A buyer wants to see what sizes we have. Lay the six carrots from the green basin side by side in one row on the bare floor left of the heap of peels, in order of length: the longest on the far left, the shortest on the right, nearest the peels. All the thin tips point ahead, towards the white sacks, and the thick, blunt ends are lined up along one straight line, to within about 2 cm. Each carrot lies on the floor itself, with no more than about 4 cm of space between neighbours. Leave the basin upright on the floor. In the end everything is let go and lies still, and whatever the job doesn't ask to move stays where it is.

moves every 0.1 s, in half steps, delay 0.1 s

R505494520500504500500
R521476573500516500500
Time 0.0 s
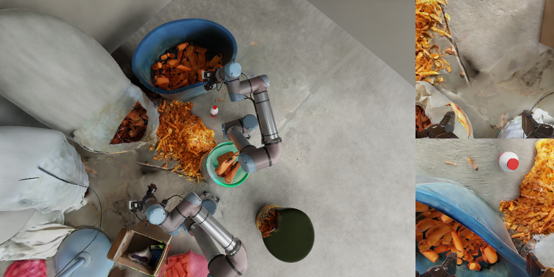C581 R496809388459588522452499412088 L404807215457588521454499411088

R550450656499532498500
R597424751499552498500
R590434722499546498500
R646426783498560497500
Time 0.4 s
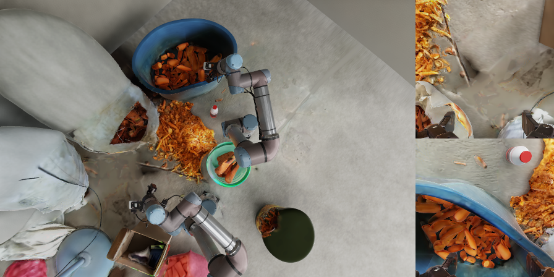C581 R501805403462589526443499418088 L404807215457588521454499411088

R620446715499546498500
R688442773498560497500
R654458709499546498500
R732456761498560497500
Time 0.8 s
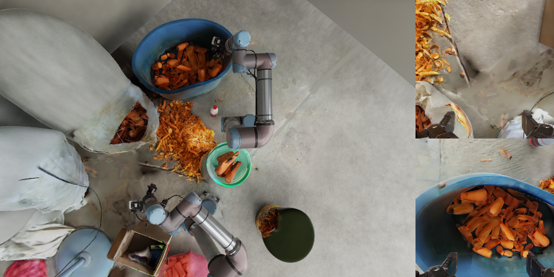C581 R517797433469589533426499433088 L404807215457588521454499411088

R689470698499548498500
R648478646499536498500
R716484676499546498500
R672488632499536498500
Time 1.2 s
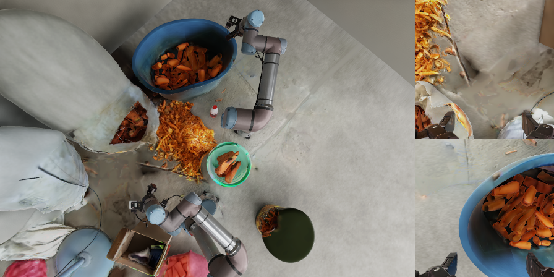C581 R539793459477590537414499449088 L404807215457588521454499411088

R759492670499550498500
R708496630499540498500
R761502639499546498500
R700504600499534498500
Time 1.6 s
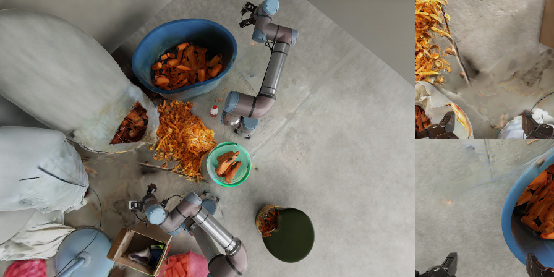C581 R564792477485590540406500465088 L404807215457588521454499411088

R718508594499536498500
R687510573499530498500
R640508551500524500500
R592504532500516500500
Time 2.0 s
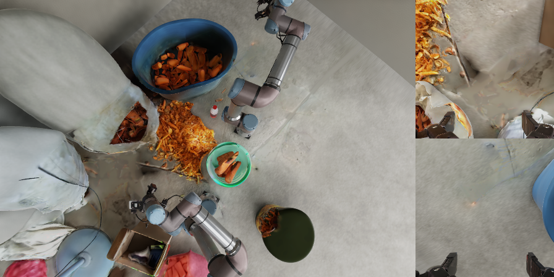C581 R592793489492591541402500480088 L404807215457588521454499411088

R551502517500508500500
R526500508
R514500504
R508500502
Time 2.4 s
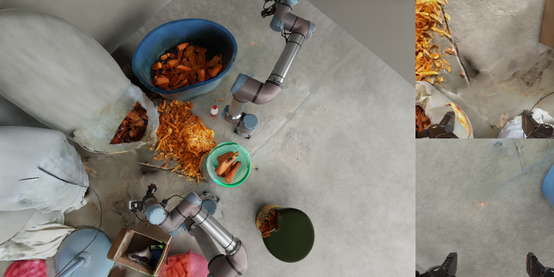C581 R598794491493591542401500484088 L404807215457588521454499411088

R505500501
R503500501
R500500500
hold
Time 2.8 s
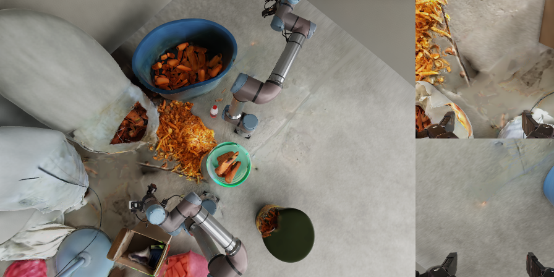C581 R599794492493591542401500484088 L404807215457588521454499411088

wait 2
L503502505
L506506519499506498500
L516514539498512497500
L529522566497520495500
L543534595495528491500
L562544621494536490500
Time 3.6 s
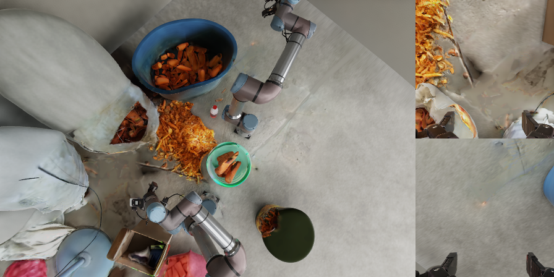C581 R598794492493591542401500484088 L405808220458588523450499413088

L582552644492544486500
L607560660491552484500
L631568669488558484500
L658574675487564485500
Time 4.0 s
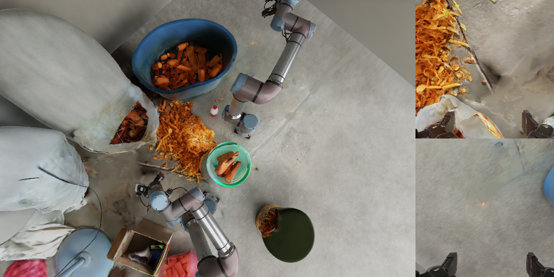C581 R598794492493591542401500484088 L414813236467591527436499423088

L683580672484568484500
L650562629487554489500
L669566618484556488500
L691568608482560489500
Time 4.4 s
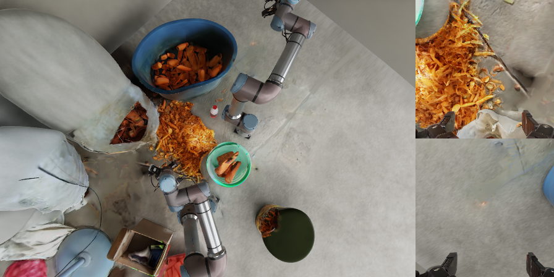C581 R598794491493591542401500484088 L433822256480594528418500443088

L723576603478568490500
L683562578482556492500
L700566563481560495500
L717570544479562496500
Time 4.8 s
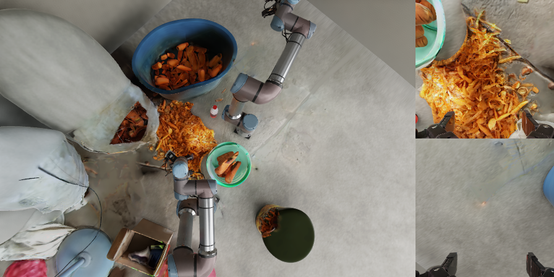C581 R598794491493591542401500484088 L456830268491596525406501465088

L743576529477570497500
L695560515480556498500
L703562497479558500500
L707564479479560503500
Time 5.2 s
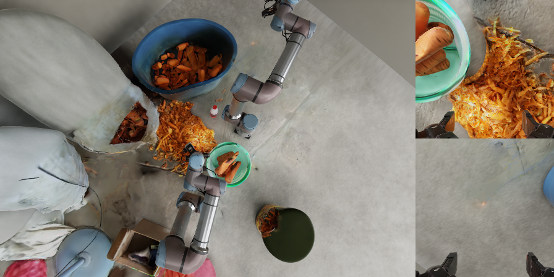C581 R598794491493591542401500484088 L482838273498598518400500490088

L720568457477566504500
L725572438476570507500
L719570419477570508500
L702568405478568510500
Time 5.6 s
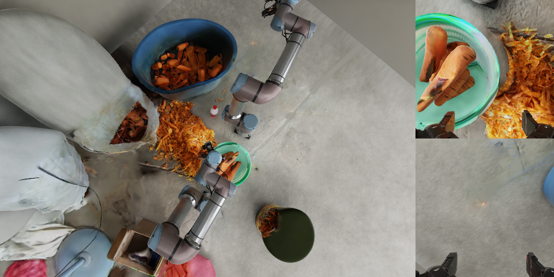C581 R598794491493591542401500484088 L508846269501600509401499517088

L680562395481564511500
L655558393483558510500
L631550395485552511500
L607544402487546510500
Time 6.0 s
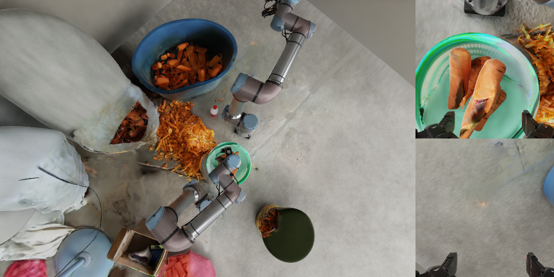C581 R598794491493591542401500484088 L530853258498600501410498543088

L587536414490540510500
L565530428492532509500
L544522447494522506500
L527514466496514505500
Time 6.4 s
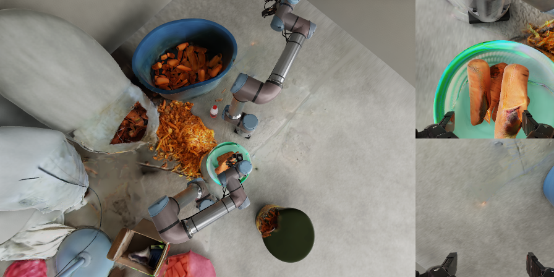C581 R598794491493591542401500484088 L542858247494600497418497558088

L514508480498508501500
L507504489
L503502494
hold
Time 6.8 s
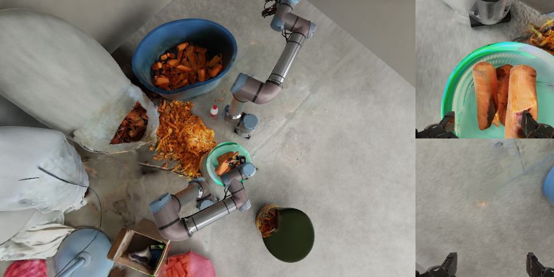C581 R598794491493591542401500484088 L544859244493600496421497561088

hold
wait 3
L492498509497500499500
L487494517495502496500
L479498524491504492500
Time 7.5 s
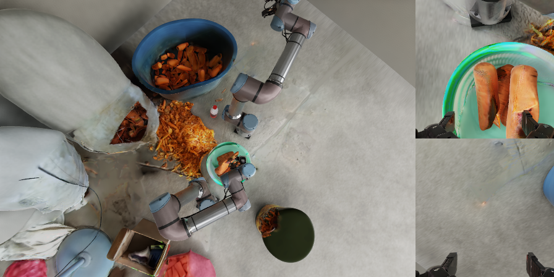C581 R598794491493591542401500484088 L544859244493600496421497562088

L475502528489506488500
L472508532487508485500
L471512530486508483500
L469518531485510481500
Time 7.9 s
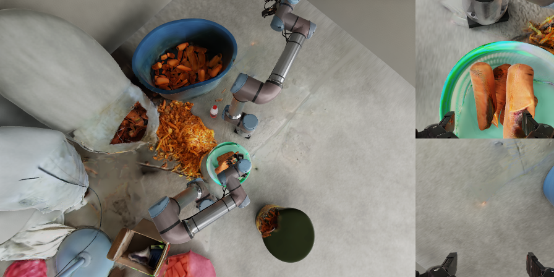C581 R598794491493591542401500484088 L541859247497600492423503564088

L469522530485510481500
L470524529485510481500
L470524529485510481500
L472526528483510482500
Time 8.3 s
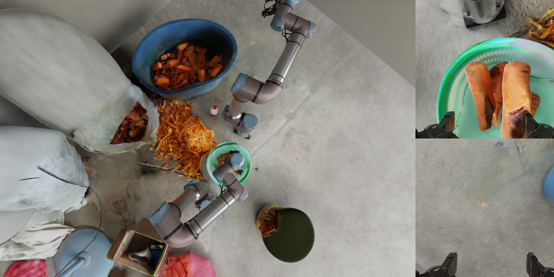C581 R598794491493591542401500484088 L538861251505599485426513566088

L471526526483510482500
L475532521483508482500
L478536517486508483500
L480540514486508483500
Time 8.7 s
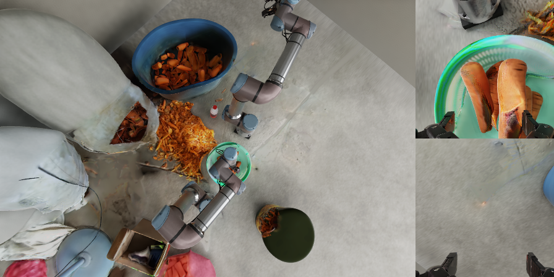C581 R598794491493591542401500484088 L535865253511597478430524568088

L482542513486508483500
L483544510486508483500
L483544510486508483500
L483544510486508483500
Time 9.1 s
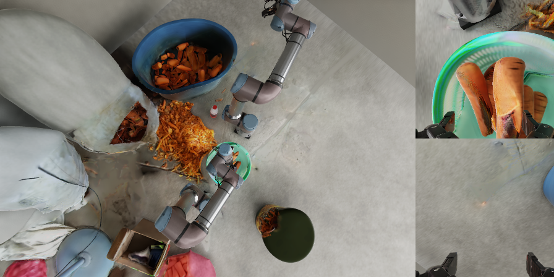C581 R598794492493591542401500484088 L533869255517594472435532568088

L483544510487508485500
L484544512487508485500
L484544512487508485500
L483546510487508485500
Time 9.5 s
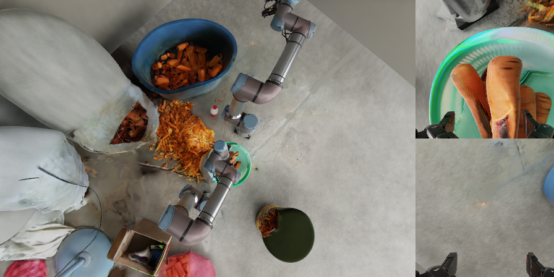C581 R598794492493591542401500484088 L531875256522591466439541568088

L484546509486508483500
L484546509487508485500
L486546508487508485500
L487546505488506486500
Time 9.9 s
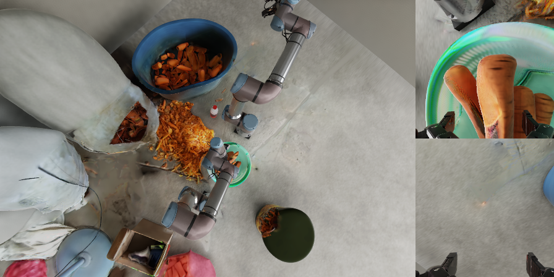C581 R598794492493591542401500484088 L529880257527587460445548568088

L490546503488506486500
L495546496490504490500
L500546491492504491500
L505544485494502494500
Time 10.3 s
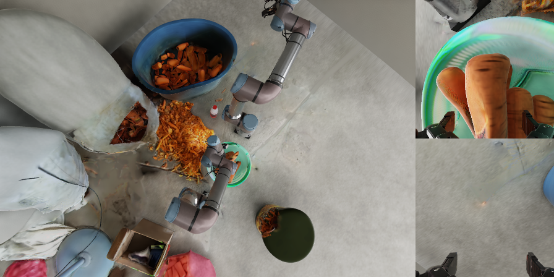C581 R598794492493591542401500484088 L528885258531584455449555567088

L509544483
L511540482
L512536481
L510530485
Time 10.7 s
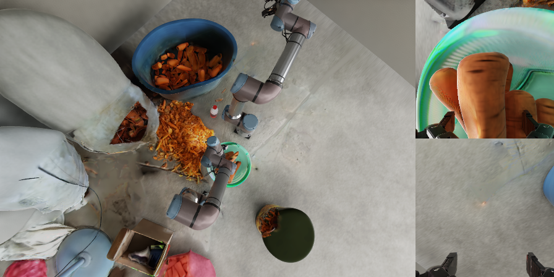C581 R598794492493591542401500484088 L529890256532582453451557566088

L500500500
hold
L500498500
L499500503
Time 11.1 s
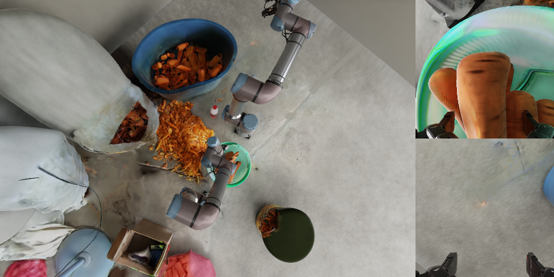C581 R598794492493591542401500484088 L529891256532582453451557566088

L499500503
L499498503507498505493
L499496503513498511493
L498496504523496519493
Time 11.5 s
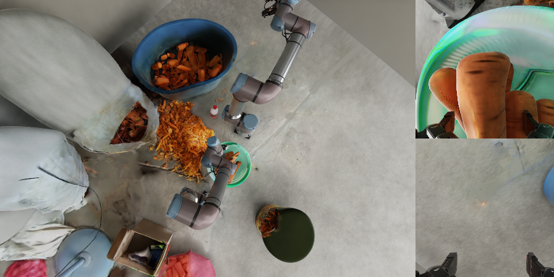C581 R598794492493591542401500484088 L529891256531583454450556567088

L498496504531494526490
L498498504537494532495
L497498506543492535500
L497500506544492537500
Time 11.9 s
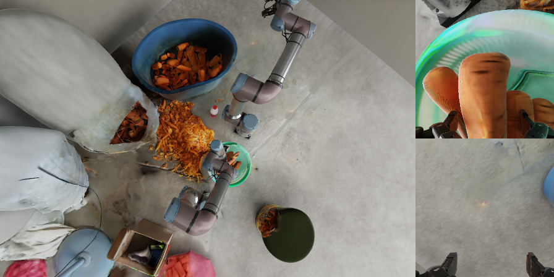C581 R598794492493591542401500484088 L528890256524590464444543571080

L497502506547492538500
L497502506544492537500
L497502506543492535500
L497502506536494530500
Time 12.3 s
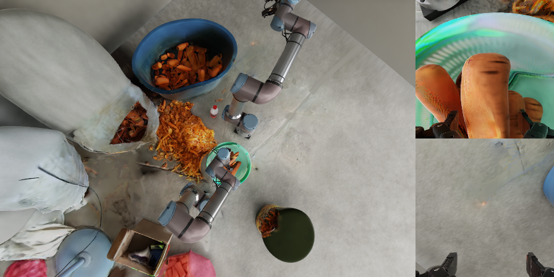C581 R598794492493591542401500484088 L528890256509598482437520575080

L499502505530496524500
L499500505521496516460
L499498503513498511460
L499496503507498505460
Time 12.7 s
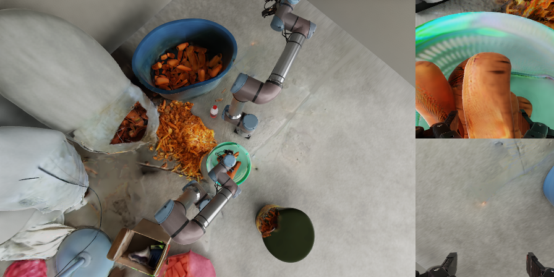C581 R598794492493591542401500484088 L528891257499600495434503575080

L498496501
L498496501501500502460
L498496501501500502460
L498494501501500502460
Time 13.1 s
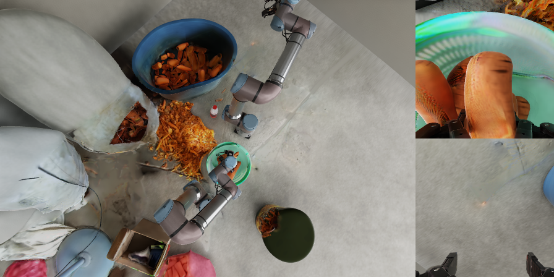C581 R598794492493591542401500484088 L528890257498600497434500575056

L500490500501500502460
L501472502500500500460
L501456502
L495430503
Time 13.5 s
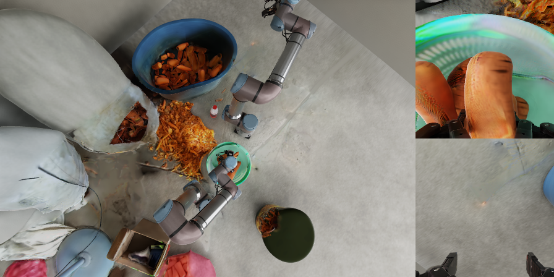C581 R598794492493591542401500484088 L527889257497600497434500575056

L485408502
L456386504
L431372505
L406364505
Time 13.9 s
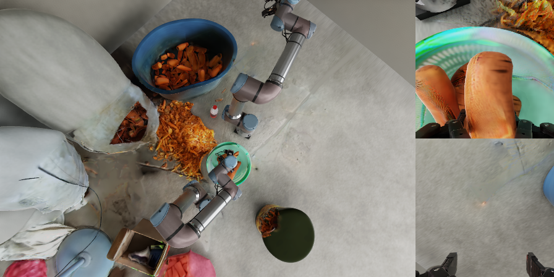C581 R598794492493591542401500484088 L526879257497600497434500575056

L390360505
L410392503
L405392503
L401390504
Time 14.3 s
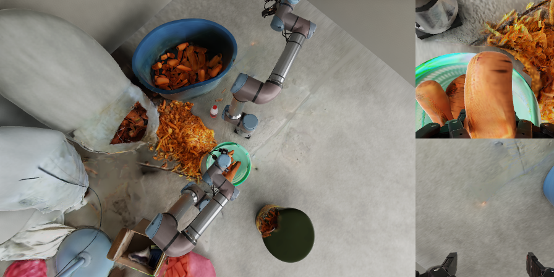C581 R598794492493591542401500484088 L514864258497600497434500575056

L389380503
L380370504
L376364504
L404394502
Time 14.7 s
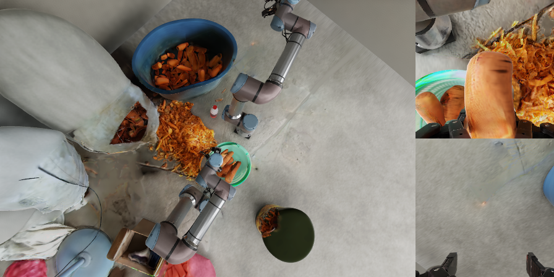C581 R598794492493591542401500484088 L502850258497600497434500575056

L403392503
L400390502
L389380503
L380370504
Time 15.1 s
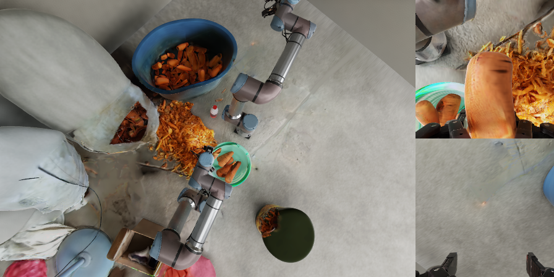C581 R598794492493591542401500484088 L490837259497600497434500575056

L376366504
L404396502
L416408502
L425418502
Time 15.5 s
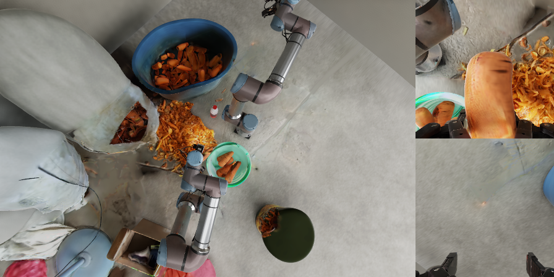C581 R598794492493591542401500484088 L476822259497600497434500575056

L444440502
L460458502
L478474501
L487486501
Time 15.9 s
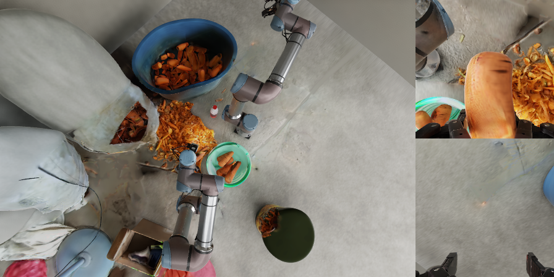C581 R598794492493591542401500484088 L469815259497600497434500575056

L494492501
L496496500
hold
hold
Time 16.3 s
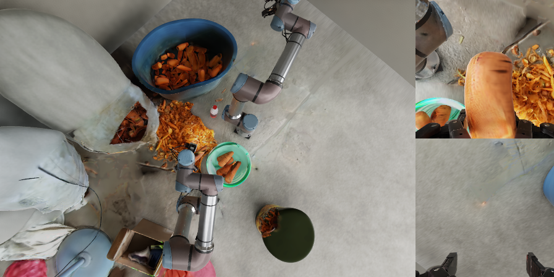C581 R598794492493591542401500484088 L468813260497600497434500575056

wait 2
L499502503
L491502508497494499490
L473504518496486498490
L452506530493476495490
L426508540489466493490
L397516550485456490490
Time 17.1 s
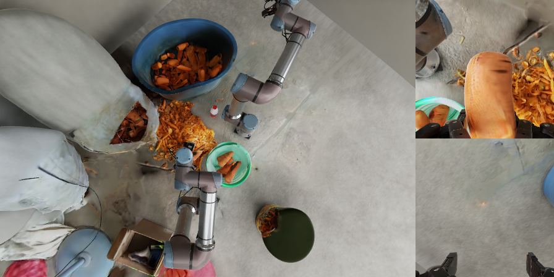C581 R598794492493591542401500484088 L465814261498600495430502571056

L366524556483448487490
L331536555481440483490
L295552548480432481490
L258570532480426477490
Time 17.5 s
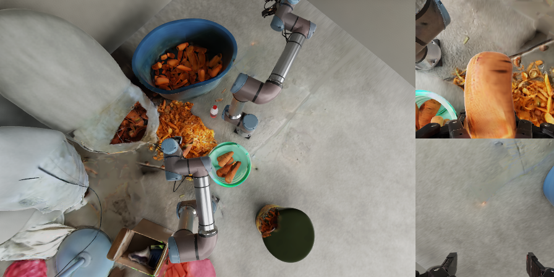C581 R598794492493591542401500484088 L450816268505599489417510555056

L304560520485440481490
L279574497486438480490
L256592472489432476490
L300576469492446482490
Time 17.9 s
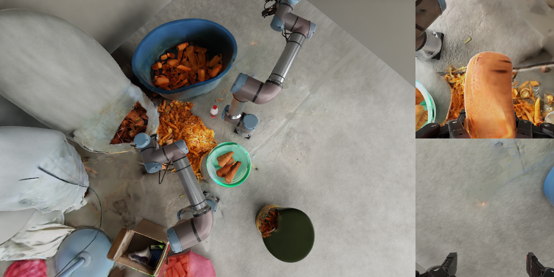C581 R598794492493591542401500484088 L424824271517597484407521529056

L269598439492438477490
L246618403492432474490
L295598415495446480490
L273622377496438477490
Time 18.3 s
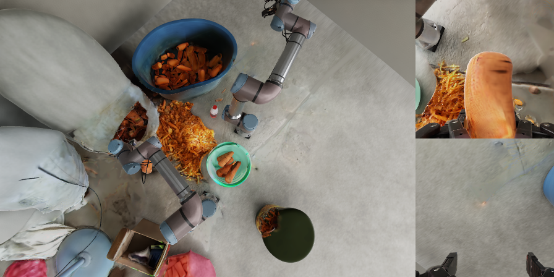C581 R598794492493591542401500484088 L396835265529595487405530504056

L335592401499454482490
L312616361500446479490
L360590389500460484490
L335616345501450481490
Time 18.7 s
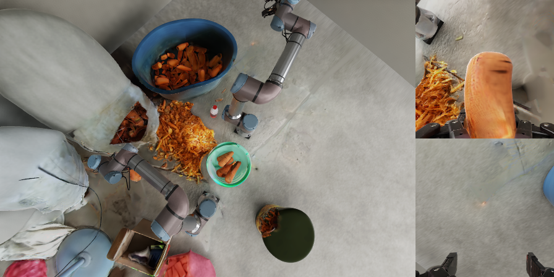C581 R598794492493591542401500484088 L373848251540592493409538482056

L326640305501442478490
L361616333502452483490
L360636299502446480490
L403600350504462486490
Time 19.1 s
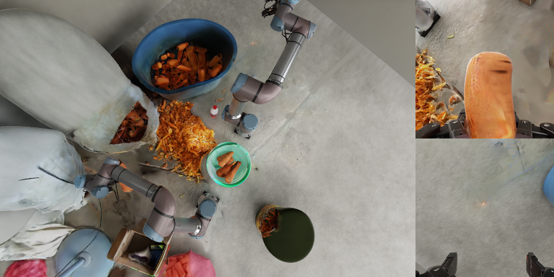C581 R598794492493591542401500484088 L354862232547588503418545464056

L402616321504456484490
L408626304507454484490
L431602339505464488490
L438606328506462487490
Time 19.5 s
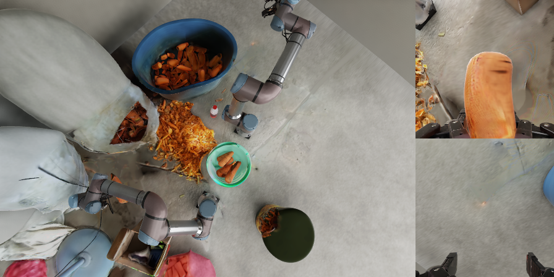C581 R598794492493591542401500484088 L341876211552585513429551451056

L451600337505464488490
L460592350506468490490
L472574378504474491490
L483552418503482494490
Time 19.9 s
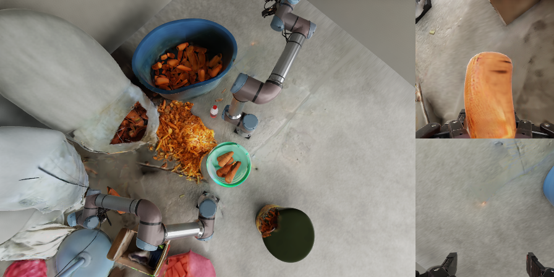C581 R598794492493591542401500484088 L335888191553582523440555442056

L491530452502490496490
L495516475
L499508489
L499504494
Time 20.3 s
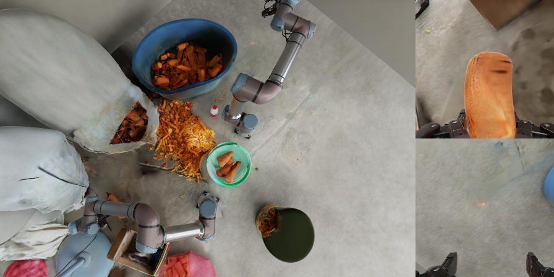C581 R598794492493591542401500484088 L333893184553581526444557439056

hold
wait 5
L498512501499498503490
L498524501499496505490
L498536501498496508490
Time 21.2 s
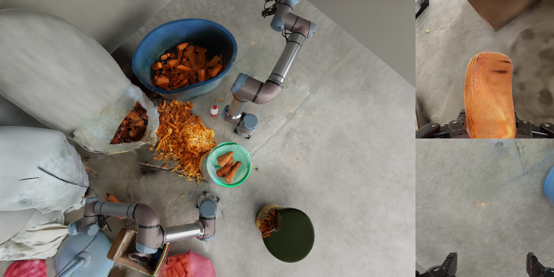C581 R598794492493591542401500484088 L333894183553580527445557439056

L498540501498494508490
L498542501499496505490
L500544500
L500540500
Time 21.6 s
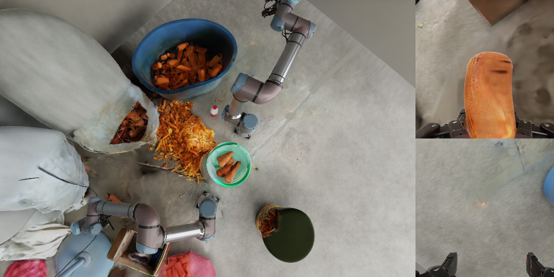C581 R598794492493591542401500484088 L333899183550582527444555438056

L500540500
L502536499
L500530500
L502524499
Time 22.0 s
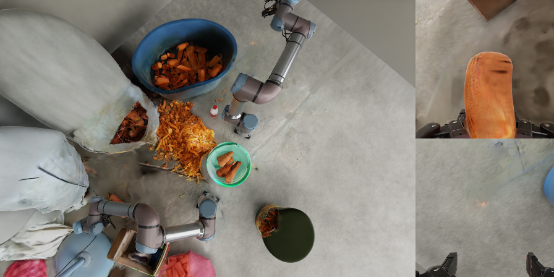C581 R598794492493591542401500484088 L332903183550582527444555438056

L502518499
L502512499500500500514
L502508499500500500510
L500504500500500500510
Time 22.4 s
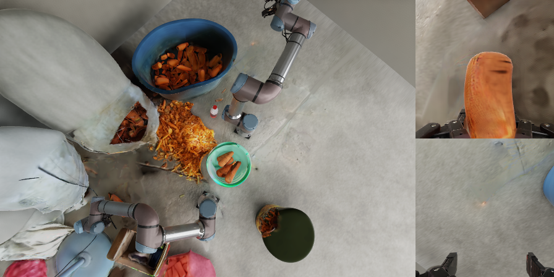C581 R598794492493591542401500484088 L332905183550582527444555437056

L500502500500500500510
L496494498500500500510
L493486495
L483462491
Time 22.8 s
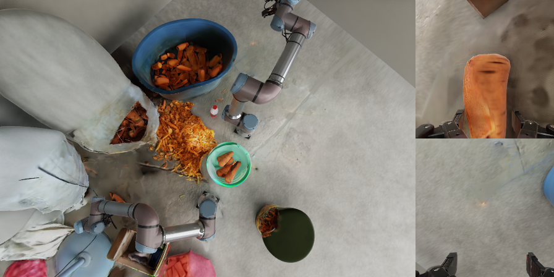C581 R598794492493591542401500484088 L332905183550582528444555438065

L476442486
L472404484500500500511
L471374482500500500511
L475348484500500500511
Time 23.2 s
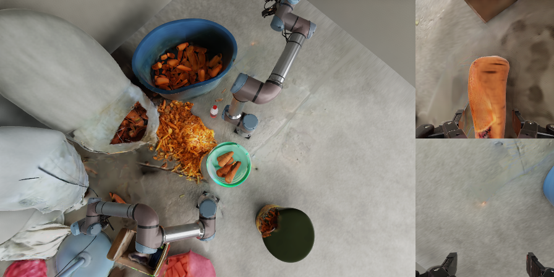C581 R598794492493591542401500484088 L330899182550582528444555438065

L480330489500500500511
L486320492500500500507
L492356493
L495354496
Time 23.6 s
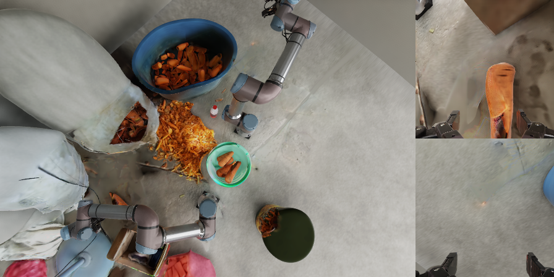C581 R598794492493591542401500484088 L327878180550582528444555438077

L498368497
L499372498
L499404498
L502438499
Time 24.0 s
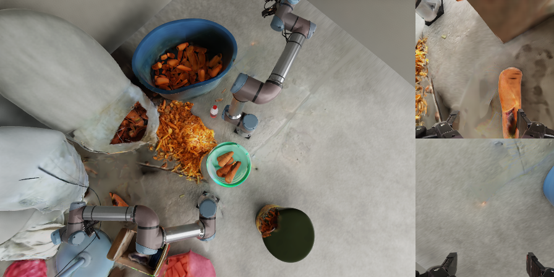C581 R598794492493591542401500484088 L326864180550582528444555438077

L502466499
L502484499
L500492500
L499498498
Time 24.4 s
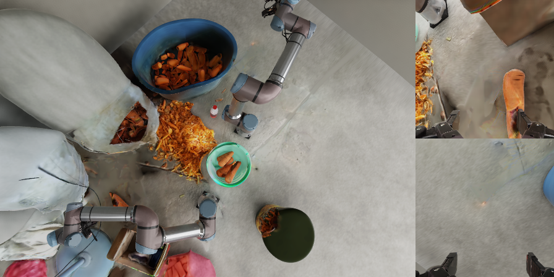C581 R598794492493591542401500484088 L327858180550582528444555438077

hold
hold
hold
hold
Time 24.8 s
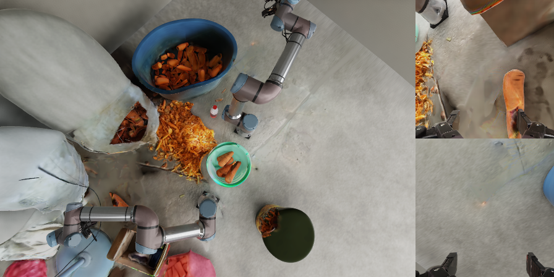C581 R598794492493591542401500484088 L326858180550582528444555438077

hold
L503498514498502501500
L513492550497506499500
L528482606495512499500
L555466673490520499500
L588456735487528498500
L579462699488524500500
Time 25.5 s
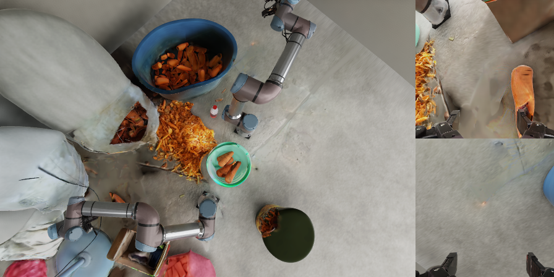C581 R598794492493591542401500484088 L329856191551582524442554439077

L615458734486528499500
L657458758484534500500
L636466710487528501500
L684466733483534503500
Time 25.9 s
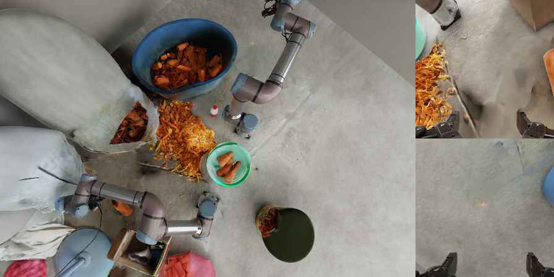C581 R598794492493591542401500484088 L344851223554583511434550444077

L644474667488526502500
L695474688484532504500
L655482637488524502500
L711484656484532504500
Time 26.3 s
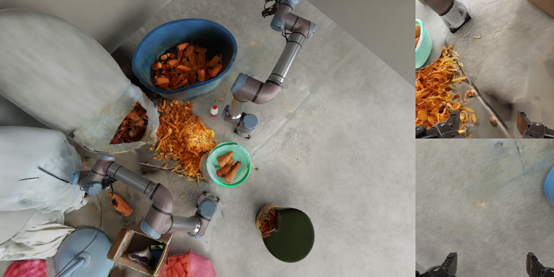C581 R598794492493591542401500484088 L361849243554584500428547449077

L666488613489524504500
L722492622485532506500
L765498613484538509500
L723500587488532507500
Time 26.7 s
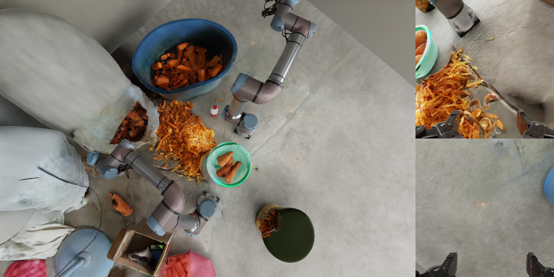C581 R598794492493591542401500484088 L384847259552585489422543455077

L753506572487536510500
L761516546486536512500
L708514529490530510500
L713522510490530510500
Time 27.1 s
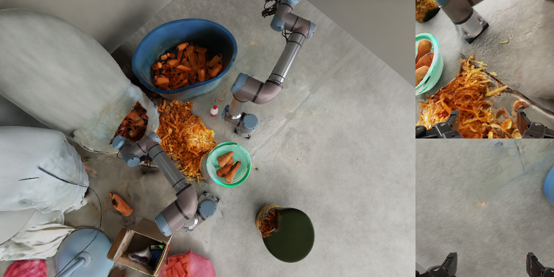C581 R598794492493591542401500484088 L414848269547585477414537465077

L703526492490530510500
L693530479492530509500
L669530473492526509500
L628524473495520507500
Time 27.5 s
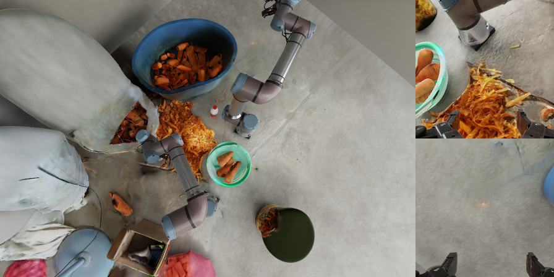C581 R598794492493591542401500484088 L439851270539586468409532475077

L582516478497514506500
L548510487498508504500
L526504492
L513502495
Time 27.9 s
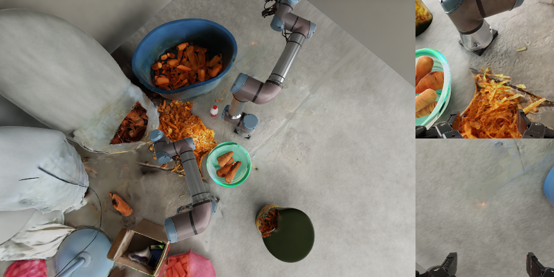C581 R598794492493591542401500484088 L451853267535586463406529480077

L508500498
L503500498
hold
hold
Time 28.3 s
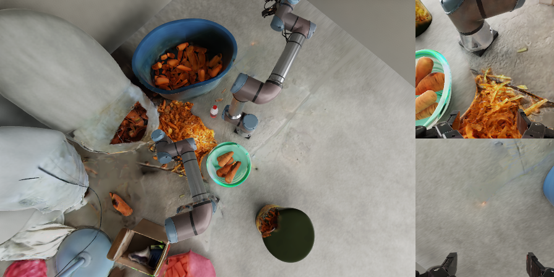C581 R598794492493591542401500484088 L452853267534586463406529481077

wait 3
L505500501
L520504507501504502500
L545510514499510505500
L575518519497518506500
L606524525495526512500
L636532524495532515500
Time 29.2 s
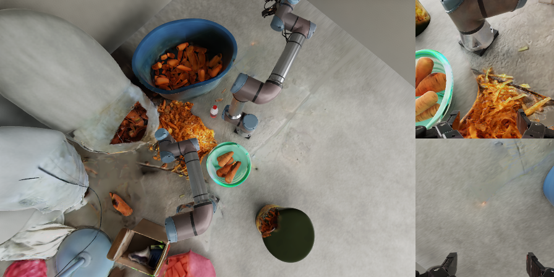C581 R598794492493591542401500484088 L457854268531587461405527484077

L663538520496538516500
L685544509495544519500
L701548498497548523500
L712552480498552524500
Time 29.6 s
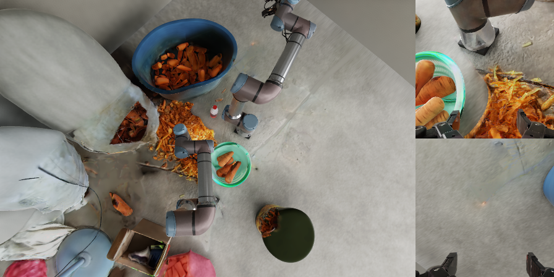C581 R598794492493591542401500484088 L475859271519587455402521498077

L717554464501554525500
L715556444503556526500
L707556428508556526500
L696556411509556525500
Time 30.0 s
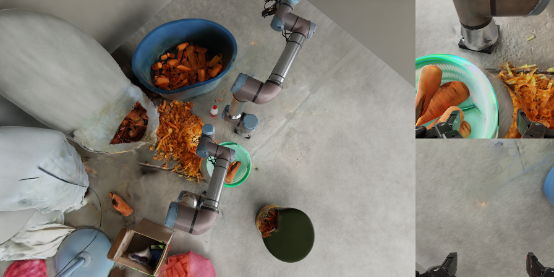C581 R598794492493591542401500484088 L501865267500588453403511520077

L680556399511554524500
L662554393514552520500
L643552391514550517500
L620548392513546515500
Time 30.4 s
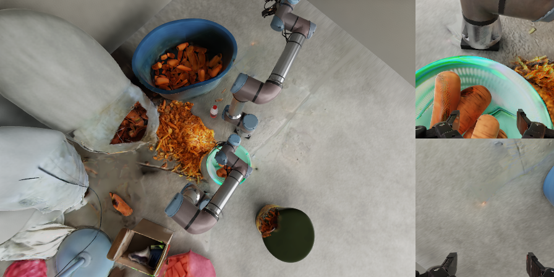C581 R598794492493591542401500484088 L524872256481589459409500542077

L599542400514542513500
L578536411513536511500
L560528427511528507500
L541520447507520505500
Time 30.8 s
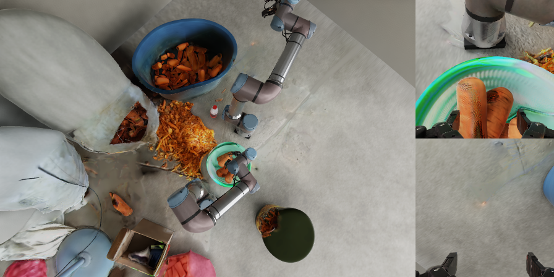C581 R598794492493591542401500484088 L537877244469590469418492557077

L524514466505512504500
L514508480501508502500
L506504490
L504502495
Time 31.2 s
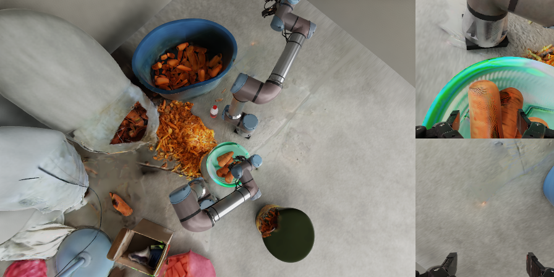C581 R598794492493591542401500484088 L540879239466590473423489562077

hold
hold
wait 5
L495510499511500491500
L490520494521502484500
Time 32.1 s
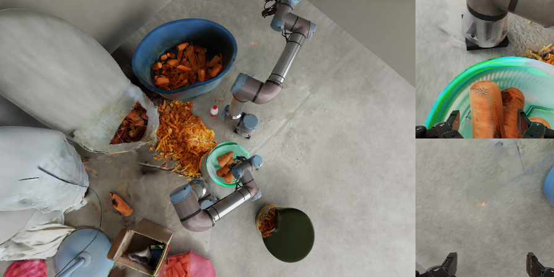C581 R598794492493591542401500484088 L541879239465590473423489563077

L486530492530504476500
L482536489537504472500
L482540489538506469500
L482540489538504469500
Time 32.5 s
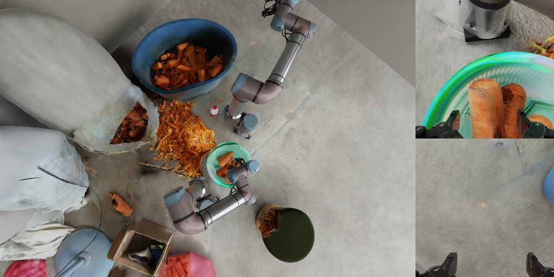C581 R598794492493591542401500484088 L539883238474596486423489563077

L486542492530504476500
L487544494522502483500
L489546497515502489500
L490548499508502493500
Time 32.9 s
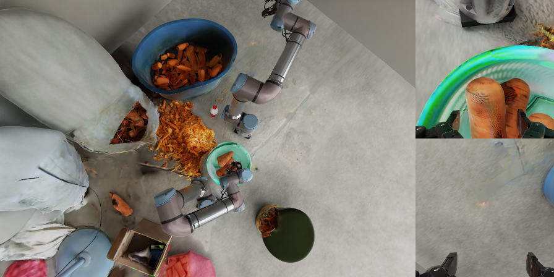C581 R598794492493591542401500484088 L538887237483598497423489563077

L492544498
L493542500
L493534500
L493530500
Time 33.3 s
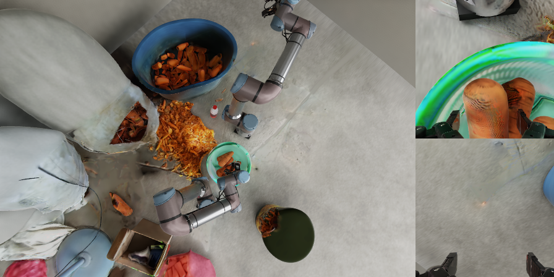C581 R598794492493591542401500484088 L537892236485599499423489563077

L496522500
L496516500
L497508499500498500460
L497502499500498500460
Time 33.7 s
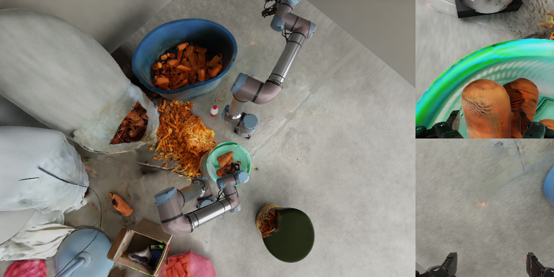C581 R598794492493591542401500484088 L537895236485599499424489564077

L497498499500498500460
L498496501
L498494501500500500460
L500492500500500500460
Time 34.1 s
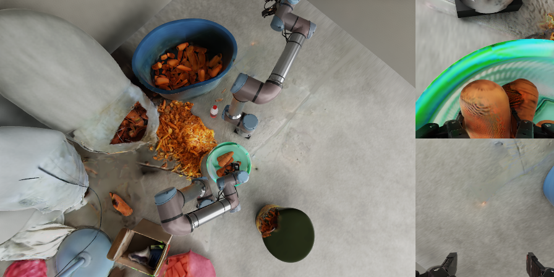C581 R598794492493591542401500484088 L536895236485599499423489563058

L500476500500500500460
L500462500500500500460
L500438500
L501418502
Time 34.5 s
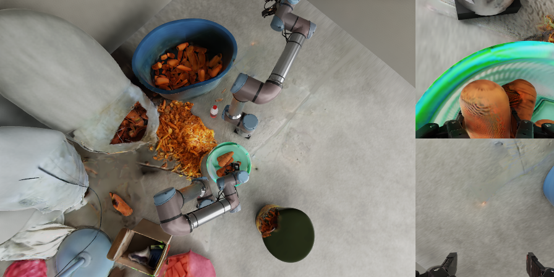C581 R598794492493591542401500484088 L536892236485599499423489563055

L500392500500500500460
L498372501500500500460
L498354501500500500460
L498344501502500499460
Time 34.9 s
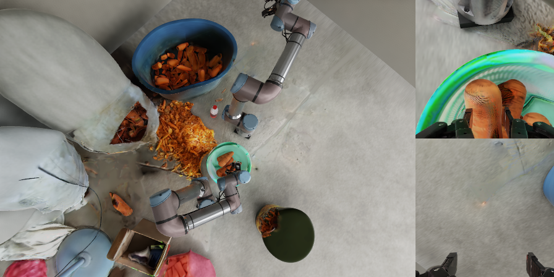C581 R598794492493591542401500484088 L537881236485599499423489563042

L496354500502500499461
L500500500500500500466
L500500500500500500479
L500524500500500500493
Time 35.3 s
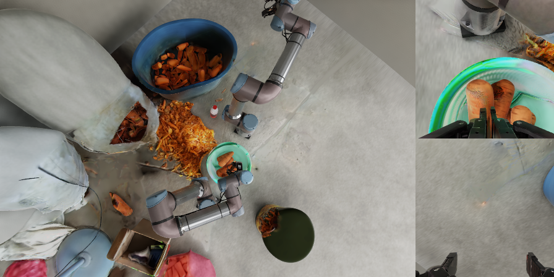C581 R598794492493591542401500484088 L537868237485599499423489563003

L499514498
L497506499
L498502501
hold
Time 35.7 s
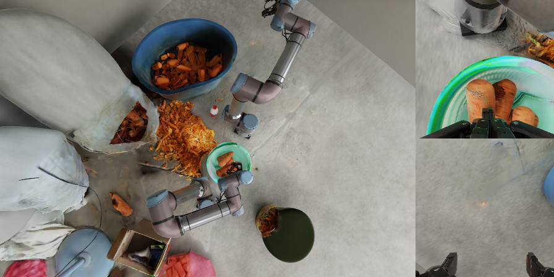C581 R598794492493591542401500484088 L537870236485599499423489563000

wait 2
L504504502493500508540
L508506507484498516540
L515510510477498525540
L519514512473498529540
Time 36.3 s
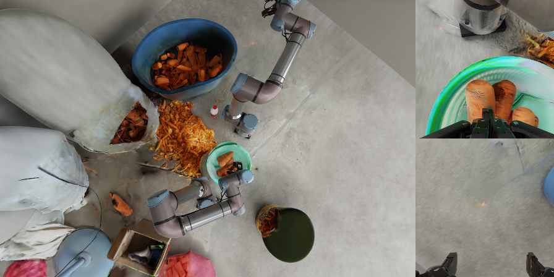C581 R598794492493591542401500484088 L537870237482598497424488564004

L519516512473498529540
L519516512475498528540
L516516512477498525540
L515516510479498524540
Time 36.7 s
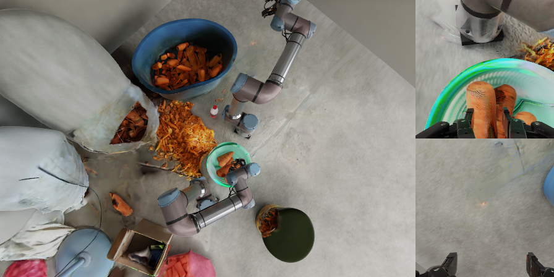C581 R598794492493591542401500484088 L539872238471595486425486564042

L512516509481498520540
L512514509483498519534
L511514507484498516519
L510512506487498514509
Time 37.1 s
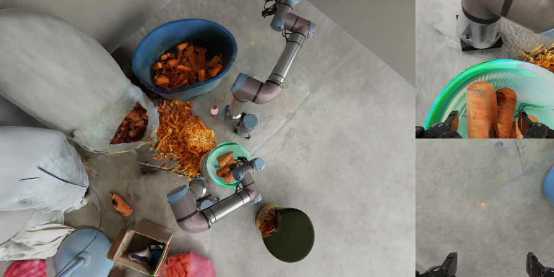C581 R598794492493591542401500484088 L540874239463590478425485565080

L510512506488500511507
L507510505490500510500
L507508505492500509500
L506508503492500509500
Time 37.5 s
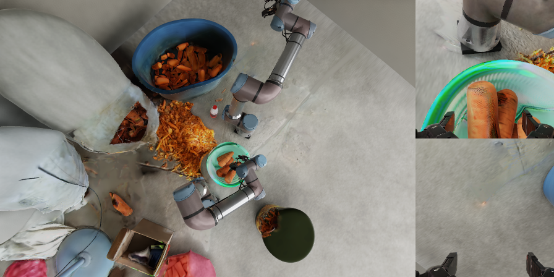C581 R598794492493591542401500484088 L541876240458587474426484565088

L506506503493500508500
L506506503492500507500
L505506504494500506500
L505506504494498506500
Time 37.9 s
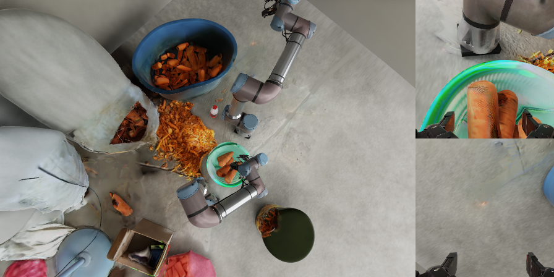C581 R598794492493591542401500484088 L542877240455584471427484566088

L504504502496498505500
L504504502496498505500
L504504502496500505500
L505504501494500506500
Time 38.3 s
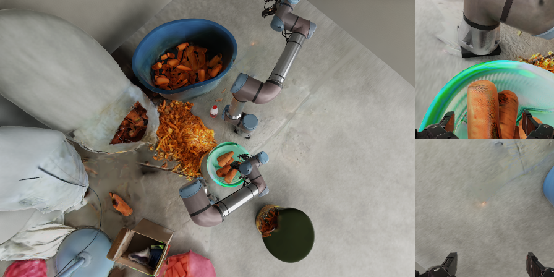C581 R598794492493591542401500484088 L542877241453583469427483566088

L505504501494500506500
L505504501494500506500
L505506501494500506500
L504504502496500505500
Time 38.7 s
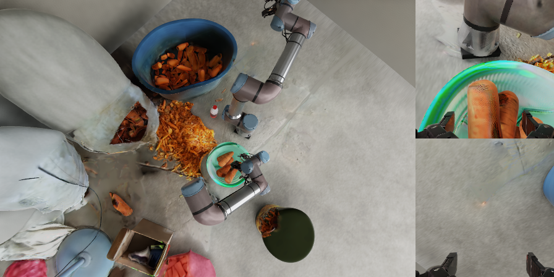C581 R598794492493591542401500484088 L543878241451581467427483566088

L504504502
hold
hold
hold
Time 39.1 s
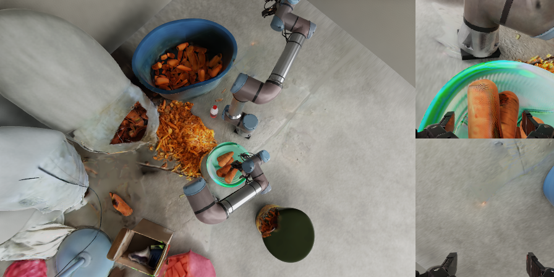C581 R598794492493591542401500484088 L543879241450580466427483567088

hold
hold
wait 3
L499500498500500500486
L498502497500500500486
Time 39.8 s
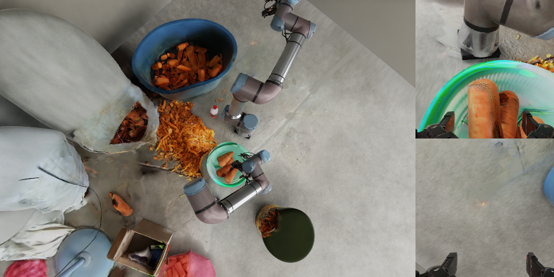C581 R598794492493591542401500484088 L543879241450580466427483567088

L496504498500500500486
L495506496
L495506496500500500491
L495506496
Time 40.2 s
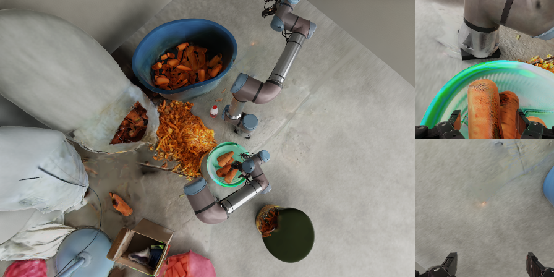C581 R598794492493591542401500484088 L543879241450579466427483567074

L495506496
L495506496
L495508496
L497508495
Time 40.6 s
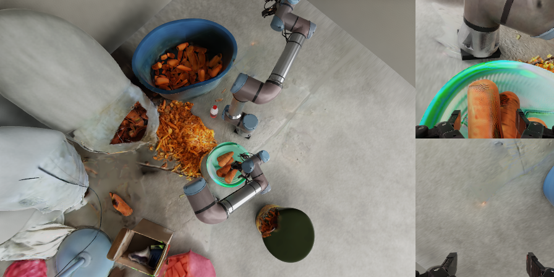C581 R598794492493591542401500484088 L542880241450579466427483566074

L497508495
L497506495
L495506496
L495506496
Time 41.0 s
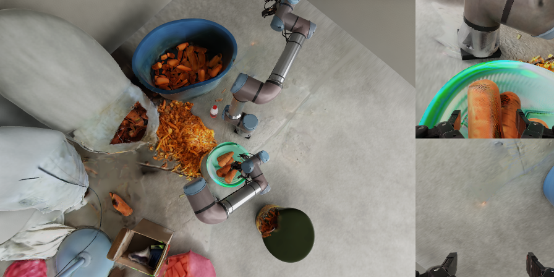C581 R598794492493591542401500484088 L542881240450579466427483566074

L495506496
L495506496
L495508496498500501500
L497508495
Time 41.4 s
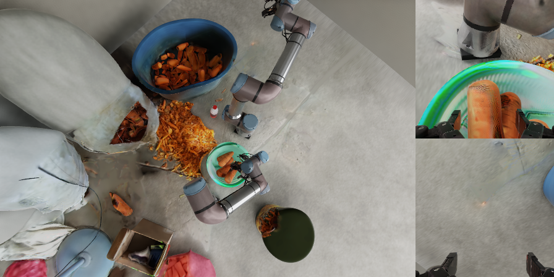C581 R598794492493591542401500484088 L542881240450579465427483566074

L497508495
L495508496
L495508496
L495508496
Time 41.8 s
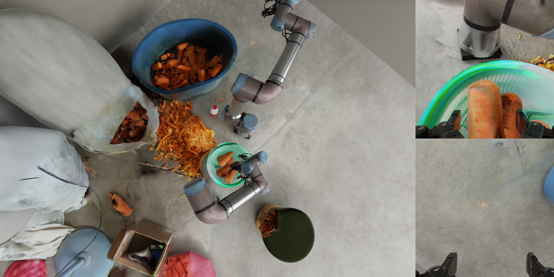C581 R598794492493591542401500484088 L541882239450579465427483566074

L495508496
L495508496
L494508494
L494508494
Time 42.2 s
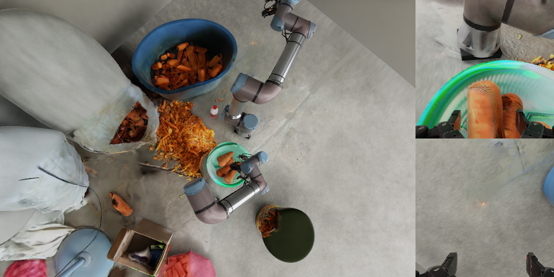C581 R598794492493591542401500484088 L541883239450579465427483567074

L495508496
L495506496
L495506496
L495506496
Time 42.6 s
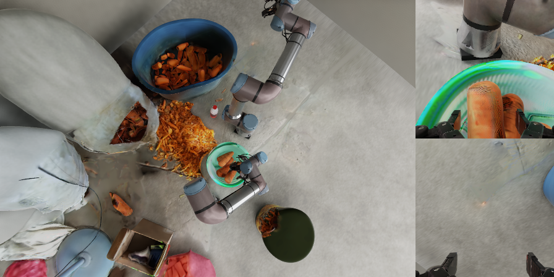C581 R598794492493591542401500484088 L540884239450579465427483567074

L495506496
L495506496
L495506496501502502500
L495508496
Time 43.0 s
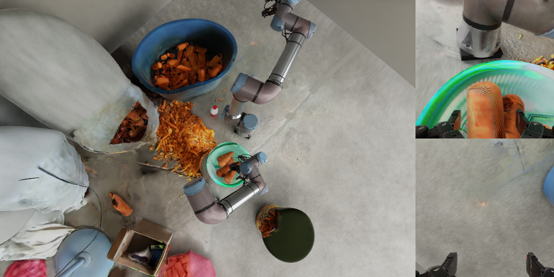C581 R598794492493591542401500484088 L540884238450579465427483567074

L495508496
L495508496
L495508496
L495508496
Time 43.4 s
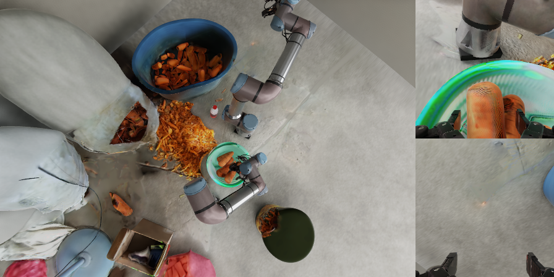C581 R598794492493591542401500484088 L539885238449579465428483567074

L495508496
L495508496
L495508496
L494506497
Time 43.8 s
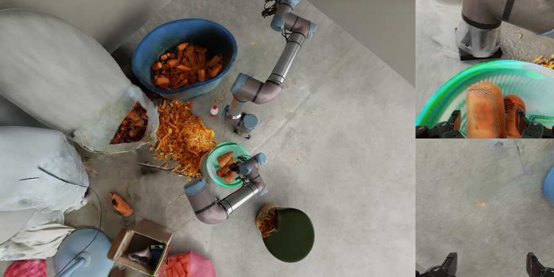C581 R598794492493591542401500484088 L539886237449579465428483567074

L494506497
L496506498
L496506498
L496508498
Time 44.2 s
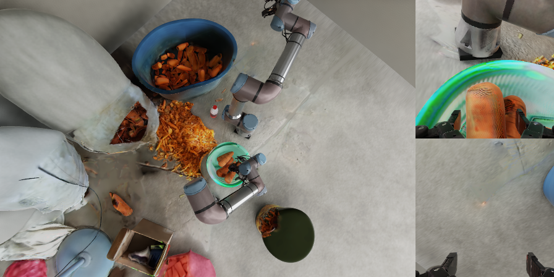C581 R598794492493591542401500484088 L538887237449579465428482567074

L495508496
L495508496
L495508496
L495506496
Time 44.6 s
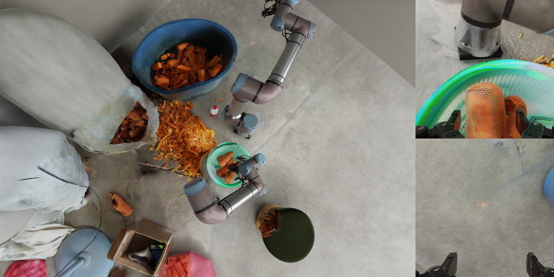C581 R598794492493591542401500484088 L538888237449579465428482567074

L495506496
L494506497
L494506497
L494508497
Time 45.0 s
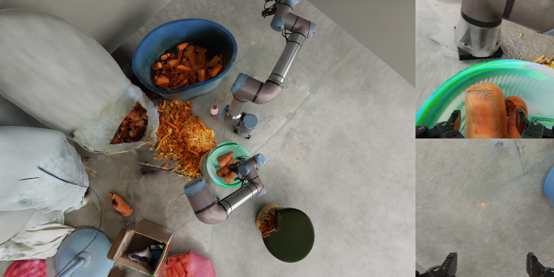C581 R598794492493591542401500484088 L537888236449579465428482567074

L495508496
L495508496
L495506496
L495506496
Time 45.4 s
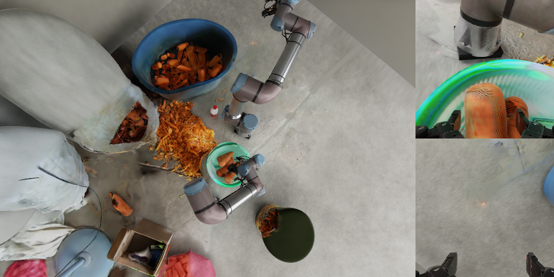C581 R598794492493591542401500484088 L537889236449579465428482567074

L496506498
L496506498
L496508498
L495508496
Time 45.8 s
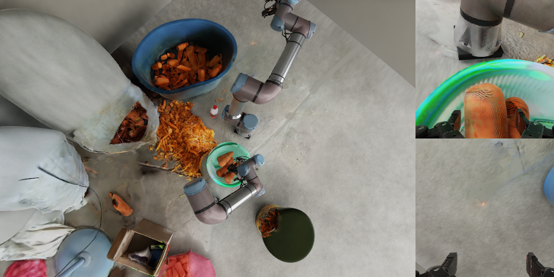C581 R598794492493591542401500484088 L536890236449579465428482567074

L495508496
L495508496
L495508496
L495506496
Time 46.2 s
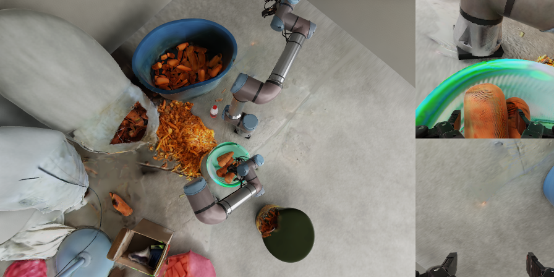C581 R598794492493591542401500484088 L536891235449579465428482567074

L494506497
L494506497
L494506497
L495508496
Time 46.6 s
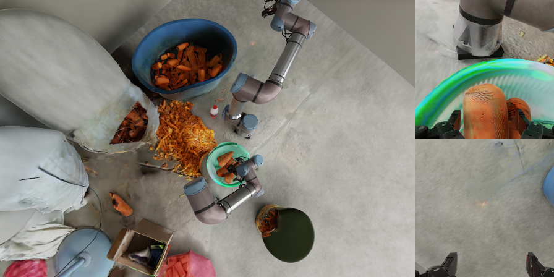C581 R598794492493591542401500484088 L535891235449579465428482567074

L495508496
L495508496
L495508496
L495506496
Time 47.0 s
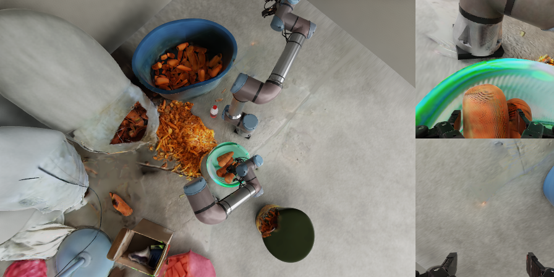C581 R598794492493591542401500484088 L535892235449579465428482567074

L495506496
L495506496
L496506498
L496506498
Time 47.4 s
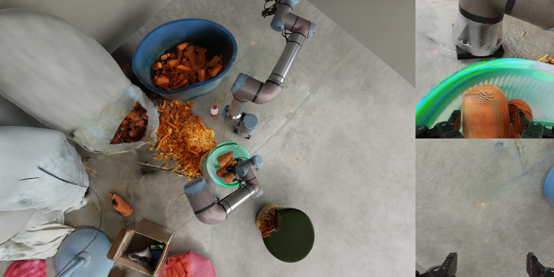C581 R598794492493591542401500484088 L534893234449579465428482567074

L496506498
L496506498
L496506498
L496504498
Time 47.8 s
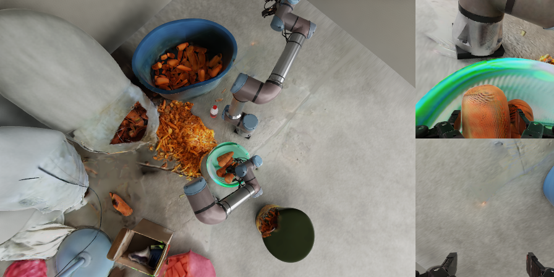C581 R598794492493591542401500484088 L534894234449579465428482567074

L497502499
L499502498
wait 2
L499500498500500500460
L500500500500500500460
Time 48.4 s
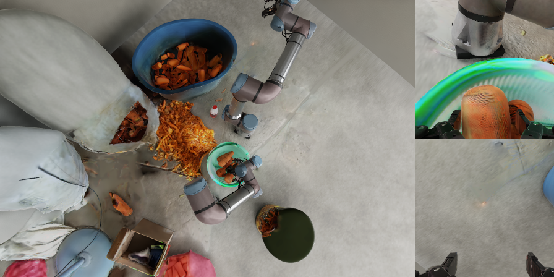C581 R598794492493591542401500484088 L534894234449579466428482567074

L500500500500500500460
hold
L500498500500500500460
L502498499499500498460
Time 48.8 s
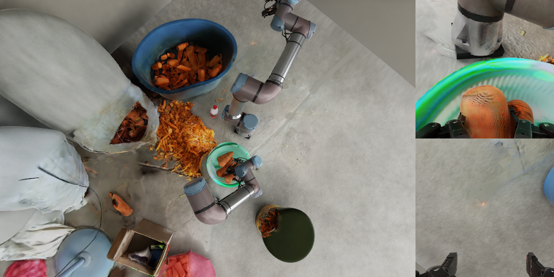C581 R598794492493591542401500484088 L533894234448579466428482567055

L502496499499500498460
L500492500499500498460
L500484500
L500476500
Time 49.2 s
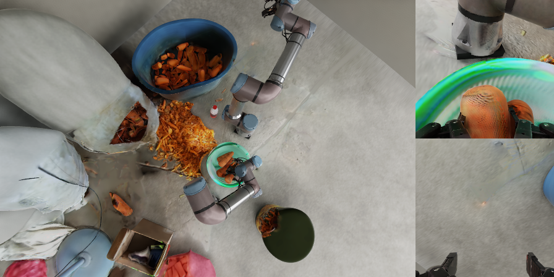C581 R598794492493591542401500484088 L534894234449579466428483567055

L501460502
L501448502
L501432502
L501420502
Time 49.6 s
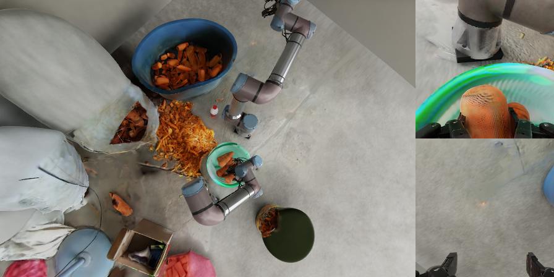C581 R598794492493591542401500484088 L533890234449579465428483567055

L501400502
L501382502
L501382502
L500388500
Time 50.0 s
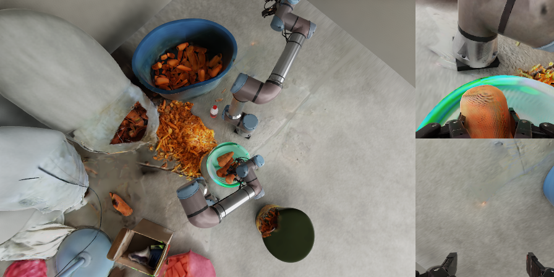C581 R598794492493591542401500484088 L534879234449579465428483567055

L500418500
L500446500
L500468500
L501484502
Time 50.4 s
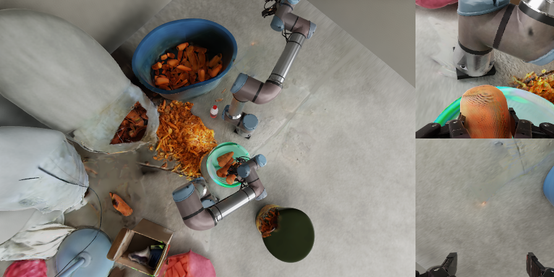C581 R598794492493591542401500484088 L534868234449579465428483567055

L501492502
hold
hold
L498506501
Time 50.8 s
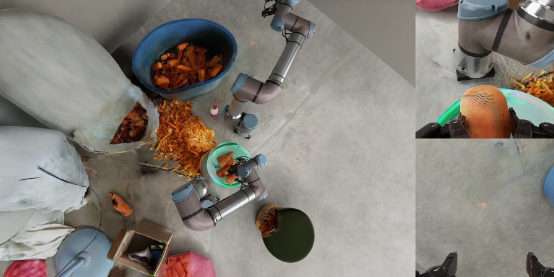C581 R598794492493591542401500484088 L534866234449579465428483567055

L498506501
L500506500
L497504499
hold
hold
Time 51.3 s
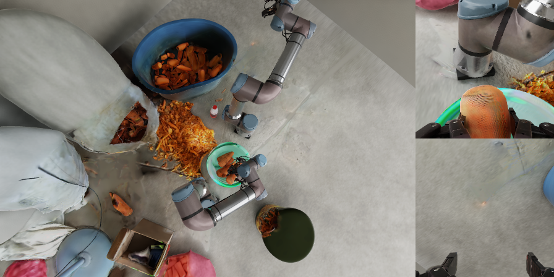C581 R598794492493591542401500484088 L534866234449579465428483567055

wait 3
L500484500
L500470500
L493444508
L484422516
L462400533
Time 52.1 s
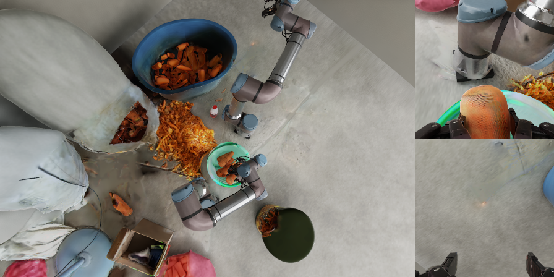C581 R598794492493591542401500484088 L533864234449578465428483567055

L443384549
L426372563
L416366571
L409364575
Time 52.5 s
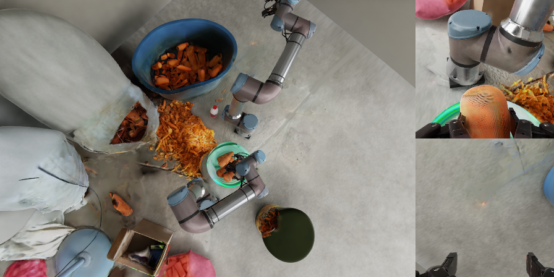C581 R598794492493591542401500484088 L527851239449579465428483567055

L406364577
L427396558
L425396559
L425394562
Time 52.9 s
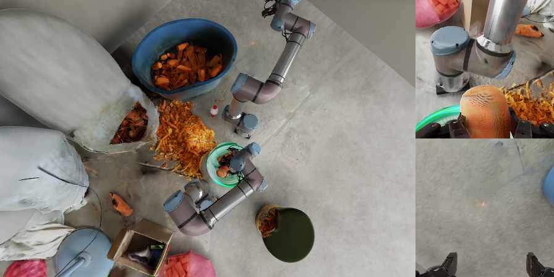C581 R598794492493591542401500484088 L517836248449579465428483567055

L417382568
L411374574
L406368577
L404366578
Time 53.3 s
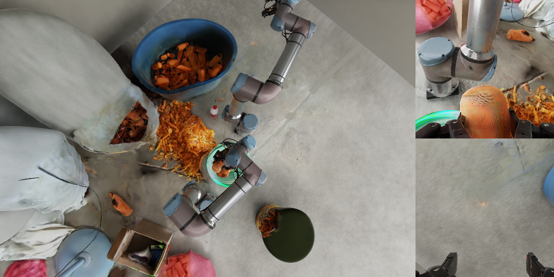C581 R598794492493591542401500484088 L507822256449579465428483567055

L402364579
L426396561
L426396561
L434408554
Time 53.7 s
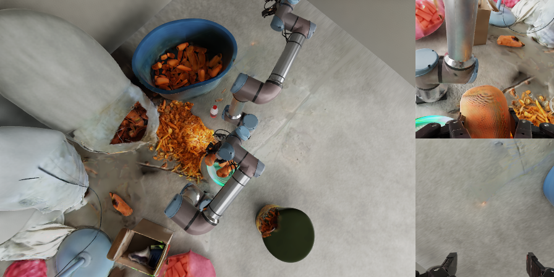C581 R598794492493591542401500484088 L496807265449579465428483567055

L436410553
L451432539
L467454526
L481474515
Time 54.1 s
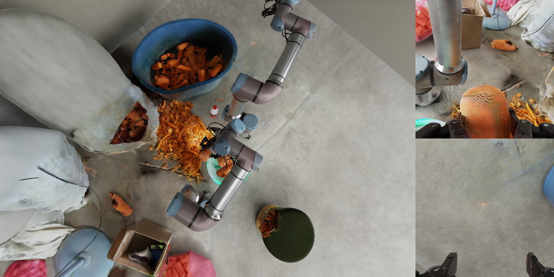C581 R598794492493591542401500484088 L489797271449579465428483567055

L491486508
L496494505
hold
L503504498
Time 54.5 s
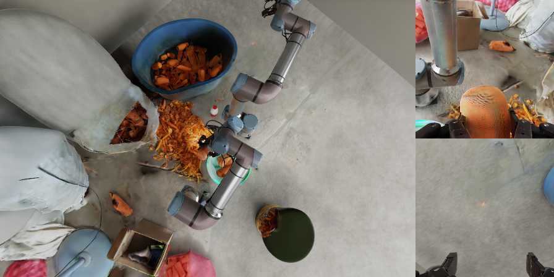C581 R598794492493591542401500484088 L487794273449579465428483567055

L503506498
L505506497
L501508497
L492510502499494498490
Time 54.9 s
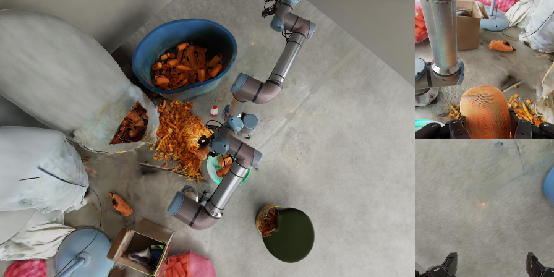C581 R598794492493591542401500484088 L487794273449579465428483567055

L475520509500488496490
L454530517500478493490
L432544525500470491490
L408558529500462488490
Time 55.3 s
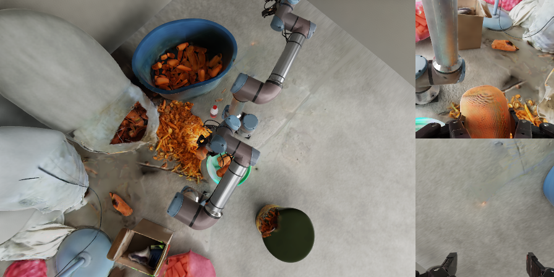C581 R598794492493591542401500484088 L485796273452580463425484564055

L383570533500454484490
L358584530503448482490
L332594525504442479490
L306604514508436477490
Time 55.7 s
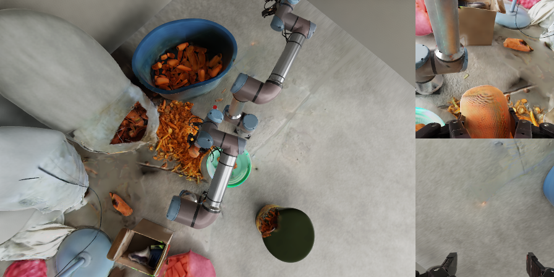C581 R598794492493591542401500484088 L472804277464582456414489549055

L281612501509432476490
L261618480514428476490
L310592477511444482490
L299596458513442483490
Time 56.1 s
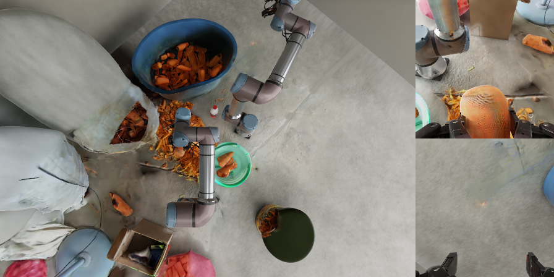C581 R598794492493591542401500484088 L448817278485587452403496523055

L286602436516440484490
L328580441514452488490
L307590417516446488490
L293598388519442489490
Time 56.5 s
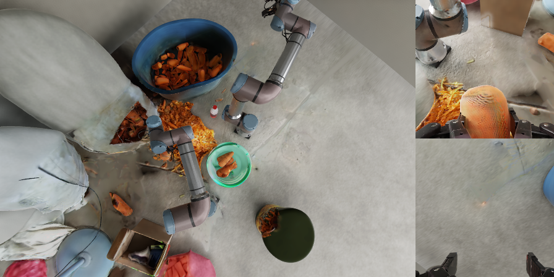C581 R598794492493591542401500484088 L424828272502590456400502500055

L333580405516454491490
L317588374518448492490
L311594347519446494490
L350576371515456494490
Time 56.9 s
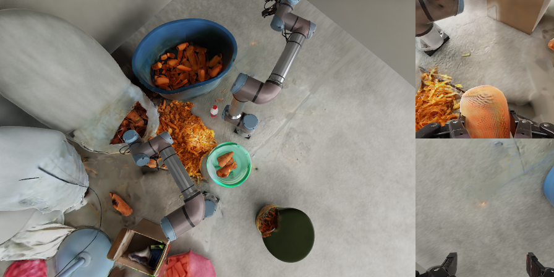C581 R598794492493591542401500484088 L402839260514592464402507479055

L343584343518452495490
L346588319519450496490
L380570350515460498490
L380574327516456500490
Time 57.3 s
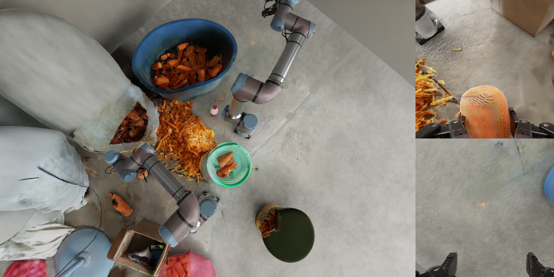C581 R598794492493591542401500484088 L383849242523594475409511460055

L388576313517456502490
L392578295518454503490
L401578287518454503490
L417572294516458504490
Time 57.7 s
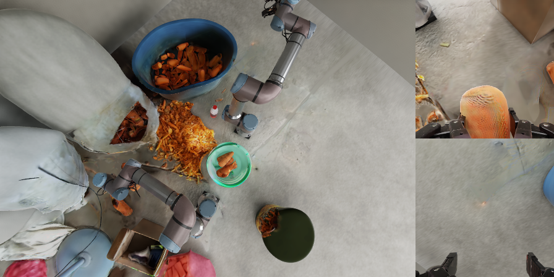C581 R598794492493591542401500484088 L369858221526596486418514445055

L436564315515462505490
L454552347512470505490
L469538386508478502490
L481524426505486501490
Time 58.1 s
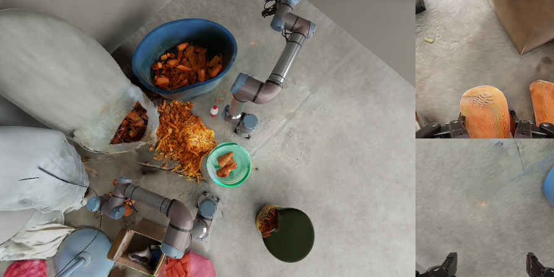C581 R598794492493591542401500484088 L360866198525597496427517434055

L490514458503492501490
L494506478
L496504489
L499502494
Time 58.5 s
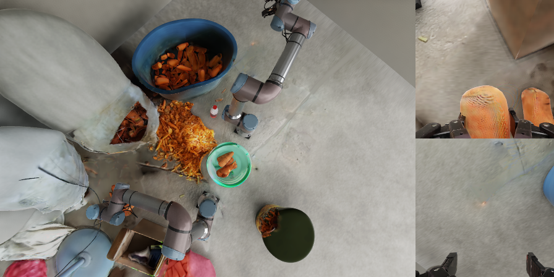C581 R598794492493591542401500484088 L359868192525597499430517431055

L498502497
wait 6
L500510500
L500520500
L500532500
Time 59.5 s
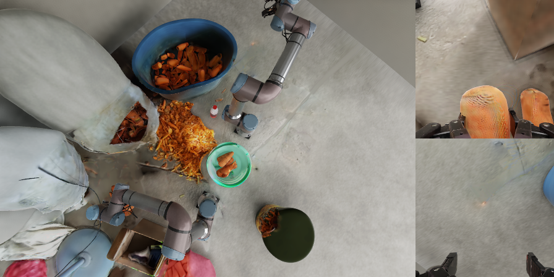C581 R598794492493591542401500484088 L358868191525597499430517430055

L503542501501500497490
L503546501
L503548501
L502548499500500496490
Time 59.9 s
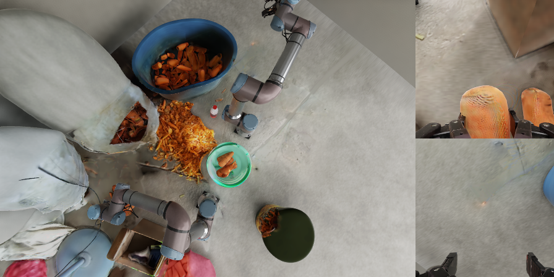C581 R598794492493591542401500484088 L358873191525597500430518431055

L502550499
L502550499
L502550499500500496490
L504550500
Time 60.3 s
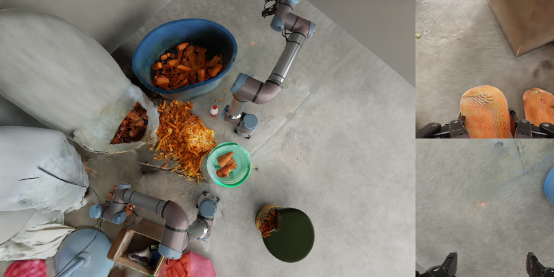C581 R598794492493591542401500484088 L358878191526596499431519431055

L504550500
L504550500501500497490
L503550498
L502548499501500497490
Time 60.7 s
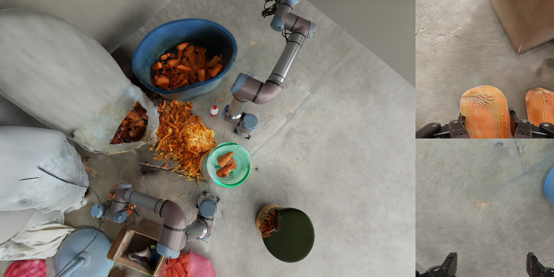C581 R598794492493591542401500484088 L358884191528596500431520431055

L502548499
L502548499501502497490
L502550499
L502550499
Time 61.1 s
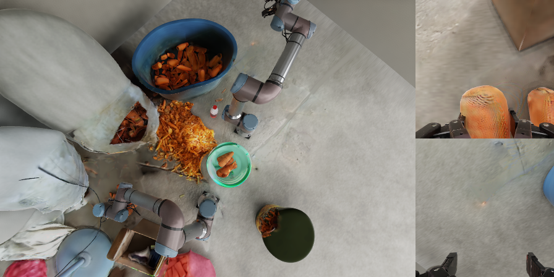C581 R598794492493591542401500484088 L358890191528596500431520431055

L504550500
L504550500
L504550500
L502550499
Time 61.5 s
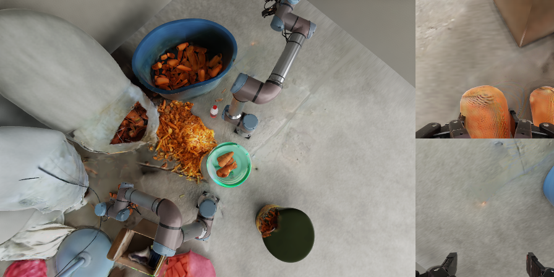C581 R598794492493591542401500484088 L358895191529596500430521431055

L502548499
L502546499
L502542499
L504536500
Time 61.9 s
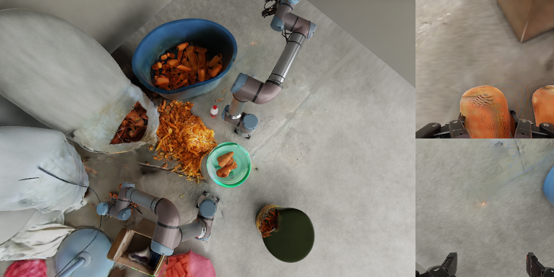C581 R598794492493591542401500484088 L358901191529596500430521431055

L504530500
L504522500
L502516499
L502510499501500497514
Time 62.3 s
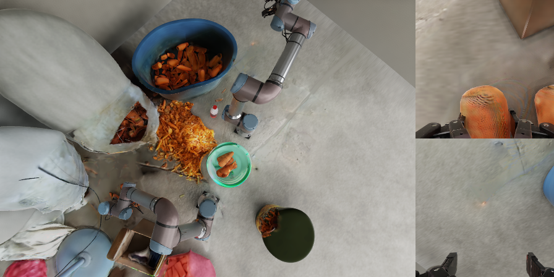C581 R598794492493591542401500484088 L358905191529596500430521431055

L502506499501500497510
L502504499501500497510
L502500499500498500510
L500492500500498500510
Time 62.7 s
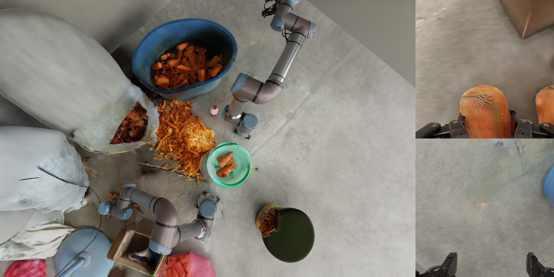C581 R598794492493591542401500484088 L358905191529596500431521431061

L500482500
L498456501
L494432501
L499394510500500500523
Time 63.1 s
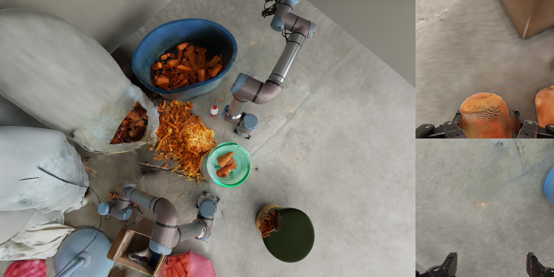C581 R598794492493591542401500484088 L359904191530595500431522431065

L505364518500500500523
L524350542500500500523
L541346564500502500523
L550362571500500500516
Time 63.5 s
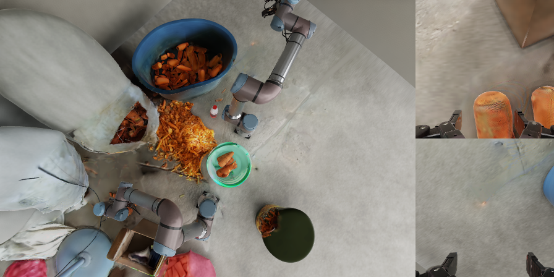C581 R598794492493591542401500484088 L359889193530595500431522431079

L553378573
L541414555
L528444537
L516468521
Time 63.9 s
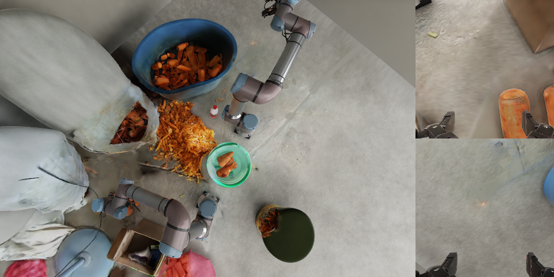C581 R598794492493591542401500484088 L365875201530595500431522431088

L509484511
L503492505
hold
L497502499
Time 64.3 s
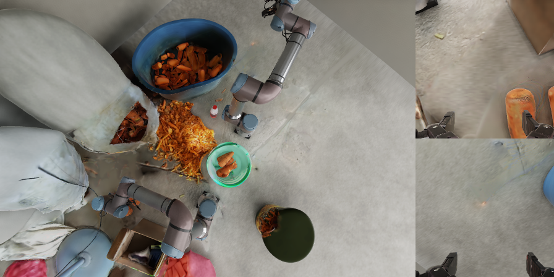C581 R598794492493591542401500484088 L367871204530595500431522431088

L496506498
L496506498
L498506497
L498506497
L500504496
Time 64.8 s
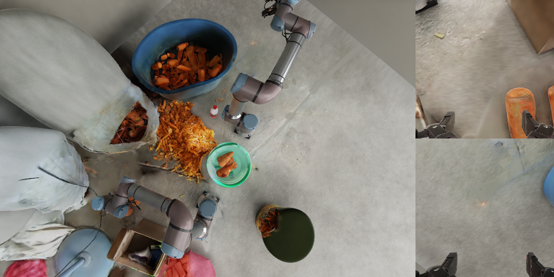C581 R598794492493591542401500484088 L366871204530595500431522431088

L501502497
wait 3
L505500509500502500500
L515498531501508502500
L532496567503516501500
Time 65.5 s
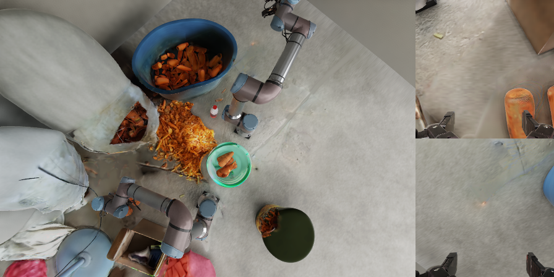C581 R598794492493591542401500484088 L366872203530595500431522431088

L555492609505528501500
L584488650508538502500
L615488685510550501500
L652488710513560502500
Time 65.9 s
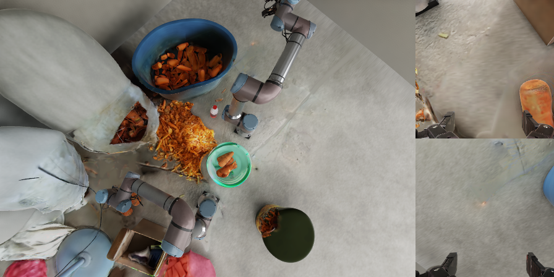C581 R598794492493591542401500484088 L372872215530595499425523438088

L628490667512550500500
L658492675512556500500
L688492676513562499500
L657494641511552499500
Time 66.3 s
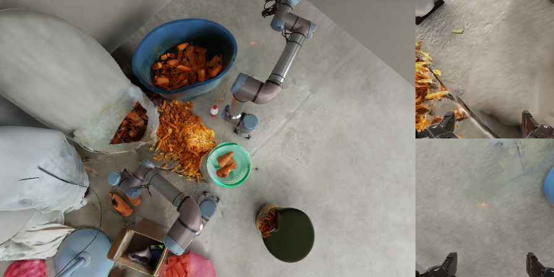C581 R598794492493591542401500484088 L389871237529596497413525458088

L695496647512560498500
L728498641514568497500
L690498610512556498500
L725502604513566495500
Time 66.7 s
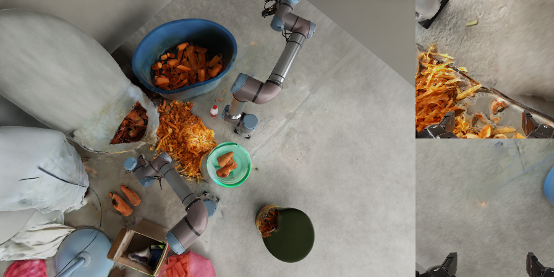C581 R598794492493591542401500484088 L412870255529596494405527482088

L755506587515574494500
L707506564512560493500
L735508548512568493500
L751512524513574490500
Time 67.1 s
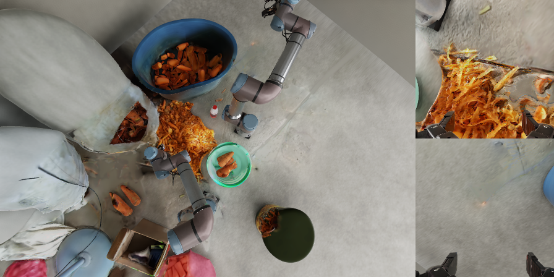C581 R598794492493591542401500484088 L439871266529595491405530510088

L701510514509560492500
L718514495510566490500
L724518473510570490500
L735524451511576487500
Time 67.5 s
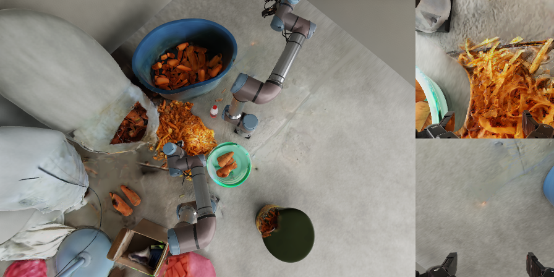C581 R598794492493591542401500484088 L466873269529595487413532537088

L733528431511580487500
L717530415510578485500
L691530407508574486500
L660528406506566487500
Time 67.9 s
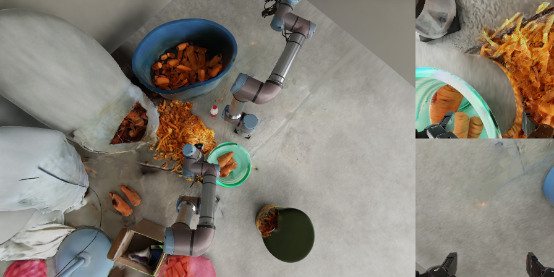C581 R598794492493591542401500484088 L493876262529594481431534564088

L628526413505558488500
L598520426504546491500
L568514445503534494500
L542508465502522496500
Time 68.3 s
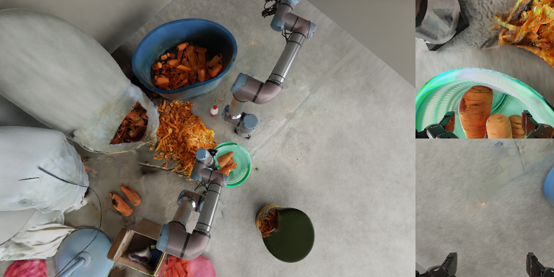C581 R598794492493591542401500484088 L510879251528593476450536579088

L525504479501512497500
L513502490501506497500
L507500496
L504500500
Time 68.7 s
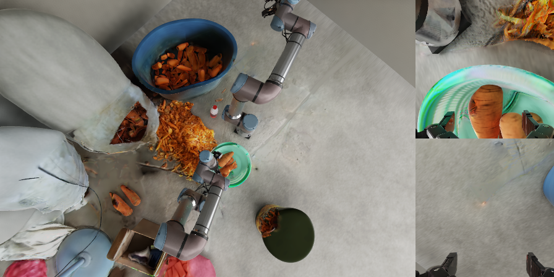C581 R598794492493591542401500484088 L514880248528593474456536582088

hold
hold
hold
hold
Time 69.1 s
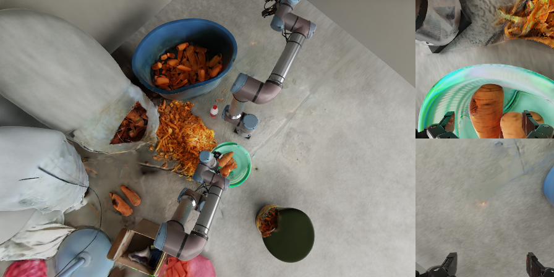C581 R598794492493591542401500484088 L514880248528592475457536583088

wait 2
L502510496
L508520493503500501500
L511530491504498500500
L515538489505498497500
L516542488505498497500
L516544488507498496500
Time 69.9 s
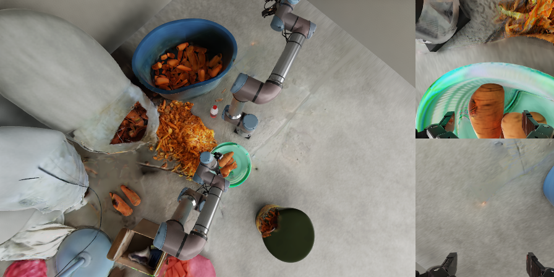C581 R598794492493591542401500484088 L515883247529593476457535583088

L518544487507498496500
L517544486507498496500
L517544486507498496500
L515544487505498497500
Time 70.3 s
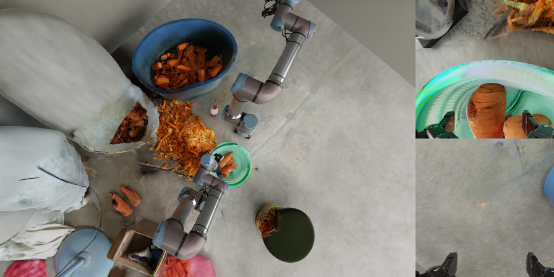C581 R598794492493591542401500484088 L518888246531593479457533584088

L516544488505498497500
L516544488505498497500
L516544488
L516542488503498498500
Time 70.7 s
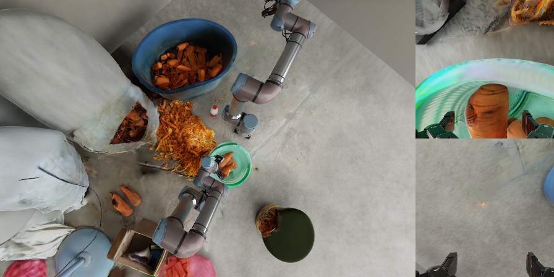C581 R598794492493591542401500484088 L520894244532593482457532584088

L515540489
L513540490
L511536491
L509532492
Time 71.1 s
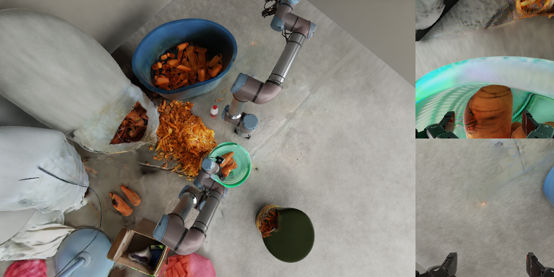C581 R598794492493591542401500484088 L522899243533593483457531585088

L510528494
L509526495
L509526495
L509526495
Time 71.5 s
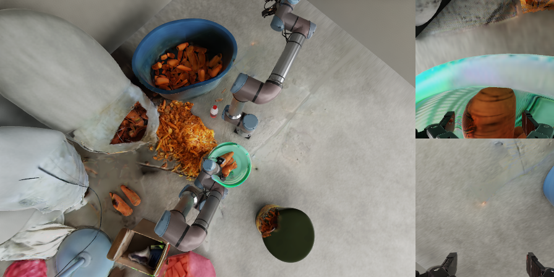C581 R598794492493591542401500484088 L523902242533593483456531585088

L507526496
L507526496
L507524496
L507524496
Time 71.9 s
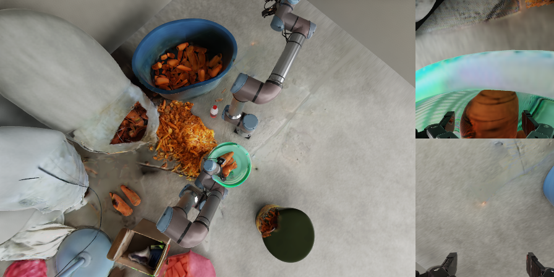C581 R598794492493591542401500484088 L524905242533593483456531585088

L507522496
L507522496
L505518497
L502514496
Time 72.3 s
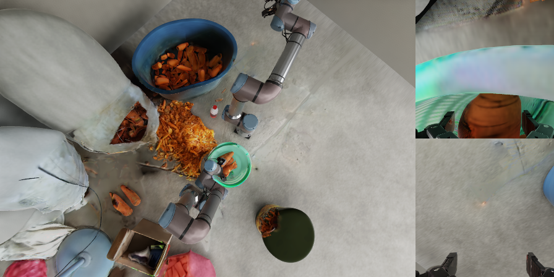C581 R598794492493591542401500484088 L525908241533593483456531585088

L501508497502498499460
L499504498502498499460
L500502500500498500460
L500500500
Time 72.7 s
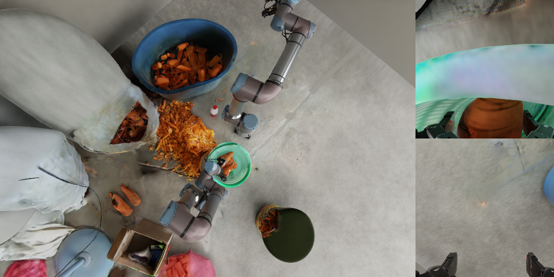C581 R598794492493591542401500484088 L525909241534593484456531584084

L498494501500500500460
L496490500500500500460
L492472502500500500460
L489456504500500500460
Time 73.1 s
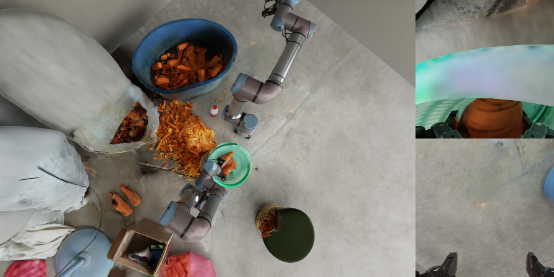C581 R598794492493591542401500484088 L525908241533593483456531584078

L485430506
L483408507
L473382513
L462360517
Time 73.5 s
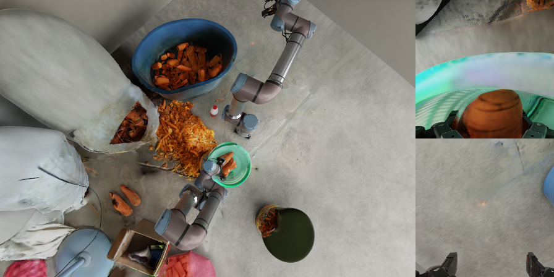C581 R598794492493591542401500484088 L523901241533593483456531584078

L441354529
L421352538
L407354546
L398358551
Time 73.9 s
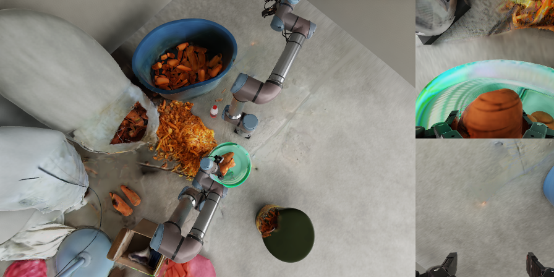C581 R598794492493591542401500484088 L517885245533593483456531584078

L419392539
L415392541
L414392542
L416394543
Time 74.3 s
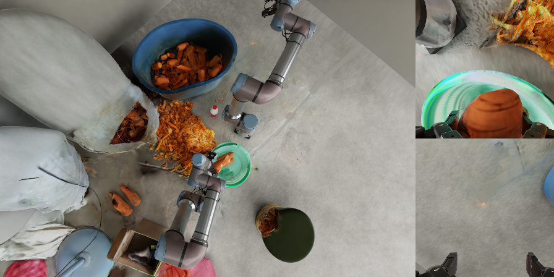C581 R598794492493591542401500484088 L506871250533593483456531584078

L418398542
L439424530
L459450521
L476470511
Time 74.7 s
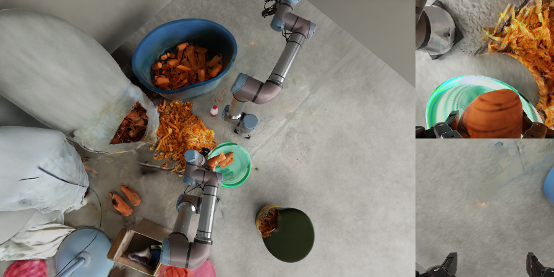C581 R598794492493591542401500484088 L497859255533593483456531584078

L488484507
L495492503
L497494502
hold
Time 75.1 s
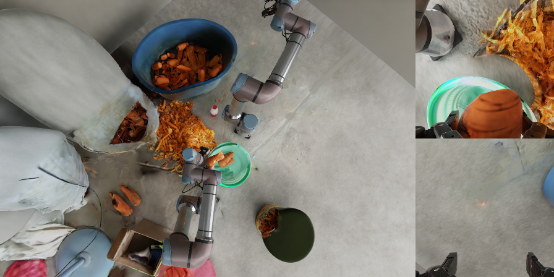C581 R598794492493591542401500484088 L495857256533593483456531584078

hold
hold
hold
hold
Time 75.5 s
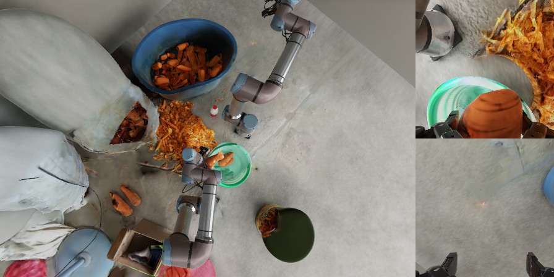C581 R598794492493591542401500484088 L495856256533593484456531584078

hold
L493506504501498502490
L470514517503488505490
L435530535506472510490
L386550551507452517490
L332568561510432522490
L278582560511414528490
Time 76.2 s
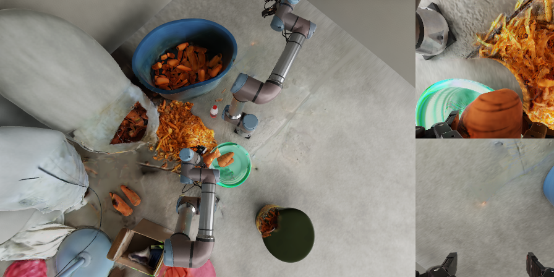C581 R598794492493591542401500484088 L488859260531594489447527580078

L312568543509428525490
L274576528510416529490
L238582500511404531490
L284566492508422526490
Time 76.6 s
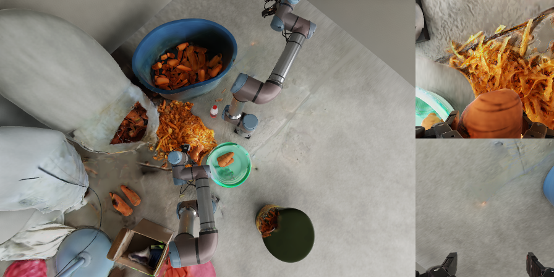C581 R598794492493591542401500484088 L463868266522597502421517559078

L244574460508406530490
L310554459506430522490
L269564422507414528490
L240570379507400533490
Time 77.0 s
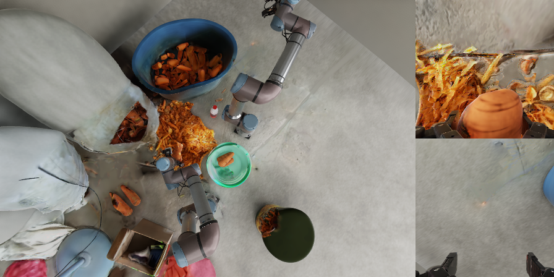C581 R598794492493591542401500484088 L432877263507599512403504524078

L286556392506418527490
L269560349506406531490
L335542380504430523490
L322546342503420526490
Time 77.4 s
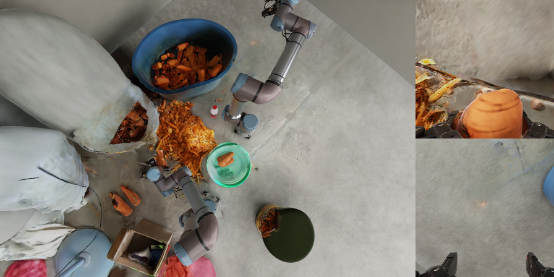C581 R598794492493591542401500484088 L407883251491599514401493491078

L322546309502412529490
L359538339501428522490
L365536317502426524490
L386532316501430522490
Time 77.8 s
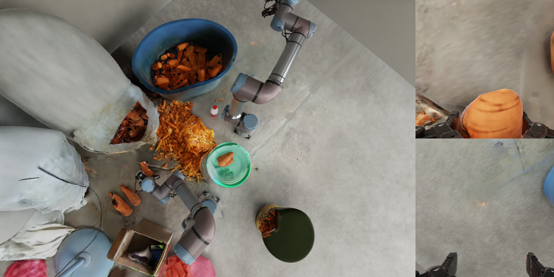C581 R598794492493591542401500484088 L387889232477597510410483459078

L401528324501434522490
L426522354501448518490
L453516398500464512490
L473510437500478507490
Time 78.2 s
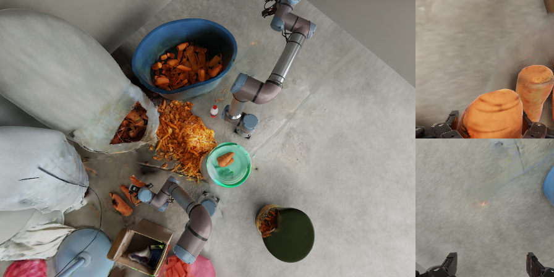C581 R598794492493591542401500484088 L375892212467594503426476437078

L487506466499488503490
L495504482
L498502492
L500502496
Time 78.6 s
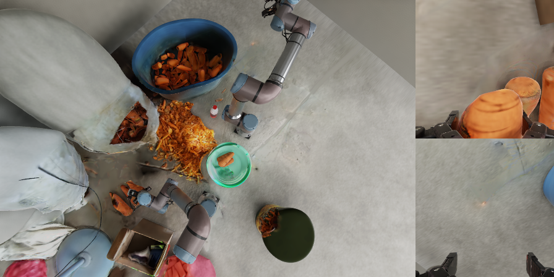C581 R598794492493591542401500484088 L372893206465594501431474432078

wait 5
L501510502
L501522502
L501532502502502499490
L501540502
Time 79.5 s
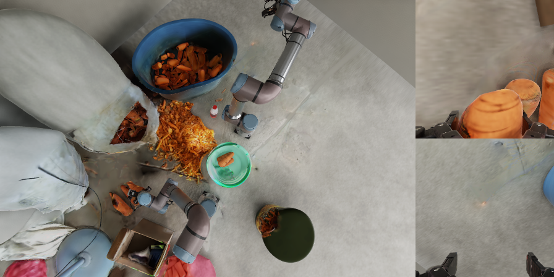C581 R598794492493591542401500484088 L372894206465594500432474432078

L501544502
L502546499
L502546499
L500548500502502499490
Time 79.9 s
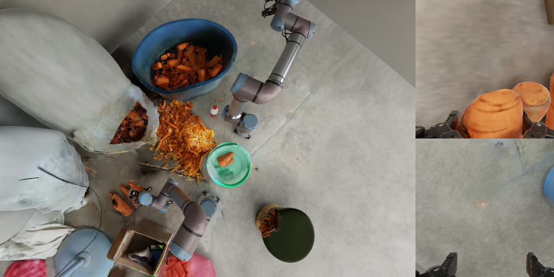C581 R598794492493591542401500484088 L372899206465594501431475432078

L500548500
L500548500
L500544500
L500540500
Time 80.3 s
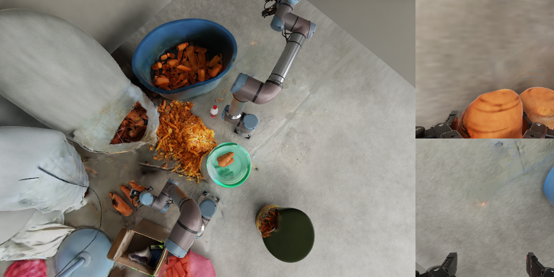C581 R598794492493591542401500484088 L372905206465594502431475432078

L501534502
L501528502
L501520502
L501514502
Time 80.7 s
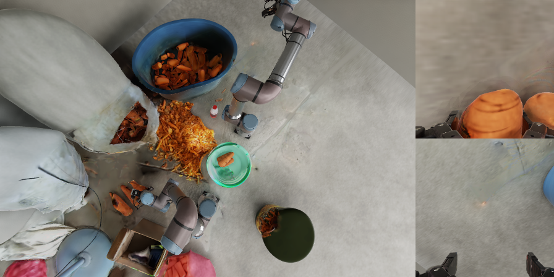C581 R598794492493591542401500484088 L372909206465594502430476432078

L500508500500500500514
L500504500500500500510
L500502500500500500510
L500500500500500500510
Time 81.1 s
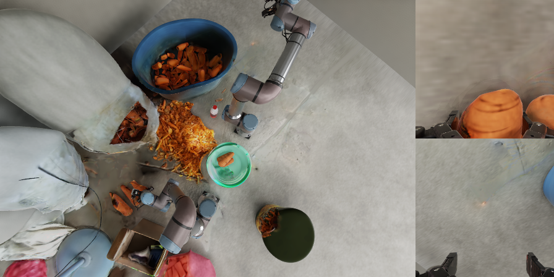C581 R598794492493591542401500484088 L372910206465594502430476432078

L500490500500500500510
L500482500
L500456500
L498432501
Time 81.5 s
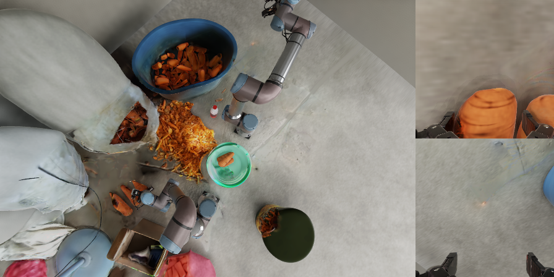C581 R598794492493591542401500484088 L373910206465594502430476432088

L506396510500500500486
L513366518500500500486
L533352541500500500486
L551346561
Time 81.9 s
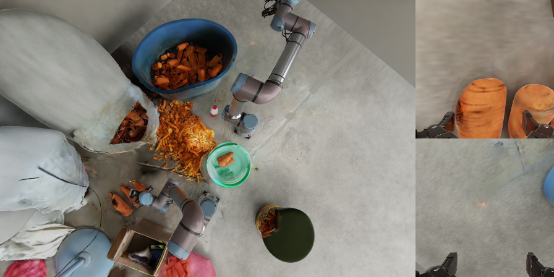C581 R598794492493591542401500484088 L373899207465594502430476432085

L559362567500500500492
L559378567
L545414550
L531444533
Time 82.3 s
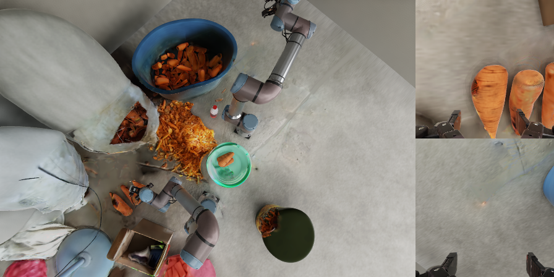C581 R598794492493591542401500484088 L379882214465594502431476432074

L517468518
L508484509
L505492504
L502494503
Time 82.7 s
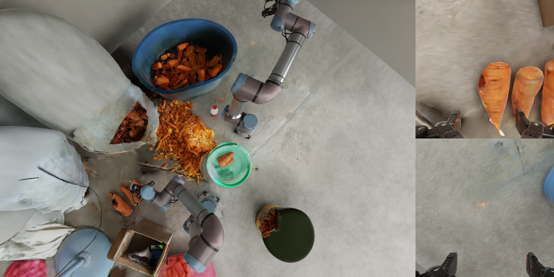C581 R598794492493591542401500484088 L382877217465594502431476432074

hold
hold
hold
hold
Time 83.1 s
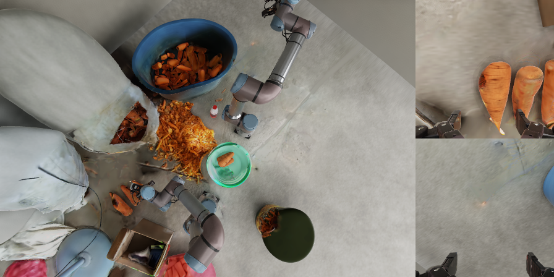C581 R598794492493591542401500484088 L382877218465594502430476432074

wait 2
L502502503
L509502520499506498500
L523504544499512498500
L543504575500520496500
L565504606500530496500
L590504633499538494500
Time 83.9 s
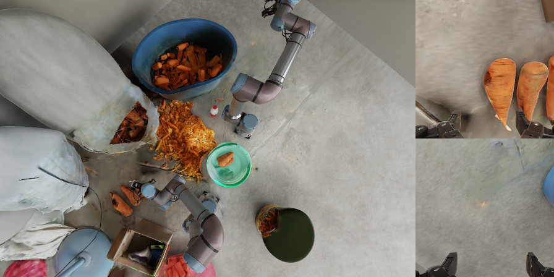C581 R598794492493591542401500484088 L384877222466594503427476436074

L614506656499546494500
L641508670498552492500
L668508678497558490500
L695510679495564491500
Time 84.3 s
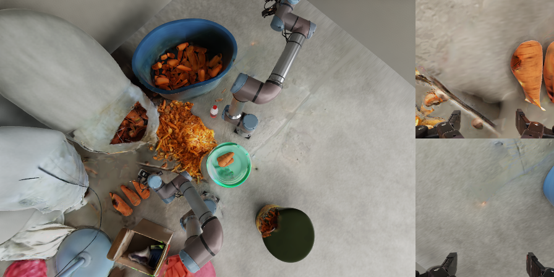C581 R598794492493591542401500484088 L397877240469595509416478450074

L657508634496550493500
L676508627494554494500
L696508618494558494500
L728510616493568492500
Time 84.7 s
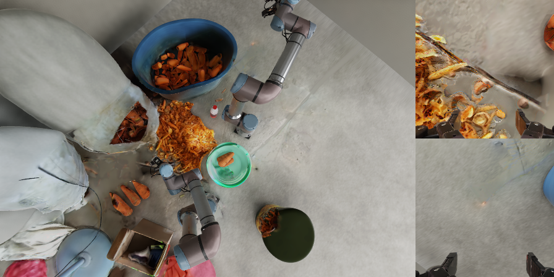C581 R598794492493591542401500484088 L417878260475596513406480471074

L687508589494554494500
L705510576493558495500
L719510561493562495500
L746512548490570494500
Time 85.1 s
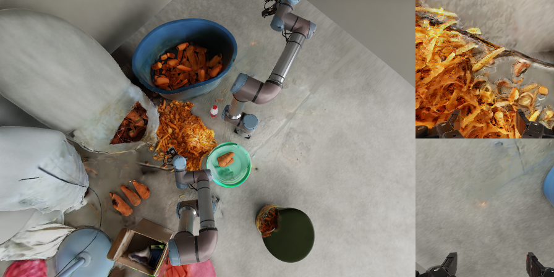C581 R598794492493591542401500484088 L442879272481597517402482496074

L764512531488574495500
L707510515491558496500
L706510497490558499500
L700512480490560499500
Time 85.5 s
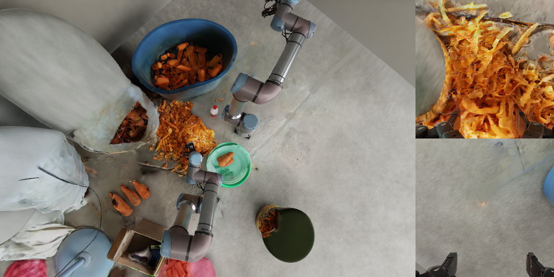C581 R598794492493591542401500484088 L471880277488598517404484524074

L708512464491564500500
L709514450491566500500
L697512438491564500500
L679512430491560500500
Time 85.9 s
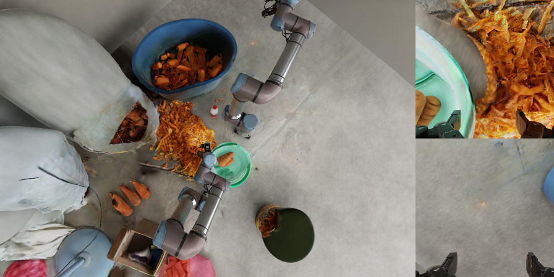C581 R598794492493591542401500484088 L498881274493598516415486551074

L656512427492556502500
L634512428492550502500
L608510436493542504500
L584508445495534503500
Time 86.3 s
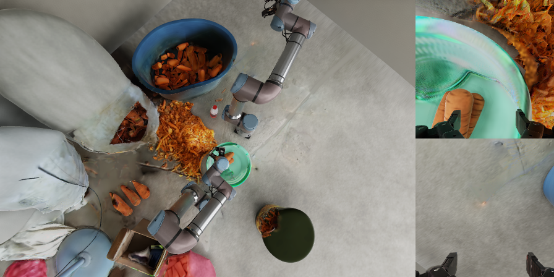C581 R598794492493591542401500484088 L515882267496599514428487568074

L557506458497524502500
L534504471498514501500
L520504482498508501500
L508504491
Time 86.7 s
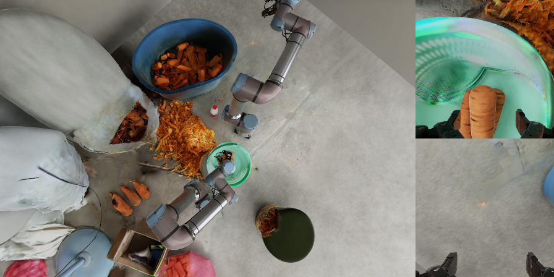C581 R598794492493591542401500484088 L524882261496599513436488576074

L503504494
L501502497
hold
hold
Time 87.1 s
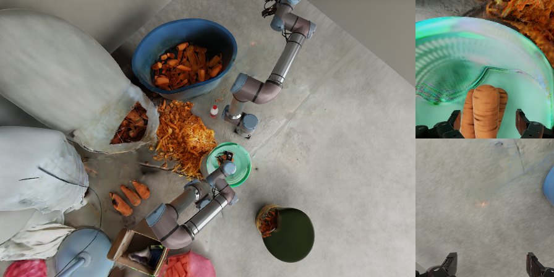C581 R598794492493591542401500484088 L524883261496599513437488577074

hold
L497514499502500496500
L498526501505500493500
L497536502506500487500
L497540502510500485500
L495544503509500483500
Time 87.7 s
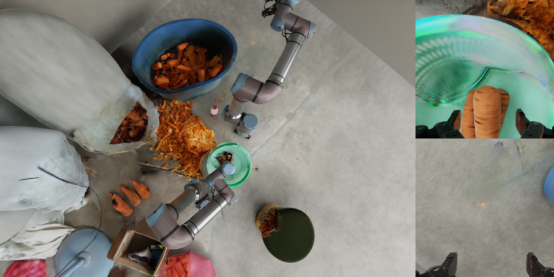C581 R598794492493591542401500484088 L524885260499599514437488577074

L495546503510500485500
L497546506509500488500
L500546507506500490500
L500546509503500494500
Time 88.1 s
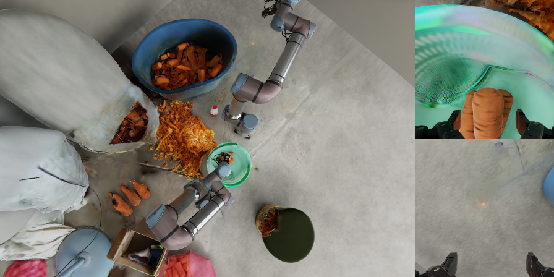C581 R598794492493591542401500484088 L524891261505598518436489576074

L500546509
L500544509
L502540508
L502534508
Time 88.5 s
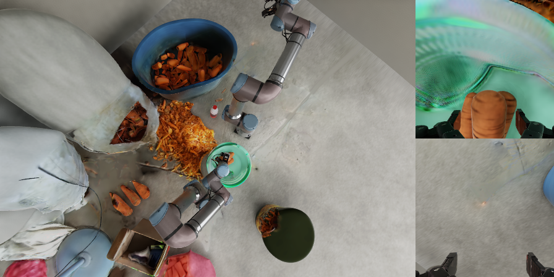C581 R598794492493591542401500484088 L524897261507598519436490576074

L502528508
L501520506
L500514504
L500508504502500499460
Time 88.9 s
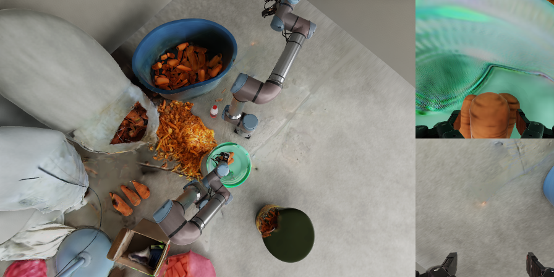C581 R598794492493591542401500484088 L524900262507598519436490576074

L499504503502500499460
L499500503502500499460
hold
L501498502500500500460
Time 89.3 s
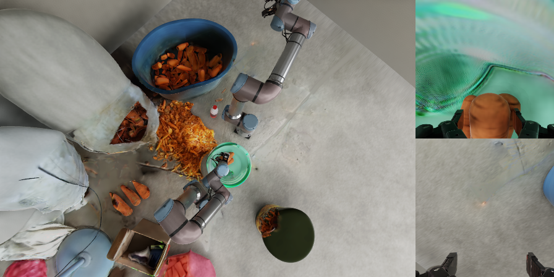C581 R598794492493591542401500484088 L524901262507598519436490576059

L501498502500500500460
L500492500500500500460
L500486500500500500460
L500470500500500500460
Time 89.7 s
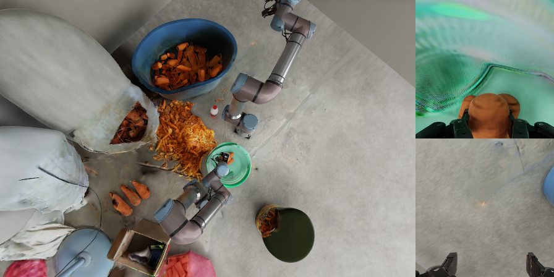C581 R598794492493591542401500484088 L524901262507598519436490576047

L501456502
L501430502
L503410501
L488384500
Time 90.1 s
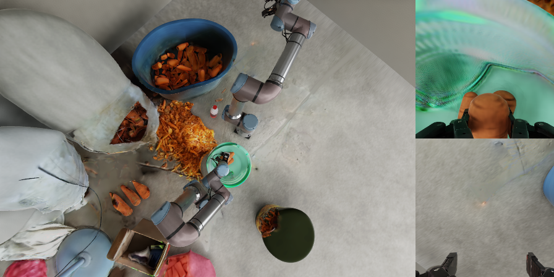C581 R598794492493591542401500484088 L524895263507598519436490576047

L472364500
L444356500
L421356499
L412370500
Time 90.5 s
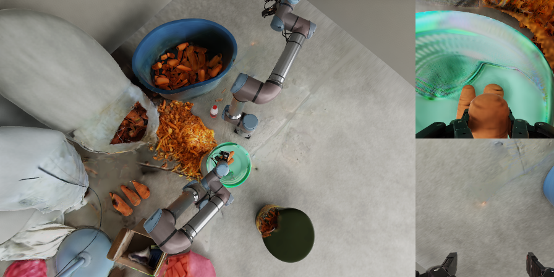C581 R598794492493591542401500484088 L521881263507598519436490576047

L412386500
L435420498
L458448499
L477472500
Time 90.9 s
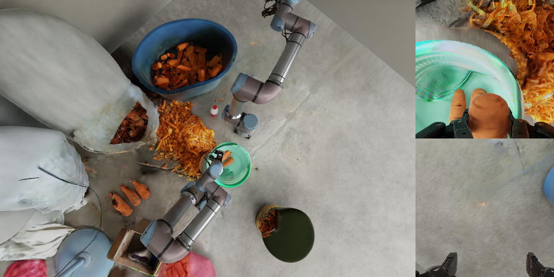C581 R598794492493591542401500484088 L511868263507598519436490576047

L490486499
L496492500
L499496498
hold
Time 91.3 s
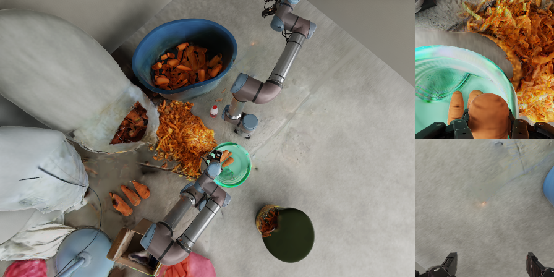C581 R598794492493591542401500484088 L509865263507598519436490576047

hold
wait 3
L496502505500498500490
L482506513501492502490
L458512527502482503490
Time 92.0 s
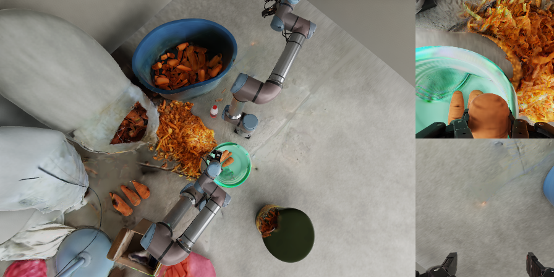C581 R598794492493591542401500484088 L509865263507598519436490576047

L426518540503468505490
L392528553504454507490
L355536557505442509490
L319544558506430510490
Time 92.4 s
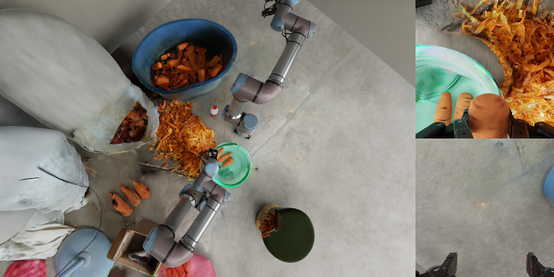C581 R598794492493591542401500484088 L502867267503598521428488568047

L283552548507422512490
L251558532506414515490
L299546516505432513490
L280550494505426513490
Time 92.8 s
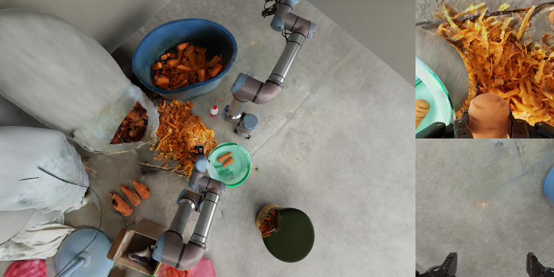C581 R598794492493591542401500484088 L478872274492597523411482543047

L263554468503422514490
L231562437503412517490
L282550441502428512490
L272554411501424513490
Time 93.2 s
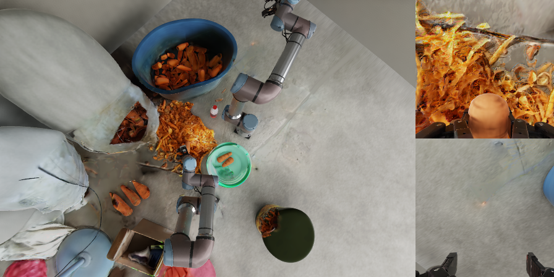C581 R598794492493591542401500484088 L450878272479596520404476512047

L271556382501422513490
L320546398500438512490
L313550370498432513490
L317552345498430513490
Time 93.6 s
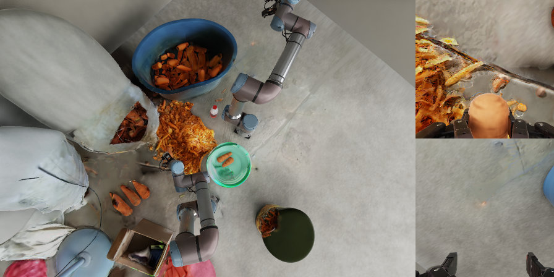C581 R598794492493591542401500484088 L422885259468594512407471480047

L316554319496426514490
L359544350497442511490
L372542341496442509490
L389540342496446509490
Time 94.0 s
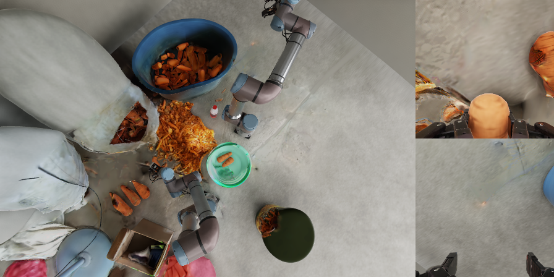C581 R598794492493591542401500484088 L403890243462593502416466458047

L402538342496448509490
L420534357497454506490
L442526386497466506490
L464518424498478504490
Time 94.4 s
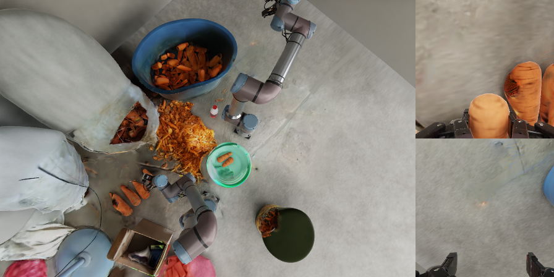C581 R598794492493591542401500484088 L391894225459591493428463441047

L480510454499486503490
L490506474498494501490
L497504486
L498504492
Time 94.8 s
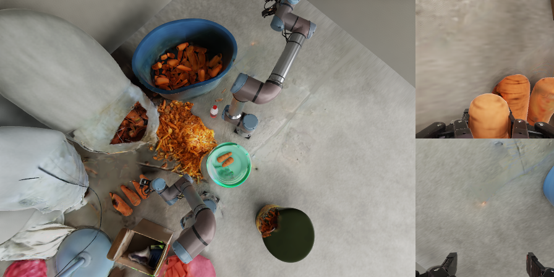C581 R598794492493591542401500484088 L388895218459590489433462437047

L499504494
L500502496
hold
hold
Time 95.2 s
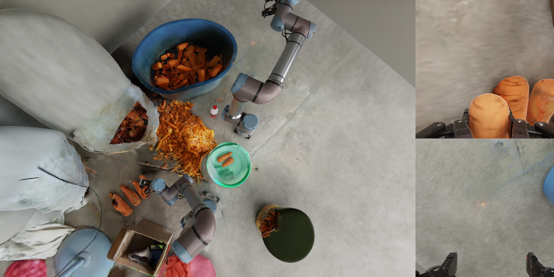C581 R598794492493591542401500484088 L388896218459590489433462437047

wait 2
L500512500
L501524502499498498490
L501534502
L501542502
L501546502
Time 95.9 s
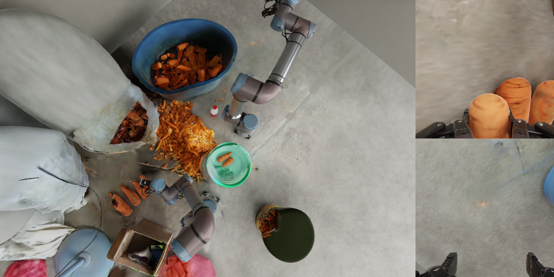C581 R598794492493591542401500484088 L388898217459591488433461437047

L501548502
L501546502
L501542502
L501534502
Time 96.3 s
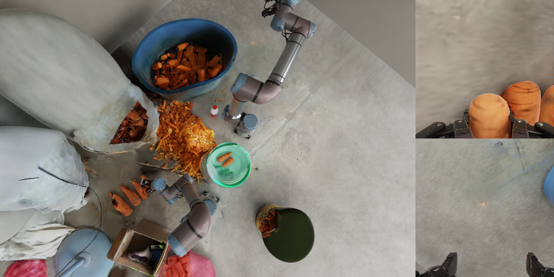C581 R598794492493591542401500484088 L388904217460591488433462436047

L501528502
L501520502
L499516503
L499510503499500498514
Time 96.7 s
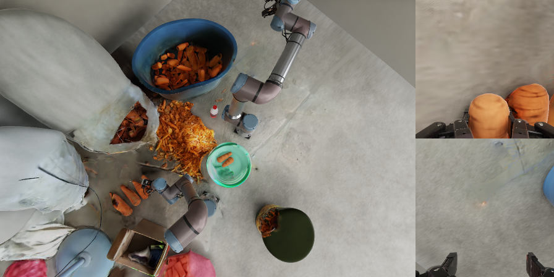C581 R598794492493591542401500484088 L388907217460591488433462436047

L499506503499500498510
L499502503499500498510
L499500503500500500510
L502490503500500500510
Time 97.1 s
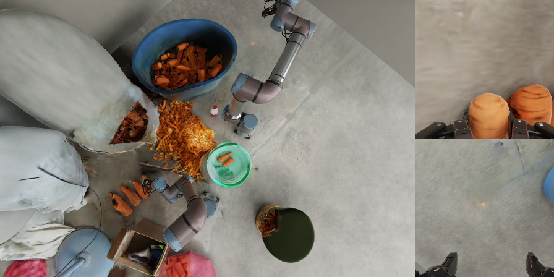C581 R598794492493591542401500484088 L388908217460591487433462437052

L506482503
L513460506
L518438508
L521402509
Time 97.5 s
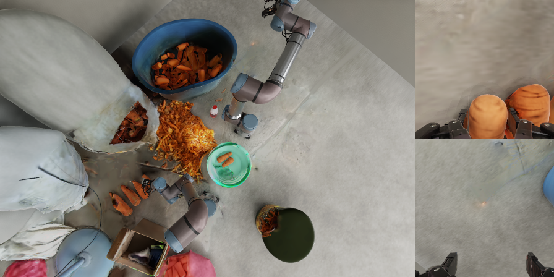C581 R598794492493591542401500484088 L389906218460591487433462437056

L521372509
L532350512
L541340516
L564342523
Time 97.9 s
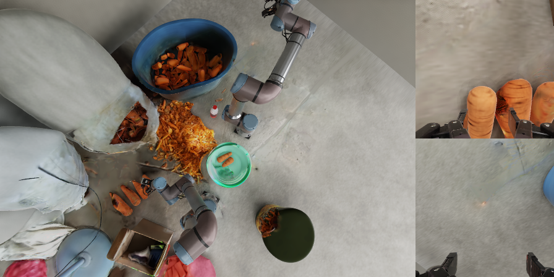C581 R598794492493591542401500484088 L391893219460591487433462437056

L582350531
L599356536
L607362538
L612364539
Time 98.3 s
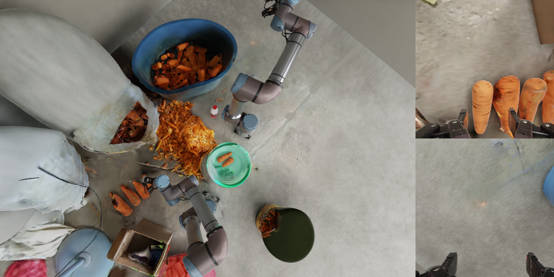C581 R598794492493591542401500484088 L400875223460591487433462437056

L613366541
L603378535
L592390532
L566422522
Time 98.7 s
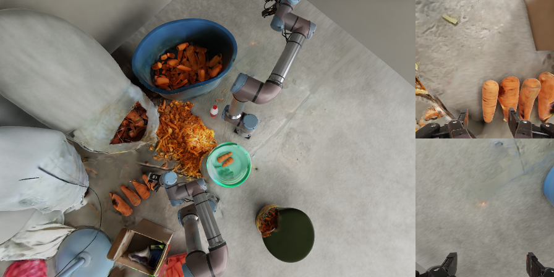C581 R598794492493591542401500484088 L413859228460591487433462437056

L542450513
L525472507
L512486505
L505492501
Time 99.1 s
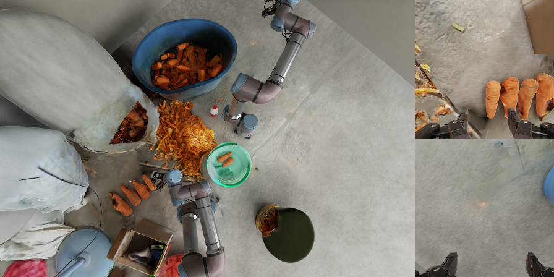C581 R598794492493591542401500484088 L420852230460591487433461437056

L503496501
hold
hold
hold
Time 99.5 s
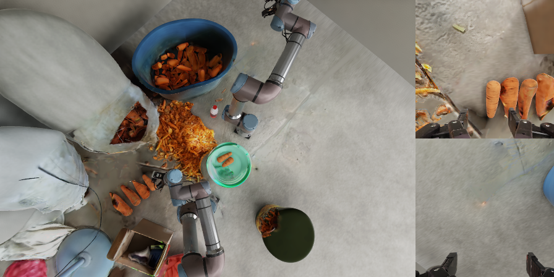C581 R598794492493591542401500484088 L420851230460591487433462437056

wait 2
L506504510499504498500
L521510536495516496500
L548522576490536490500
L585536620484558484500
L629550657476582479500
L676564683470602476500
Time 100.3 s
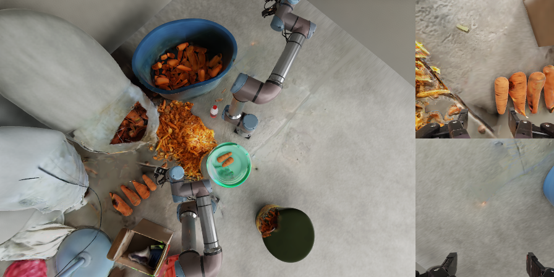C581 R598794492493591542401500484088 L427854240463592490422463450056

L650552645475584480500
L686562647469596478500
L723570640467606478500
L686558608471588482500
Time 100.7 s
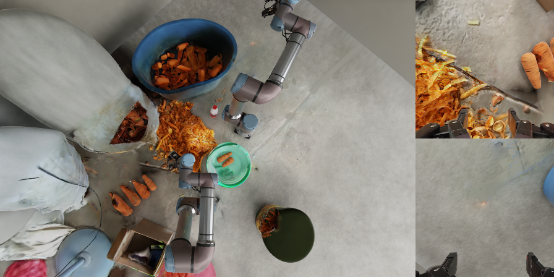C581 R598794492493591542401500484088 L444860257467594492407466484056

L726566601468600481500
L755574583464608481500
L708560558471588486500
L733568542467596487500
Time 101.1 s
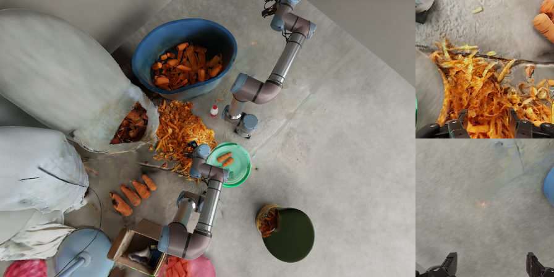C581 R598794492493591542401500484088 L471868271472596492407475528056

L743570518465598488500
L693556507473578490500
L697558491471580489500
L685556477472576491500
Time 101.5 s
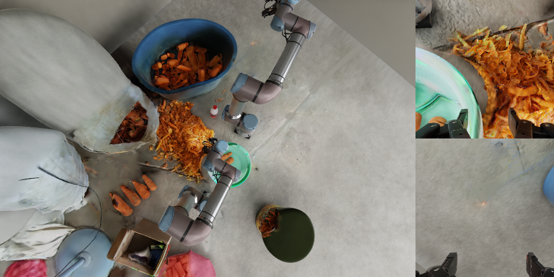C581 R598794492493591542401500484088 L498876274474596490424486564056

L669552470474570492500
L637544470479556496500
L593530477486538496500
L554518485492522498500
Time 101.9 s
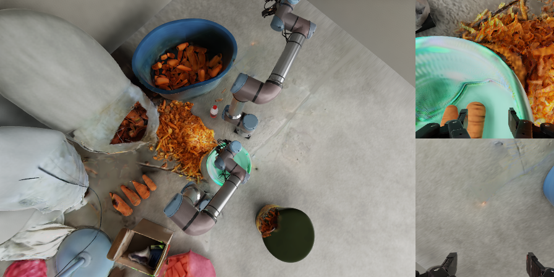C581 R598794492493591542401500484088 L518882272474596488445496583056

L528510493496512500500
L514504497497506499500
L506502499
hold
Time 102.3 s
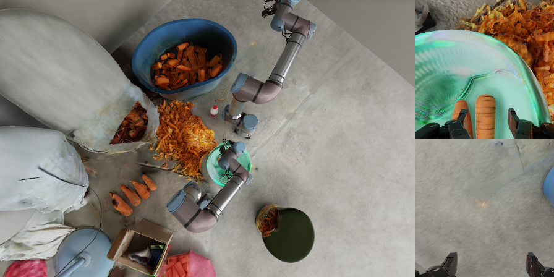C581 R598794492493591542401500484088 L523883270473596487451498587056

hold
hold
hold
L497512499500500500495
L495522499500500500495
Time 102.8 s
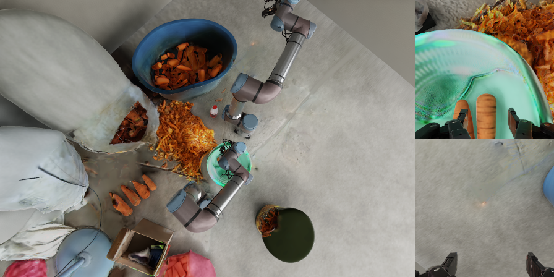C581 R598794492493591542401500484088 L523883270473596487452499588056

L492532498499500498495
L491540496
L488544495
L488546495
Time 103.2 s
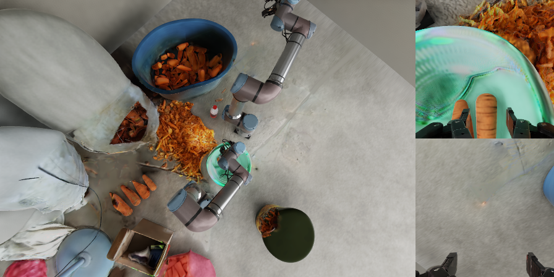C581 R598794492493591542401500484088 L523887270474596487452499588051

L488548495496500498500
L488548495
L488548495
L487546494
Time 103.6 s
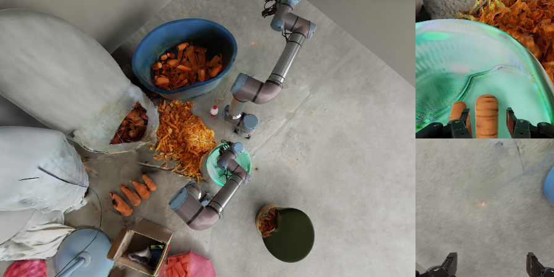C581 R598794492493591542401500484088 L522892270475596486452500588051

L487546494
L487546494499498498500
L487546494
L486546492
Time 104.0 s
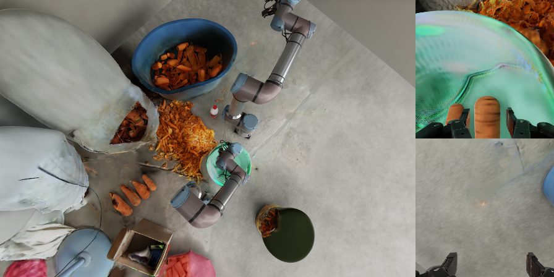C581 R598794492493591542401500484088 L521898269475596485452501588051

L486546492
L486546492
L486542492
L486540492
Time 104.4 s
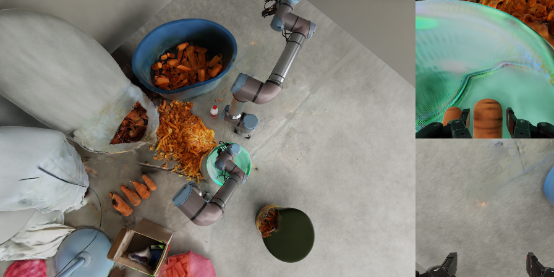C581 R598794492493591542401500484088 L520903269476596485452501587051

L489532493
L490528494
L491520496
L494514497
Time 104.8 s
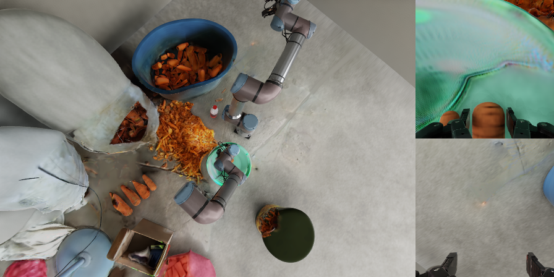C581 R598794492493591542401500484088 L518907268476596485452502587051

L494510497500500500460
L495506499500500500460
L496504498500500500460
L496502498
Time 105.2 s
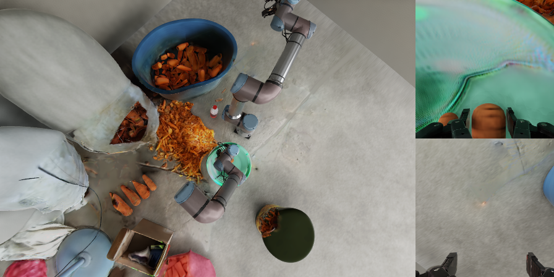C581 R598794492493591542401500484088 L518908268476596485452502587048

L497494499500500500460
L497488499500500500460
L497470499500500500460
L498454501500500500460
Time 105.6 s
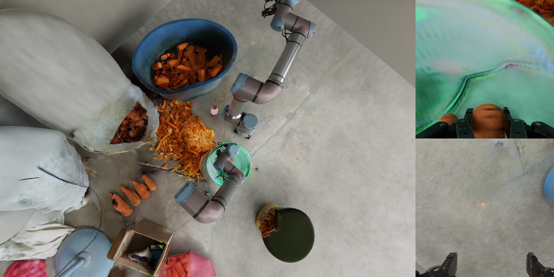C581 R598794492493591542401500484088 L518908267476596485452502588042

L501428502
L501408502
L487382505
L473360509
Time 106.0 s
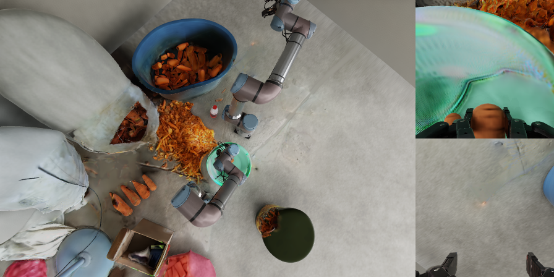C581 R598794492493591542401500484088 L518899267476596485452502588042

L446354515
L422352521
L405356527
L392360529
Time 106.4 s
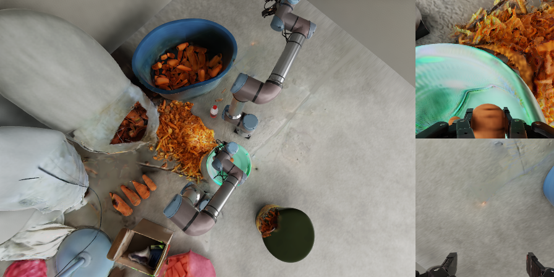C581 R598794492493591542401500484088 L512884269476596485452502588042

L387362532
L384364532
L392376529
L404388525
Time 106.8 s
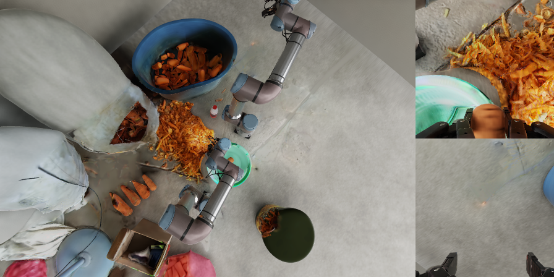C581 R598794492493591542401500484088 L499868273476596485452502588042

L431420516
L456446511
L475470505
L488484502
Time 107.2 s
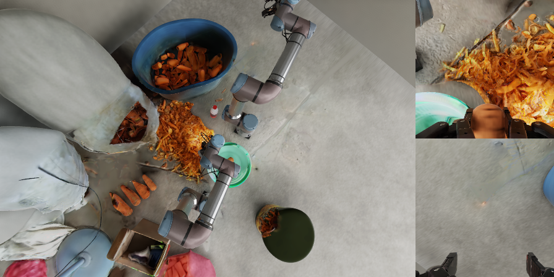C581 R598794492493591542401500484088 L490858276476596485452502588042

L494490501
L497494502
L498496501
hold
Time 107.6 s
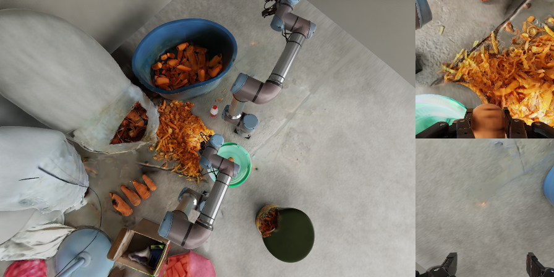C581 R598794492493591542401500484088 L489856276476596485452502588042

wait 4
L491504500501494502490
L467514503502482503490
L430530506504462507490
L380550504506436510490
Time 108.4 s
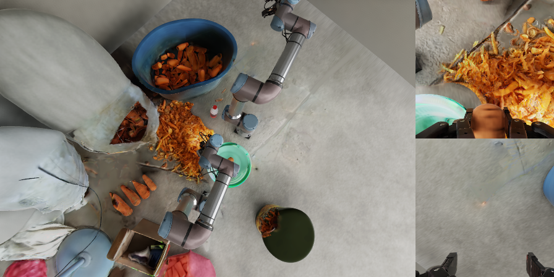C581 R598794492493591542401500484088 L488856276476596485449501586042

L331570495508412514490
L286588477509390520490
L251602451509372525490
L299582451506398519490
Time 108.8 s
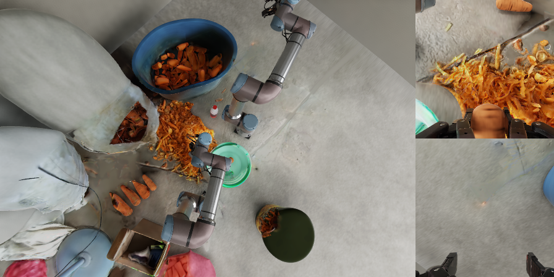C581 R598794492493591542401500484088 L470864276477595480424495565042

L286590424507388521490
L277596392507380524490
L324576405505404520490
L311584375504392523490
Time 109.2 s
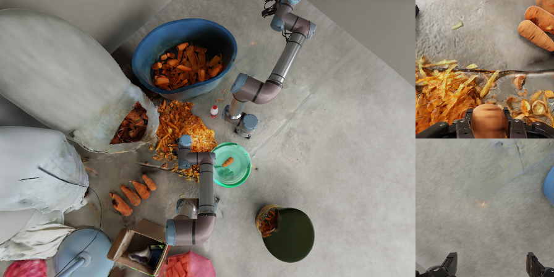C581 R598794492493591542401500484088 L443874268479594473404485522042

L313588346502388524490
L355572371502410520490
L355576348500404521490
L367574336499404522490
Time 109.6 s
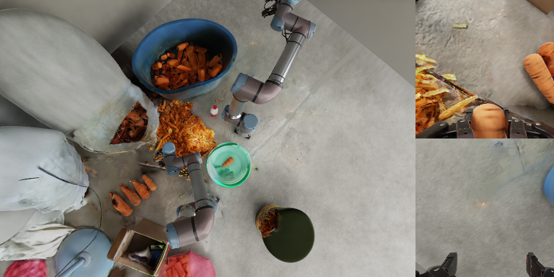C581 R598794492493591542401500484088 L421884253484593466405476480042

L378574328499406522490
L397566336498414520490
L426552367497434515490
L455536408499456510490
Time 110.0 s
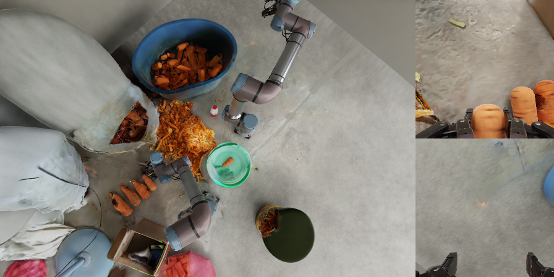C581 R598794492493591542401500484088 L406892234490592461422469446042

L475522445499474505490
L488512470499486503490
L494508485498494501490
L498504492
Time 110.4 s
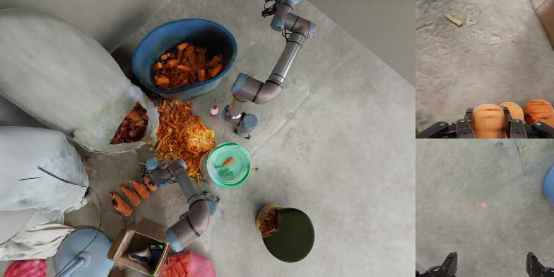C581 R598794492493591542401500484088 L402895226493591459431466436042

L500504496
hold
hold
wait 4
L501510502
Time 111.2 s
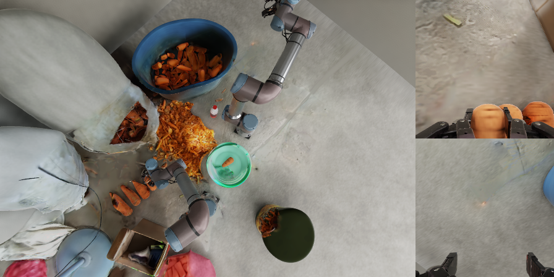C581 R598794492493591542401500484088 L402896225493591459432465435042

L499522503
L499534503
L499542503
L501546502
L501548502
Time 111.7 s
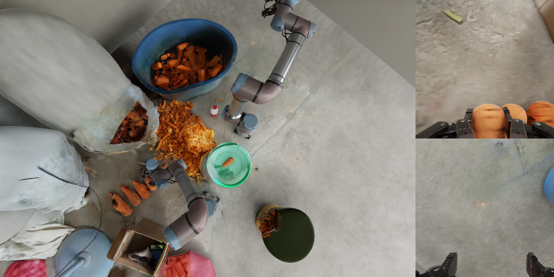C581 R598794492493591542401500484088 L402899225493591459432465435042

L501544502
L500542500
L500534500
L500528500
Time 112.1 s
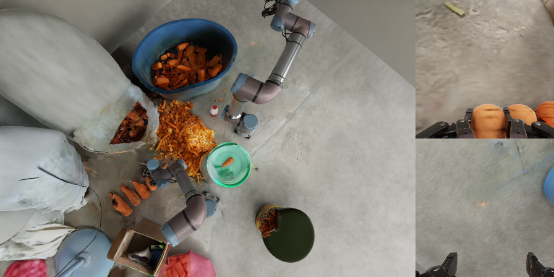C581 R598794492493591542401500484088 L402905225493591459432465436042

L500522500
L500516500
L500510500500500500514
L500506500500500500510
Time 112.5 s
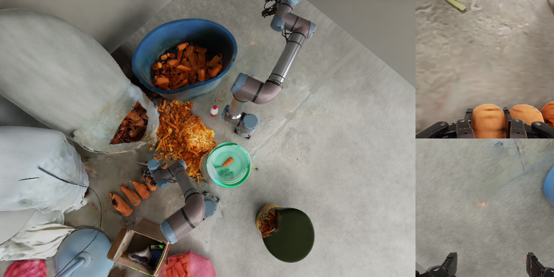C581 R598794492493591542401500484088 L402908225493591459432465436042

L500502500500500500510
L500500500500500500510
L500490504500500500510
L500482509
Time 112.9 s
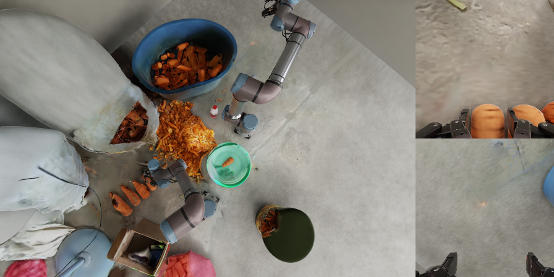C581 R598794492493591542401500484088 L402908225493591459432465436052

L502458515
L501434522
L513398527503500501517
L522368531503500501517
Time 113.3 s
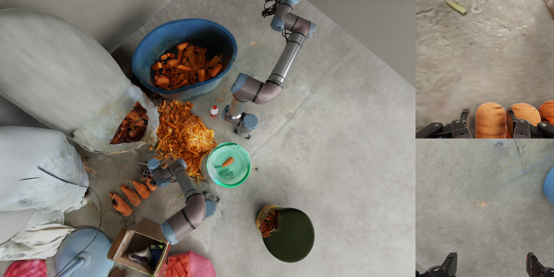C581 R598794492493591542401500484088 L402904226493591458432465436051

L549352534502500499517
L574348536500500500517
L597350537500500500511
L580386528
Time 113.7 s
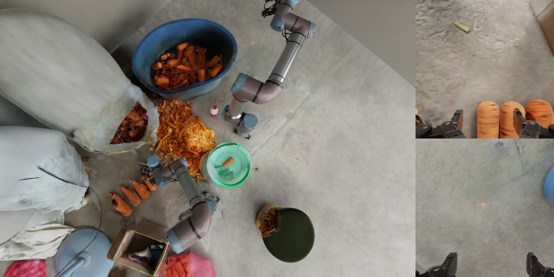C581 R598794492493591542401500484088 L407888230493591459432466436068

L589388527
L594388527
L605378530
L602382529
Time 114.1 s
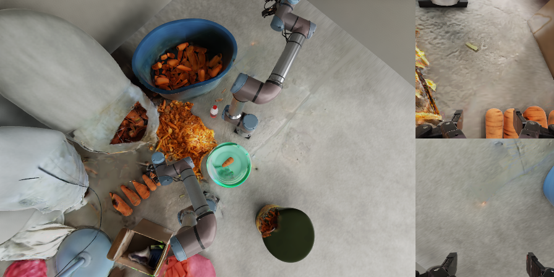C581 R598794492493591542401500484088 L420872234493591459432465436068

L597388528
L571418519
L546446513
L526468506
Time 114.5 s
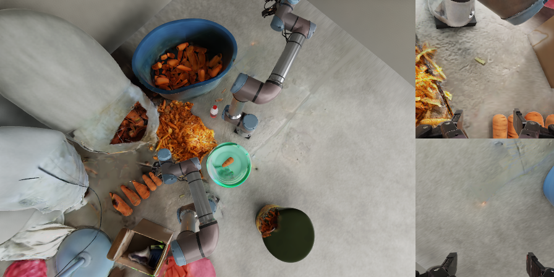C581 R598794492493591542401500484088 L430860237493591459432465436068

L514484504
L505492501
L503494501
hold
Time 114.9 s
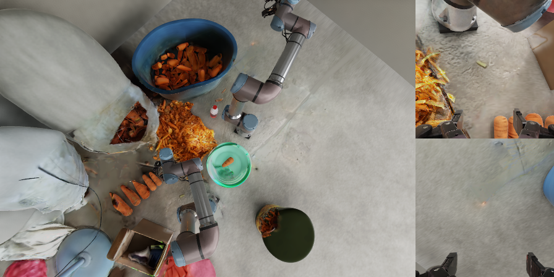C581 R598794492493591542401500484088 L432859237493591459432465436068

hold
hold
hold
hold
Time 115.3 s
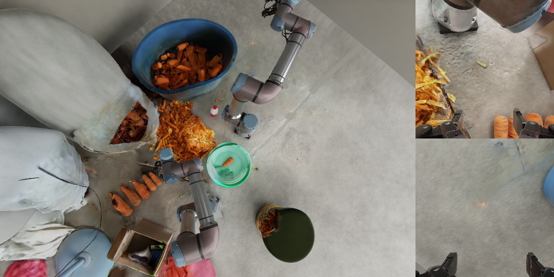C581 R598794492493591542401500484088 L432858238493591459432465436068

hold
L504504507502504499500
L519512526503512498500
L542522554506528494500
L574536585508546491500
L610548612511566487500
L647560632513584483500
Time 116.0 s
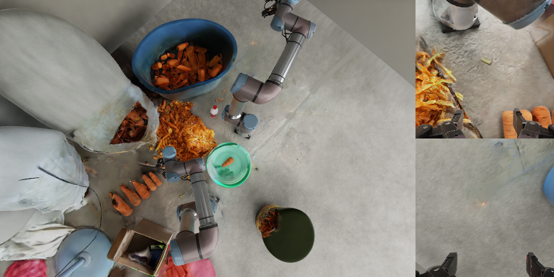C581 R598794492493591542401500484088 L436860243491592462425468442068

L687570642513600479500
L725578639514612476500
L683562603510590481500
L706564590511596480500
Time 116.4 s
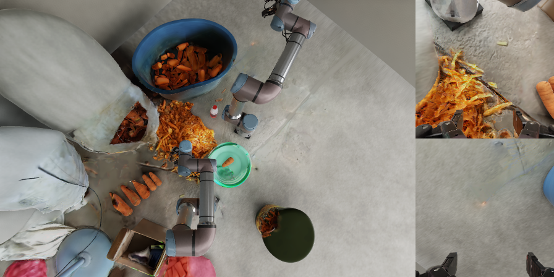C581 R598794492493591542401500484088 L456868260485595472406478473068

L727564571510602478500
L759568555511614475500
L712554536507592480500
L722554514506596478500
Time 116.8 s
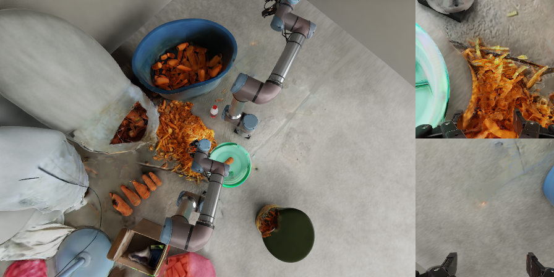C581 R598794492493591542401500484088 L486876271485598485403488519068

L724554492506598478500
L731554474506602478500
L726552456504602479500
L704546446502592480500
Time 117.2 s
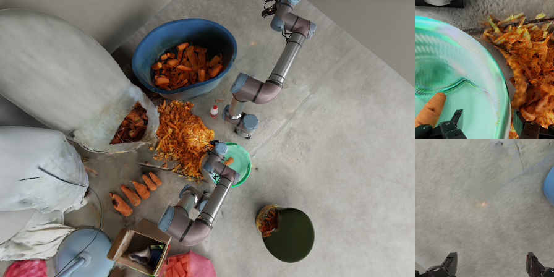C581 R598794492493591542401500484088 L510881271489599492414495551068

L666538444502578483500
L622528451502558487500
L577520465500538493500
L543512478500522496500
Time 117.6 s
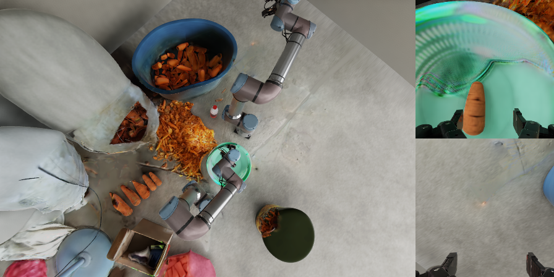C581 R598794492493591542401500484088 L531886265494600496436499577068

L521508488499512498500
L509506492
L504504495
L501504497
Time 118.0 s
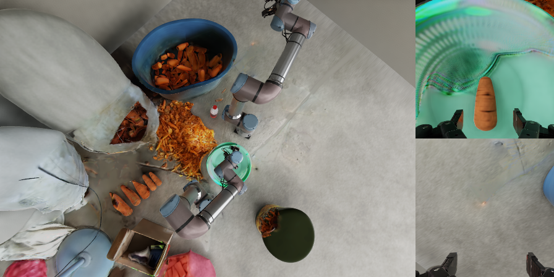C581 R598794492493591542401500484088 L535887263495600497442500581068

hold
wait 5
L500510500502498499500
L500522500
L500532500505498497500
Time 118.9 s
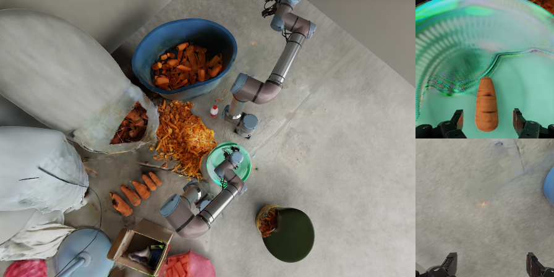C581 R598794492493591542401500484088 L535888263495600496442500582068

L501540502504498495500
L501542502504498495500
L501544502504498495500
L500546500504498495500
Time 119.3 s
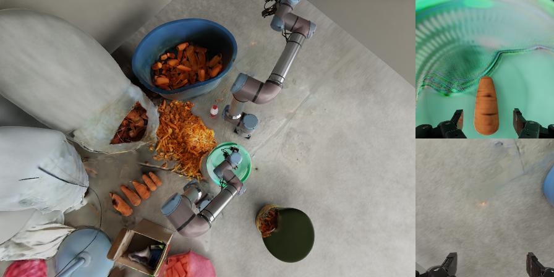C581 R598794492493591542401500484088 L535892263497600498442500581068

L500546500504498495500
L500546500
L500546500
L502546499
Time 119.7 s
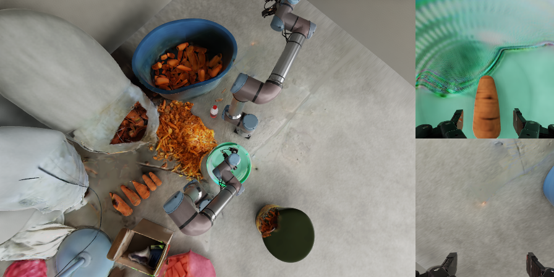C581 R598794492493591542401500484088 L535897263499600499441500581068

L500548500
L500548500
L500548500
L500544500
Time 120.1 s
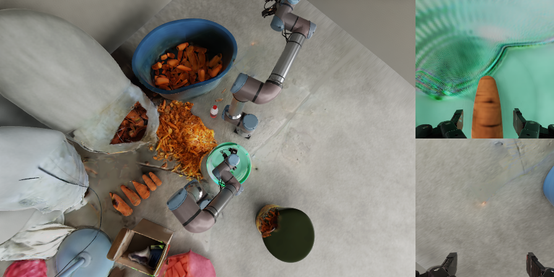C581 R598794492493591542401500484088 L535904263499600500441500581068

L500540500
L500532500
L500526500
L500520500
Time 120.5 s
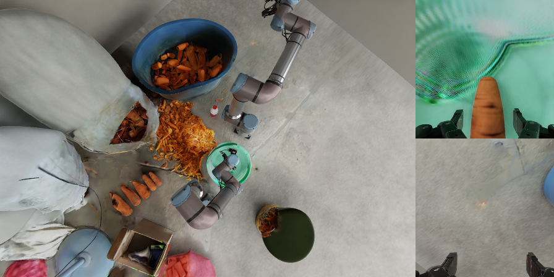C581 R598794492493591542401500484088 L535908263499600500441500581068

L500514500
L500508500502500499460
L500504500502500499460
L502502499502500499460
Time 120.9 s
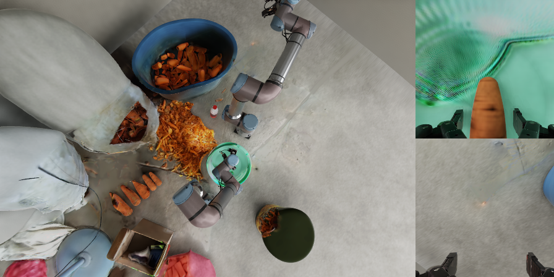C581 R598794492493591542401500484088 L535910263499600500441500581068

L502500499
L502498499500500500460
L500498500500500500460
L500492500500500500460
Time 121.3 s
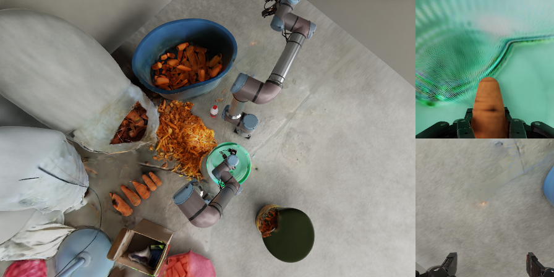C581 R598794492493591542401500484088 L535910263500600501441499581040

L500486500500500500460
L501470502500500500460
L501454502
L497434502500506500490
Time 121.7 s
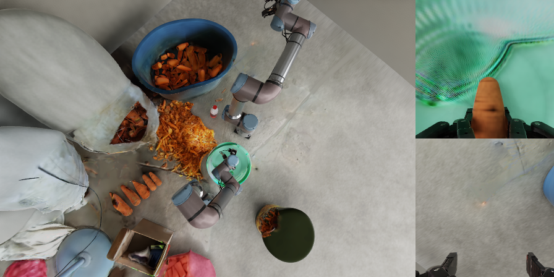C581 R598794492493591542401500484088 L535909263499600500441499581040

L490416503500512500490
L472404507499528498490
L452396509499542498490
L434390513499554498490
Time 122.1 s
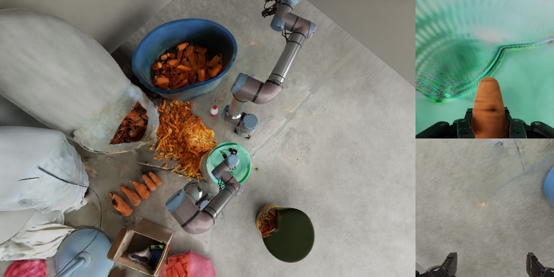C581 R598794492493591542401500484088 L534900263500600500445499584040

L418388514500562500490
L408386516500564500490
L401386515500566500490
L399386516500568500490
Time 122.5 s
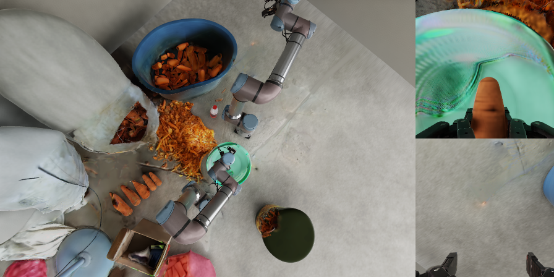C581 R598794492493591542401500484088 L525887265500600500467500594040

L396386516500568500490
L396386516500568500490
L396386516500568500490
L396386516500568500490
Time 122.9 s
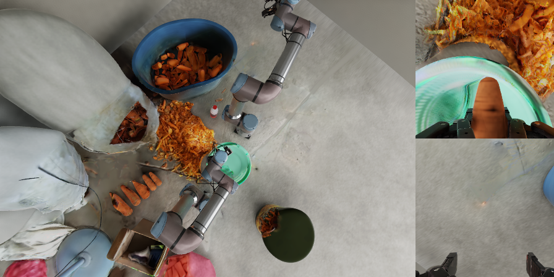C581 R598794492493591542401500484088 L511872267500600500498500600040

L396386516500568500490
L396386516500568500490
L396384516500568500490
L396384516500568500490
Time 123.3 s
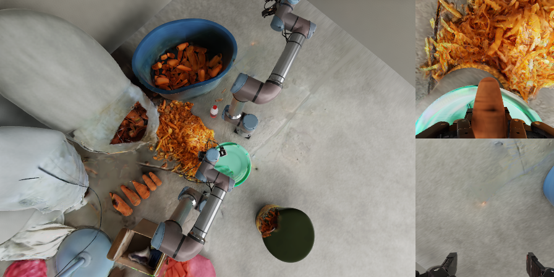C581 R598794492493591542401500484088 L500860269500600500523500597040

L396384516500568500490
L396386516500568500490
L398386515500568500490
L406398512500562500490
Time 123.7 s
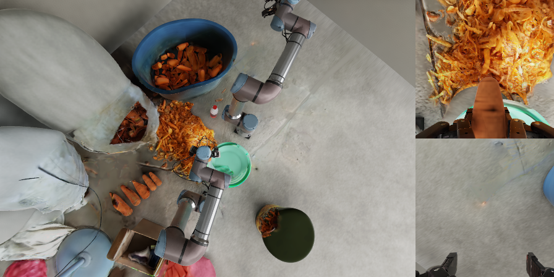C581 R598794492493591542401500484088 L488846271500600500550500587040

L416408511500554500490
L439434507500538500490
L461458504499524498490
L479476503499514498490
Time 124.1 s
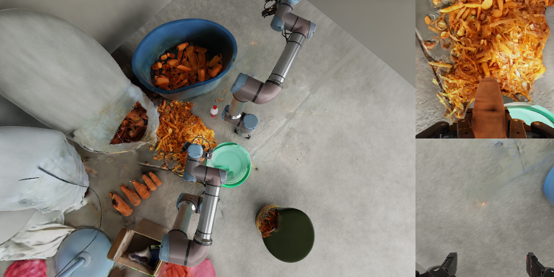C581 R598794492493591542401500484088 L477834272500600500569500572040

L489488501499508498490
L494494501
L497496502
hold
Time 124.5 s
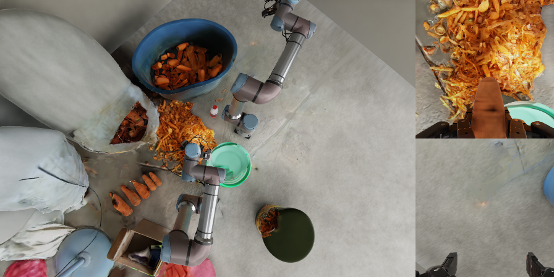C581 R598794492493591542401500484088 L476833272500600500571500570040

hold
hold
hold
hold
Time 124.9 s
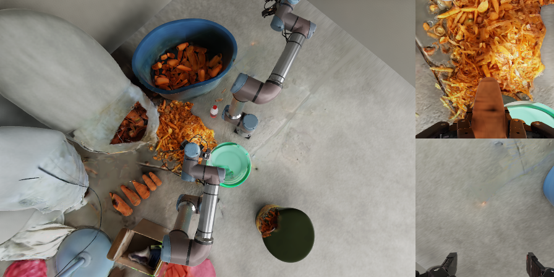C581 R598794492493591542401500484088 L476833273501600500572500570040

L490512503501498502490
L457540513500498504490
L407584523499498510490
L345634524496500514490
L285682507492500518490
L317654499493500516490
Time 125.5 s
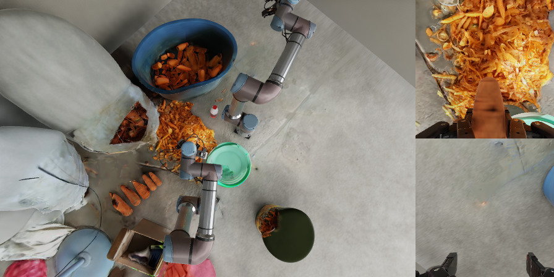C581 R598794492493591542401500484088 L466841275497600500571502570040

L284680465490502515490
L340634462493502511490
L309662425488502511490
L292684382485500513490
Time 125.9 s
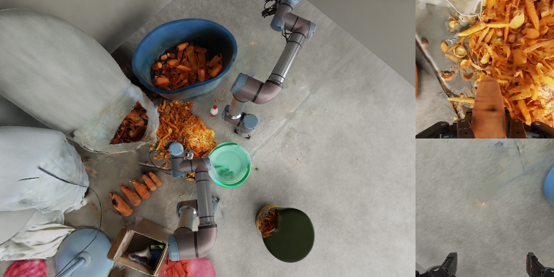C581 R598794492493591542401500484088 L443861274491600496571509570040

L331652394485500511490
L326662357483500510490
L378616388488500507490
L381620365485500506490
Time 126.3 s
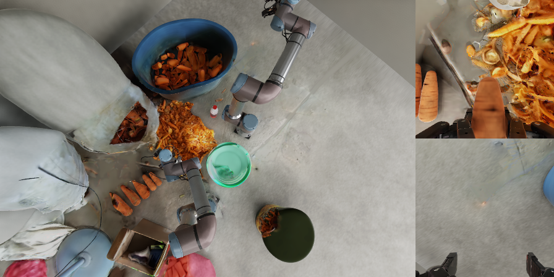C581 R598794492493591542401500484088 L421880261486599490570516569040

L396612362486500503490
L415594376488500502490
L442568406490500503490
L465542439494500501490
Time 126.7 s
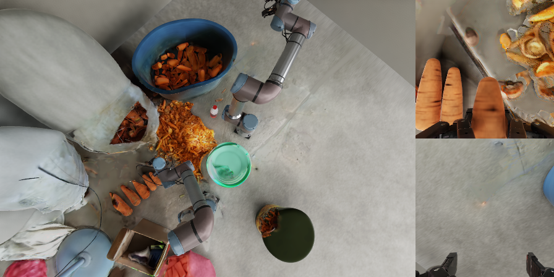C581 R598794492493591542401500484088 L408893246485598485570521568040

L483524466
L493512483
L497506490
L500504496
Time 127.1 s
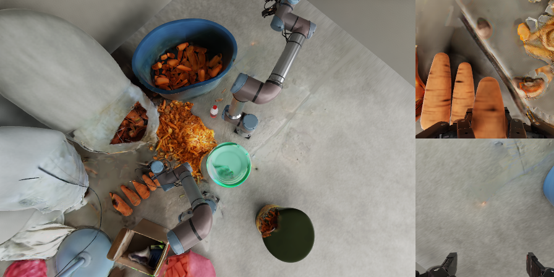C581 R598794492493591542401500484088 L404897241484597483570523568040

hold
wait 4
L501510502
L501522502501502502490
L501534502
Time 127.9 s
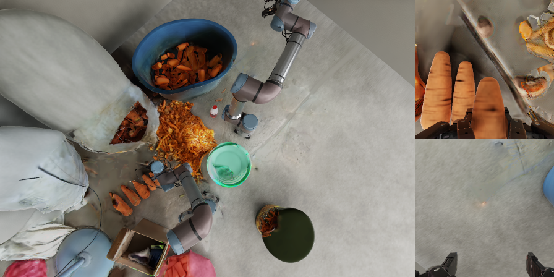C581 R598794492493591542401500484088 L404898240484597483570523568040

L501542502
L501546502
L501548502
L500544500
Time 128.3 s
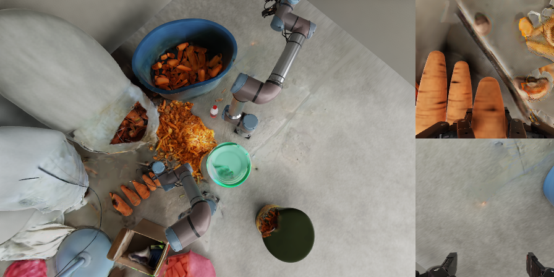C581 R598794492493591542401500484088 L404902240483597483570524567040

L500540500
L500534500
L500528500
L500522500
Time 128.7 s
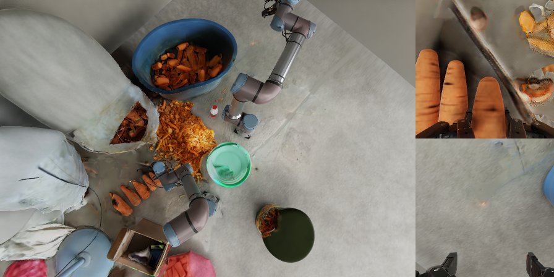C581 R598794492493591542401500484088 L405907240483597483570524567040

L500516500
L500510500500500500514
L498504501500500500510
L498502501500500500510
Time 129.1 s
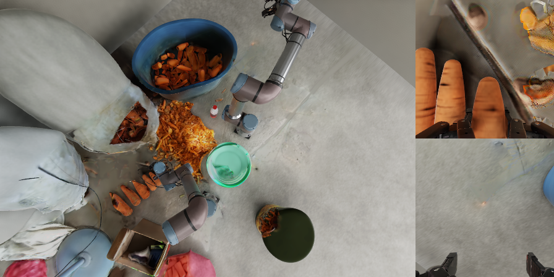C581 R598794492493591542401500484088 L405910240483597483570524567040

L498500501500500500510
L501490502500500500510
L502482503
L506460506
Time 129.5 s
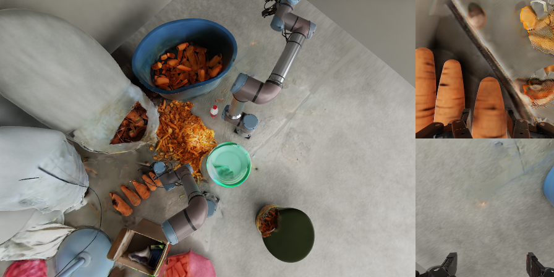C581 R598794492493591542401500484088 L405910240483597483570524567050

L507438508
L508404509
L509376511
L508354509500500500538
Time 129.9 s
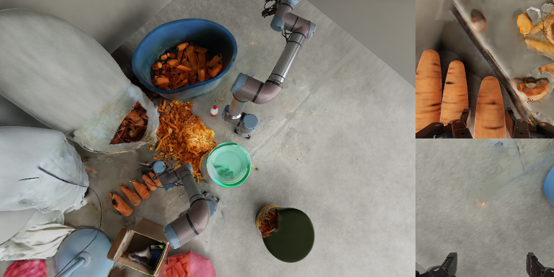C581 R598794492493591542401500484088 L405903241483597483570524567050

L507340508500500500538
L505332504500500500538
L504328502500500500538
L504342500500500500530
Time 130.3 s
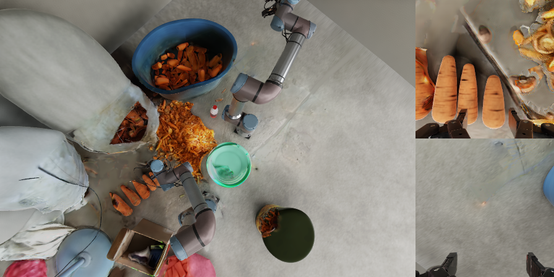C581 R598794492493591542401500484088 L406885242483597483570524567065

L504358500500500500515
L504398500
L502434499
L502462499
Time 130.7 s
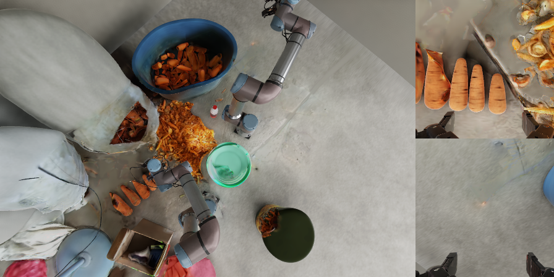C581 R598794492493591542401500484088 L406868242483597483570524567088

L500480500
L500490500
L500494500
L500496500
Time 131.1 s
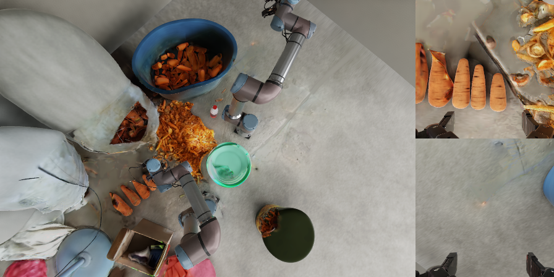C581 R598794492493591542401500484088 L406865242483597483570524567088

hold
hold
hold
hold
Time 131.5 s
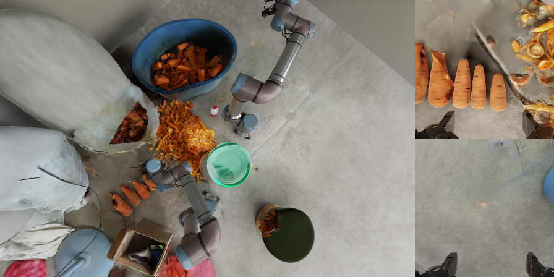C581 R598794492493591542401500484088 L406865242483597483570524567088

hold
hold
hold
hold
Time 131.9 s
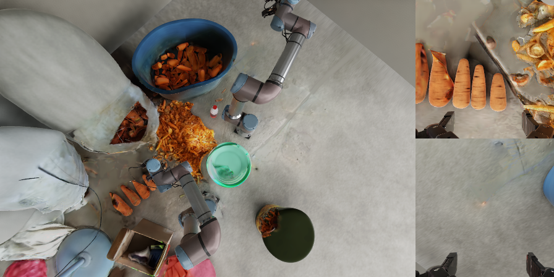C581 R598794492493591542401500484088 L406865242483597483570524567088

hold
hold
hold
hold
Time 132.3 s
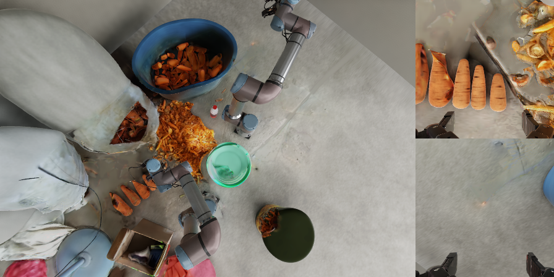C581 R598794492493591542401500484088 L406865242483597483570524567088

hold
hold
hold
hold
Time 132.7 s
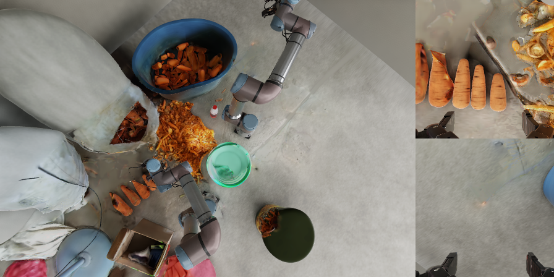C581 R598794492493591542401500484088 L406865242483597483570524567088

done
